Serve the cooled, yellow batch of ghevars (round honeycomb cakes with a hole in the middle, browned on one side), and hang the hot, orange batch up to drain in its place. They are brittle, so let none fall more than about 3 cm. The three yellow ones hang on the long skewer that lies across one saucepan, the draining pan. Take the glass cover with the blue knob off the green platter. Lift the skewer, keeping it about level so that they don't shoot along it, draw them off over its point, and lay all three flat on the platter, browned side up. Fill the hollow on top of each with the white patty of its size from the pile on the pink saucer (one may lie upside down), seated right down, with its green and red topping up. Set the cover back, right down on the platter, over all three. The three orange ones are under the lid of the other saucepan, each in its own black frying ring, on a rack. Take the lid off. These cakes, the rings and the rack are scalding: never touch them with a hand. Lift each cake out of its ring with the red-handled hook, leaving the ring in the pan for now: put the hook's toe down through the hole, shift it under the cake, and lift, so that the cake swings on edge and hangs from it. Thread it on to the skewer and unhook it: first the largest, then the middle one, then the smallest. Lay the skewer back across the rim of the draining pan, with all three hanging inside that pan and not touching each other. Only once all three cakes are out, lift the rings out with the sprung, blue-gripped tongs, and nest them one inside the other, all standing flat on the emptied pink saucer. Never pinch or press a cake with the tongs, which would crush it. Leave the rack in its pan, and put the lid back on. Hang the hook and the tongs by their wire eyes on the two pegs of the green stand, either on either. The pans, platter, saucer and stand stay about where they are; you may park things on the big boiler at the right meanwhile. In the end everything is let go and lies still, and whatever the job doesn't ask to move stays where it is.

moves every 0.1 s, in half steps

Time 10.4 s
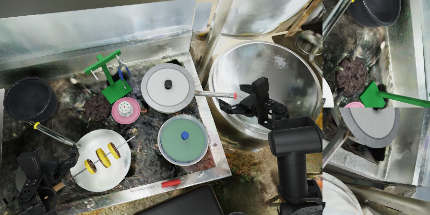C568 R566696346455561565583501556108e608682232 L406692290491558581600502509109e444682175

R488502484500492500500
R475506468500484500500
R458510441499470498490
R444514423499460496490
R434520406499452496482
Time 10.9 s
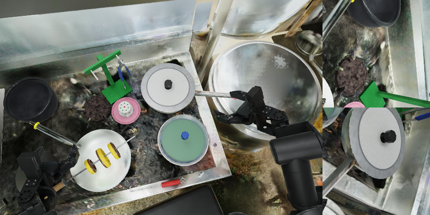C568 R555697334441561553567500575100e615679227 L406692290491558581600502509109e444682175

R425524393497448495486
R425526388497446495483
R423524388499444496488
R434522401497452495486
R442520414497458497491
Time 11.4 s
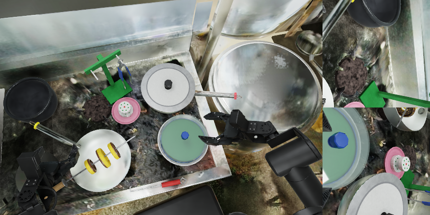C568 R536701308425563521526499596077e627672223 L406692290491558581600502509109e444682175

R458512439499470498492
R474512458499480498495
R487506480500490500500
R496504493
hold
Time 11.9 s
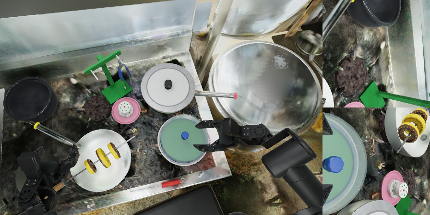C568 R531703301424564511514500599071e629670225 L406692290491558581600502509109e444682175

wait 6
R490514508500500500494
R480530513500500500494
R469540516500500500486
R460544516500500500488
R462534510500498500483
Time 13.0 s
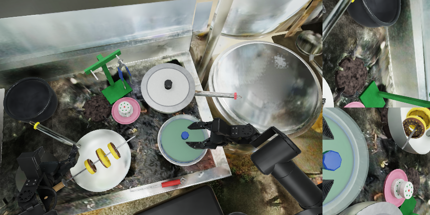C568 R525712303424564511515500599056e625672228 L406692290491558581600502509109e444682175

R467524506500498500488
R482512505500500500460
R493504502499500502460
R499500502500500500462
R501500502500502500469
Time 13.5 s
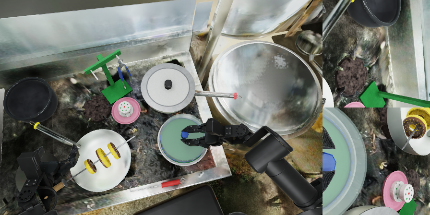C568 R521714304424564511514500599032e623674230 L406692290491558581600502509109e443682174

R503500503500502500469
R501500502500500500469
hold
hold
R503500503
R503500503
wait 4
R502480501 L499504489500508500500
R503462497 L496506478500516500500
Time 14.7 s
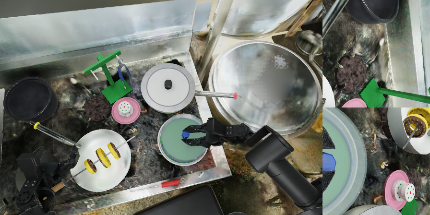C568 R522713303425565510515501599032e623674231 L406692289495557582600501505109e442680172

R498424491 L487516457498526499490
R495396488 L484520444498536499490
R500372494505500503490 L476528427498544499482
R509360496506502502490 L474530418498550499486
R540378527508514502490 L472534414498550499482
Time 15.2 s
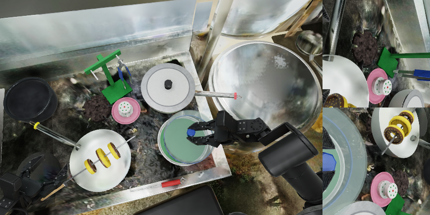C568 R526689301425566511518503598032e624672237 L404696274530556577593501463089e432669156

R567404558510526503490 L473532416498552499487
R591448578506534502490 L472532418498552499483
R594472581503534503490 L474528420498550499488
R601490585502536501490 L478524434498542499486
R602490583502536501490 L481520447498536499490
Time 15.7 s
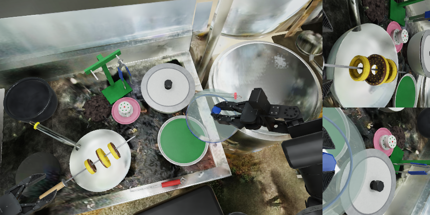C568 R547679319431565532543500590032e625671237 L400702255559556557569501428069e422661157

R602490583502536501490 L487514465501526498492
R602490583502536501490 L489508478501516498495e467468514
R604488584502536501490 L494502490500508500500e471464498
R604488582502538501490 L496506493
R604488582504538501490 L503506497
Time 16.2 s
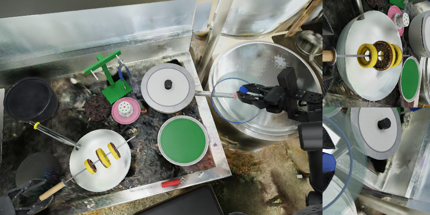C568 R577679342448565555573501569032e624671241 L399704250567556548558500419061e416655160

R604486582504536501490
R605488578504536501490 Le487478494
R607488579504536499490 Le483472493
R607488579502536501490 L500506494
R605486578502534501490 L501506496
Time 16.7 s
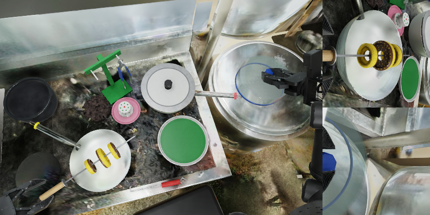C568 R605680361469566569591501541032e622669249 L399704250567556548558500419061e414652159

R605486578504534499490
R606488576504534499490
R582506564504528501490 Le488480497
R563520552504522501490 Le488478497
R534542534502512501490 L499504496
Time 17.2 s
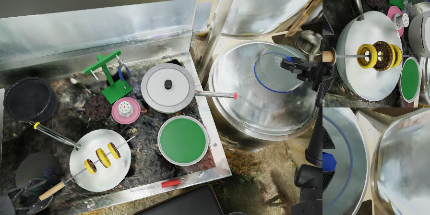C568 R628684376488565575599500516032e617668258 L398704250567556548558500419061e413649159

R521552522502508501490
R508560510
R503562505
R499564502
R500564500 Le492486498
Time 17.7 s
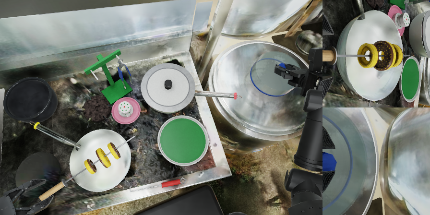C568 R630701378489565575599501513032e612673255 L398704250567556549558500419061e413649159

R500552500 Le492484498
R501540502 L501504496
R499524502 L501504496
R498516499
hold
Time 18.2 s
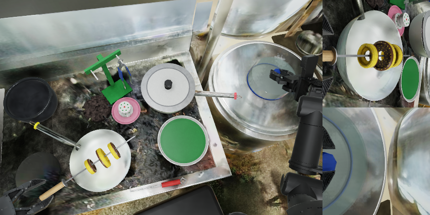C568 R630710378489565575599501513032e610675253 L398704250567556548558500419061e412647159

hold
hold
hold
R498498499500500500529 L507516506500500500495
R498498499500500500529 L514532510500500500495
R500498500500500500526 L520548512501500498486
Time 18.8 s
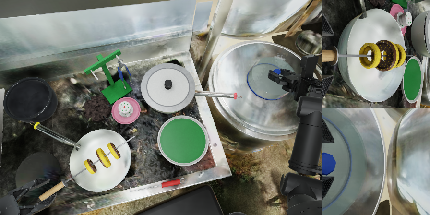C568 R630709378490564576599500513053e610675252 L400708251567556548558500419056e412649160

R500500500500500500511 L517554513501500498488
L510548509500500500485
L505536505500500500490
L501518504500500500460
L501504502500500500460
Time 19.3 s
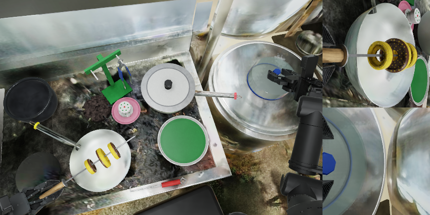C568 R630709378490564576599500513060e610675252 L402717252567556548558500419025e414655164

L502498501500500500471
L502498501500500500481
L502498501500500500481
L499498502500500500481
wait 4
R500482492 L500482500
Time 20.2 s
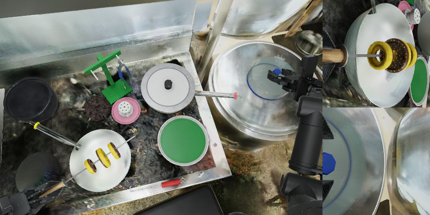C568 R630709378490565576599501513060e610676252 L402717252567556548558499419020e414654163

R502464484 L500466500
R499430475504498501509 L499442502
R492408467508498502509 L502428501
R449412466522494510508 L507424504
R408430465537492518500 L512428508
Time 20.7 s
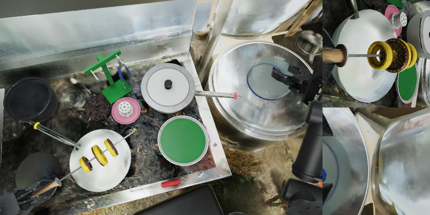C568 R622690371483554582598504517068e608678246 L402701253567556548559499419020e411646157

R382458462541490524500 L530444520
R379466465543490526500 L545456533
R377474463540488527500 L558468537
R380476461536488528500e464514397 L561474541502504501490
R379482457525486532500e518498401 L563478542
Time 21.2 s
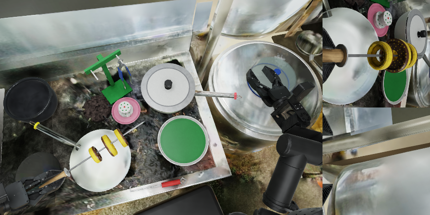C568 R590679363465513593593520532069e589688224 L414692262567556548558500419020e410641156

R377498448511480528500 L563476544
R374500443496476530507 L563476544
R376498437485474533507e517492459 L563476544e493502519
R387500434473472532511e522494481 L563478542501504498490e492502523
R394508434463468529508 L565476544
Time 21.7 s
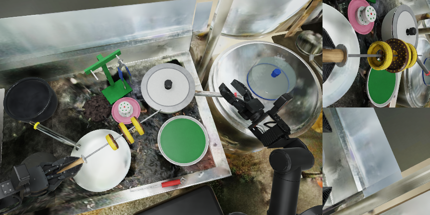C568 R558679347442510581572552546078e593686213 L429687273568556547558499418020e408640160

R403504437463468529510 L563476544
R412498443463470531507 L563474544
R412498443463472531509e493504540 L563474544502504501490
R413498445463472531506e495504540 L563474542
R410508442459468530509 L549478534
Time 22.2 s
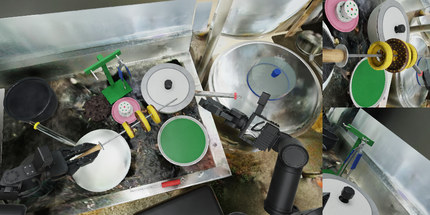C568 R532680329418515555539585536091e590687220 L444683283568557546557499418020e405640168

R407506444459468530507 L536482526
R407502444460470533510e503500526 L519488515
R404506441460468533507e523496515 L509492506
R416518442462470525508 L504498501
R425516449468474520505 L504498501
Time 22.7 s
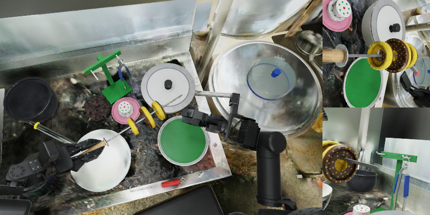C568 R510681314404504527507599509102e590687227 L447681286569556546556499417020e405642171

R445506466477482515505e528494512 L504498501
R465504478485488510500e539492510 L504496501
R484510483493494504500 L504496501
R494510492 L501496502
L501498502
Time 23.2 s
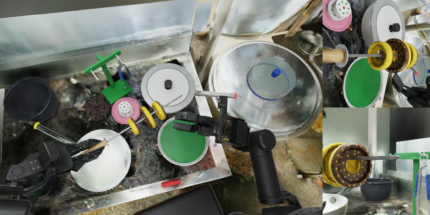C568 R504681310402500520500600501106e594687229 L447681286569556546556499417020e405642171

hold
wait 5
R484500512
R470502525500498500500
R459496537500496500494e510492555
R455496544502498501494e517488560
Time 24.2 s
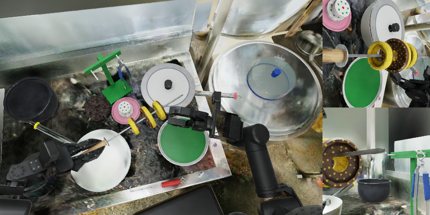C568 R499682315402499519499600499106e593686234 L447681286569556546556500417020e405642171

R466502534502498499485
R474500528501498498487
R487496519501498498469e517490529
R496496507502500499475e530488519
R500502500502500499483
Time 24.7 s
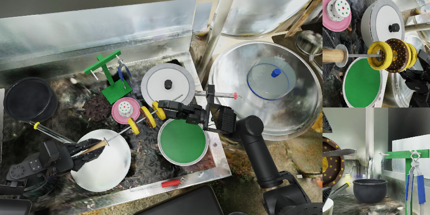C568 R493682322402500519500600500076e596684242 L447681286569556546556500417020e405642171

R499502496501498498493
R501502498500498500493
R500502500500500500493
hold
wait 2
R499486502
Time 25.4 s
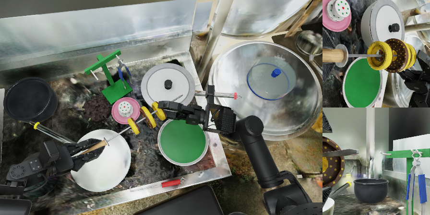C568 R493682321402500518500600500076e597684243 L447681286569556546556500417020e405642170

R499474504
R506478508 L486500490
R515488512e526488517 L472500480
R521496516e532486519 L449504467
R519502513 L439504459
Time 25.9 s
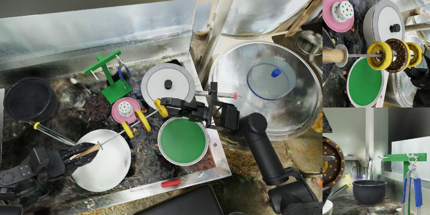C568 R496680323402500519500600500076e601682245 L441680281569555547556500417020e405639166

R517498513 L433506457
R519496513 L435508456
R521496514502500499490 L433508457
R521498514503500497490 L435506457
R519504507509500488504 L434504459
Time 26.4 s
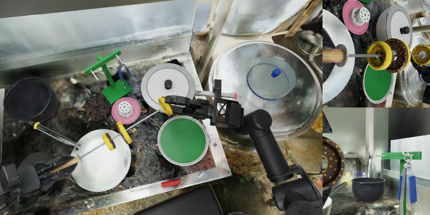C568 R500681325402503518503600502076e604680247 L425681270569556546555500417020e407638159

R518512503513500481500 L434504459
R522518496522500471490 L432504459
R529528493527500460490 L435504457
R531530492531500455504 L436504460e508514494
R532534490533500453500 L436502460
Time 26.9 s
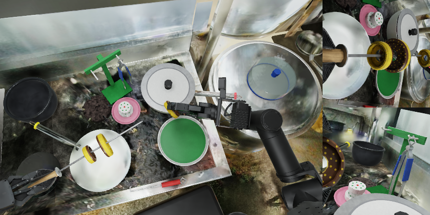C568 R506689324408531522536590523076e611677247 L409681259569556546555499417020e409640156

R532534488534498451490 L450500472
R532534488534498451490 L463500482
R529532485536498452504 L482502489
R528536483534498451500 L493500496
R528536483532498451490
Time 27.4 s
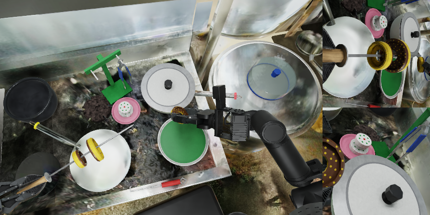C568 R514698323427559536568558545076e616675245 L403681256569556547556500417020e409641156

R528536481532496451490 Le494484498
R526536480534496451504 Le494482498
R524538480534496451500 L499504498
R518566478526496459490
R515594483522496466490
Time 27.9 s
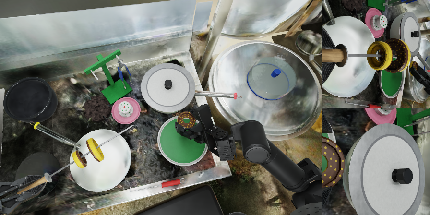C568 R523713321459570558584503555076e617675244 L403681256569556546556500417020e409639156

R507604481509498482504e499512466
R499600481497498495500e498510468
R501574490496500499490
R502552494
R499534496500500500504 Le494486500
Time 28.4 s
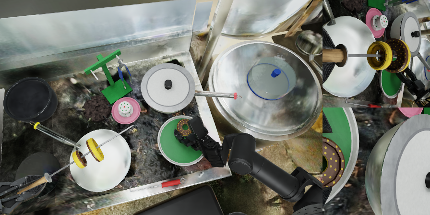C568 R524731319462571559583498555076e617676239 L403681256569556547556500417020e409638156

R499526496 Le494486500
R499516496498498499490
R501506498
R502502501500500500504
hold
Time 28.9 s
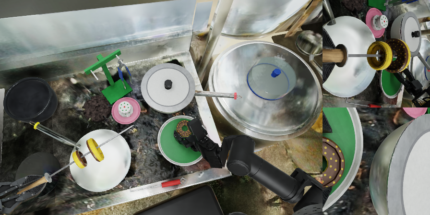C568 R523733318462571559583498555076e617677238 L403681256569556546556500417020e408637156

R502502501500500500514
R502502501498500499509
R502502501499500498507
hold
R499498504
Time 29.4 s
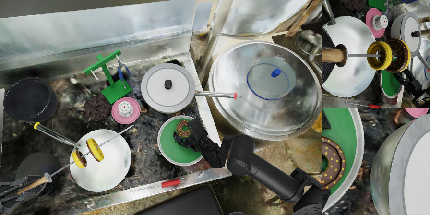C568 R523734318463572559583498555084e617677238 L403681256569556546556500417020e408637156

hold
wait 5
R503480497 L516500509
R503460495 L533498517500496500490
R506424500508498500500 L555498525500492500490
R510402501513496497500 L566498530500492500490
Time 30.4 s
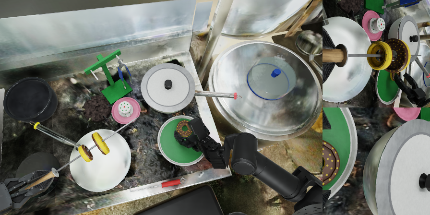C568 R524726317463571559583497556084e617676239 L408681260567556549560500420020e409638154

R506396524531492492500 L574496532500494500490
R500396548552486485500 L574496532500492500490
R494408546557482482500 L574496532501492498490
R491420539555482480500e527470532 L574496532501492498490
R499434535552484475500e521470530 L576498533500492500490
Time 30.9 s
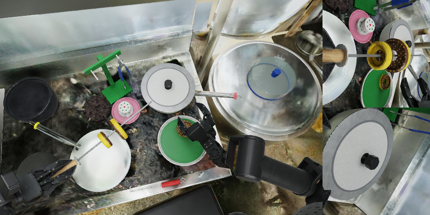C568 R526699329464543583572457554084e624669247 L427680270561556556568500426020e411640152

R500444531550486474500 L577498531500494500490
R507456529550488470508 L577496531500494500490e501516513
R511468528549490466508 L576496533500492500490e497516518
R514472526547490463512 L577492535502492499490
R516476525547492463508 L576494533500494500490
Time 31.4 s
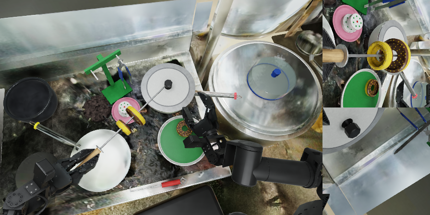C568 R528687338464512593549418529094e627661255 L445680279556556562575499433020e410642156

R518476526549494464510 L576494533500494500490
R518480526547494463507 L575494535502494501490
R516482525540494467509 L576494533502494501490
R515484523535494470506 L578494534500494500490
R510488515527496478505 L577490535502494501490e510560569
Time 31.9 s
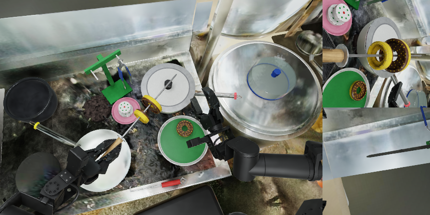C568 R532681344459487590523403496106e628657261 L463680288549557566580499441020e408646168

R508496510516498486500e502498501 L579488538504494501490e525576577
R505498505508500494500e501502496 L583484539502494499490
R504504501 L581486538502494499490
L578484540504494499490
L579486536502494499490
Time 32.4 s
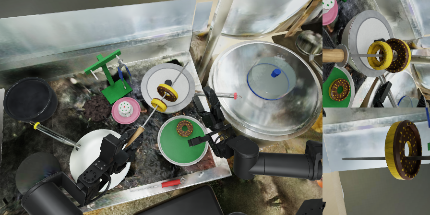C568 R533680345458483589518402490108e628656261 L481679298543557570585500448020e418664189

L577488537502494499490
L576488539502494499490
L575492537502492499490e552524576
L577492535501492498490e543512570
L559496526
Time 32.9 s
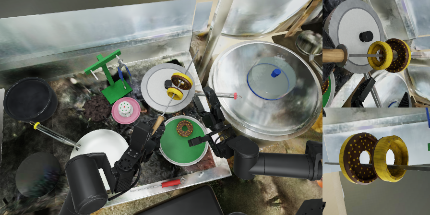C568 R533681345458484589518402491108e628656261 L498678307537556574589500455020e431672207

L547494519500498500490
L522496510
L514498502e489492503
Le482488499
hold
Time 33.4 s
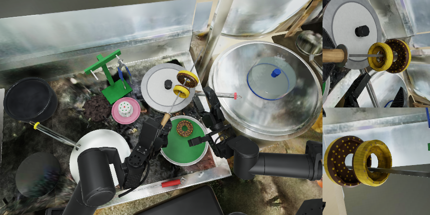C568 R533681345458484589518402491108e628656261 L503677309536556574590500456020e434672212

hold
hold
hold
hold
hold
hold
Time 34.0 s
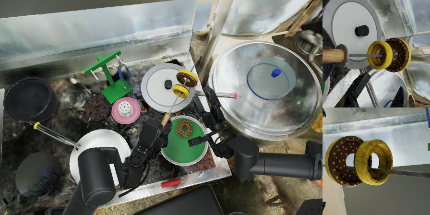C568 R533681345458484589518402491108e628656261 L503677309536556574590500456020e434672212

hold
hold
hold
hold
hold
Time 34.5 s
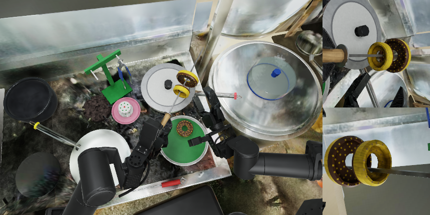C568 R533681345458484589518402491108e628656261 L503677309536556574590500456020e434672212

hold
hold
hold
hold
hold
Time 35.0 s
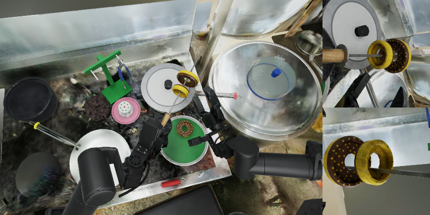C568 R533681345458484589518402491108e628656261 L503677309536556574590500456020e434672212

hold
hold
hold
hold
hold
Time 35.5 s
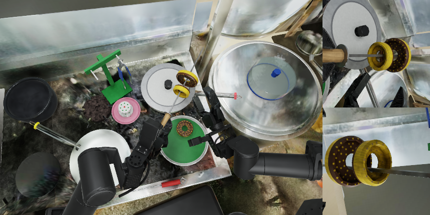C568 R533681345458484589518402491108e628656261 L503677309536556574590500456020e434672212

hold
hold
hold
hold
hold
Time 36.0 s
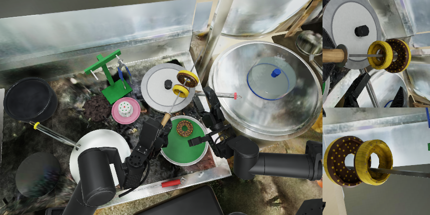C568 R533681345458484589518402491108e628656261 L503677309536556574590500456020e434672212

hold
hold
hold
hold
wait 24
R489498509
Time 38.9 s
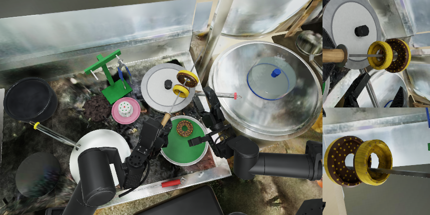C568 R533681345458484589518402491108e628657261 L503677309536556574590500456020e434672212

R480496520
R468492533500498500500
R460492539
R461490535
R464490527
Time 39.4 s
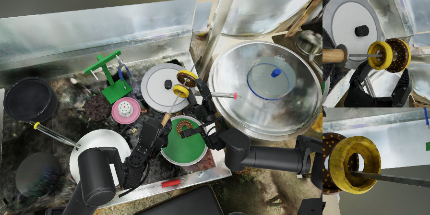C568 R524679352458484589519402491108e622659265 L503677309536556574590500456020e434672212

R470494519502498501495
R475494514502498501495
R485498508501500498474
R493498504500500500475
R498500501500500500481
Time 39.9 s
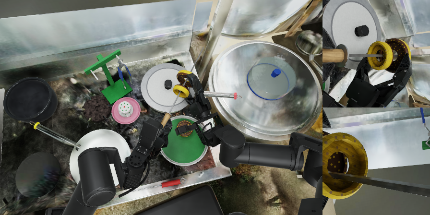C568 R520678355457483589519402491088e618661267 L503677309536556574590500456020e434672212

R500502500500500500492
R500502500500500500493
R499500502500500500493
R499502502500500500493
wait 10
R500488500
R500476500
R502478501 L485500488500504500490e458476480
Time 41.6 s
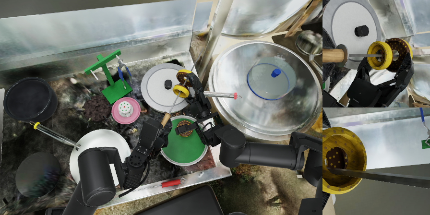C568 R520677355457484589519402491088e618660267 L503677308537556574590499455020e432671210

R502486501 L469500475500508500490e435466464
R502492501 L446502463501512502490
R502492501 L435500456501514502490
R503494503 L425502455499512502490
R503494503 L427502457499512502490
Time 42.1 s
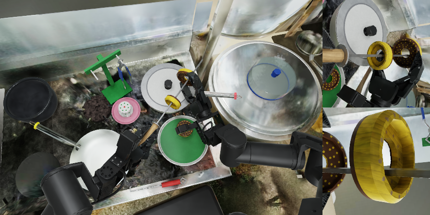C568 R520676355457484589519402491088e619660267 L489676298547555569583499444020e415659194

R501496502 L421504462499512502490
R501496502 L421504464499512502490
R501498502 L418506467499512502490
L419508470499512502490
R504500501498500499490 L416510473498510501490
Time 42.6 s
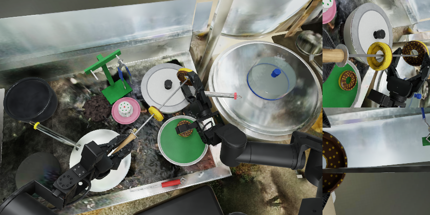C568 R521676355457484589519402491088e619660267 L471676289556554563575500433020e404640173

R504502499 L416510475498510501490e486426453
R505508483490502508504 L415510477497510503490e490426462
R505516468480502513500 L415510477498510501490
R504526447470502521490 L417512469498508501490
R510536434460504526490 L419518462498506501490
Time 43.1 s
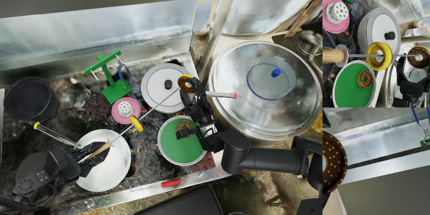C568 R522681348460496592530405509088e621661263 L451677282562556555566501425020e403627163

R510542424454504531504 L424514461498504499490
R511542420452504533500 L423508463498502499490
R512544418452506533490 L425506463500504500490
R512542418452506533490e518524424 L425506463501504498490
R512544418449506534504 L424508461501504498490
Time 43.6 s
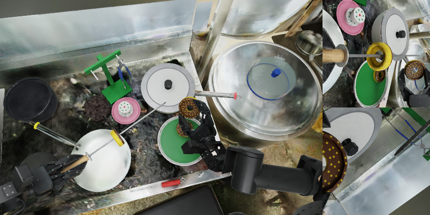C568 R524693327460526588556431546088e627666248 L433678271566555551561500421020e408636155

R514546419449506534500 L424508461500504500490
R516544419450506532490 L426508461500504500490
R516546419450506532490 L425506463500504500490
R515546421450508532504 L423508463498504499490
R517550422450508530500 L424508461500504500490
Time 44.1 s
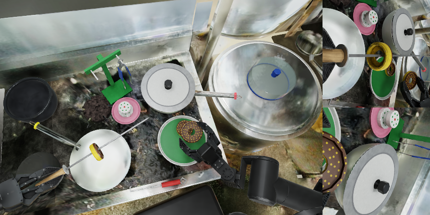C568 R526705306451551571573479565088e632666229 L415680261569555547556500417020e409637154

R515574436460506524490 L426508461500504500490e497506512
R516604448468504518490 L427508462498504499490
R515614469481504507504e491508450 L443504474500504500490
R510602486494502500500e477520463 L457502482
R501574490496502499490 L478502490
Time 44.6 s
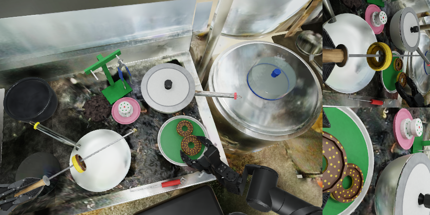C568 R528727298447558562575499566088e633666217 L401681253571555544553500415020e408637157

R502552494 L490502497
R498530499500500500504 L498500499
R501526498 Le494484500
R498512499500500500490 Le494484500
R498504499 L497502497
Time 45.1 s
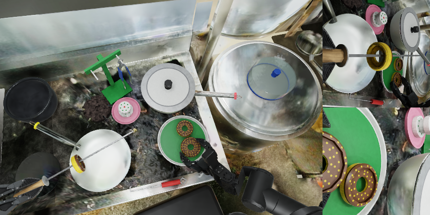C568 R528734298447558562576499565088e631668216 L401681253571555544553500415020e407635157

R498500499500500500504
hold
R499502498500500500490
hold
R499500498500500500504
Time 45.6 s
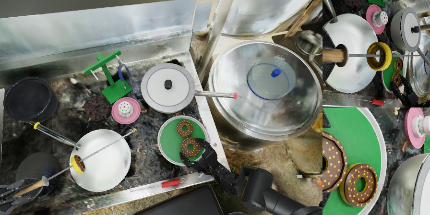C568 R528734298447558562576499565088e630668216 L401681253571555544553500415020e407635157

R499500498500500500514
R498500499500500500509
R498500499500500500507
R501500498
hold
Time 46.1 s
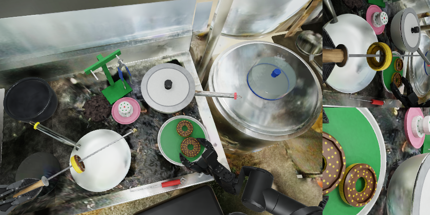C568 R528734298447558562576499565096e631667216 L401681253571555544553500415020e407635157

hold
R502482494 L515500512
R505462491 L531500523
R503430495499500504500 L553498533
R503410497495500509500 L566498541
R483400526486500527500 L572498540
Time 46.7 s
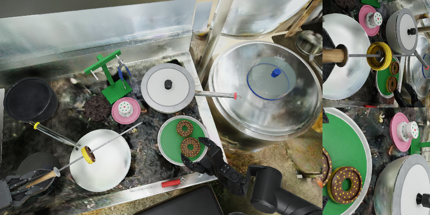C568 R527719296443558558575508566096e634664217 L411681261570555545554500416020e407634157

R464402550476500541500 L572502540
R460404570475502547500e466536518 L573502543
R458406571474504549500e454546523 L573500543500500500490
R465426561469504545500 L572498540e491490518
R468436549467500545500 L572498540
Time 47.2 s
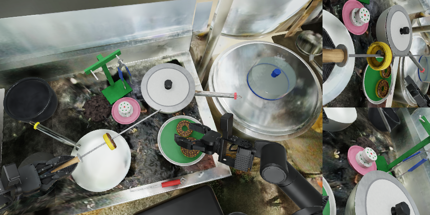C568 R515698307420543542560557556096e627671222 L428681273570555546555500417020e405631161

R474450536464500542500 L571498542
R479462523462498541500 L572500540
R479468515460496541500 L572500540e498530531
R482474514458496538500 L573494545e508570531
R480472513460496539500e465520524 L578486550
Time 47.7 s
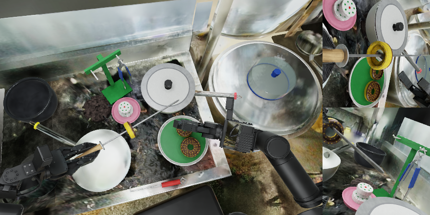C568 R509688311406521527529592528096e621675230 L445682284569556545555499417020e403635170

R477474508460496541500e463520521 L574486549504500499490
R479474509463496536500 L574490547
R482484505469494529500 L574492547
R486488505478496519500 L574492547
R489494501486498513500 L572490547
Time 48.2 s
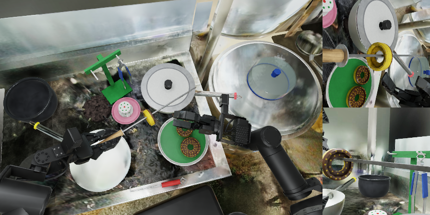C568 R505682312402501520502600502096e615678234 L462682296569556546556499417020e406648182

R494498500494498507500 L559492535
R496502499 L545492527
L524496513
L512496503
L504498501
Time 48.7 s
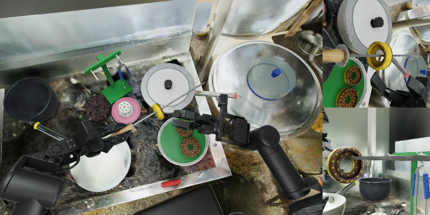C568 R504682312402500520500600500096e614679235 L469681300569555546556500417020e409652189

L504498501
L504498501
hold
hold
hold
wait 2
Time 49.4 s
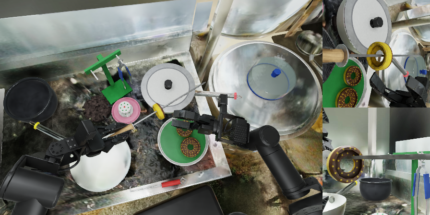C568 R504682312402500519500600500096e614679235 L469681301569555546555500417020e409652189

hold
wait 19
R483500508
R469502516500502500500
R460500526500504500491
R458500532500502500491
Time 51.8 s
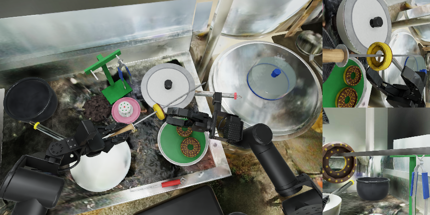C568 R498683316402500520500600500093e610680238 L469681300570555546555500417020e409652189

R466498532499500502484
R478498529500500500488
R489498518500500500470
R494498507502502501475
R498500501500502500482
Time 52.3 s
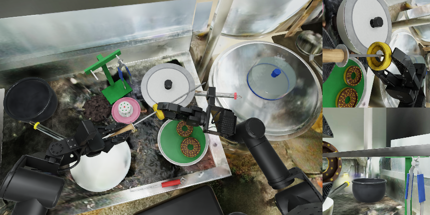C568 R494682320402500521500600500064e606681243 L469681300569555546555500417020e409652189

R500500500500500500494
R500500500500500500494
R500500500500500500493
R502488501
R501476502
R507478506 L482500489
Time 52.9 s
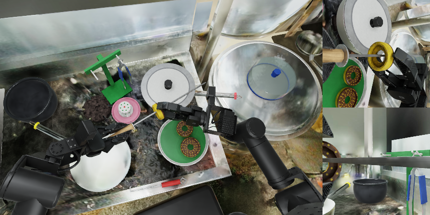C568 R493680320402500520500600499064e606681243 L469680300570555546555500416020e408651188

R511488511502502501504 L466500478
R513496512502500501490 L438504462
R514498510 L422504452
R515498512500502500504 L408508448
R515498512 L407508444
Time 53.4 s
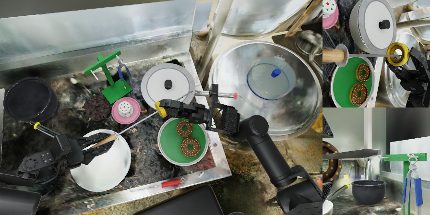C568 R496679322402500520500600500064e607680245 L453679289571554546554501416020e404641175

R515500512500502500490 L404508441
R515500512 L404510441e491432448
R515498512502500499504 L406512441e497444456
R516498510 L407512439
R516498510502500499490 L407512438
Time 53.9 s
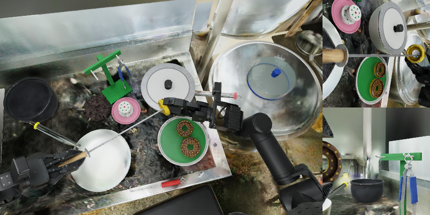C568 R499680324402501520501600500064e609679246 L431679274570555545554501416020e404629162

R516500509504500499490 L408510442
R512504501512496495504 L411514432500488500490
R508512494517490490500 L411522422500482500490e550562439
R507518483529484485490 L414528411501478498490
R507526475539480479490 L413528408501476498490
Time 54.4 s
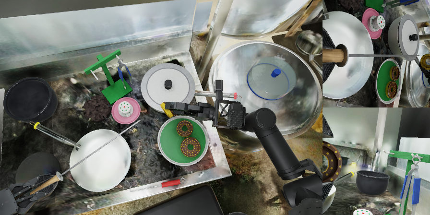C568 R501684321401507512509598518064e612676250 L409684254565554553563501422020e414642149

R508526469544476475504 L424528415499478498490
R507526467549474474500 L433526426498482499490
R506526464549474474490 L454518448500488500490
R506528462547474473490 L468512466500490500490
R507528460549472474504 L482506483
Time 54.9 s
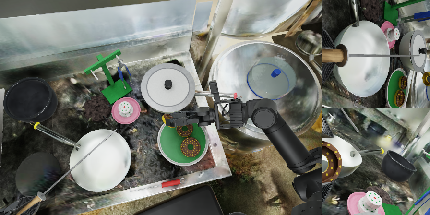C568 R503693313405530497522576561064e618669255 L397688240559554560571500430020e421646142

R506530462549472474500 L492504492
R505530460549472474490 L497504497
R505530460549472474490e521478508 L499504498
R505530458546472475504e519478507
R503530457546472475500
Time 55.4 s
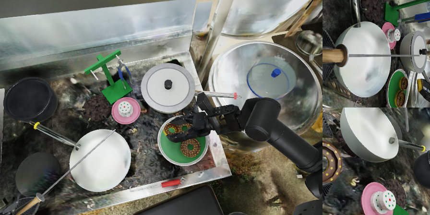C568 R506702304417555495518536591064e624663258 L396689240559554561572501430020e421646142

R505530458547472473490
R504530455547472473490 Le494488498
R504558462542474476504 Le492486498
R504588464534476480500
R503598472518486488500
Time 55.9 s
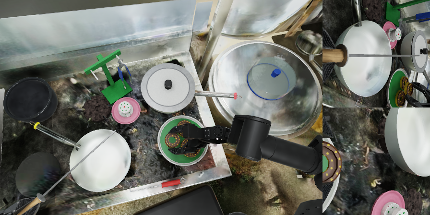C568 R507718297430572503501497600064e626659260 L397689239559554560572500430020e420644141

R501596482503496497500 L498498501
R502574492 L498498501
R503552490496500499490
R501532496
R499526496500498500504e493514488
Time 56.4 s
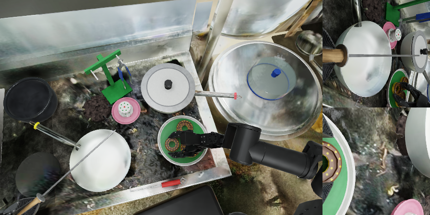C568 R507732296431573503500496600064e625662258 L396689239559554560572500430020e420644141

R499514496e495512488
R499504496498500501490
hold
R501502498500500500504
R501500498500500500514
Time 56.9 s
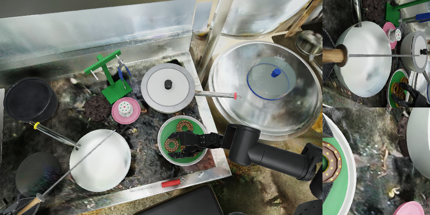C568 R507733296431572502500497600064e624663257 L396689240558554560572500430020e420644141

R501500498500500500509
R501500498500500500507
hold
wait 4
R504480501
R506462500
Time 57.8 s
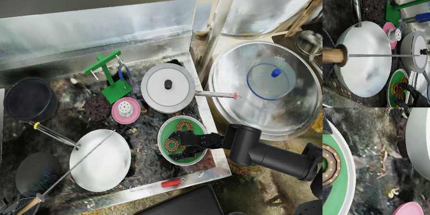C568 R507731295431572502500497600072e624663257 L396689240558554560572500430020e420644141

R502432509500504500500
R498412514500508500500
R454416548501520502500
R418434573501534502500
R392444577500536506500
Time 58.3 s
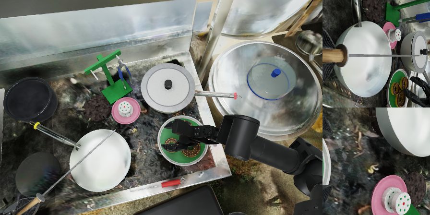C568 R498715305434573515519498598072e612668261 L396689240558554560572500430020e420644141

R389454580500536506500
R387468579499536504500e331546512
R386474577499536504500
R386484575497534503505
R387494573497532503505
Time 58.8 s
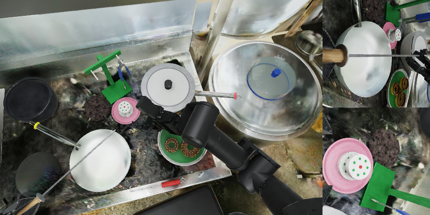C568 R471710327441572537551498586074e573676263 L396689240558554560572500430020e420644141

R402496565497528503505
R416496552497522503500e427454540
R443498543498516501500e467452551
R467498537501510498500
R485500519
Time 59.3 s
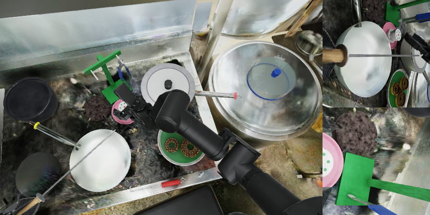C568 R456710338447572545564500576078e557668270 L396689240558554560572500430020e420644141

R491498502
hold
hold
hold
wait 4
R497520503
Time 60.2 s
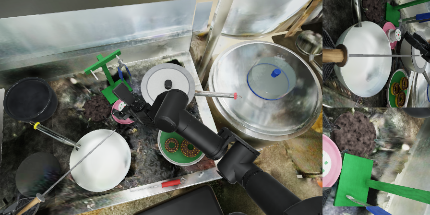C568 R455710338447572545564500577078e557668270 L396689240558554560572500430020e420644141

R494540507
R498556506
R503560505e516496510
R506556502501500498492e517494513
R511544507501500496492
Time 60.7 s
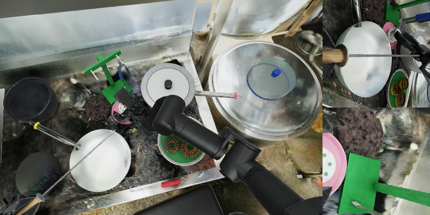C568 R454722339446572545564501577074e558667271 L396689240558554560572500430020e420644141

R506524502501500498472
R503508503501500498476
R502504501500500500483e507492512
R502504501500500500493e509492513
R507504504501500498493
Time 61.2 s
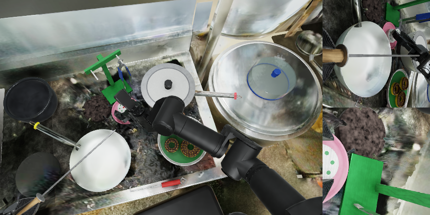C568 R453724339446571544564501577056e559667273 L396689240558554560572500430020e420644141

R507504504501502498493
R507504504
R506502502
R504502501
R504504501
R504504501
R504502501
R504502501
R504502501
R504502501
R504502501
R504502501
R502502501
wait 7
R502484499
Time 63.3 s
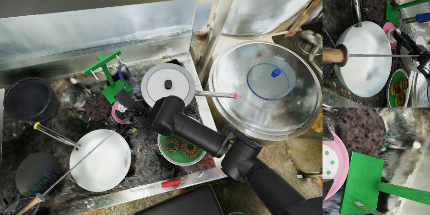C568 R454724339447572545565500576056e560667273 L396689240558554560572500430020e420644141

R504464499
R519440484
R537426471
R568450448e581524493
R589476431e603534478
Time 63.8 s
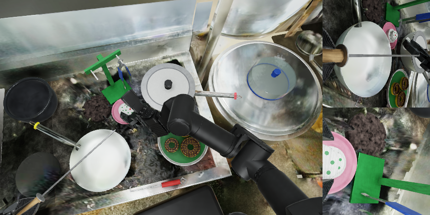C568 R465712331447572545565500576056e571670272 L396689240558554560572500430020e420644141

R608496430
R607496427499496502490
R616496446
R623500461500496500490
R627502481502494501490
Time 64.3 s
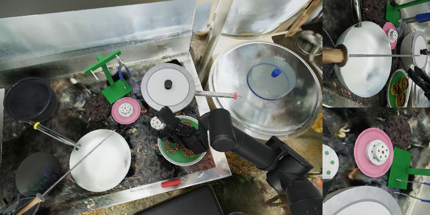C568 R495711317445572543562501578056e601673262 L396689240558554560572500430020e420644141

R628502493502492501490
R626510503501494498490e626446464
R617518505501494498490e611440458
R581542501
R550564499
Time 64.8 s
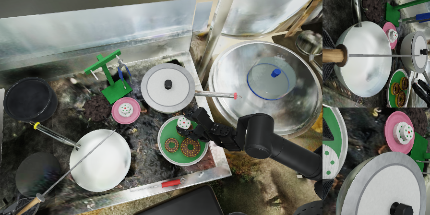C568 R521717318443571542558499581056e628661254 L396689240558554560572500430020e420644141

R520562489
R507548489
R498522493
R495506495
R492498498
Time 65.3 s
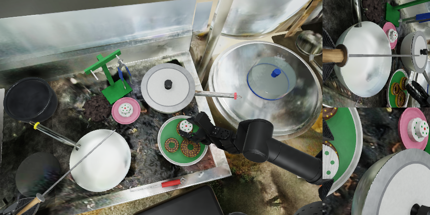C568 R524725317444572541558500581056e630661252 L396689240558554560572500430020e420644141

R494498498
R494498498
R494498498
R494498498
R494496498
R494498498
R496498499
R496498499
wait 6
R498504499
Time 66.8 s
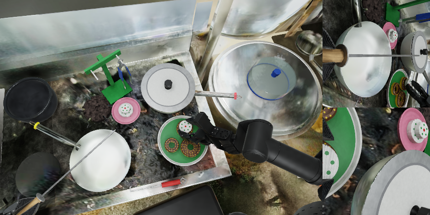C568 R523725317443572541558500581056e629662251 L396689240558554560572500430020e420644141

R498510499500498500490
R500516500
R502514501
R502508499
R502504499
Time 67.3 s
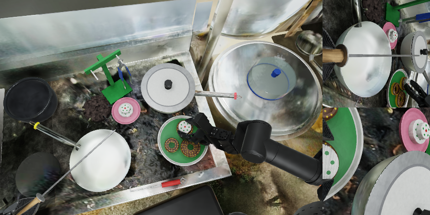C568 R523727317443572540558500582056e629662251 L396689240558554560572500430020e420644141

R502504499
R502504499
R502504499
hold
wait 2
R500500500500500500514
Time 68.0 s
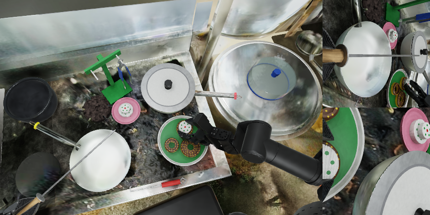C568 R523728317443572540558500582057e629662251 L396689240558554560572500430020e420644141

R500500500500500500514
R500500500500500500511
R500500500500500500505
hold
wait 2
R502482501
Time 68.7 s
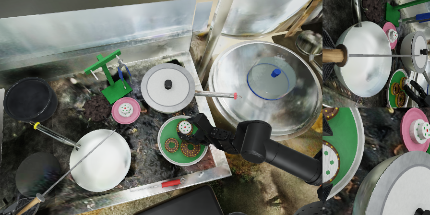C568 R523727317443572540558500582069e629662252 L396689240558554560572500430020e420644141

R502466499
R501434502
R500414500
R455416506
R414434506
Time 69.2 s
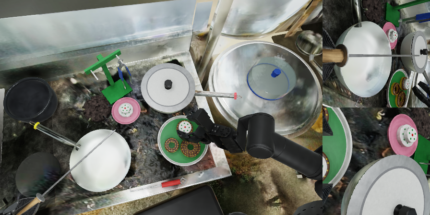C568 R519713315445573540558500581069e625662256 L396689240558554560572500430020e420644141

R378456500
R371478502e371560533
R369492508e371544533
R371494517
R379500535
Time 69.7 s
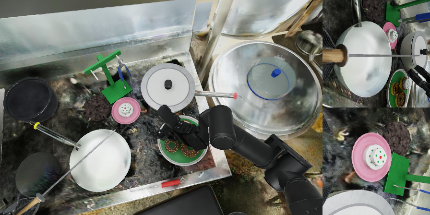C568 R490710317444572540558500581069e597674264 L396689240558554560572500430020e420644141

R382502545
R391504559
R397506567
R415506562
R428504551
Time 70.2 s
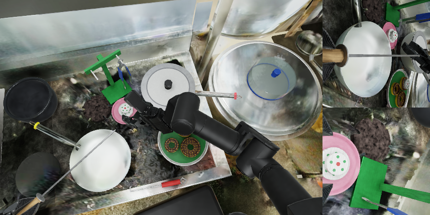C568 R462713333443572540558501582069e572668275 L396689240558554560572500430020e420644141

R450502538
R468500527
R484498514
R495496505e499488510
R498496501e506492510
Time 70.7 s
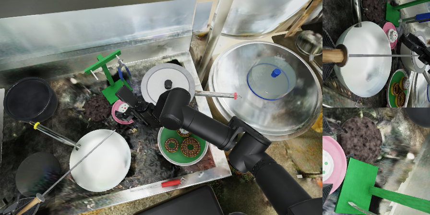C568 R456714336443572539557501582069e565664278 L396689240558554560572500430020e420644141

R504498507
R503498505
R503498503
R503498503
hold
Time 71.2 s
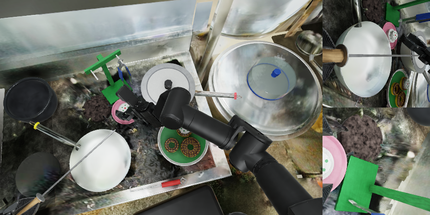C568 R456714337443572540558500582069e565663278 L396689240558554560572500430020e420644141

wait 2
R495516505
R492536508
R493554504500500500493
R491558502500500500493
R497556497499500498490
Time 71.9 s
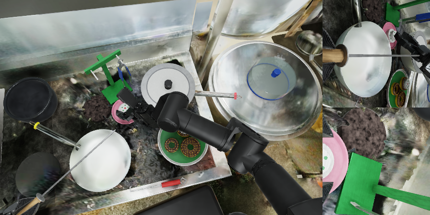C568 R455722340443571541558500581064e564664277 L396689240558554560572500430020e420644141

R498544493499500498493e495496503
R497524495498498499475e502492509
R503510503501498498477
R503500505500500500484
R502500501500500500493
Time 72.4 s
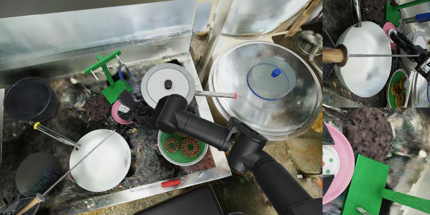C568 R454728339443572540557500582044e563663278 L396689240558554560572500430020e420644141

R502500501500500500493
R500500500500500500493
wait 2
R498482499
R498466499
R507434498
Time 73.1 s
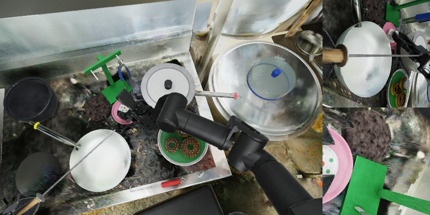C568 R455723338443572539557500582044e565663278 L396689240558554560572500430020e420644141

R519416491
R551430466
R580458443
R600490428
R601496424
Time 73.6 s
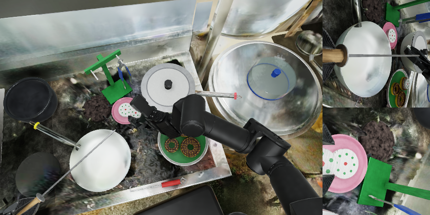C568 R472711325443572540557500582044e583667275 L396689240558554560572500430020e420644141

R602500422
R602502422
R604506422
R604508422
R595518426
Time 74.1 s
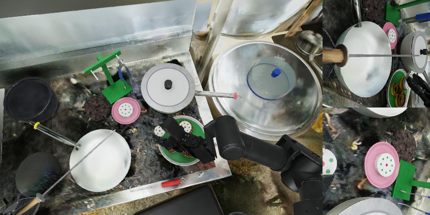C568 R495711308443571540557500582044e608670264 L396689240558554560572500430020e420644141

R587526430e595486431
R561548450e567492437
R537566469
R517560482
R509550488
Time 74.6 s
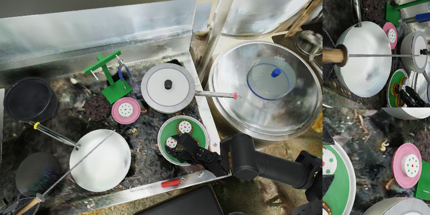C568 R508722298443571540557500582044e623668251 L396689240558554560572500430020e420644141

R503526495
R503512497
R501504498
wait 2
R502508499
R502514499
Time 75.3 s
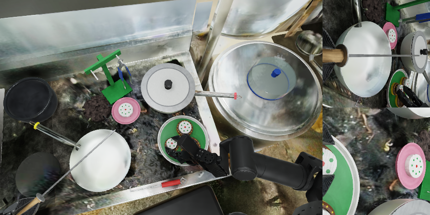C568 R508725297443571540557500582044e623668251 L396689240558554560572500430020e420644141

R501518498
R501518498
R501510498
R499504496
hold
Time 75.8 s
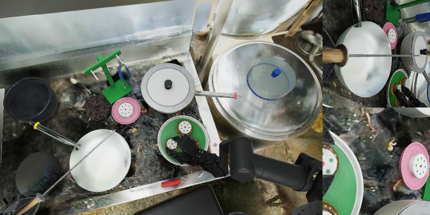C568 R509727297443572540557500582044e623668250 L396689240558554560572500430020e420644141

hold
R498500499500502500514
R498500499500502500514
R501500498499500502511
R501500498500500500505
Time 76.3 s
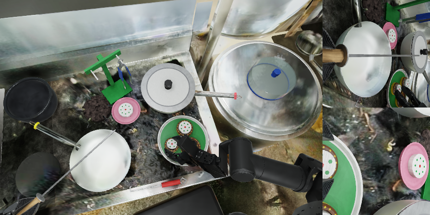C568 R508727297443572541558500581056e623668250 L396689240558554560572500430020e420644141

hold
hold
hold
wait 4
R502482501
R502462499
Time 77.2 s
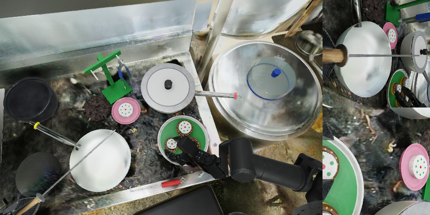C568 R508725296443572540558500582057e622669251 L396689240558554560572500430020e420644141

R500430508
R497408512
R454420546
R416448575
R395472588
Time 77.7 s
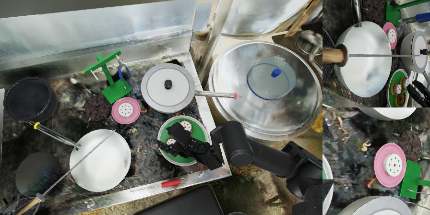C568 R498710305444572540558500581057e609671260 L396689240558554560572500430020e420644141

R394488587e375520549
R393500583501506502511e377512539
R392506578499510504511
R394512577499510502520
R396512578500512500515
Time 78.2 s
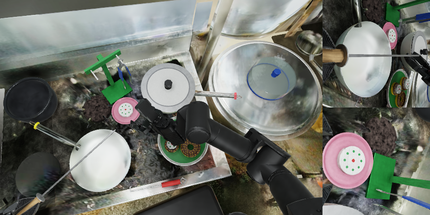C568 R471711327446571545564500577073e580672270 L396689240558554560572500430020e420644141

R408512566500510500518
R418510557500508500512
R445510541500506500511
R464506526502504501506
R486506515
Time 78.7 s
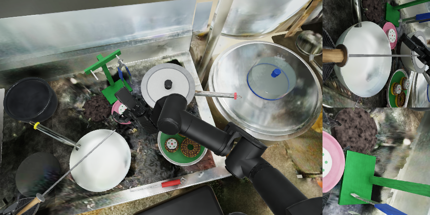C568 R456713337448570549568500573091e563666274 L396689240558554560572500430020e420644141

R495504503e499490510
Re504492509
R507504506
R505504505
R505504505
R505504503
R505504503
R505504503
R503504503
R503504503
R503504503
R503504503
R503504503
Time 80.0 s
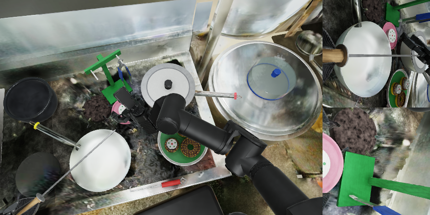C568 R455713338448570549568500573091e562665275 L396689240558554560572500430020e420644141

R503502503
hold
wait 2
R499518502
R497532503
R495556503
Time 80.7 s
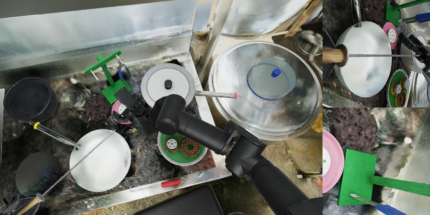C568 R455716339448570549569500573091e562666275 L396689240558554560572500430020e420644141

R491572504
R494568498496500499495e489496501
R497556495496500499495e493494504
R499538502501500498491
R502534501501500498493
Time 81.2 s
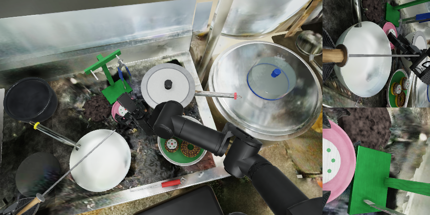C568 R454731340449571549569500573084e560665274 L396689240558554560572500430020e420644141

R495518497500500500475
R497508495500500500478
R497502495500498500484e504494507
R499502496500498500493e504494507
R502502499501500498493
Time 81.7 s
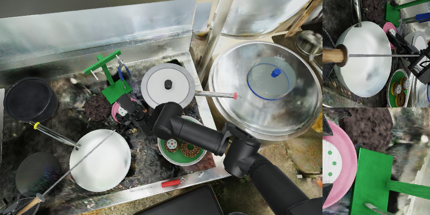C568 R454733340448570548568500573068e560665275 L396689240558554560572500430020e420644141

R502502499500500500493
hold
hold
hold
R499484498
R499466498
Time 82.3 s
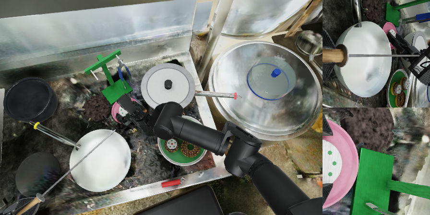C568 R454732339448571548568500573068e561665275 L396689240558554560572500430020e420644141

R498432501
R499408504
R525406484
R556416463
R582456441e593524492
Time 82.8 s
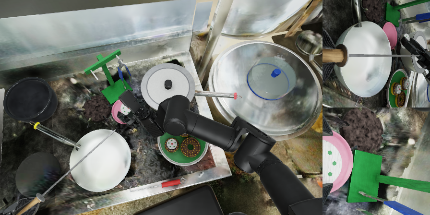C568 R462713333448571548568500573068e572665277 L396689240558554560572500430020e420644141

R591482431e602530476
R600498428
R602498428
R605500433500496500490
R607502436
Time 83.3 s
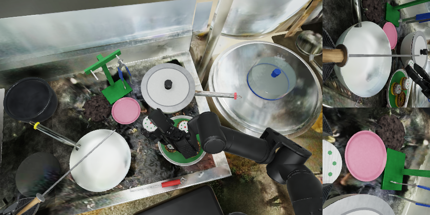C568 R488711315447570548567500574068e600669269 L396689240558554560572500430020e420644141

R611502441500494500490
R613504442498492499490
R616506448501492498490e625450443
R615508450501490498490e624430440
R607518450498490499490
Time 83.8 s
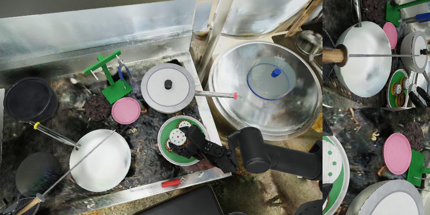C568 R516712302443570543560501580068e630657257 L396689240558554560572500430020e420644141

R601526457501492498490
R572550465
R544570475
R521562485
R508546492
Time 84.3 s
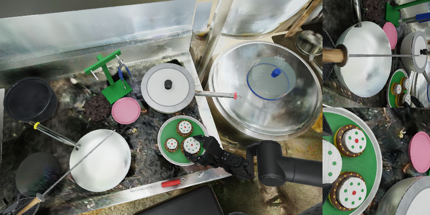C568 R528724296442570542558499581068e641646250 L396689240558554560572500430020e420644141

R498520499
R498508499
hold
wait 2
R500506500
R500512500
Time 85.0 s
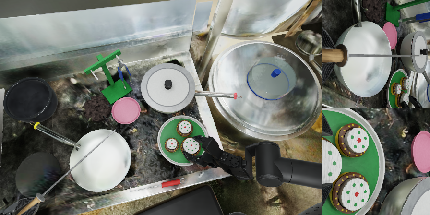C568 R528726296442570542558500581068e641648250 L396689240558554560572500430020e420644141

R501516498
R500514500
R500508500
hold
hold
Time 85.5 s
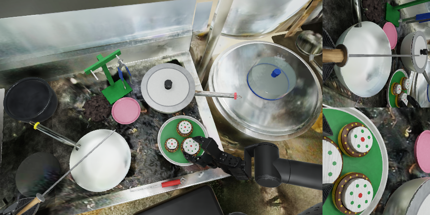C568 R528728296442570541558500581068e640649249 L396689240558554560572500430020e420644141

hold
R500500500500498500514
R500500500500498500514
R501500502500500500511
R501500502501500498505
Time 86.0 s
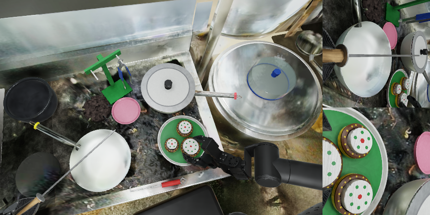C568 R528728296442570541558500582080e640649249 L396689240558554560572500430020e420644141

hold
hold
hold
hold
R501480498
R503464497
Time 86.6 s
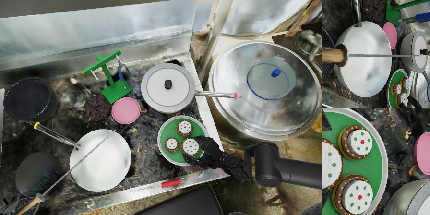C568 R528726295442571540558500582081e641646250 L396689240558554560572500430020e420644141

R509434505
R514414504
R540410527504508501500
R566416549504514501500
R590444564503518497500
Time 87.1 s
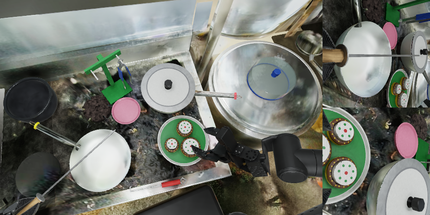C568 R537706302444569546564502577081e646621256 L396689240558554560572500430020e420644141

R599462570505518497500
R607474570503520497500
R611478572501522496500
R608474577503522497500e475410493
R607474579505522497500e481430487
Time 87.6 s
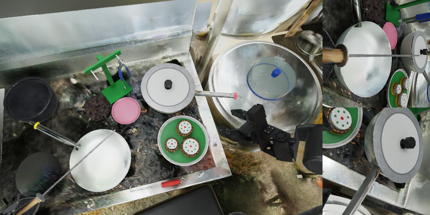C568 R563698320454568557578501563081e641589260 L396689240558554560572500430020e420644141

R607478579505520497500
R609482579504520499500
R609488579504522499500
R610492577502522499500
R608498577504520501496
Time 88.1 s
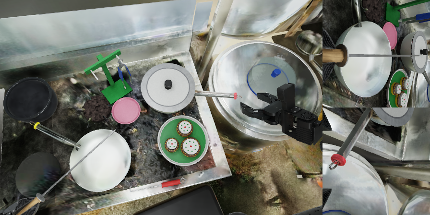C568 R590695340465567565588500547081e640583257 L396689240558554560572500430020e420644141

R610500577504520499500e515522490
R609508573502520499494e519532493
R604506576504520501500
R604510574504520501495
R602510573504520501500
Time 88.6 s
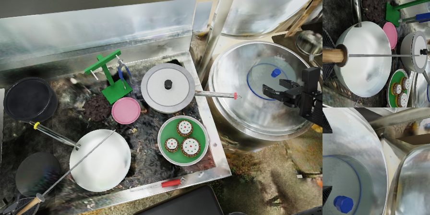C568 R617698358477565572595500530074e643590256 L396689240558554560572500430020e420644141

R590508564504516501500
R576508556502514501500
R554506539502510501500
R534500528502506501500
R517500513
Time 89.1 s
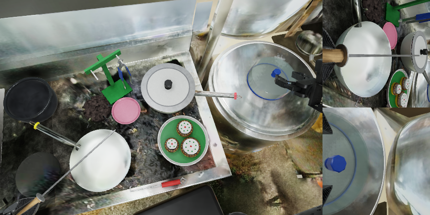C568 R632699368484565575598500521073e645598258 L396689240558554560572500430020e420644141

R504498507
hold
hold
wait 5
R497512510500500500492
R495526519500500500492
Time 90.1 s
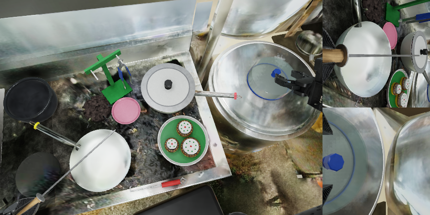C568 R632701370484565575598500521069e645602258 L396689240558554560572500430020e420644141

R492536529500502500483
R490538537502502501487
R491528535501502502484
R494520529501502502489
R498502522504500501460
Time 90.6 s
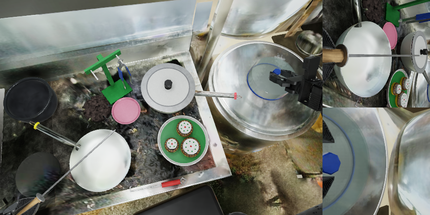C568 R630710377484565575598500521044e646618258 L396689240558554560572500430020e420644141

R497496512501502502460
R498496506500500500462
R499496504502500501469
R499496502502500501469
R499496502502500501469
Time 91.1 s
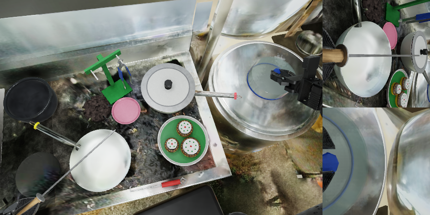C568 R630710377484564575598500521032e646619258 L396689240558554560572500430020e420644141

R499496502
R499496502
R499496502
R499496502
R499496502
R499496502
R499496502
R499496502
R499478502
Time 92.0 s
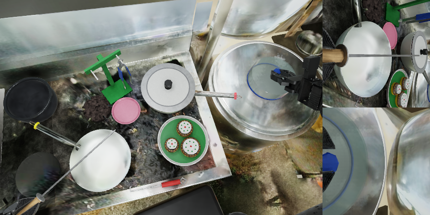C568 R630709377484565575598500521032e646617258 L396689240558554560572500430020e420644141

R499458502
R501424504
R499402502
R482386491501492498490
R462380479501486498490
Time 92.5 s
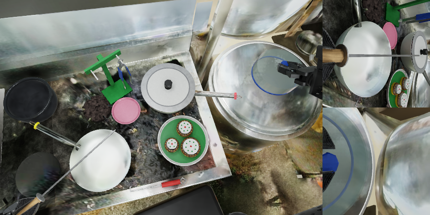C568 R627689375481565573597501524032e644596258 L396689240558554560572500430020e420644141

R432408459503478497490
R409438444502470499490
R391476429500466500490
R394488432502468501490
R391494429502466501490e504488478
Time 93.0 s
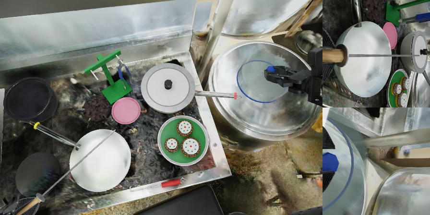C568 R602679359462565566587500550032e641580252 L396689240558554560572500430020e420644141

R391496429502466501490e505494481
R389494428501466502490
R389494428501466502490
R391496427500466500490
R389494427502466501490
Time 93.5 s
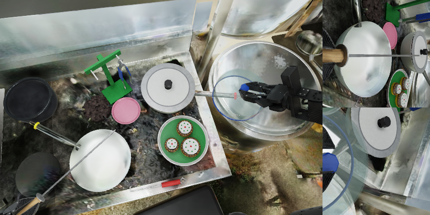C568 R574679339443565551567500574032e641579250 L396689240558554560572500430020e420644141

R390498425502464501490e506514502
R390500423499464502490e509522506
R388496424501466504490
R387496422501466502490
R390502418499466502490
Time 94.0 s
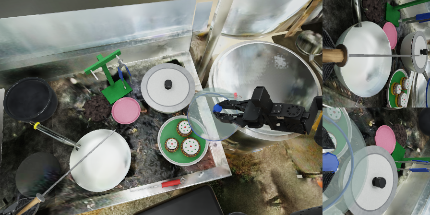C568 R547680318431565530540500591032e642586253 L396689240558554560572500430020e420644141

R388498418501464502490
R394508424501466502490
R398516427501468502490e519638530
R426544453499478504490e522694510
R444560477500488508490
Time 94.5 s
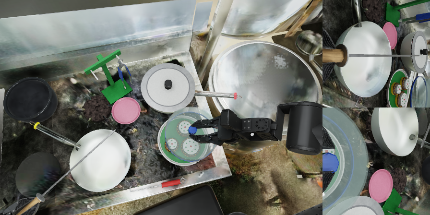C568 R526689301426566512515500599032e645613259 L396689240558554560572500430020e420644141

R465570501500496506490
R482574504e486636469
R495564505e489606466
R495542503497504503490
R495518503
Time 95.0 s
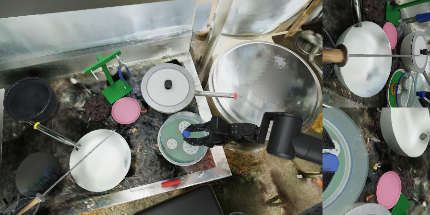C568 R523704302425565511514500599032e643638255 L396689240558554560572500430020e420644141

R494504498
R496496501
R495494503
R495496503
R495496503
R496496501
R498496501
R496496501
R497514503
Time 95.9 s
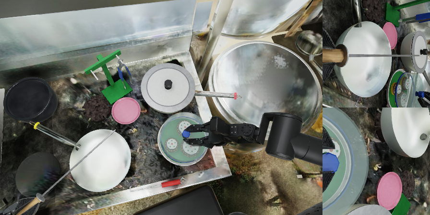C568 R523705302425565510514500599032e643639255 L396689240558554560572500430020e420644141

R498532508
R497540505
R495534503
R496522501
R496516499
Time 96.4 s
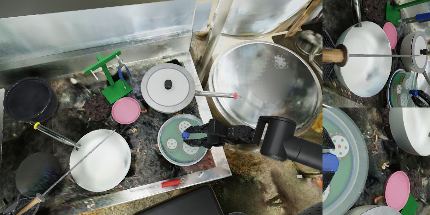C568 R523714303425565511514500599032e641644253 L396689240558554560572500430020e420644141

R495508497
R495502497
hold
hold
hold
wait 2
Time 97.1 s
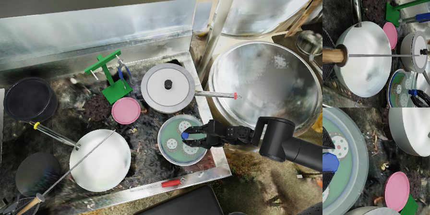C568 R523714302424565511514500599032e641645253 L396689240558554560572500430020e420644141

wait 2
R500500500500502500529
R502500501500502500529
R501500498500500500526
R502502499500500500511
hold
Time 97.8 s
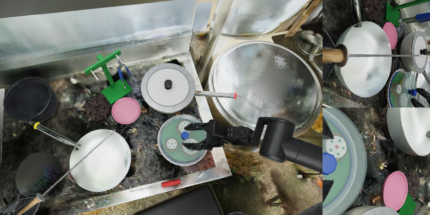C568 R522713302424564511514500599060e641644253 L396689240558554560572500430020e420644141

R504504499
R504504501
R504504501
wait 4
R511486499
R517468498
R520440510500504500509
R524424519500508500509
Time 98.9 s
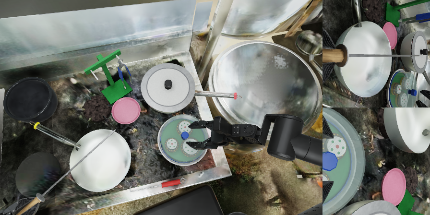C568 R526705304424564513517501598064e643639254 L396689240558554560572500430020e420644141

R499442564503524503508
R475472601505540503500
R454482616504546507500
R447484620504546509500
R443486617502544509500e393614529
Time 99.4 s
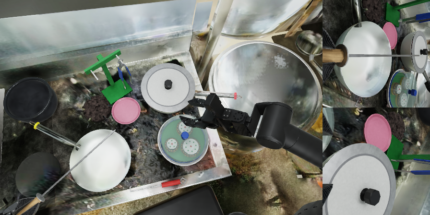C568 R522701328433563540550498587069e634652257 L396689240558554560572500430020e420644141

R444488613502544507500e380602530
R450486600504538509500
R455490583502530507500
R470496558501522504500
R474494536501514504500
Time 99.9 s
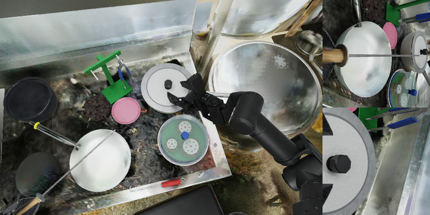C568 R512700352447559561576500565069e610669263 L396689240558554560572500430020e420644141

R487496519499508502500
R491496504
R496498499
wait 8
R491512510500498500495
R483524518500498500495
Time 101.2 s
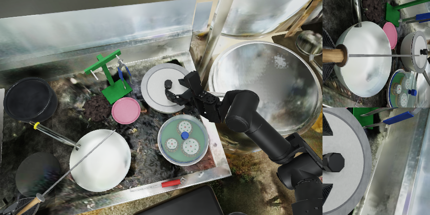C568 R510702355448559562577500564068e606670265 L396689240558554560572500430020e420644141

R477536525500500500485
R472540528500500500488
R477534523498500499484
R480522520498500499489
R488510513501500498460
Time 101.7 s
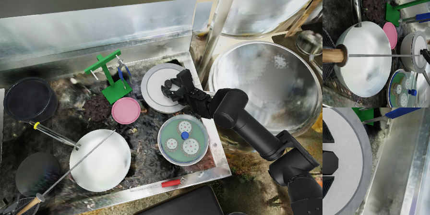C568 R505709361448559562577500564044e600671267 L396689240558554560572500430020e420644141

R495504505501498498460
R499500502500498500462
R500500500500500500467
R500500500500500500467
R500500500500500500467
R502482501
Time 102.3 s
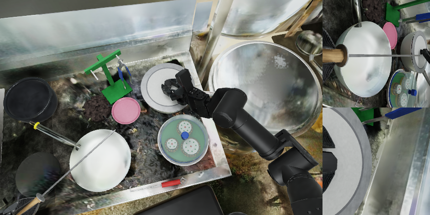C568 R505709361448559562577500564034e600670268 L396689240558554560572500430020e420644141

R502462501
R522430504502502501490
R543402510506506502490
R588420513506510502490
R620452510504512501490
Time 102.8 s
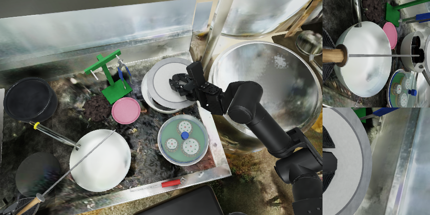C568 R516695361450559563579501561034e606668267 L396689240558554560572500430020e420644141

R643482506502516499490e578496451
R640488503502516501490e573496443
R636492502502516501490
R640490505502516499490
R639488507502514499490
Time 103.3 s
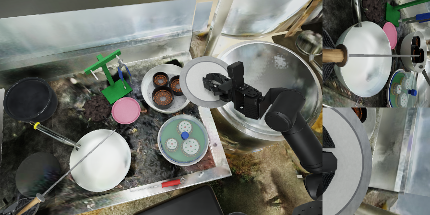C568 R551693361459559570587501550034e625664254 L396689240558554560572500430020e420644141

R638490510502514499490
R638492517501516498490
R637492521500516500490e534484457
R640492527502516501490e526486464
R639492529502518499490
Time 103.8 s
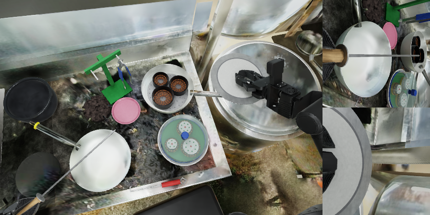C568 R585693365469559574592501538034e636659243 L396689240558554560572500430020e420644141

R636494535502516499490
R634490540502516499490
R636492541501516498490
R632490542502516499490
R614506537502514499490e501494511
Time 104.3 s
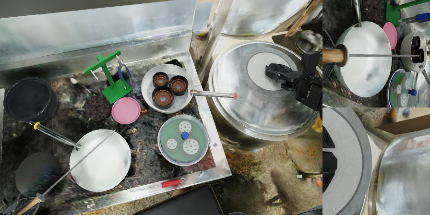C568 R618693374480560578597500526034e640654242 L396689240558554560572500430020e420644141

R591522531502512501490e495502511
R554538523502508501490
R533552515
R512562508
R507566504
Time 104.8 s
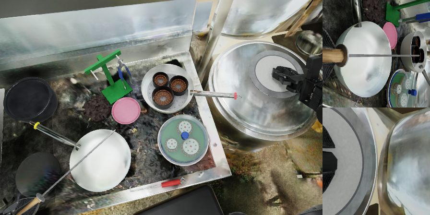C568 R630707378484559579598499521034e638656244 L396689240558554560572500430020e420644141

R499566502
R497564503
R497552503
R497538505e478522504
R497524505e482518504
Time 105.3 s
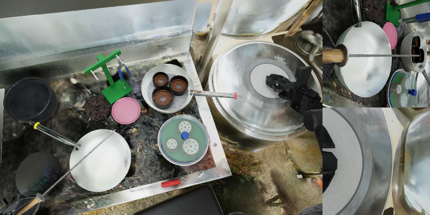C568 R631722377484560578598499521034e633661244 L396689240558554560572500430020e420644141

R495514505
R498500506
R499498504
hold
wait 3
R500496500502500501527
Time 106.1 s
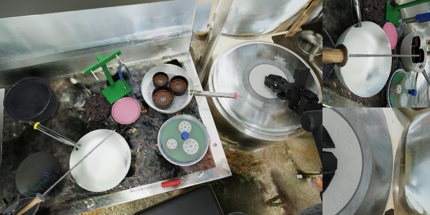C568 R630723378483559579598500521035e632662245 L396689240558554560572500430020e420644141

R500496500500502500527
R500498500500500500524
R498500499499500502510
hold
hold
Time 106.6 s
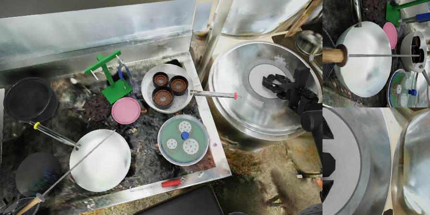C568 R630723378483559579598500521060e632662244 L396689240558554560572500430020e420644141

hold
hold
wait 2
R502482492
R504464485
R503432472
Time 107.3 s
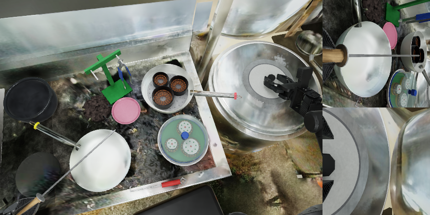C568 R630718376483559579598501520060e634662241 L396689240558554560572500430020e420644141

R503412459499498502500
R476414435497498518500
R453428413495500532500
R434450399493500542500
R430460398491500547500
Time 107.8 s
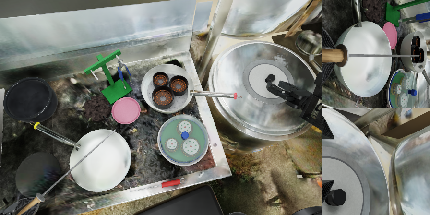C568 R617700356466556576594529520060e636662226 L396689240558554560572500430020e420644141

R426464399491500549500e458546435
R428464400491500547500e446550440
R424460405491500547500
R426460407491500547500
R422470406487498542500
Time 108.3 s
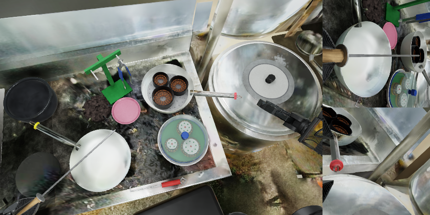C568 R596691330442543570571569516060e624672210 L396689240558554560572500430020e420644141

R418480405480496536500
R411486409476494527500e507476438
R406496410471490521500e528456435
R393516405461484512500
R391520412459482507500
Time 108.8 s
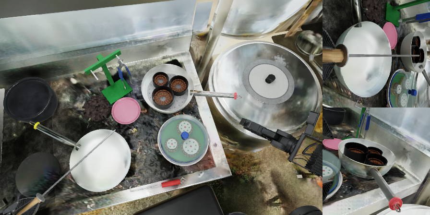C568 R571688307429545554553585500060e626667199 L396689240558554560572500430020e420644141

R385518413458478503500
R384520415458476501500
R382520414458474501500
R382520414456474501500e547472564
R382516414456474501500e537482578
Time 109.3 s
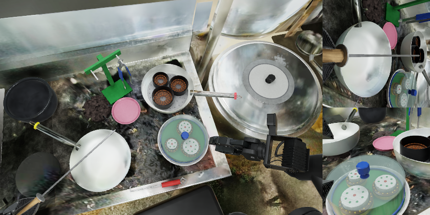C568 R543692287421558519554581476060e636660208 L396689240558554560572500430020e420644141

R385514413458474501500
R384514415458476503500
R384514417458478501500
R393524421453490498500
R400532425448502494500
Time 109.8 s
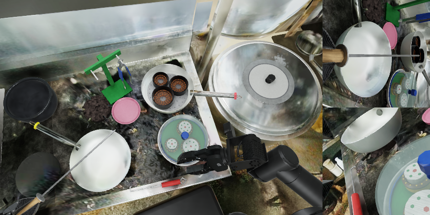C568 R515699268421559484558565451060e633666226 L396689240558554560572500430020e420644141

R427540439451520489500
R454544456457532484500
R474548464460538481495
R484550469462540479495
R486548469462540479494
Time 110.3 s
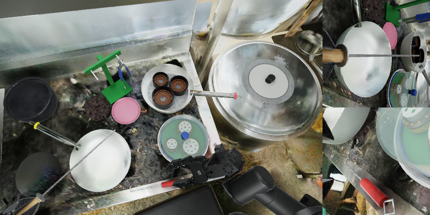C568 R507712260427567486543530415056e620676218 L396689240558554560572500430020e420644141

R484548469462540479500
R483540471468534481500
R484532475471530484500
R488522484480522490500e474512505
R489516487487514494500e491506516
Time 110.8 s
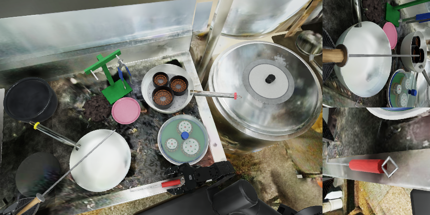C568 R505722255434574488519501402053e608682212 L396689240558554560572500430020e420644141

R497510495495504495500
hold
hold
hold
R502502499
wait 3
R498514499501500504494
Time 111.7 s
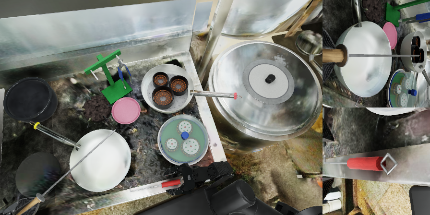C568 R504723255434574487519500402053e608682214 L396689240558554560572500430020e420644141

R494526498500500506494
R499542498497500505490
R494546498496500507493
R499544502499500504492
R500536500499500502495
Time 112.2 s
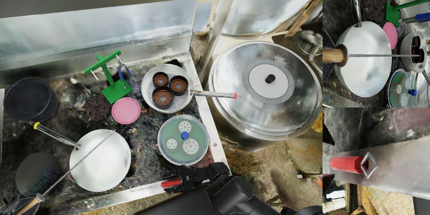C568 R503732254430570486521501402041e609681211 L396689240558554560572500430020e420644141

R500528500499502502494
R502524501
R502514499498500499462
R500506500498500499463e506500510
R498500501500502500474
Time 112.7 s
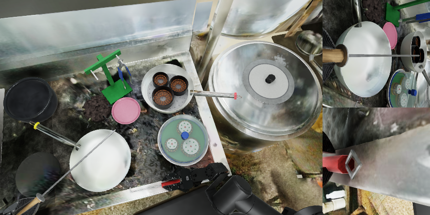C568 R503736254430570486520500402020e610681211 L396689240558554560572500430020e420644141

R499500502502500501481
R499500502500500500481
R502500501500500500481
R500500500
hold
R500482500
R499462502
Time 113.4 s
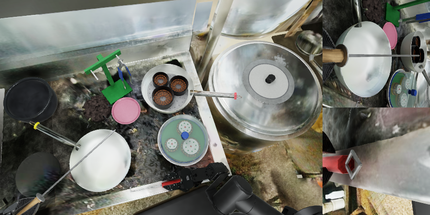C568 R503734254431571486520500402020e611680212 L396689240558554560572500430020e420644141

R495432505509492505490
R492412508519486507490
R488412515532476511490
R485420519540466513490
R488428522544462512490
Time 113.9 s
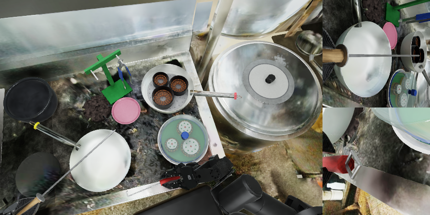C568 R501715257428568488539525411020e615679220 L396689240558554560572500430020e420644141

R485428523546462513490
R485430523546462513490e519488551
R487430525546464513490e515488552
R491430535549466511490
R491430541551466510490
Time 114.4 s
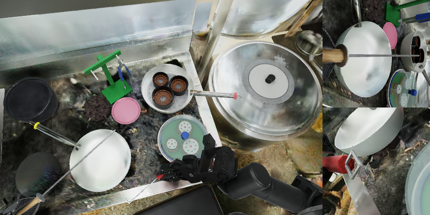C568 R498698263425566491560561447020e620675235 L396689240558554560572500430020e420644141

R492432552552468506490
R495434563553470504490
R500440577556474499490
R503442588557478495490
R505444595558480493490
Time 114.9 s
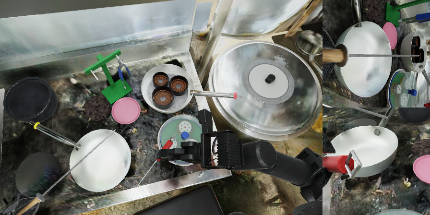C568 R498683280427568504568573498020e621667254 L396689240558554560572500430020e420644141

R509446604558484493490
R511448605558484493490
R509446604558484493490
R509450610557484488490e490460553
R508454614556484486490
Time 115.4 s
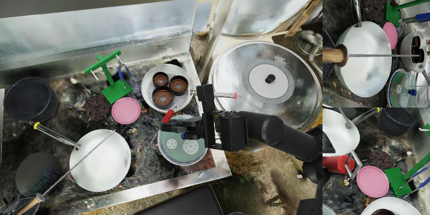C568 R500672306431566528571555544020e619656270 L396689240558554560572500430020e420644141

R505460626551482481490
R504470630547482473490
R500476637541482472490
R494484631536482468490
R495504619529486470490
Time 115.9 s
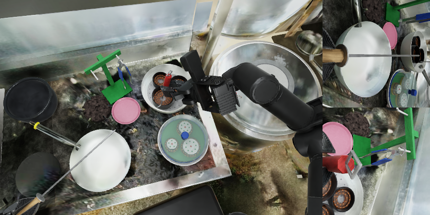C568 R502669340443570544570513570020e609645285 L396689240558554560572500430020e420644141

R492520599523488475490
R495552557512492485490
R493572517504496493490
R497568497
R496552491
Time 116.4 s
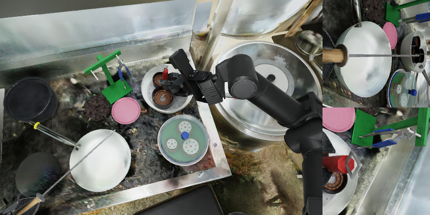C568 R502681351449571548568499574020e603645287 L396689240558554560572500430020e420644141

R497524495
R498510493e498514493
R497500497e497510495
R495498497
R497498497
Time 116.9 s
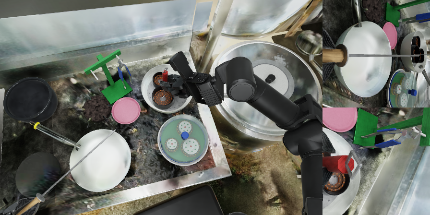C568 R502684351449571547567500574020e603647287 L396689240558554560572500430020e420644141

R497498497
R497498497
R497498497
R497498497
R497500497
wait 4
R500506500
R502512501
R502512501
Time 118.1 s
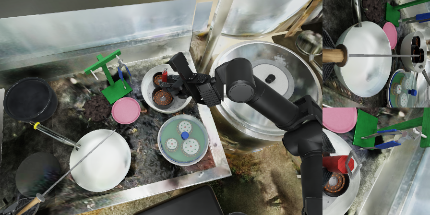C568 R501685351448571547567500574020e603647286 L396689240558554560572500430020e420644141

R504512499
R504516499
R504514501
R502514501
R502516501
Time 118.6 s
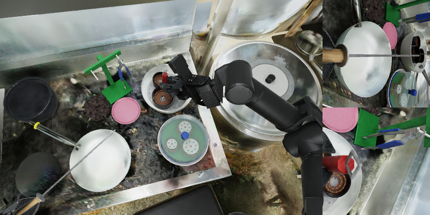C568 R501687351448571547567500574020e604648286 L396689240558554560572500430020e420644141

R502516499
R504516499
R504514501
R504514501
R502512501
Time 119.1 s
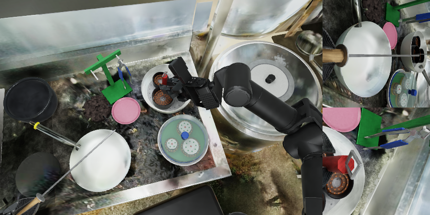C568 R501690351448571547567500574020e604649285 L396689240558554560572500430020e420644141

R502510501
R504510501
R504510501
R504512501
R504510501
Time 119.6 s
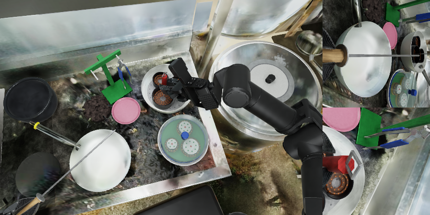C568 R501691351447571547567500574020e604650284 L396689240558554560572500430020e420644141

R500500500500500500490
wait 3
R497502495
R494500490
R493500488
R491502487
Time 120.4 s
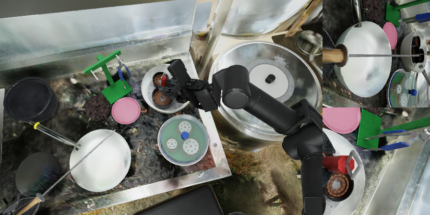C568 R500691349448571547567500574020e604650284 L396689240558554560572500430020e420644141

R496488493
R499476498
R500464506
R502458509
R505456514 L516502502
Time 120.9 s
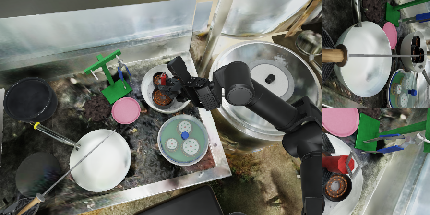C568 R500685348447571546567501575020e603648286 L397689240558554561572500430020e421644141

R508454517 L532506505
R510452517 L559512506501498498490
R510450515 L575516508501496498490
R507436512 L585518507500496500490
R505424512 L587516507500496500490
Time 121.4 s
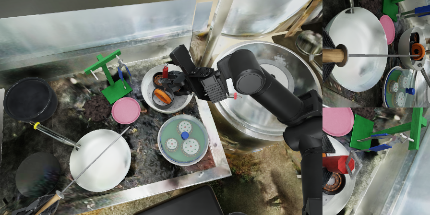C568 R502673350448572546567501574020e602643289 L413693242556554563574500433020e429646134

R500412508 L589516508
R499412502 L591518508501498498490
R498430477 L585516507501496498490
R500448452502498501490 L579514505
R501474434 L558510507
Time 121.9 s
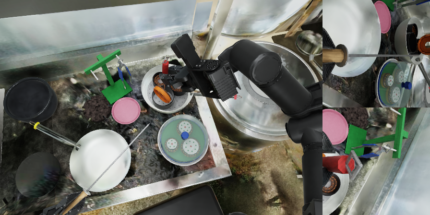C568 R502656342447571546566501575020e601636292 L433696244555553564576500435020e437647128

R504488431 L541506509501498498490
R502502424501496498490 L527502516
R502504424 L524502519
R503502443 L520500520
R503502457e522486496 L518498517
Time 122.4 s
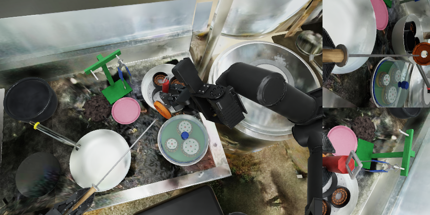C568 R502655325446571545565500576020e606637290 L439697248554553565577500436020e438648128

R503502480e517484498 L511498511
R503500497 L505498505
hold
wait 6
L508498508498502501490
L516496519
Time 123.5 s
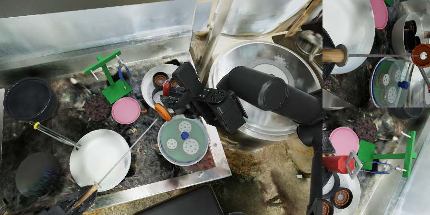C568 R502655324447571546565500576020e608635290 L441697251554554564577500436020e436648130

L521494522499500502490
L521496520
L521498520
L519498522
L519498522
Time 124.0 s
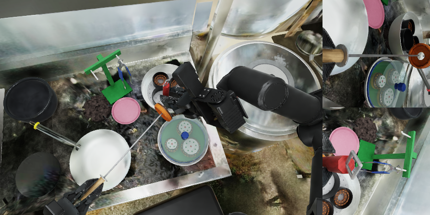C568 R502655324447571546565500576020e608635290 L445697256553555565577500436020e433649133

L521498522
L526498526
L529496531
L538494543
L546494552502504501490
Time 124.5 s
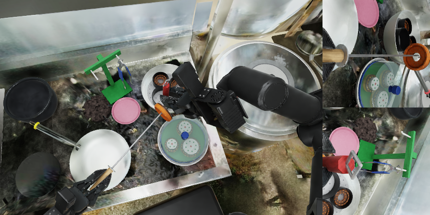C568 R502655324447571546565500576020e608635290 L453697265553555565577500436020e428652139

L549494555
L547496554
L547494554e482534559
L549492555e489538563
L548492559
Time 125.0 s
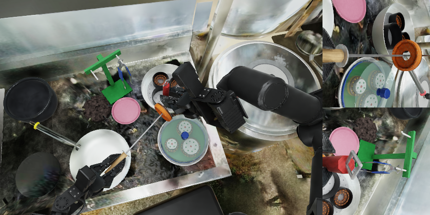C568 R502655324447571546565500576020e608635290 L464696279554555564576500435020e422658154

L549492557
L547494556
L547494556
L547496554
L546496554
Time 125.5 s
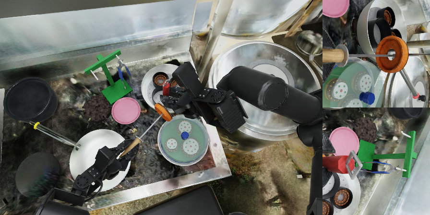C568 R502655324447571546565500576020e608635290 L476696292554555564576500435020e422667171

L535500540500498500490
L523504529
L512502516
L503500505
hold
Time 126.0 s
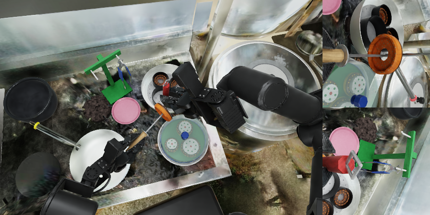C568 R502655324447571546565500576020e608635290 L480697297553555564577501436020e425670178

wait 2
R495502505
R489504511
R487510509
R488516505
R494524498e503502497
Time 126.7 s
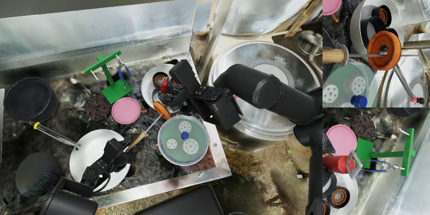C568 R500657326447571546565500576020e606636290 L480697297553555564577501436020e425670178

R500530494e510506494
R506528491
R508524488
R508514494
R506506500
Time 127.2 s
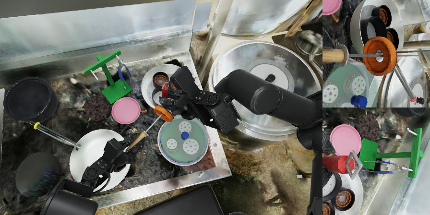C568 R501663325447571546565500576020e609638288 L480697297553555564577500436020e425670178

R511500511
R520500520
R525500530
R525502532
R516502519
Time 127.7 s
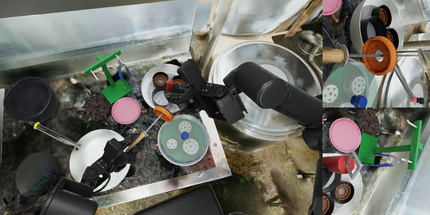C568 R506663331447571546565500576020e612637287 L480697297553555564577500436020e425670178

R507500506
hold
hold
hold
hold
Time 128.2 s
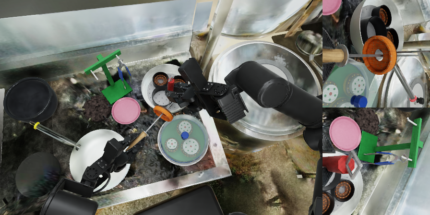C568 R506662331447571546565500576020e612636287 L480697297553555564577501436020e425670178

hold
hold
hold
hold
hold
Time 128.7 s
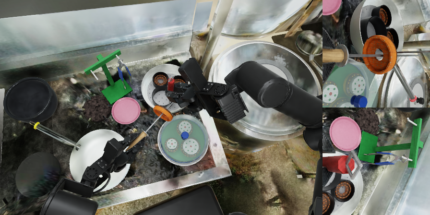C568 R506663331447571546565500576020e612636287 L480697297553555564577501436020e425670178

hold
hold
hold
hold
hold
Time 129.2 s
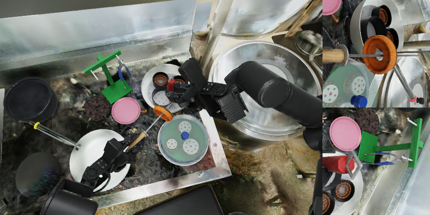C568 R506663331447571546565500576020e612636287 L480697297553555564577501436020e425670178

hold
hold
hold
hold
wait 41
R489502518 L489500489
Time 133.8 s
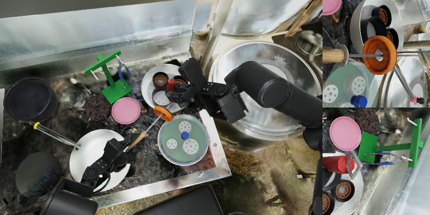C568 R506663331447571546565500576020e612636287 L480697297553555564577501436020e425670178

R480502534 L478500475
R493504564498502499490 L464502457
R510506586498506499490 L457500445
R544508605501516498490 L450502439
R564510608500520500490 L450502439
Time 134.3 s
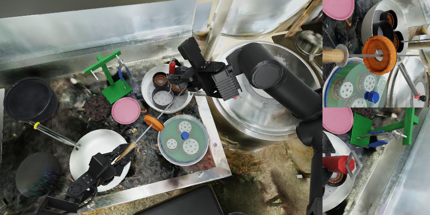C568 R508665348449572547568500573020e608635290 L471696287554554565577501436020e421663164

R568526601500518500490 L450504439
R563540590500516500490 L452504439
R538566550498510499490 L452504439
R521584522498506499490 L450504439498500499490
R506576500 L450504441
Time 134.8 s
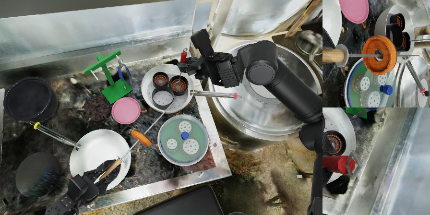C568 R519679367455572553576500564020e610638287 L458696270554554564576500435020e424653145

R505554495e501528488 L447506442
R502524499e498518493 L448504440e541488447
R497508497 L448504440e544490452
L449502443
L447502442
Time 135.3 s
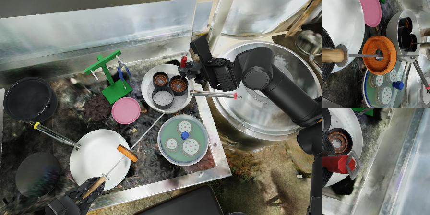C568 R520684367456572553577500564020e610641286 L445696255555554564576500435020e433649133

L449504445
L449504445
L462502458
L471502469501498498490
L486500484
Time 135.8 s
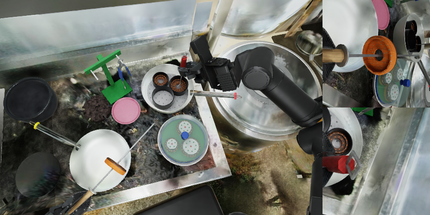C568 R520684367455572553577500564020e610641286 L436696245554554564576500436020e439647127

L493502496
hold
hold
R499504502
R501510504
R501512502
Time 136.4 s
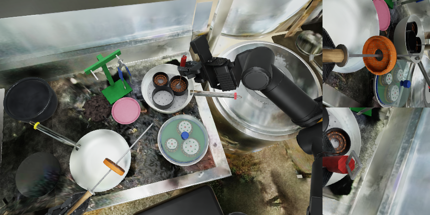C568 R520684367455572553576500565020e610642286 L435696244554554565577500436020e439647127

R502518499
R502520499
R502518499
R502518499
R502518499
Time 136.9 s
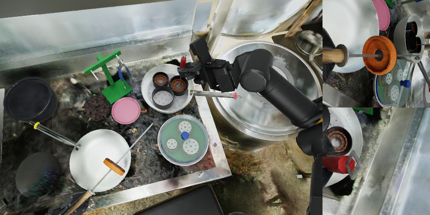C568 R520687367455572553576500564020e611643285 L436696244554554565577500436020e439647127

R503518497
R502516499
R502518499
R502518499
R502516499
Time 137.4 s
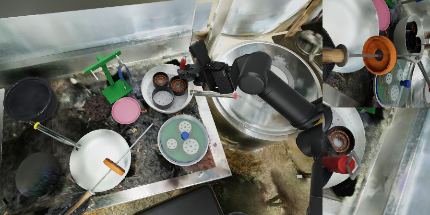C568 R520690367455572553576500565020e611643285 L436696244554554565577500436020e439647127

R502512499
R502514499
R502514499
R502514499
R502510499
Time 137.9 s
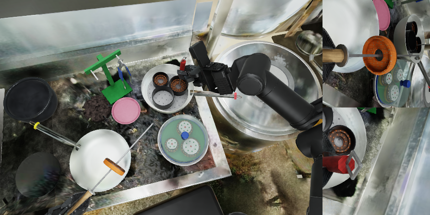C568 R520691367455572553576500564020e611644284 L436696244554554565577500436020e439647127

R502508499
R502508499
R502508499
R502508499
R500500500
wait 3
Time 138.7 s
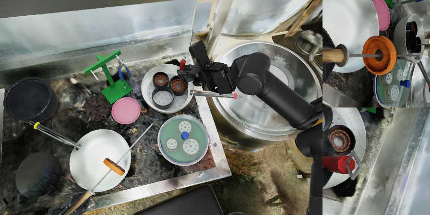C568 R520691368455572553577500564020e610644285 L436696244554554565577500436020e439647127

hold
R497500495
R492500490
R489500487
R487500486
R490486491
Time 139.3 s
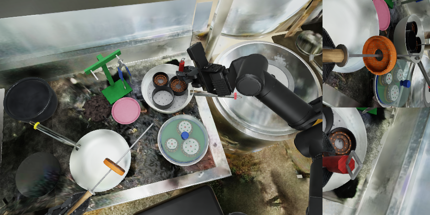C568 R519691366456572553577500564020e610644285 L436696244554554565577500436020e439647127

R495474497
R499462504
R502452509
R507450512
R510448517
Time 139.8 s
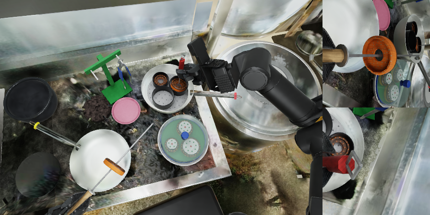C568 R518684365455573551576501565020e610641286 L436696244554554565577500436020e439647127

R514446516505502503490
R513442512507502506490
R514430502509500506490
R512416495512500509490
R511410491514502510490e524496488
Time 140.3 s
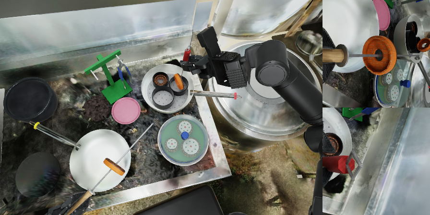C568 R521668365452568556576501565020e614638286 L436696244554554565577500436020e439647127

R510414484514500510490e522500487
R494436461509496506490
R484454446504496501490
R468476433501492498490
R464482434499490498490
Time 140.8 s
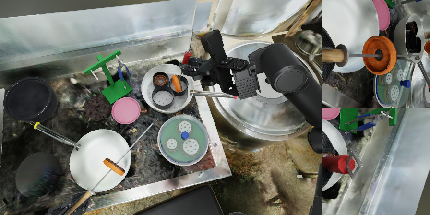C568 R518657352448565556574500568020e616638285 L436696244554554565577500436020e439647127

R459490431497490497490
R460490433499492498490
R457490430499490498490 L507500506
R459490429497490495490 L513500514
R459490431497490497490 L516498519
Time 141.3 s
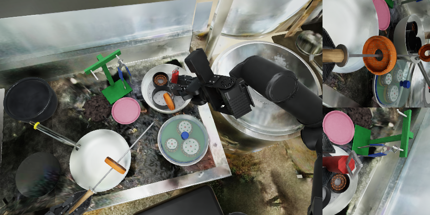C568 R508657334447570549568500573020e611637287 L437697246554554565577499436020e439647128

R458490433499492498490 L516498519
R469492446499494498490 L516498517
R476492458498494499490 L516496517
R488492482 L510496509
R493494494 L505498503
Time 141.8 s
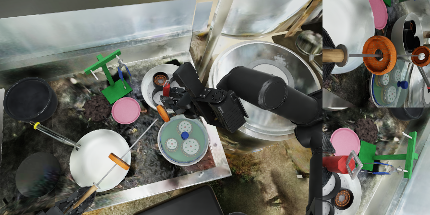C568 R502656323446572545565501576020e607637289 L440696249554554564577499436020e437648129

R498494501
R499494502
R499494502
R499496502
R499496502
R499494502
R499496502
R499496502
R499494502
R499496502
R499496502
R499496502
R499496502
R499496502
R500496500
R500496500
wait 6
L508500508
L516502517
L520502520
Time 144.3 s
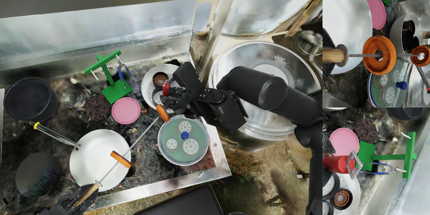C568 R502655323446571545565501576020e607637289 L442697251554553565577500436020e436649130

L519502522
L519500522
L520498520
L519498522
L521498522
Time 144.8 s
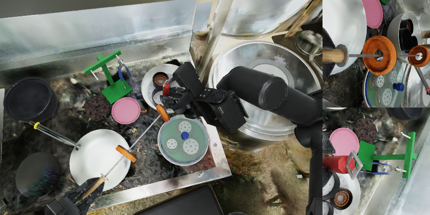C568 R502655323446571545565501576020e607637289 L446697256554554565577500436020e434650133

L527498530
L534496536500504500490
L542494544
L544496551
L547496554
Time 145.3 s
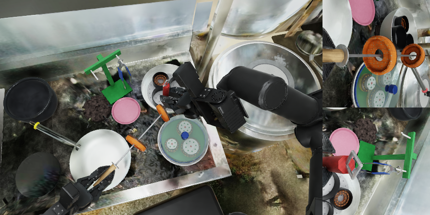C568 R502655323446571545565501576020e607637289 L455697268554554564577500436020e427653142

L548496552e480530552
L546494552e485532554
L546492554
L546494554
L546496552
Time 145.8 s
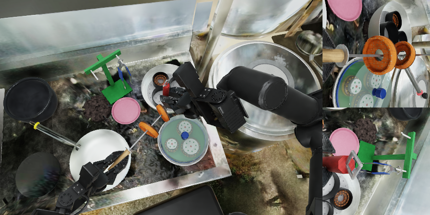C568 R502655323446571545565501576020e607637289 L467696281555554564576500435020e423661156

L533500538
L522504527500498500490
L507504512
L503500503
hold
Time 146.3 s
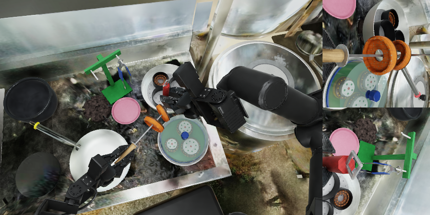C568 R502655323446571545565501576020e607637289 L471697286554554565577500436020e423664162

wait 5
R492500506
R484500512
R484510512
R488520507
R494528500e505500497
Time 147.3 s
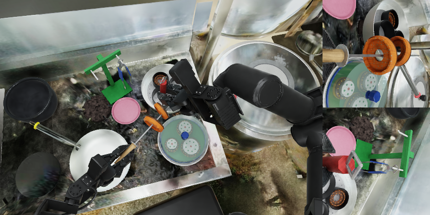C568 R499657326446570546565501576020e605638290 L471697286554554565577500436020e423664162

R499532496e512502495
R506528493
R509528490
R508520494
R506510500
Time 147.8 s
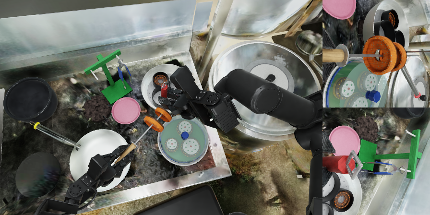C568 R501662325446571545565500576020e608639288 L471697286554554565577500436020e423664162

R511504511
R519504522
R525504532
R526504534
R517504521
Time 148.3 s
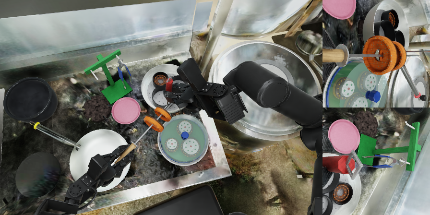C568 R505662330446571545564500577020e611637287 L471697286554554565577500436020e423664162

R506504508
R501506498
R501506498
R501506498
R501504498
R500504500
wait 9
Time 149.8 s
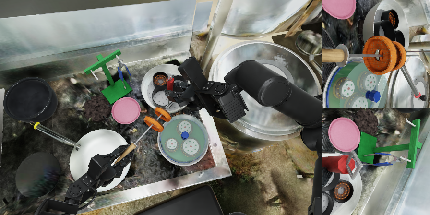C568 R506662331446571545565501576020e611637287 L471697286554554565577500436020e423664162

hold
hold
hold
hold
hold
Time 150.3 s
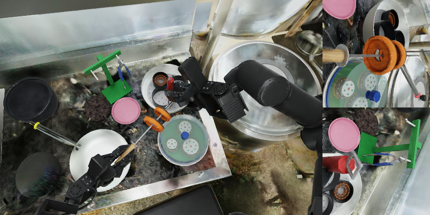C568 R506662331446571545565501576020e611637287 L471697286554554565577500436020e423664162

hold
hold
hold
hold
hold
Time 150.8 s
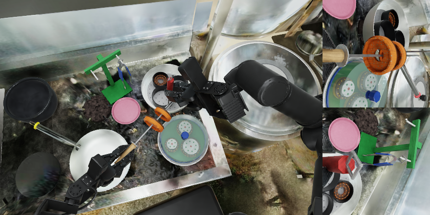C568 R506662331446571545565501576020e611637287 L471697286554554565577500436020e423664162

hold
hold
hold
hold
hold
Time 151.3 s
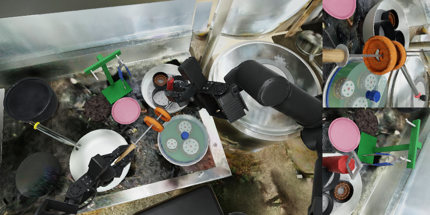C568 R506662331446571545565501576020e611637287 L471697286554554565577500436020e423664162

hold
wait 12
R492500512 L489500487
R483502526 L478500473
R475500553 L462502458
R472502571500504500490 L452502448
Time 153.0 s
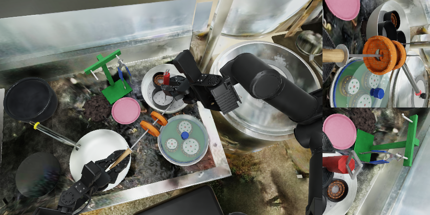C568 R502663339446571545565500576020e606637290 L466696280555553565576500435020e423660155

R481504594501512498490 L446504440
R487508608500514500490 L446504440
R491510616502516501490 L446506440
R494514614500518500490 L445506442
R491532589500514500490 L445506442
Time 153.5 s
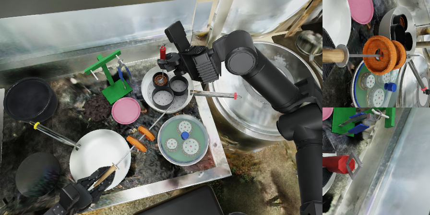C568 R499668367453571552574499567020e594635294 L454696264555553564576500435020e428652139

R494546569500510500490 L443506441
R495564534 L443506441
R500568515 L443506441
R500560500e499534487 L445504444
R503544497e499530489 L447504444
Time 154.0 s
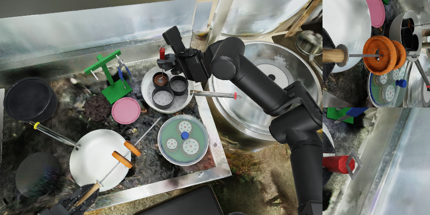C568 R499683374456572554576499565020e590639293 L441696250555553564576500435020e436648130

R497516497 L456504457
L467504468e519504491
R498494501 L483502485e511506497
R499494502 L490500497
R499494502 L496500501
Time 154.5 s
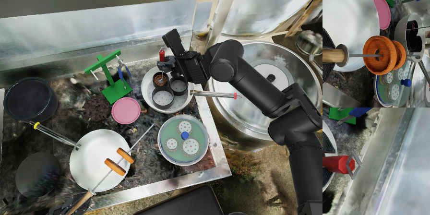C568 R499685374456572553576499565020e590641293 L436696244554554564576500436020e440648127

R499494502 L496500501
R499494502
R499496502
hold
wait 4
R501504502
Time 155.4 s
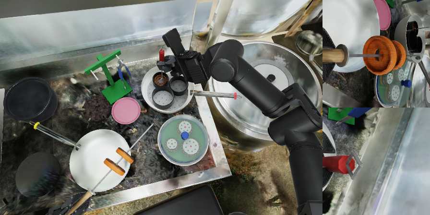C568 R499684374455571554576500565020e590641293 L436697244554554564577500436020e440648127

R501510502
R502516501
R502520499
R502520499
R502520499
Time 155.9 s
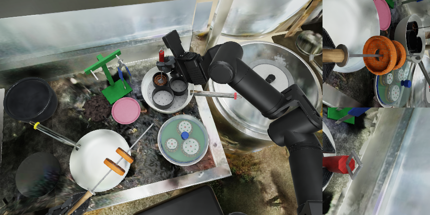C568 R498686374455571554576500565020e590642292 L436696244554554565577500436020e440648127

R502520499
R502520499
R504518499
R502516499
R502516499
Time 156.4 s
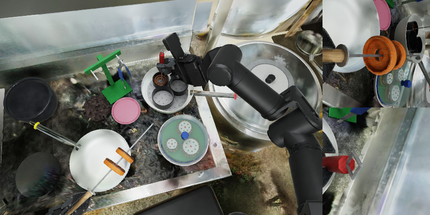C568 R499689374455571554576500564020e591643292 L436696244554554565577500436020e440648127

R502516499
R502514499
R502514499
R502514499
R502512499
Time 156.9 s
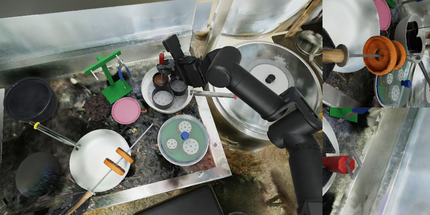C568 R498691374455571554576500565020e591644291 L436696244554554565577500436020e440648127

R502508499
R502508499
R500500500
hold
hold
hold
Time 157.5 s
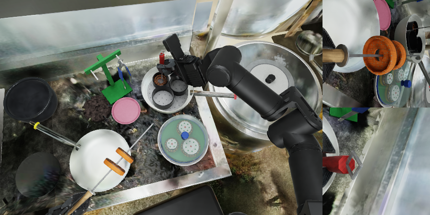C568 R499691375455571554576500564020e590644292 L436696244554554565577500436020e440648127

hold
R493502494
R491500489
R487500486
R487500486
R492488492
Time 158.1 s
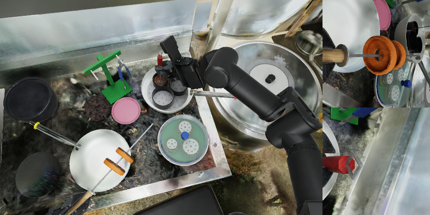C568 R497691372456572554577499564020e589644292 L436696244554554565577500436020e440648127

R497474495
R501462502
R502456507
R508454510503500503490
R513454514
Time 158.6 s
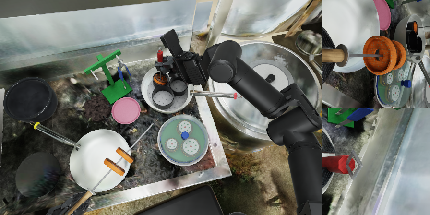C568 R497683373455571553576500565020e590641293 L436696244554554565577500436020e440648127

R514452510
R511446505503500503490
R513430499509500506490
R515420492512502509490e525506492
R513418483512500509490e525510490
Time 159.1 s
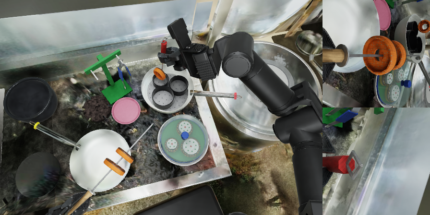C568 R500666372452566558576499565020e594639293 L436696244554554565577500436020e440648127

R511426474509498511490
R510446455507496506490
R509466436502494501490
R504486422497492497490
R504492422497492495490
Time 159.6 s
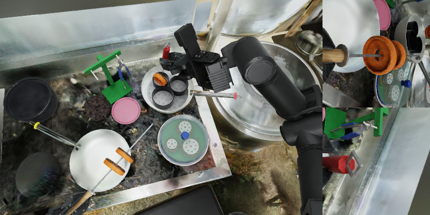C568 R502656356448564556573500568020e599640291 L436696244554554565577500436020e440648127

R503498420497492495490
R501498419495492497490
R502498422495492497490 L507500506
R502500422495492495490 L511500513
R501502419495492495490 L518498517
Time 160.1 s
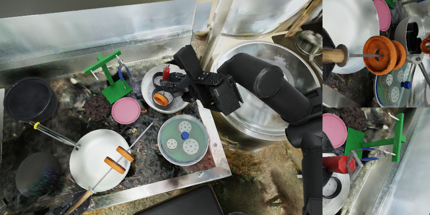C568 R502655335446569549568501573020e603640290 L436697246554554565577500436020e439648128

R501502421497490495490 L520498518
R502500440497492495490 L519498515
R502502455497496495490e518478501 L519500515
R501500480e516480502 L512500509
R502500494 L508498502
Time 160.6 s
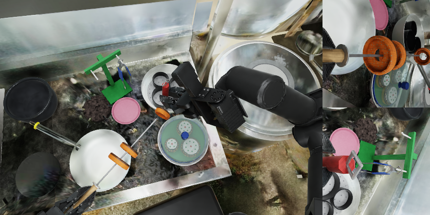C568 R502655323447572545565500576020e606638290 L439697249554554565577500436020e438649129

hold
hold
hold
hold
hold
hold
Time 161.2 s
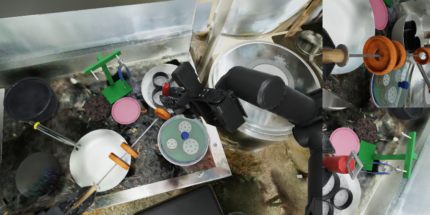C568 R502655323447571545565500576020e606637290 L440697249554554565577500436020e438649129

hold
hold
hold
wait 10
L508502510
L516502519
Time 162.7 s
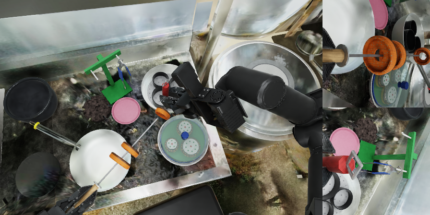C568 R502655323447571545565500576020e606637290 L441697250554554565577499436020e437649130

L519500522
L519500522
L517500523
L517498523
L518496524
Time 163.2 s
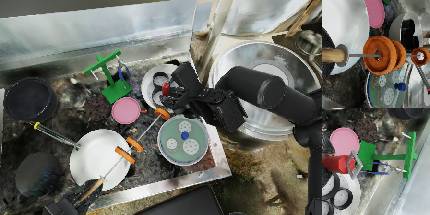C568 R502655323447571545565500576020e606637290 L445697256554554565577499436020e434651133

L520496524
L528496533
L534498542
L543496549
L546494554
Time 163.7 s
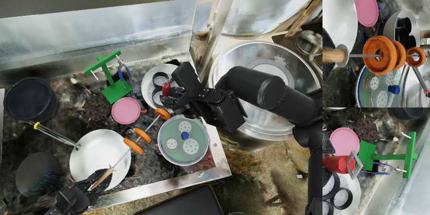C568 R502655323447571545565500576020e606637290 L453697265554554565577499437020e429654139

L546494554
L544496551
L533498540
L524500527
L508500515e502514515
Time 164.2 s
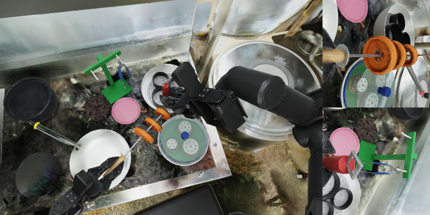C568 R502655323447571545565500576020e606637290 L462697275554554564577499436020e424658149

L501500504e505510505
hold
hold
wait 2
R495498505
R489498509
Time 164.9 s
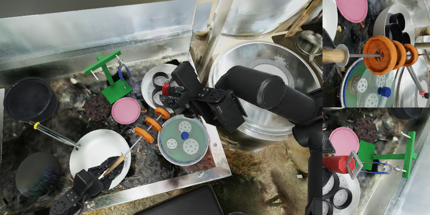C568 R501655324447571545565500576020e606637290 L462697275554554564577500436020e425659150

R487506509
R490516508e502496501
R496526501e511498497
R504528501
R506526493
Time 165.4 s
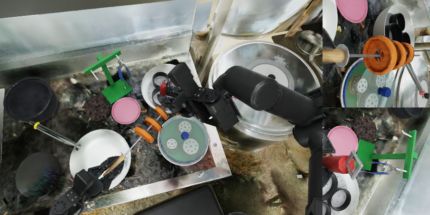C568 R500659325446571546565500576020e606637289 L462697275554554565577500436020e425659150

R509526490
R507514496
R506506502
R513502514
R521502522
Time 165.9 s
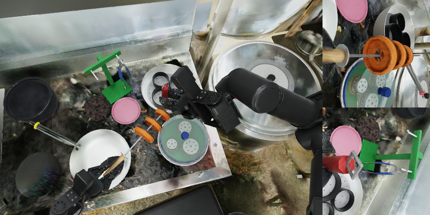C568 R502662326446571545564500577020e609638288 L462697275554554565577500436020e425659150

R527500532
R526500534
R517502523
R508502508
hold
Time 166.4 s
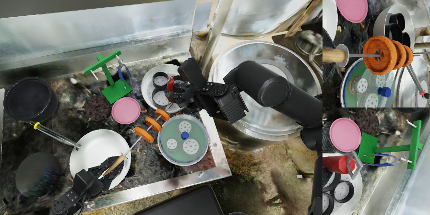C568 R506662331447571545565500576020e611637287 L462697275554554565577500436020e425659150

hold
hold
hold
hold
hold
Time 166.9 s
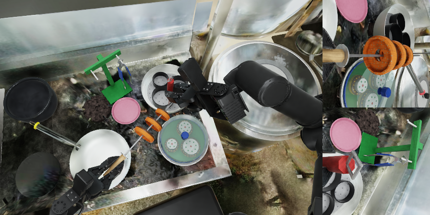C568 R506662331447571545564500576020e610637288 L462697275554554565577500436020e425658149

R491500516 L484500491
R481502530 L465500482
R454502539501498502490 L441502472498500501490
R431506541501496502490 L428502466498502501490
R403514523499492502490 L421502464
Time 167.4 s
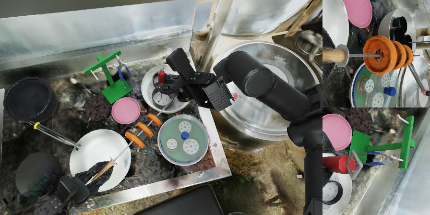C568 R496663339445571545564500577020e600638291 L451696269556554563575500434020e426655145

R382518507501488502490 L421504462
R372520498501486502490 L423502463500500500490
R374520499501488502490 L423502463
R373518501501488502490 L421502462498500499490
R373518501501488502490 L421502462
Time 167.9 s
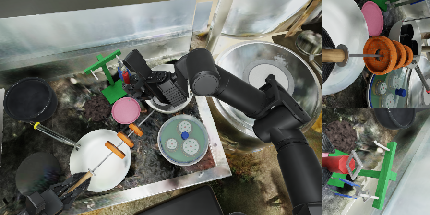C568 R464669341439569540555501584020e577639294 L432695259557554562574500432020e427652140

R385528502502490501490 L421500464500500500490
R394538502502490501490 L423498463
R420554505502494501490 L423498463500500500490
R441566505 L425498463
R461576506 L424506467499500502490
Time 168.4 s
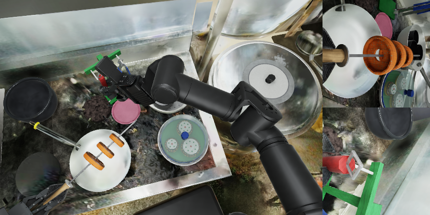C568 R443681343436567537551500586020e560638292 L414695250558554561572500431020e426651140

R470580502 L426512468500502500490
R482562504 L452542479e494518521
R486544498 L475568491e502530523
R490518499 L495578497
R495506497 L498576499
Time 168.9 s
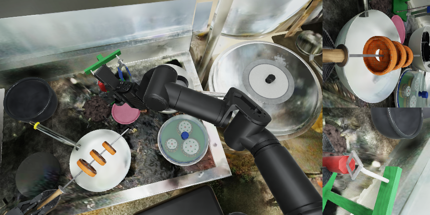C568 R440693344436568537551500586020e556640290 L405708246559554560571501430020e425655146

L500556500
L500538500
L498526501
Re504486507 L498522501
Re504486507 L498512501
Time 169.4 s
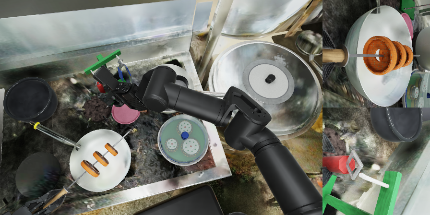C568 R439693343436568536550501587020e556640290 L405717246559554560572500430020e425658149

R506500508 L498504499
R504500507
R501498504
R501498502
hold
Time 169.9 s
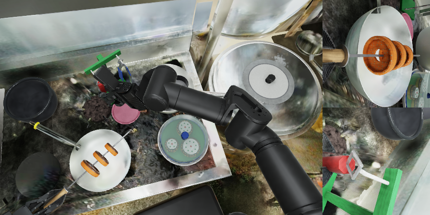C568 R439693344436568537550500586020e556639290 L405717246559554561572500430020e425658149

hold
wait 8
R495506509500498500490 L500500500500500500526
R491510518 L500498500500500500526
R487512524 L500500500498500501522
R482512520 L502502501498500501509
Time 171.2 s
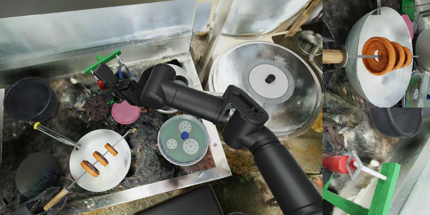C568 R437695348436568536550500587020e553637290 L405717246558554561572500431043e425658149

R483510516
R486510515
R489510511
R494512507
R496508501
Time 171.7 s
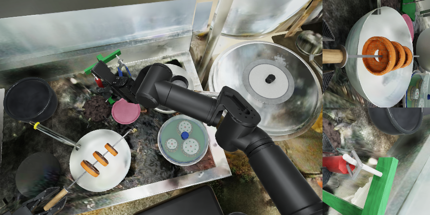C568 R435697351436567537550500587020e548636288 L405717246558554561572500431045e425658148

R498504499e496490501
Re498490501
R503500505
hold
hold
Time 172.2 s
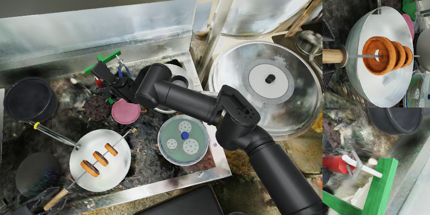C568 R435697351436568537550500587020e547635288 L405717246558554560572500431045e425658148

hold
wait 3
R500500500500500500523
R500500500500500500523
R500500500500500500520
R500500500500500500508
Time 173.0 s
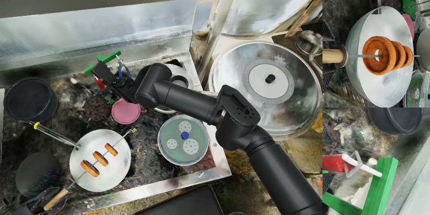C568 R435697351436568537550500587040e548635288 L405717246558554560572500431045e425658148

hold
hold
hold
hold
R515496492 L497482497
R530494481 L495466495
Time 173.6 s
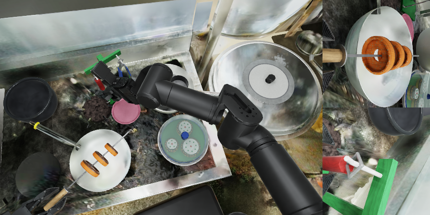C568 R436696350436567537550500587041e551635289 L405715245558554560572500431045e425657147

R559494474498502499500 L490438491502500501513
R577492469498504499500 L489420489500498500513
R586508513497518497517 L488414492499492502518
R589528553495532495517 L490416497499486504512
R579532561495534495522 L496438499499486502512
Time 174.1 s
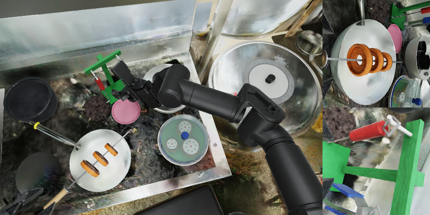C568 R454697352443569544561499579054e565640293 L403697244554555563576499435063e426651141

R566532555495530497515 L498458499499488502507
R543522539496522499513 L498480499499492502500
R532516527497516497507 L500490500
R515510512498508499500
R504504501
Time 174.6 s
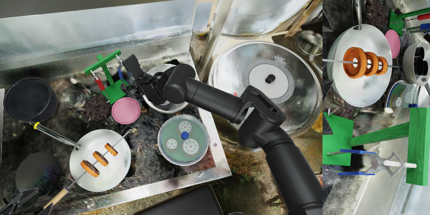C568 R465702361453572552574500567071e567642292 L403692244550556566579500439070e428650138

hold
hold
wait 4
R494508509
R485514517
R475518522501498498500
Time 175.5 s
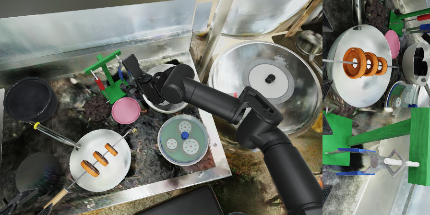C568 R463704363453572551574500567071e564642291 L402692244550556566580500439070e428650138

R468518527
R471510530500498500491
R474502528500500500491
R480498528501502498487
R480496520501500498491
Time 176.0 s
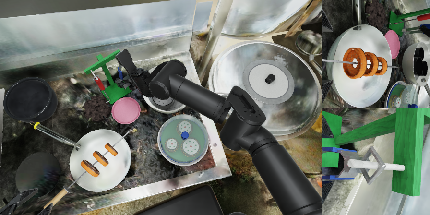C568 R457706370453572550574501568060e551638289 L402692244550556566580500439070e428650138

R491496512502500501472
R497496505502500501476
R500500500500500500483
R500502500501500498493
R500502500501498498495
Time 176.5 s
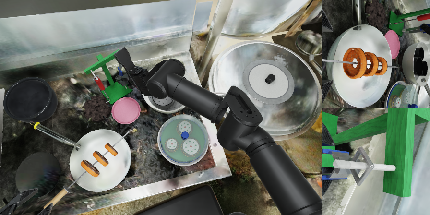C568 R456705371453572551574500568040e549636289 L402692244550556566580500439070e428650138

R500502500501498498495
R502502501500500500495
R502502499500500500505
R503494495
R506486491
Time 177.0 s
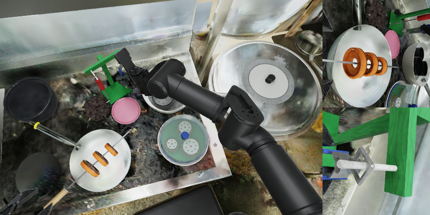C568 R456705370453572551573500568040e551637289 L402692244550556566580500439070e428650138

R513482483
R519486476
R523480469498500499490
R524468465
R521440475501498502490
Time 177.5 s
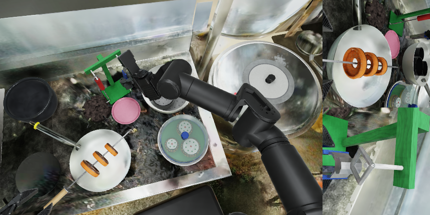C568 R462699363454573551574500568036e563639292 L402692244550556566580500439070e428650138

R525424484501498502492
R533400494501498502493
R539382500501498502494
R567404528503496503494
R590438549504494501504
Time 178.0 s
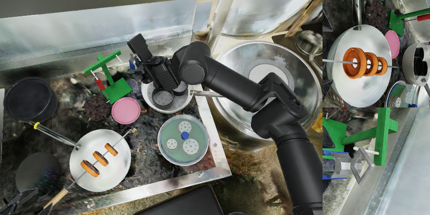C568 R475678364451572549571501570034e576633296 L402692244550556566580500439070e428650138

R612478568502494499500
R607492570502492501500
R603510565501494498500e559492497
R594518559501494498500e547498494
R557542534
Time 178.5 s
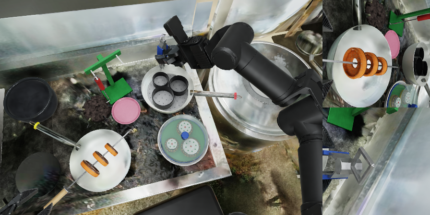C568 R499678379448571546566500575034e591629296 L402692244550556566580500439070e428650138

R534564520
R509566498
R506550500
R500522500
R501508498
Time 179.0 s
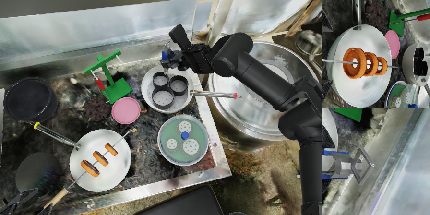C568 R502689381448572546566500575034e593633295 L402692244550556566580500439070e428650138

R498500499
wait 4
R498502501
R498506501
R498514501
R498520499
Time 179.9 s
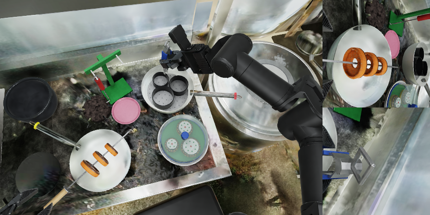C568 R502691381448572546566500575034e593634295 L402692244550556566580500439070e428650138

R501520498
R501518498
R498510499500498500490
R499506498
R500502500500500500468
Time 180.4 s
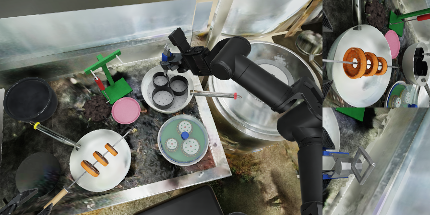C568 R502693381447572546566500576030e593634294 L402692244550556566580500439070e428650138

R500500500500500500470
R500500500500500500472
R500500500500500500472
R500482500500500500472
R499462502
R497430505
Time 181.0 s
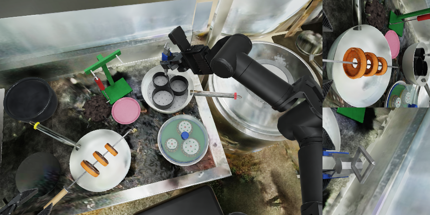C568 R502690380448573545565500576029e593633295 L402692244550556566580500439070e428650138

R495408509
R484406500
R472414488
R440448455
R416474434
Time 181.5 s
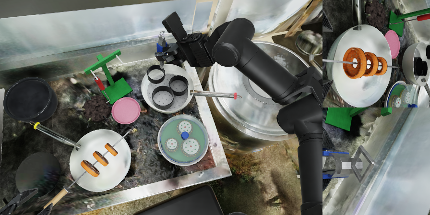C568 R495673375449572547567499575029e589628297 L402692244550556566580500439070e428650138

R405496416e445546496
R405500416e438550492
R401498415
R405498416
R408502419
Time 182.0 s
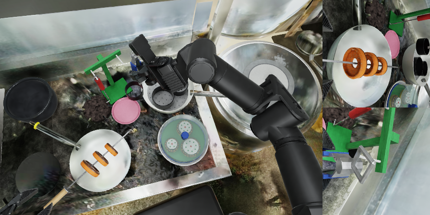C568 R472673355448572546566499575029e575637295 L402692244550556566580500439070e428650138

R409506422
R440542446
R469576469
R495596488
R496592491
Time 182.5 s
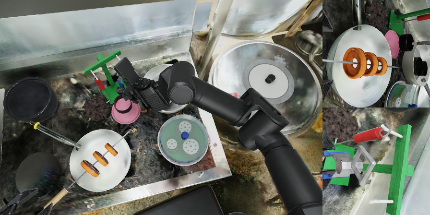C568 R461687346447571546565500576029e568645291 L402692244550556566580500439070e428650138

R503570495
R507552498
R502524501
R502508501
hold
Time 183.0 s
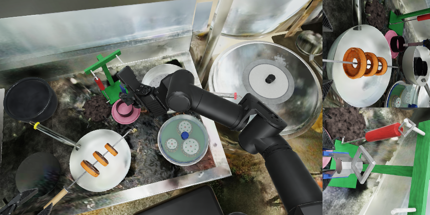C568 R461696345447572545565500576029e569649289 L402692244550556566580500439070e428650138

hold
R499506502
R499512502
R500512500
R500512500
R500512500
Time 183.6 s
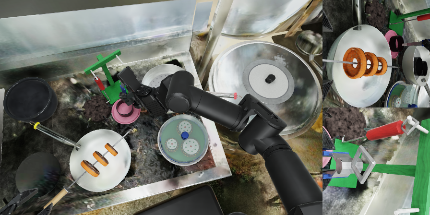C568 R461698346447572546566500576029e570650289 L402692244550556566580500439070e428650138

R500510500
R500512500
R500512500
R501510498
R501504498
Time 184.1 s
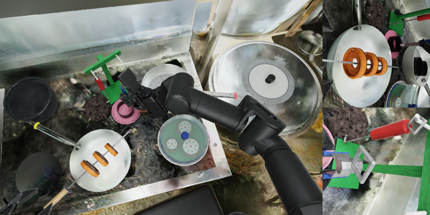C568 R461700346447572546565500576029e570650288 L402692244550556566580500439070e428650138

hold
Re503492505
R500500500500500500509
R501498504e498500499
R501498504
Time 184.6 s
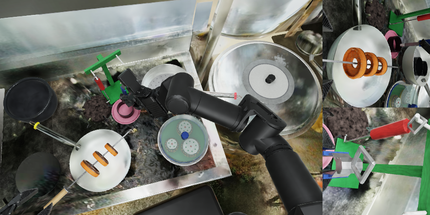C568 R461700346448572546566500576031e570650289 L402692244550556566580500439070e428650138

hold
hold
hold
R499480498
R499462498
R496422501501500502509
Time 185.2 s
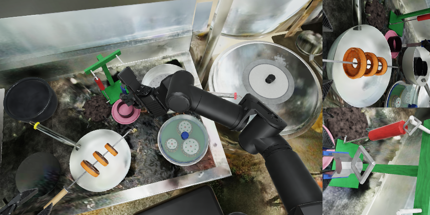C568 R462696345448573545566500575031e570648289 L402692244550556566580500439070e428650138

R497396503
R533402523
R571424542
R610460561
R621478560
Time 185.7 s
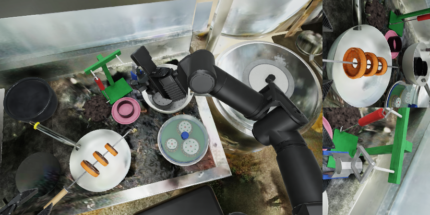C568 R477679353447572545565501576033e581641293 L402692244550556566580500439070e428650138

R627490559
R627494559e583492491
R625494559e578490488
R624492556
R624494556
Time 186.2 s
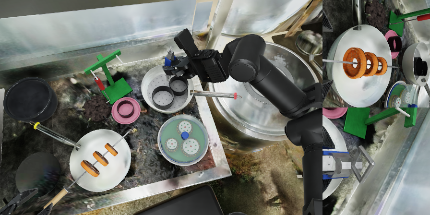C568 R505678366446572544565501576033e601638291 L402692244550556566580500439070e428650138

R619494557
R587522540
R559550526
R528562505
R514552502e501524490
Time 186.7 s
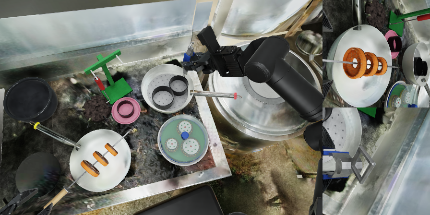C568 R524685375447571546566500575033e612636287 L402692244550556566580500439070e428650138

R502526499e497518495
R497508495
hold
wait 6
R500504500
R501506502
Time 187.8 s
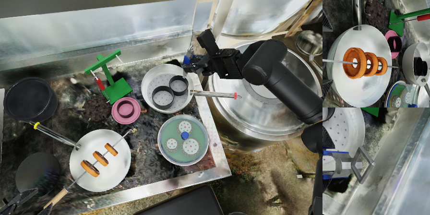C568 R524688375447572546566500575033e612638286 L402692244550556566580500439070e428650138

R501512502
R500520500
R501524498
R502520499
R502512501500502500490
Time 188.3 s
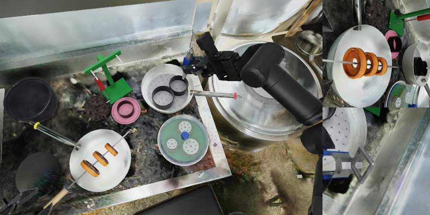C568 R524691375447571546566500575033e612640286 L402692244550556566580500439070e428650138

R502508501
R500504500500500500469
R499500502500500500471
R499498502500500500472
R499500502500500500472
R501500502500500500472
hold
R501482502
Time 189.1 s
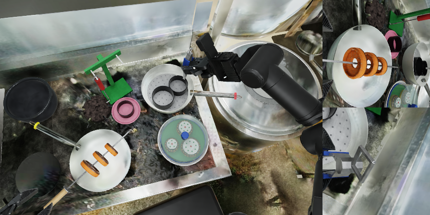C568 R524692374448572546566500575029e612639286 L402692244550556566580500439070e428650138

R501464502
R501432504
R500414506
R490408506
R482414499
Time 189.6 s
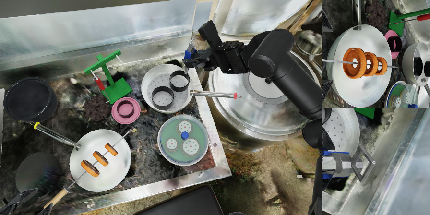C568 R524679374448573545566500575029e611635288 L402692244550556566580500439070e428650138

R441442480
R411470468
R391490452
R392494454
R393498452
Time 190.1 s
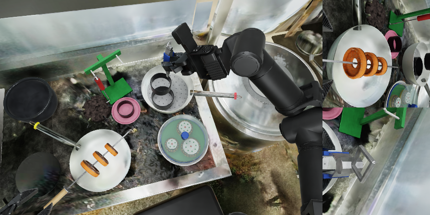C568 R501671364448572547566499575029e595638293 L402692244550556566580500439070e428650138

R395500453
R395500453
R395500453
R393498452
R393498452
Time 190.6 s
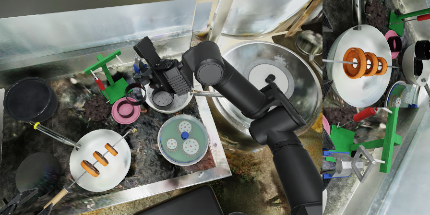C568 R477671354448572546566500575029e577642293 L402692244550556566580500439070e428650138

R409518461
R424538467
R462566481e486516490
R489582489e511522491
R508570502
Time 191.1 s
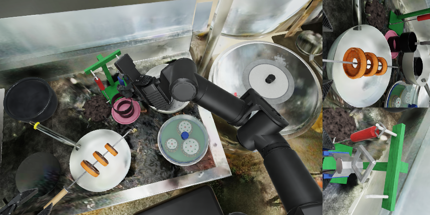C568 R462684347447571546566500575029e568646291 L402692244550556566580500439070e428650138

R506550500
R500522500
R503508503
hold
hold
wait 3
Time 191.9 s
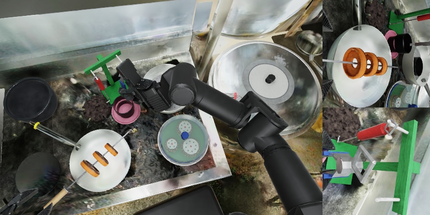C568 R462688347447572546566500575029e569648290 L402692244550556566580500439070e428650138

hold
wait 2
R500506500
R500512500
R501514498
R502516499
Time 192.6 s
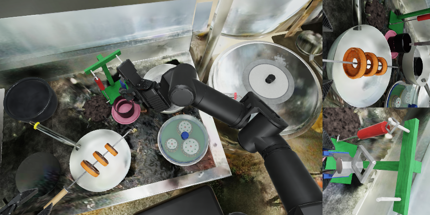C568 R462689347447571546566500575029e569648290 L402692244550556566580500439070e428650138

R501518498
R501516498
R501516496e505496503
R501516498e507494504
R502514501
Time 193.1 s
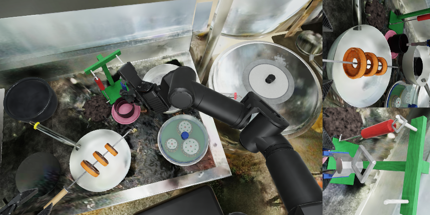C568 R462693347447572546566500575029e570648290 L402692244550556566580500439070e428650138

R502512501
R500514500
R501514498
R501516496
R501516498
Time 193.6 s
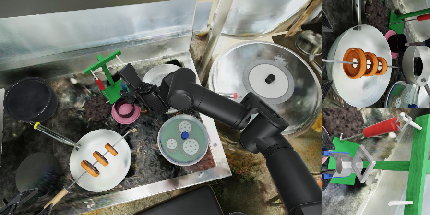C568 R462695347447571546566500575029e570648289 L402692244550556566580500439070e428650138

R501516498
R503516497
R501518498
R501514498e503494503
R501508496e503492505
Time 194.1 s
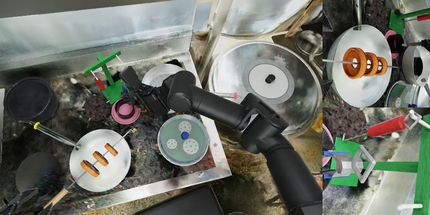C568 R462699347447572546566501575029e571649289 L402692244550556566580500439070e428650138

hold
hold
hold
R498498499500500500509
hold
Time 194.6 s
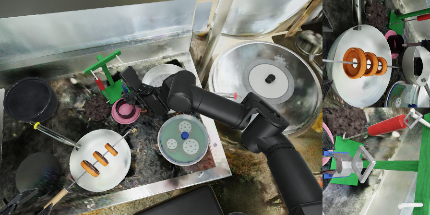C568 R462698347448572546566500575030e571648290 L402692244550556566580500439070e428650138

hold
hold
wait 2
R501482498
R501462498
R499424502502500501509
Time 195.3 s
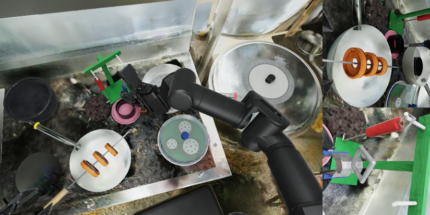C568 R463694347448573546566500575031e572647291 L402692244550556566580500439070e428650138

R501400504
R543412518
R587436530
R625470544
R628484539
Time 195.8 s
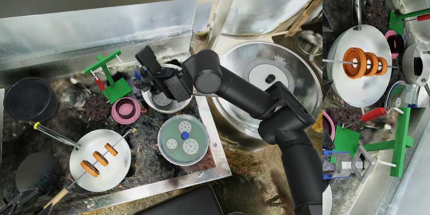C568 R477678351447572546566500575033e583641294 L402692244550556566580500439070e428650138

R631494536
R631494536e592496481
R604516530e570508478
R577540521
R540550505
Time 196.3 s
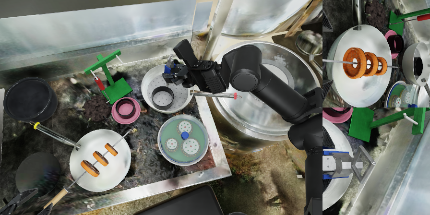C568 R506682360448571547566500575033e604641289 L402692244550556566580500439070e428650138

R518544501
R502526494
R503512497
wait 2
R501504498
R499508496
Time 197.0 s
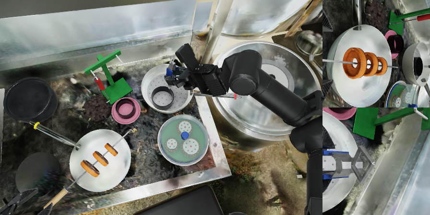C568 R507686359448572546566500575033e606643287 L402692244550556566580500439070e428650138

R499516496
R501522498
R501520496
R501518496
R501512498498498499490
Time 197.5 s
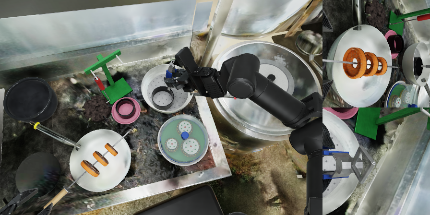C568 R506690359447572546566500575032e606644287 L402692244550556566580500439070e428650138

R501508498
R503502503
R502500501501500498471
R500500500501500498472
R500500500500500500472
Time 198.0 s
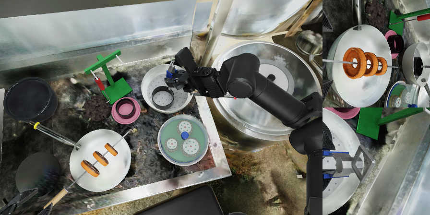C568 R507690359448572546566500575029e606643287 L402692244550556566580500439070e428650138

hold
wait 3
R500484500
R500466500
R499436502
R498416506
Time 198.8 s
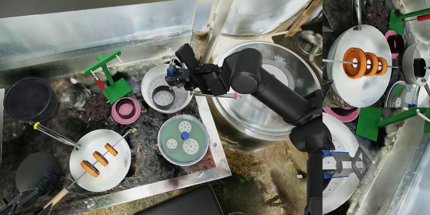C568 R507683358448573545566500575029e605641288 L402692244550556566580500439070e428650138

R488410505
R479414502
R442442493
R411466484
R392488471
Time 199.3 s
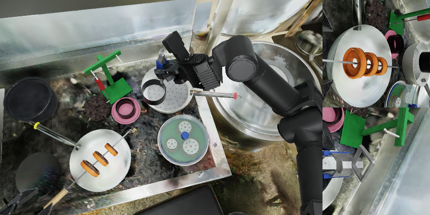C568 R495670356448572546566500575029e594637293 L402692244550556566580500439070e428650138

R389494472
R388494472
R386494469
R398510472
R409524477
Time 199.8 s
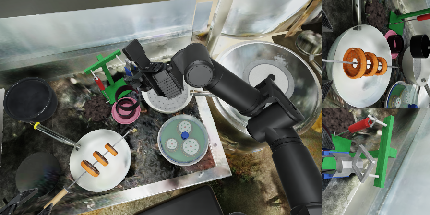C568 R468671350448572546566500575029e573638294 L402692244550556566580500439070e428650138

R450552486
R480568490
R501564498
R502546494
R500518500
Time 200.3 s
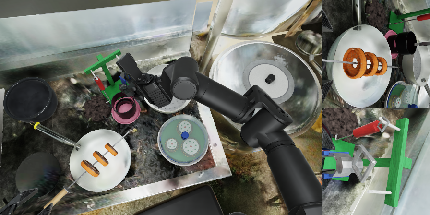C568 R463684348448572545566500575029e570643292 L402692244550556566580500439070e428650138

R501506498
hold
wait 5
R500504500
R500510500
R500512500
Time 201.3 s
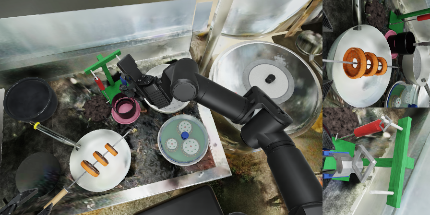C568 R463685348448572546566500575029e570644292 L402692244550556566580500439070e428650138

R499514498
R501516498
R501516498
R500514500
R498514499
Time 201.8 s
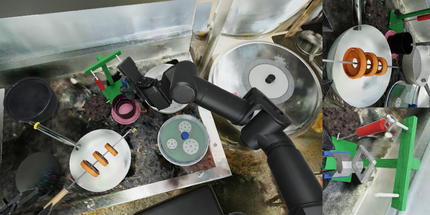C568 R463688348448572546566500575029e570645291 L402692244550556566580500439070e428650138

R500514500
R502516499e505494503
R502516501e505494503
R503512503
R499510502
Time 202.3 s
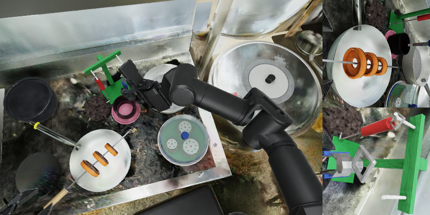C568 R463691348448572546566500575029e571645291 L402692244550556566580500439070e428650138

R499514502
R502516501
R502516501
R501516502
R502514501
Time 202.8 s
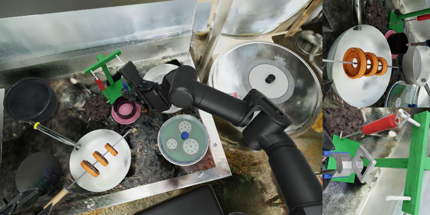C568 R463694348448572546566500575029e572646291 L402692244550556566580500439070e428650138

R502516499
R502518501
R502514501
R502508501
hold
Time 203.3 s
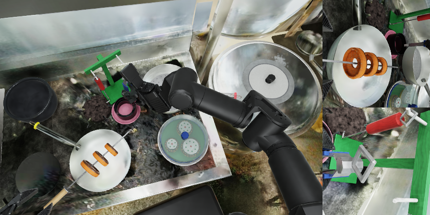C568 R463697348448572546566500575029e572647290 L402692244550556566580500439070e428650138

hold
hold
R500500500500500500508
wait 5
R500482500
R500464500
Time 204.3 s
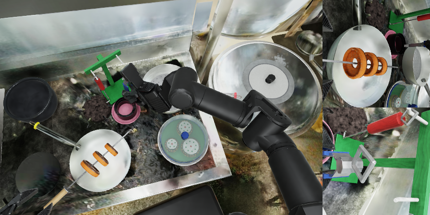C568 R464696348448573545566500575030e571646291 L402692244550556566580500439070e428650138

R504440522500506500514
R514432539500512500500
R512468561502516501496
R508510571502518501488
R492550545498510499488
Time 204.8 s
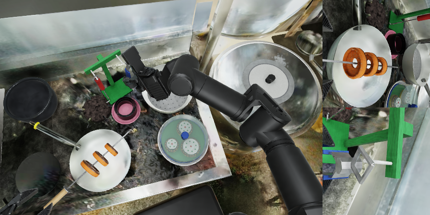C568 R466690361454572551574500567037e568642292 L402692244550556566580500439070e428650138

R472566517498502499493
R474556503500500500495
R482542499500500500495
R494524500498500499495
R497510497498500499505
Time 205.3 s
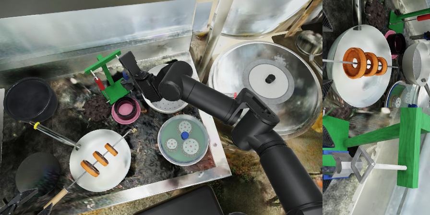C568 R462700363454572551574500567036e562643290 L402692244550556566580500439070e428650138

hold
R497500497
hold
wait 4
R496504507
R491508516
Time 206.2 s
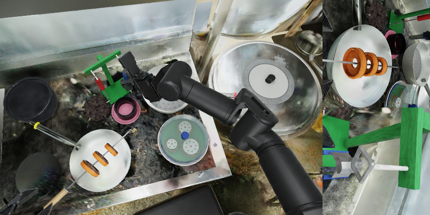C568 R462701364454573551575501567036e561643290 L402692244550556566580500439070e428650138

R488508522
R487506524
R486506521
R486504521
R487504517
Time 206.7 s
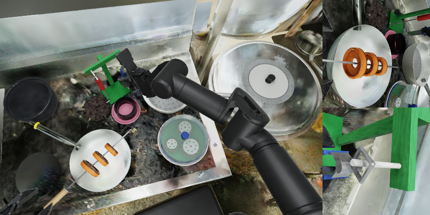C568 R458704368454573551575501567036e554640289 L402692244550556566580500439070e428650138

R490502516
R492504512
R494504509
R497502505
hold
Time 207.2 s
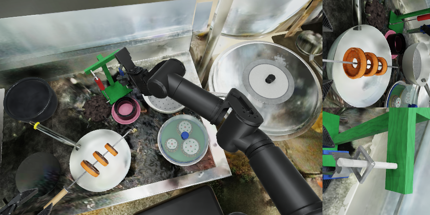C568 R457705370454573551575501567036e549638288 L402692244550556566580500439070e428650138

hold
hold
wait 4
R500500500502498501533
R500498500502498501533
R502502499500500500524
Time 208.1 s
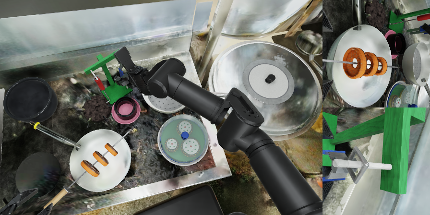C568 R456704371453572552574500567063e550638288 L402692244550556566580500439070e428650138

R504504499498500499508
R504506499
R504506499
R502504499
R502504499
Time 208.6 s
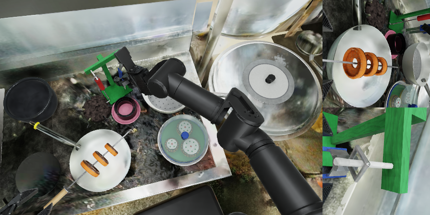C568 R456704371453572551574500567068e551638289 L402692244550556566580500439070e428650138

R502504499
R502504499
R502504499
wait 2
R514498485
R526494474
R544488454
R555482436
R584480450503502503500
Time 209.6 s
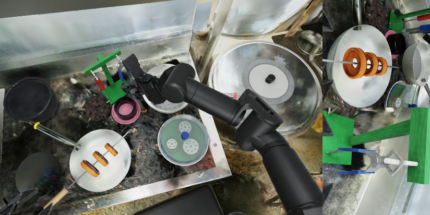C568 R467701361454572552574500567068e568645290 L402692244550556566580500439070e428650138

R606478469505504503500
R624480492505506503500
R625480507505508505500
R628482518505510505500
R627486520505508503500
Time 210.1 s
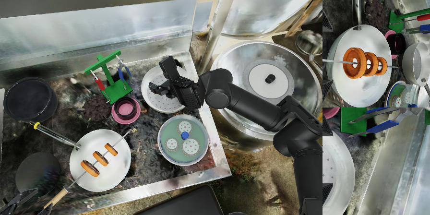C568 R498696360454568558578500562068e599649286 L402692244550556566580500439070e428650138

R626490524505510503500e597502462
R628494524505510503500e590498458
R626500524503510503500
R629500529504510501500
R627500528504510501500
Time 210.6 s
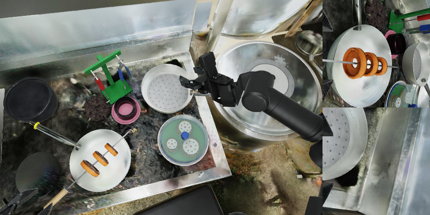C568 R530695367457564564583500555068e622645276 L402692244550556566580500439070e428650138

R629502529504512501500
R628506524504512501500
R630510519502512499500e558468454
R631516513502512499500e554464453
R630518510502512501500
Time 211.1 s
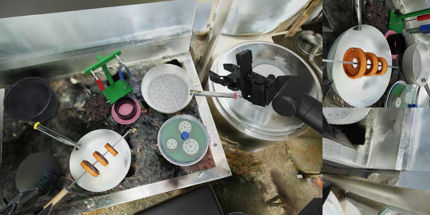C568 R562696373463561570588501547068e637635266 L402692244550556566580500439070e428650138

R634526503501514498500
R632528501502514499500
R632534494501514498500
R634540489499514498500
R629542483501514498500
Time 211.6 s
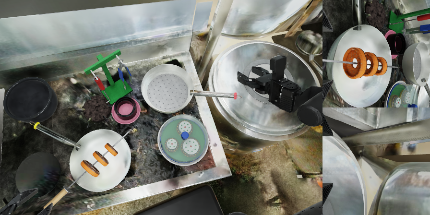C568 R594702374471559575594501535068e645621259 L402692244550556566580500439070e428650138

R630546479499514496500
R629548477499514496500
R627542481501514498500
R609540480499512498500
R595532484499512498500
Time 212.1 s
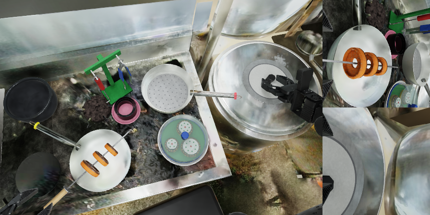C568 R624711370481559579597500523068e647615257 L402692244550556566580500439070e428650138

R565520491500508500500
R546514492
R520508495
R507506498
hold
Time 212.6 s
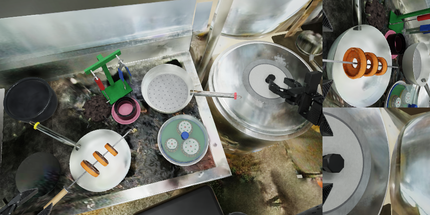C568 R632714368483559579598500521068e647615257 L402692244550556566580500439070e428650138

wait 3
R497514510
R497526520
R493532533502502501486
R492532544502502501486
R491522541501502502482
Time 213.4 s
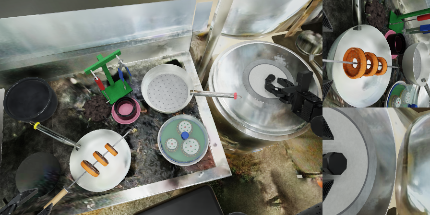C568 R631723374483560578598499521056e645628257 L402692244550556566580500439070e428650138

R492510537503502503489
R496500524504502501460
R497498510502502501460
R501496504500500500462
R499496504500500500467
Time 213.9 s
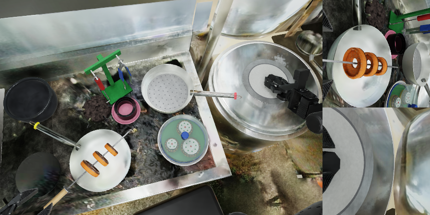C568 R630724377484559579598500521034e643634257 L402692244550556566580500439070e428650138

R499496504500500500467
R499496504502500501467
R499496502
R499496502
R499496502
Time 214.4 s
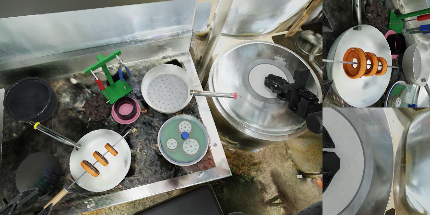C568 R630724377484559579598500521034e644633257 L402692244550556566580500439070e428650138

R499496502
R499496502
R499496502
R499496502
R499496502
R501496502
R501498502
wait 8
R499480502
R499462502
R501430504
R499412502
R487392501
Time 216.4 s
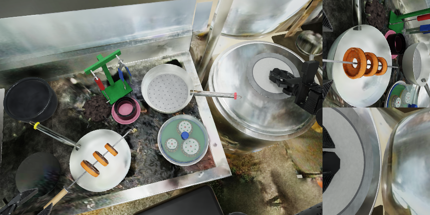C568 R630708378484558579598501520034e646620258 L402692244550556566580500439070e428650138

R476384498499496498490
R434412484499490498490
R402444471499488498490
R379482459498488501490
R378496461500488500490
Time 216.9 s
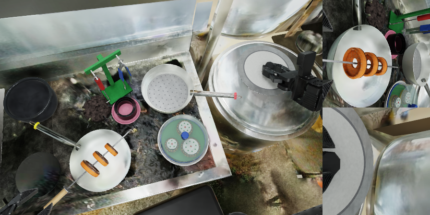C568 R609692373479559578596499527034e646604257 L402692244550556566580500439070e428650138

R371500463500486500490
R368500466499486502490
R367498470499486502490
R367498472499486502490
R365496478501486502490
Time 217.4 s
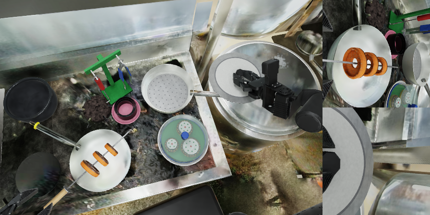C568 R577694365470560574592498538034e645617259 L402692244550556566580500439070e428650138

R366494482501486504490
R363492486501488504490
R363490492501488502490e446624525
R358492495501486504490e429612533
R362492498503488505490
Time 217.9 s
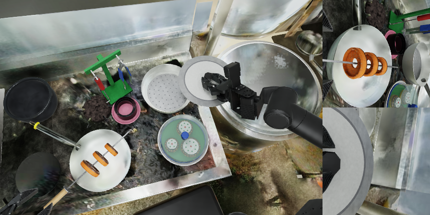C568 R547694361463560571588499547034e635643264 L402692244550556566580500439070e428650138

R366494499501488502490
R364500496499488502490
R368500499501488502490
R366504497499486502490
R398528495500490500490
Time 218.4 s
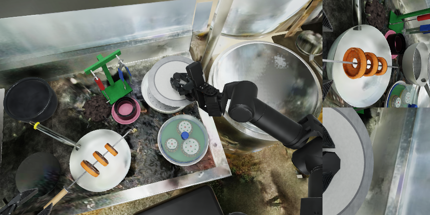C568 R512696362454559567583500556034e612657275 L402692244550556566580500439070e428650138

R429548495500492500490e441536503
R467554493e467530491
R486546490
R497524497
R496512493
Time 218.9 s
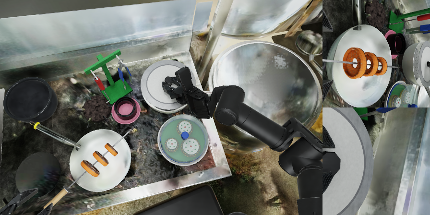C568 R506705362453559566581500558034e605662275 L402692244550556566580500439070e428650138

R495504495
R497502495
R497502495
R497502495
R497502495
R497502495
R497502495
R497502495
R497502497
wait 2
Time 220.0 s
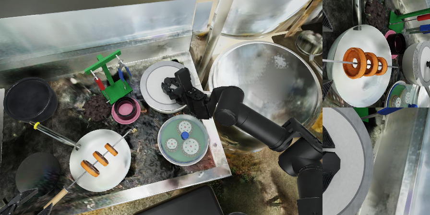C568 R505705361453559565581500559034e605662274 L402692244550556566580500439070e428650138

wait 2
R502512501
R502524501
R501528496
R502526494
R501514498
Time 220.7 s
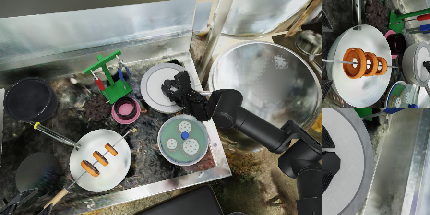C568 R505709361453559565581500559034e605664273 L402692244550556566580500439070e428650138

R502506499
R502504499
R502504501
R502504501
R502504499
R502504499
R502504501
R502504501
R502504499
R502504499
R502504501
R502504501
R502504499
R502504499
R502504501
R502504501
R502504499
R502504499
R502504501
R502504501
R502504499
R502504499
R502504501
R502504501
R502504499500502500527
R502504499500502500527
R502504499500500500524
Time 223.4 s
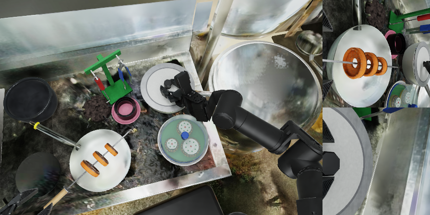C568 R505709361453558566581500558054e605664273 L402692244550556566580500439070e428650138

R502504499498500499510
R506492491499500498505
R512478487
R520454480500500500507
R530440475500500500506
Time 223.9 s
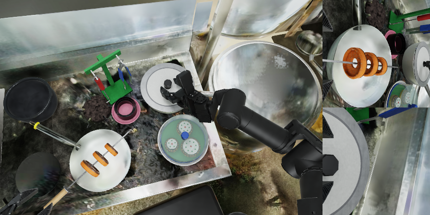C568 R507702357452558566581500558064e609662272 L402692244550556566580500439070e428650138

R553434467501500498507
R574434462501500498505
R592450465
R602464468e591458454
R593478471e579458453
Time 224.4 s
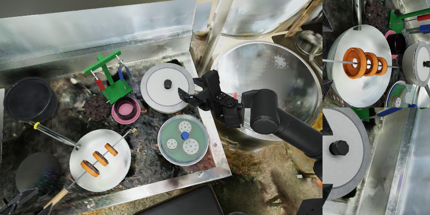C568 R526687349452558566581500559069e627652266 L402692244550556566580500439070e428650138

R580486474
R557494480
R541498486
R519502491
R509506496
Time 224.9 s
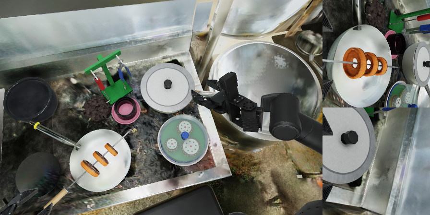C568 R536684346453558566581500558069e637644261 L402692244550556566580500439070e428650138

R503506497
R502506499
R502504499
R502504499
R502504499
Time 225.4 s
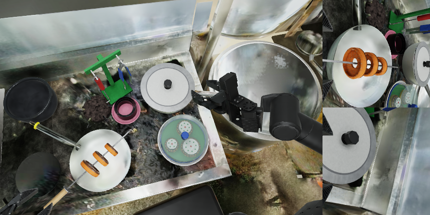C568 R536684345453558566581500558069e637644261 L402692244550556566580500439070e428650138

R502504499
R502504499
R502504499
R502504499
R502502501
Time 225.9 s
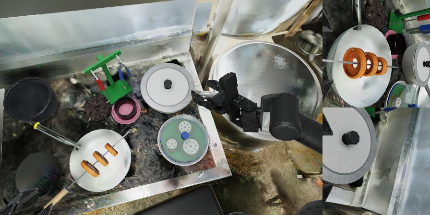C568 R536684345453558566581500559069e637644261 L402692244550556566580500439070e428650138

hold
hold
hold
hold
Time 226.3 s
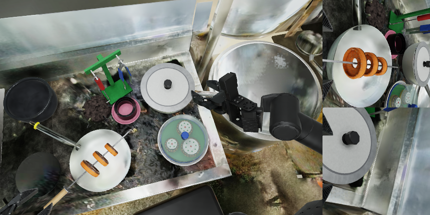C568 R536684345453558566581500559069e637644261 L402692244550556566580500439070e428650138

hold
hold
hold
hold
hold
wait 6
done
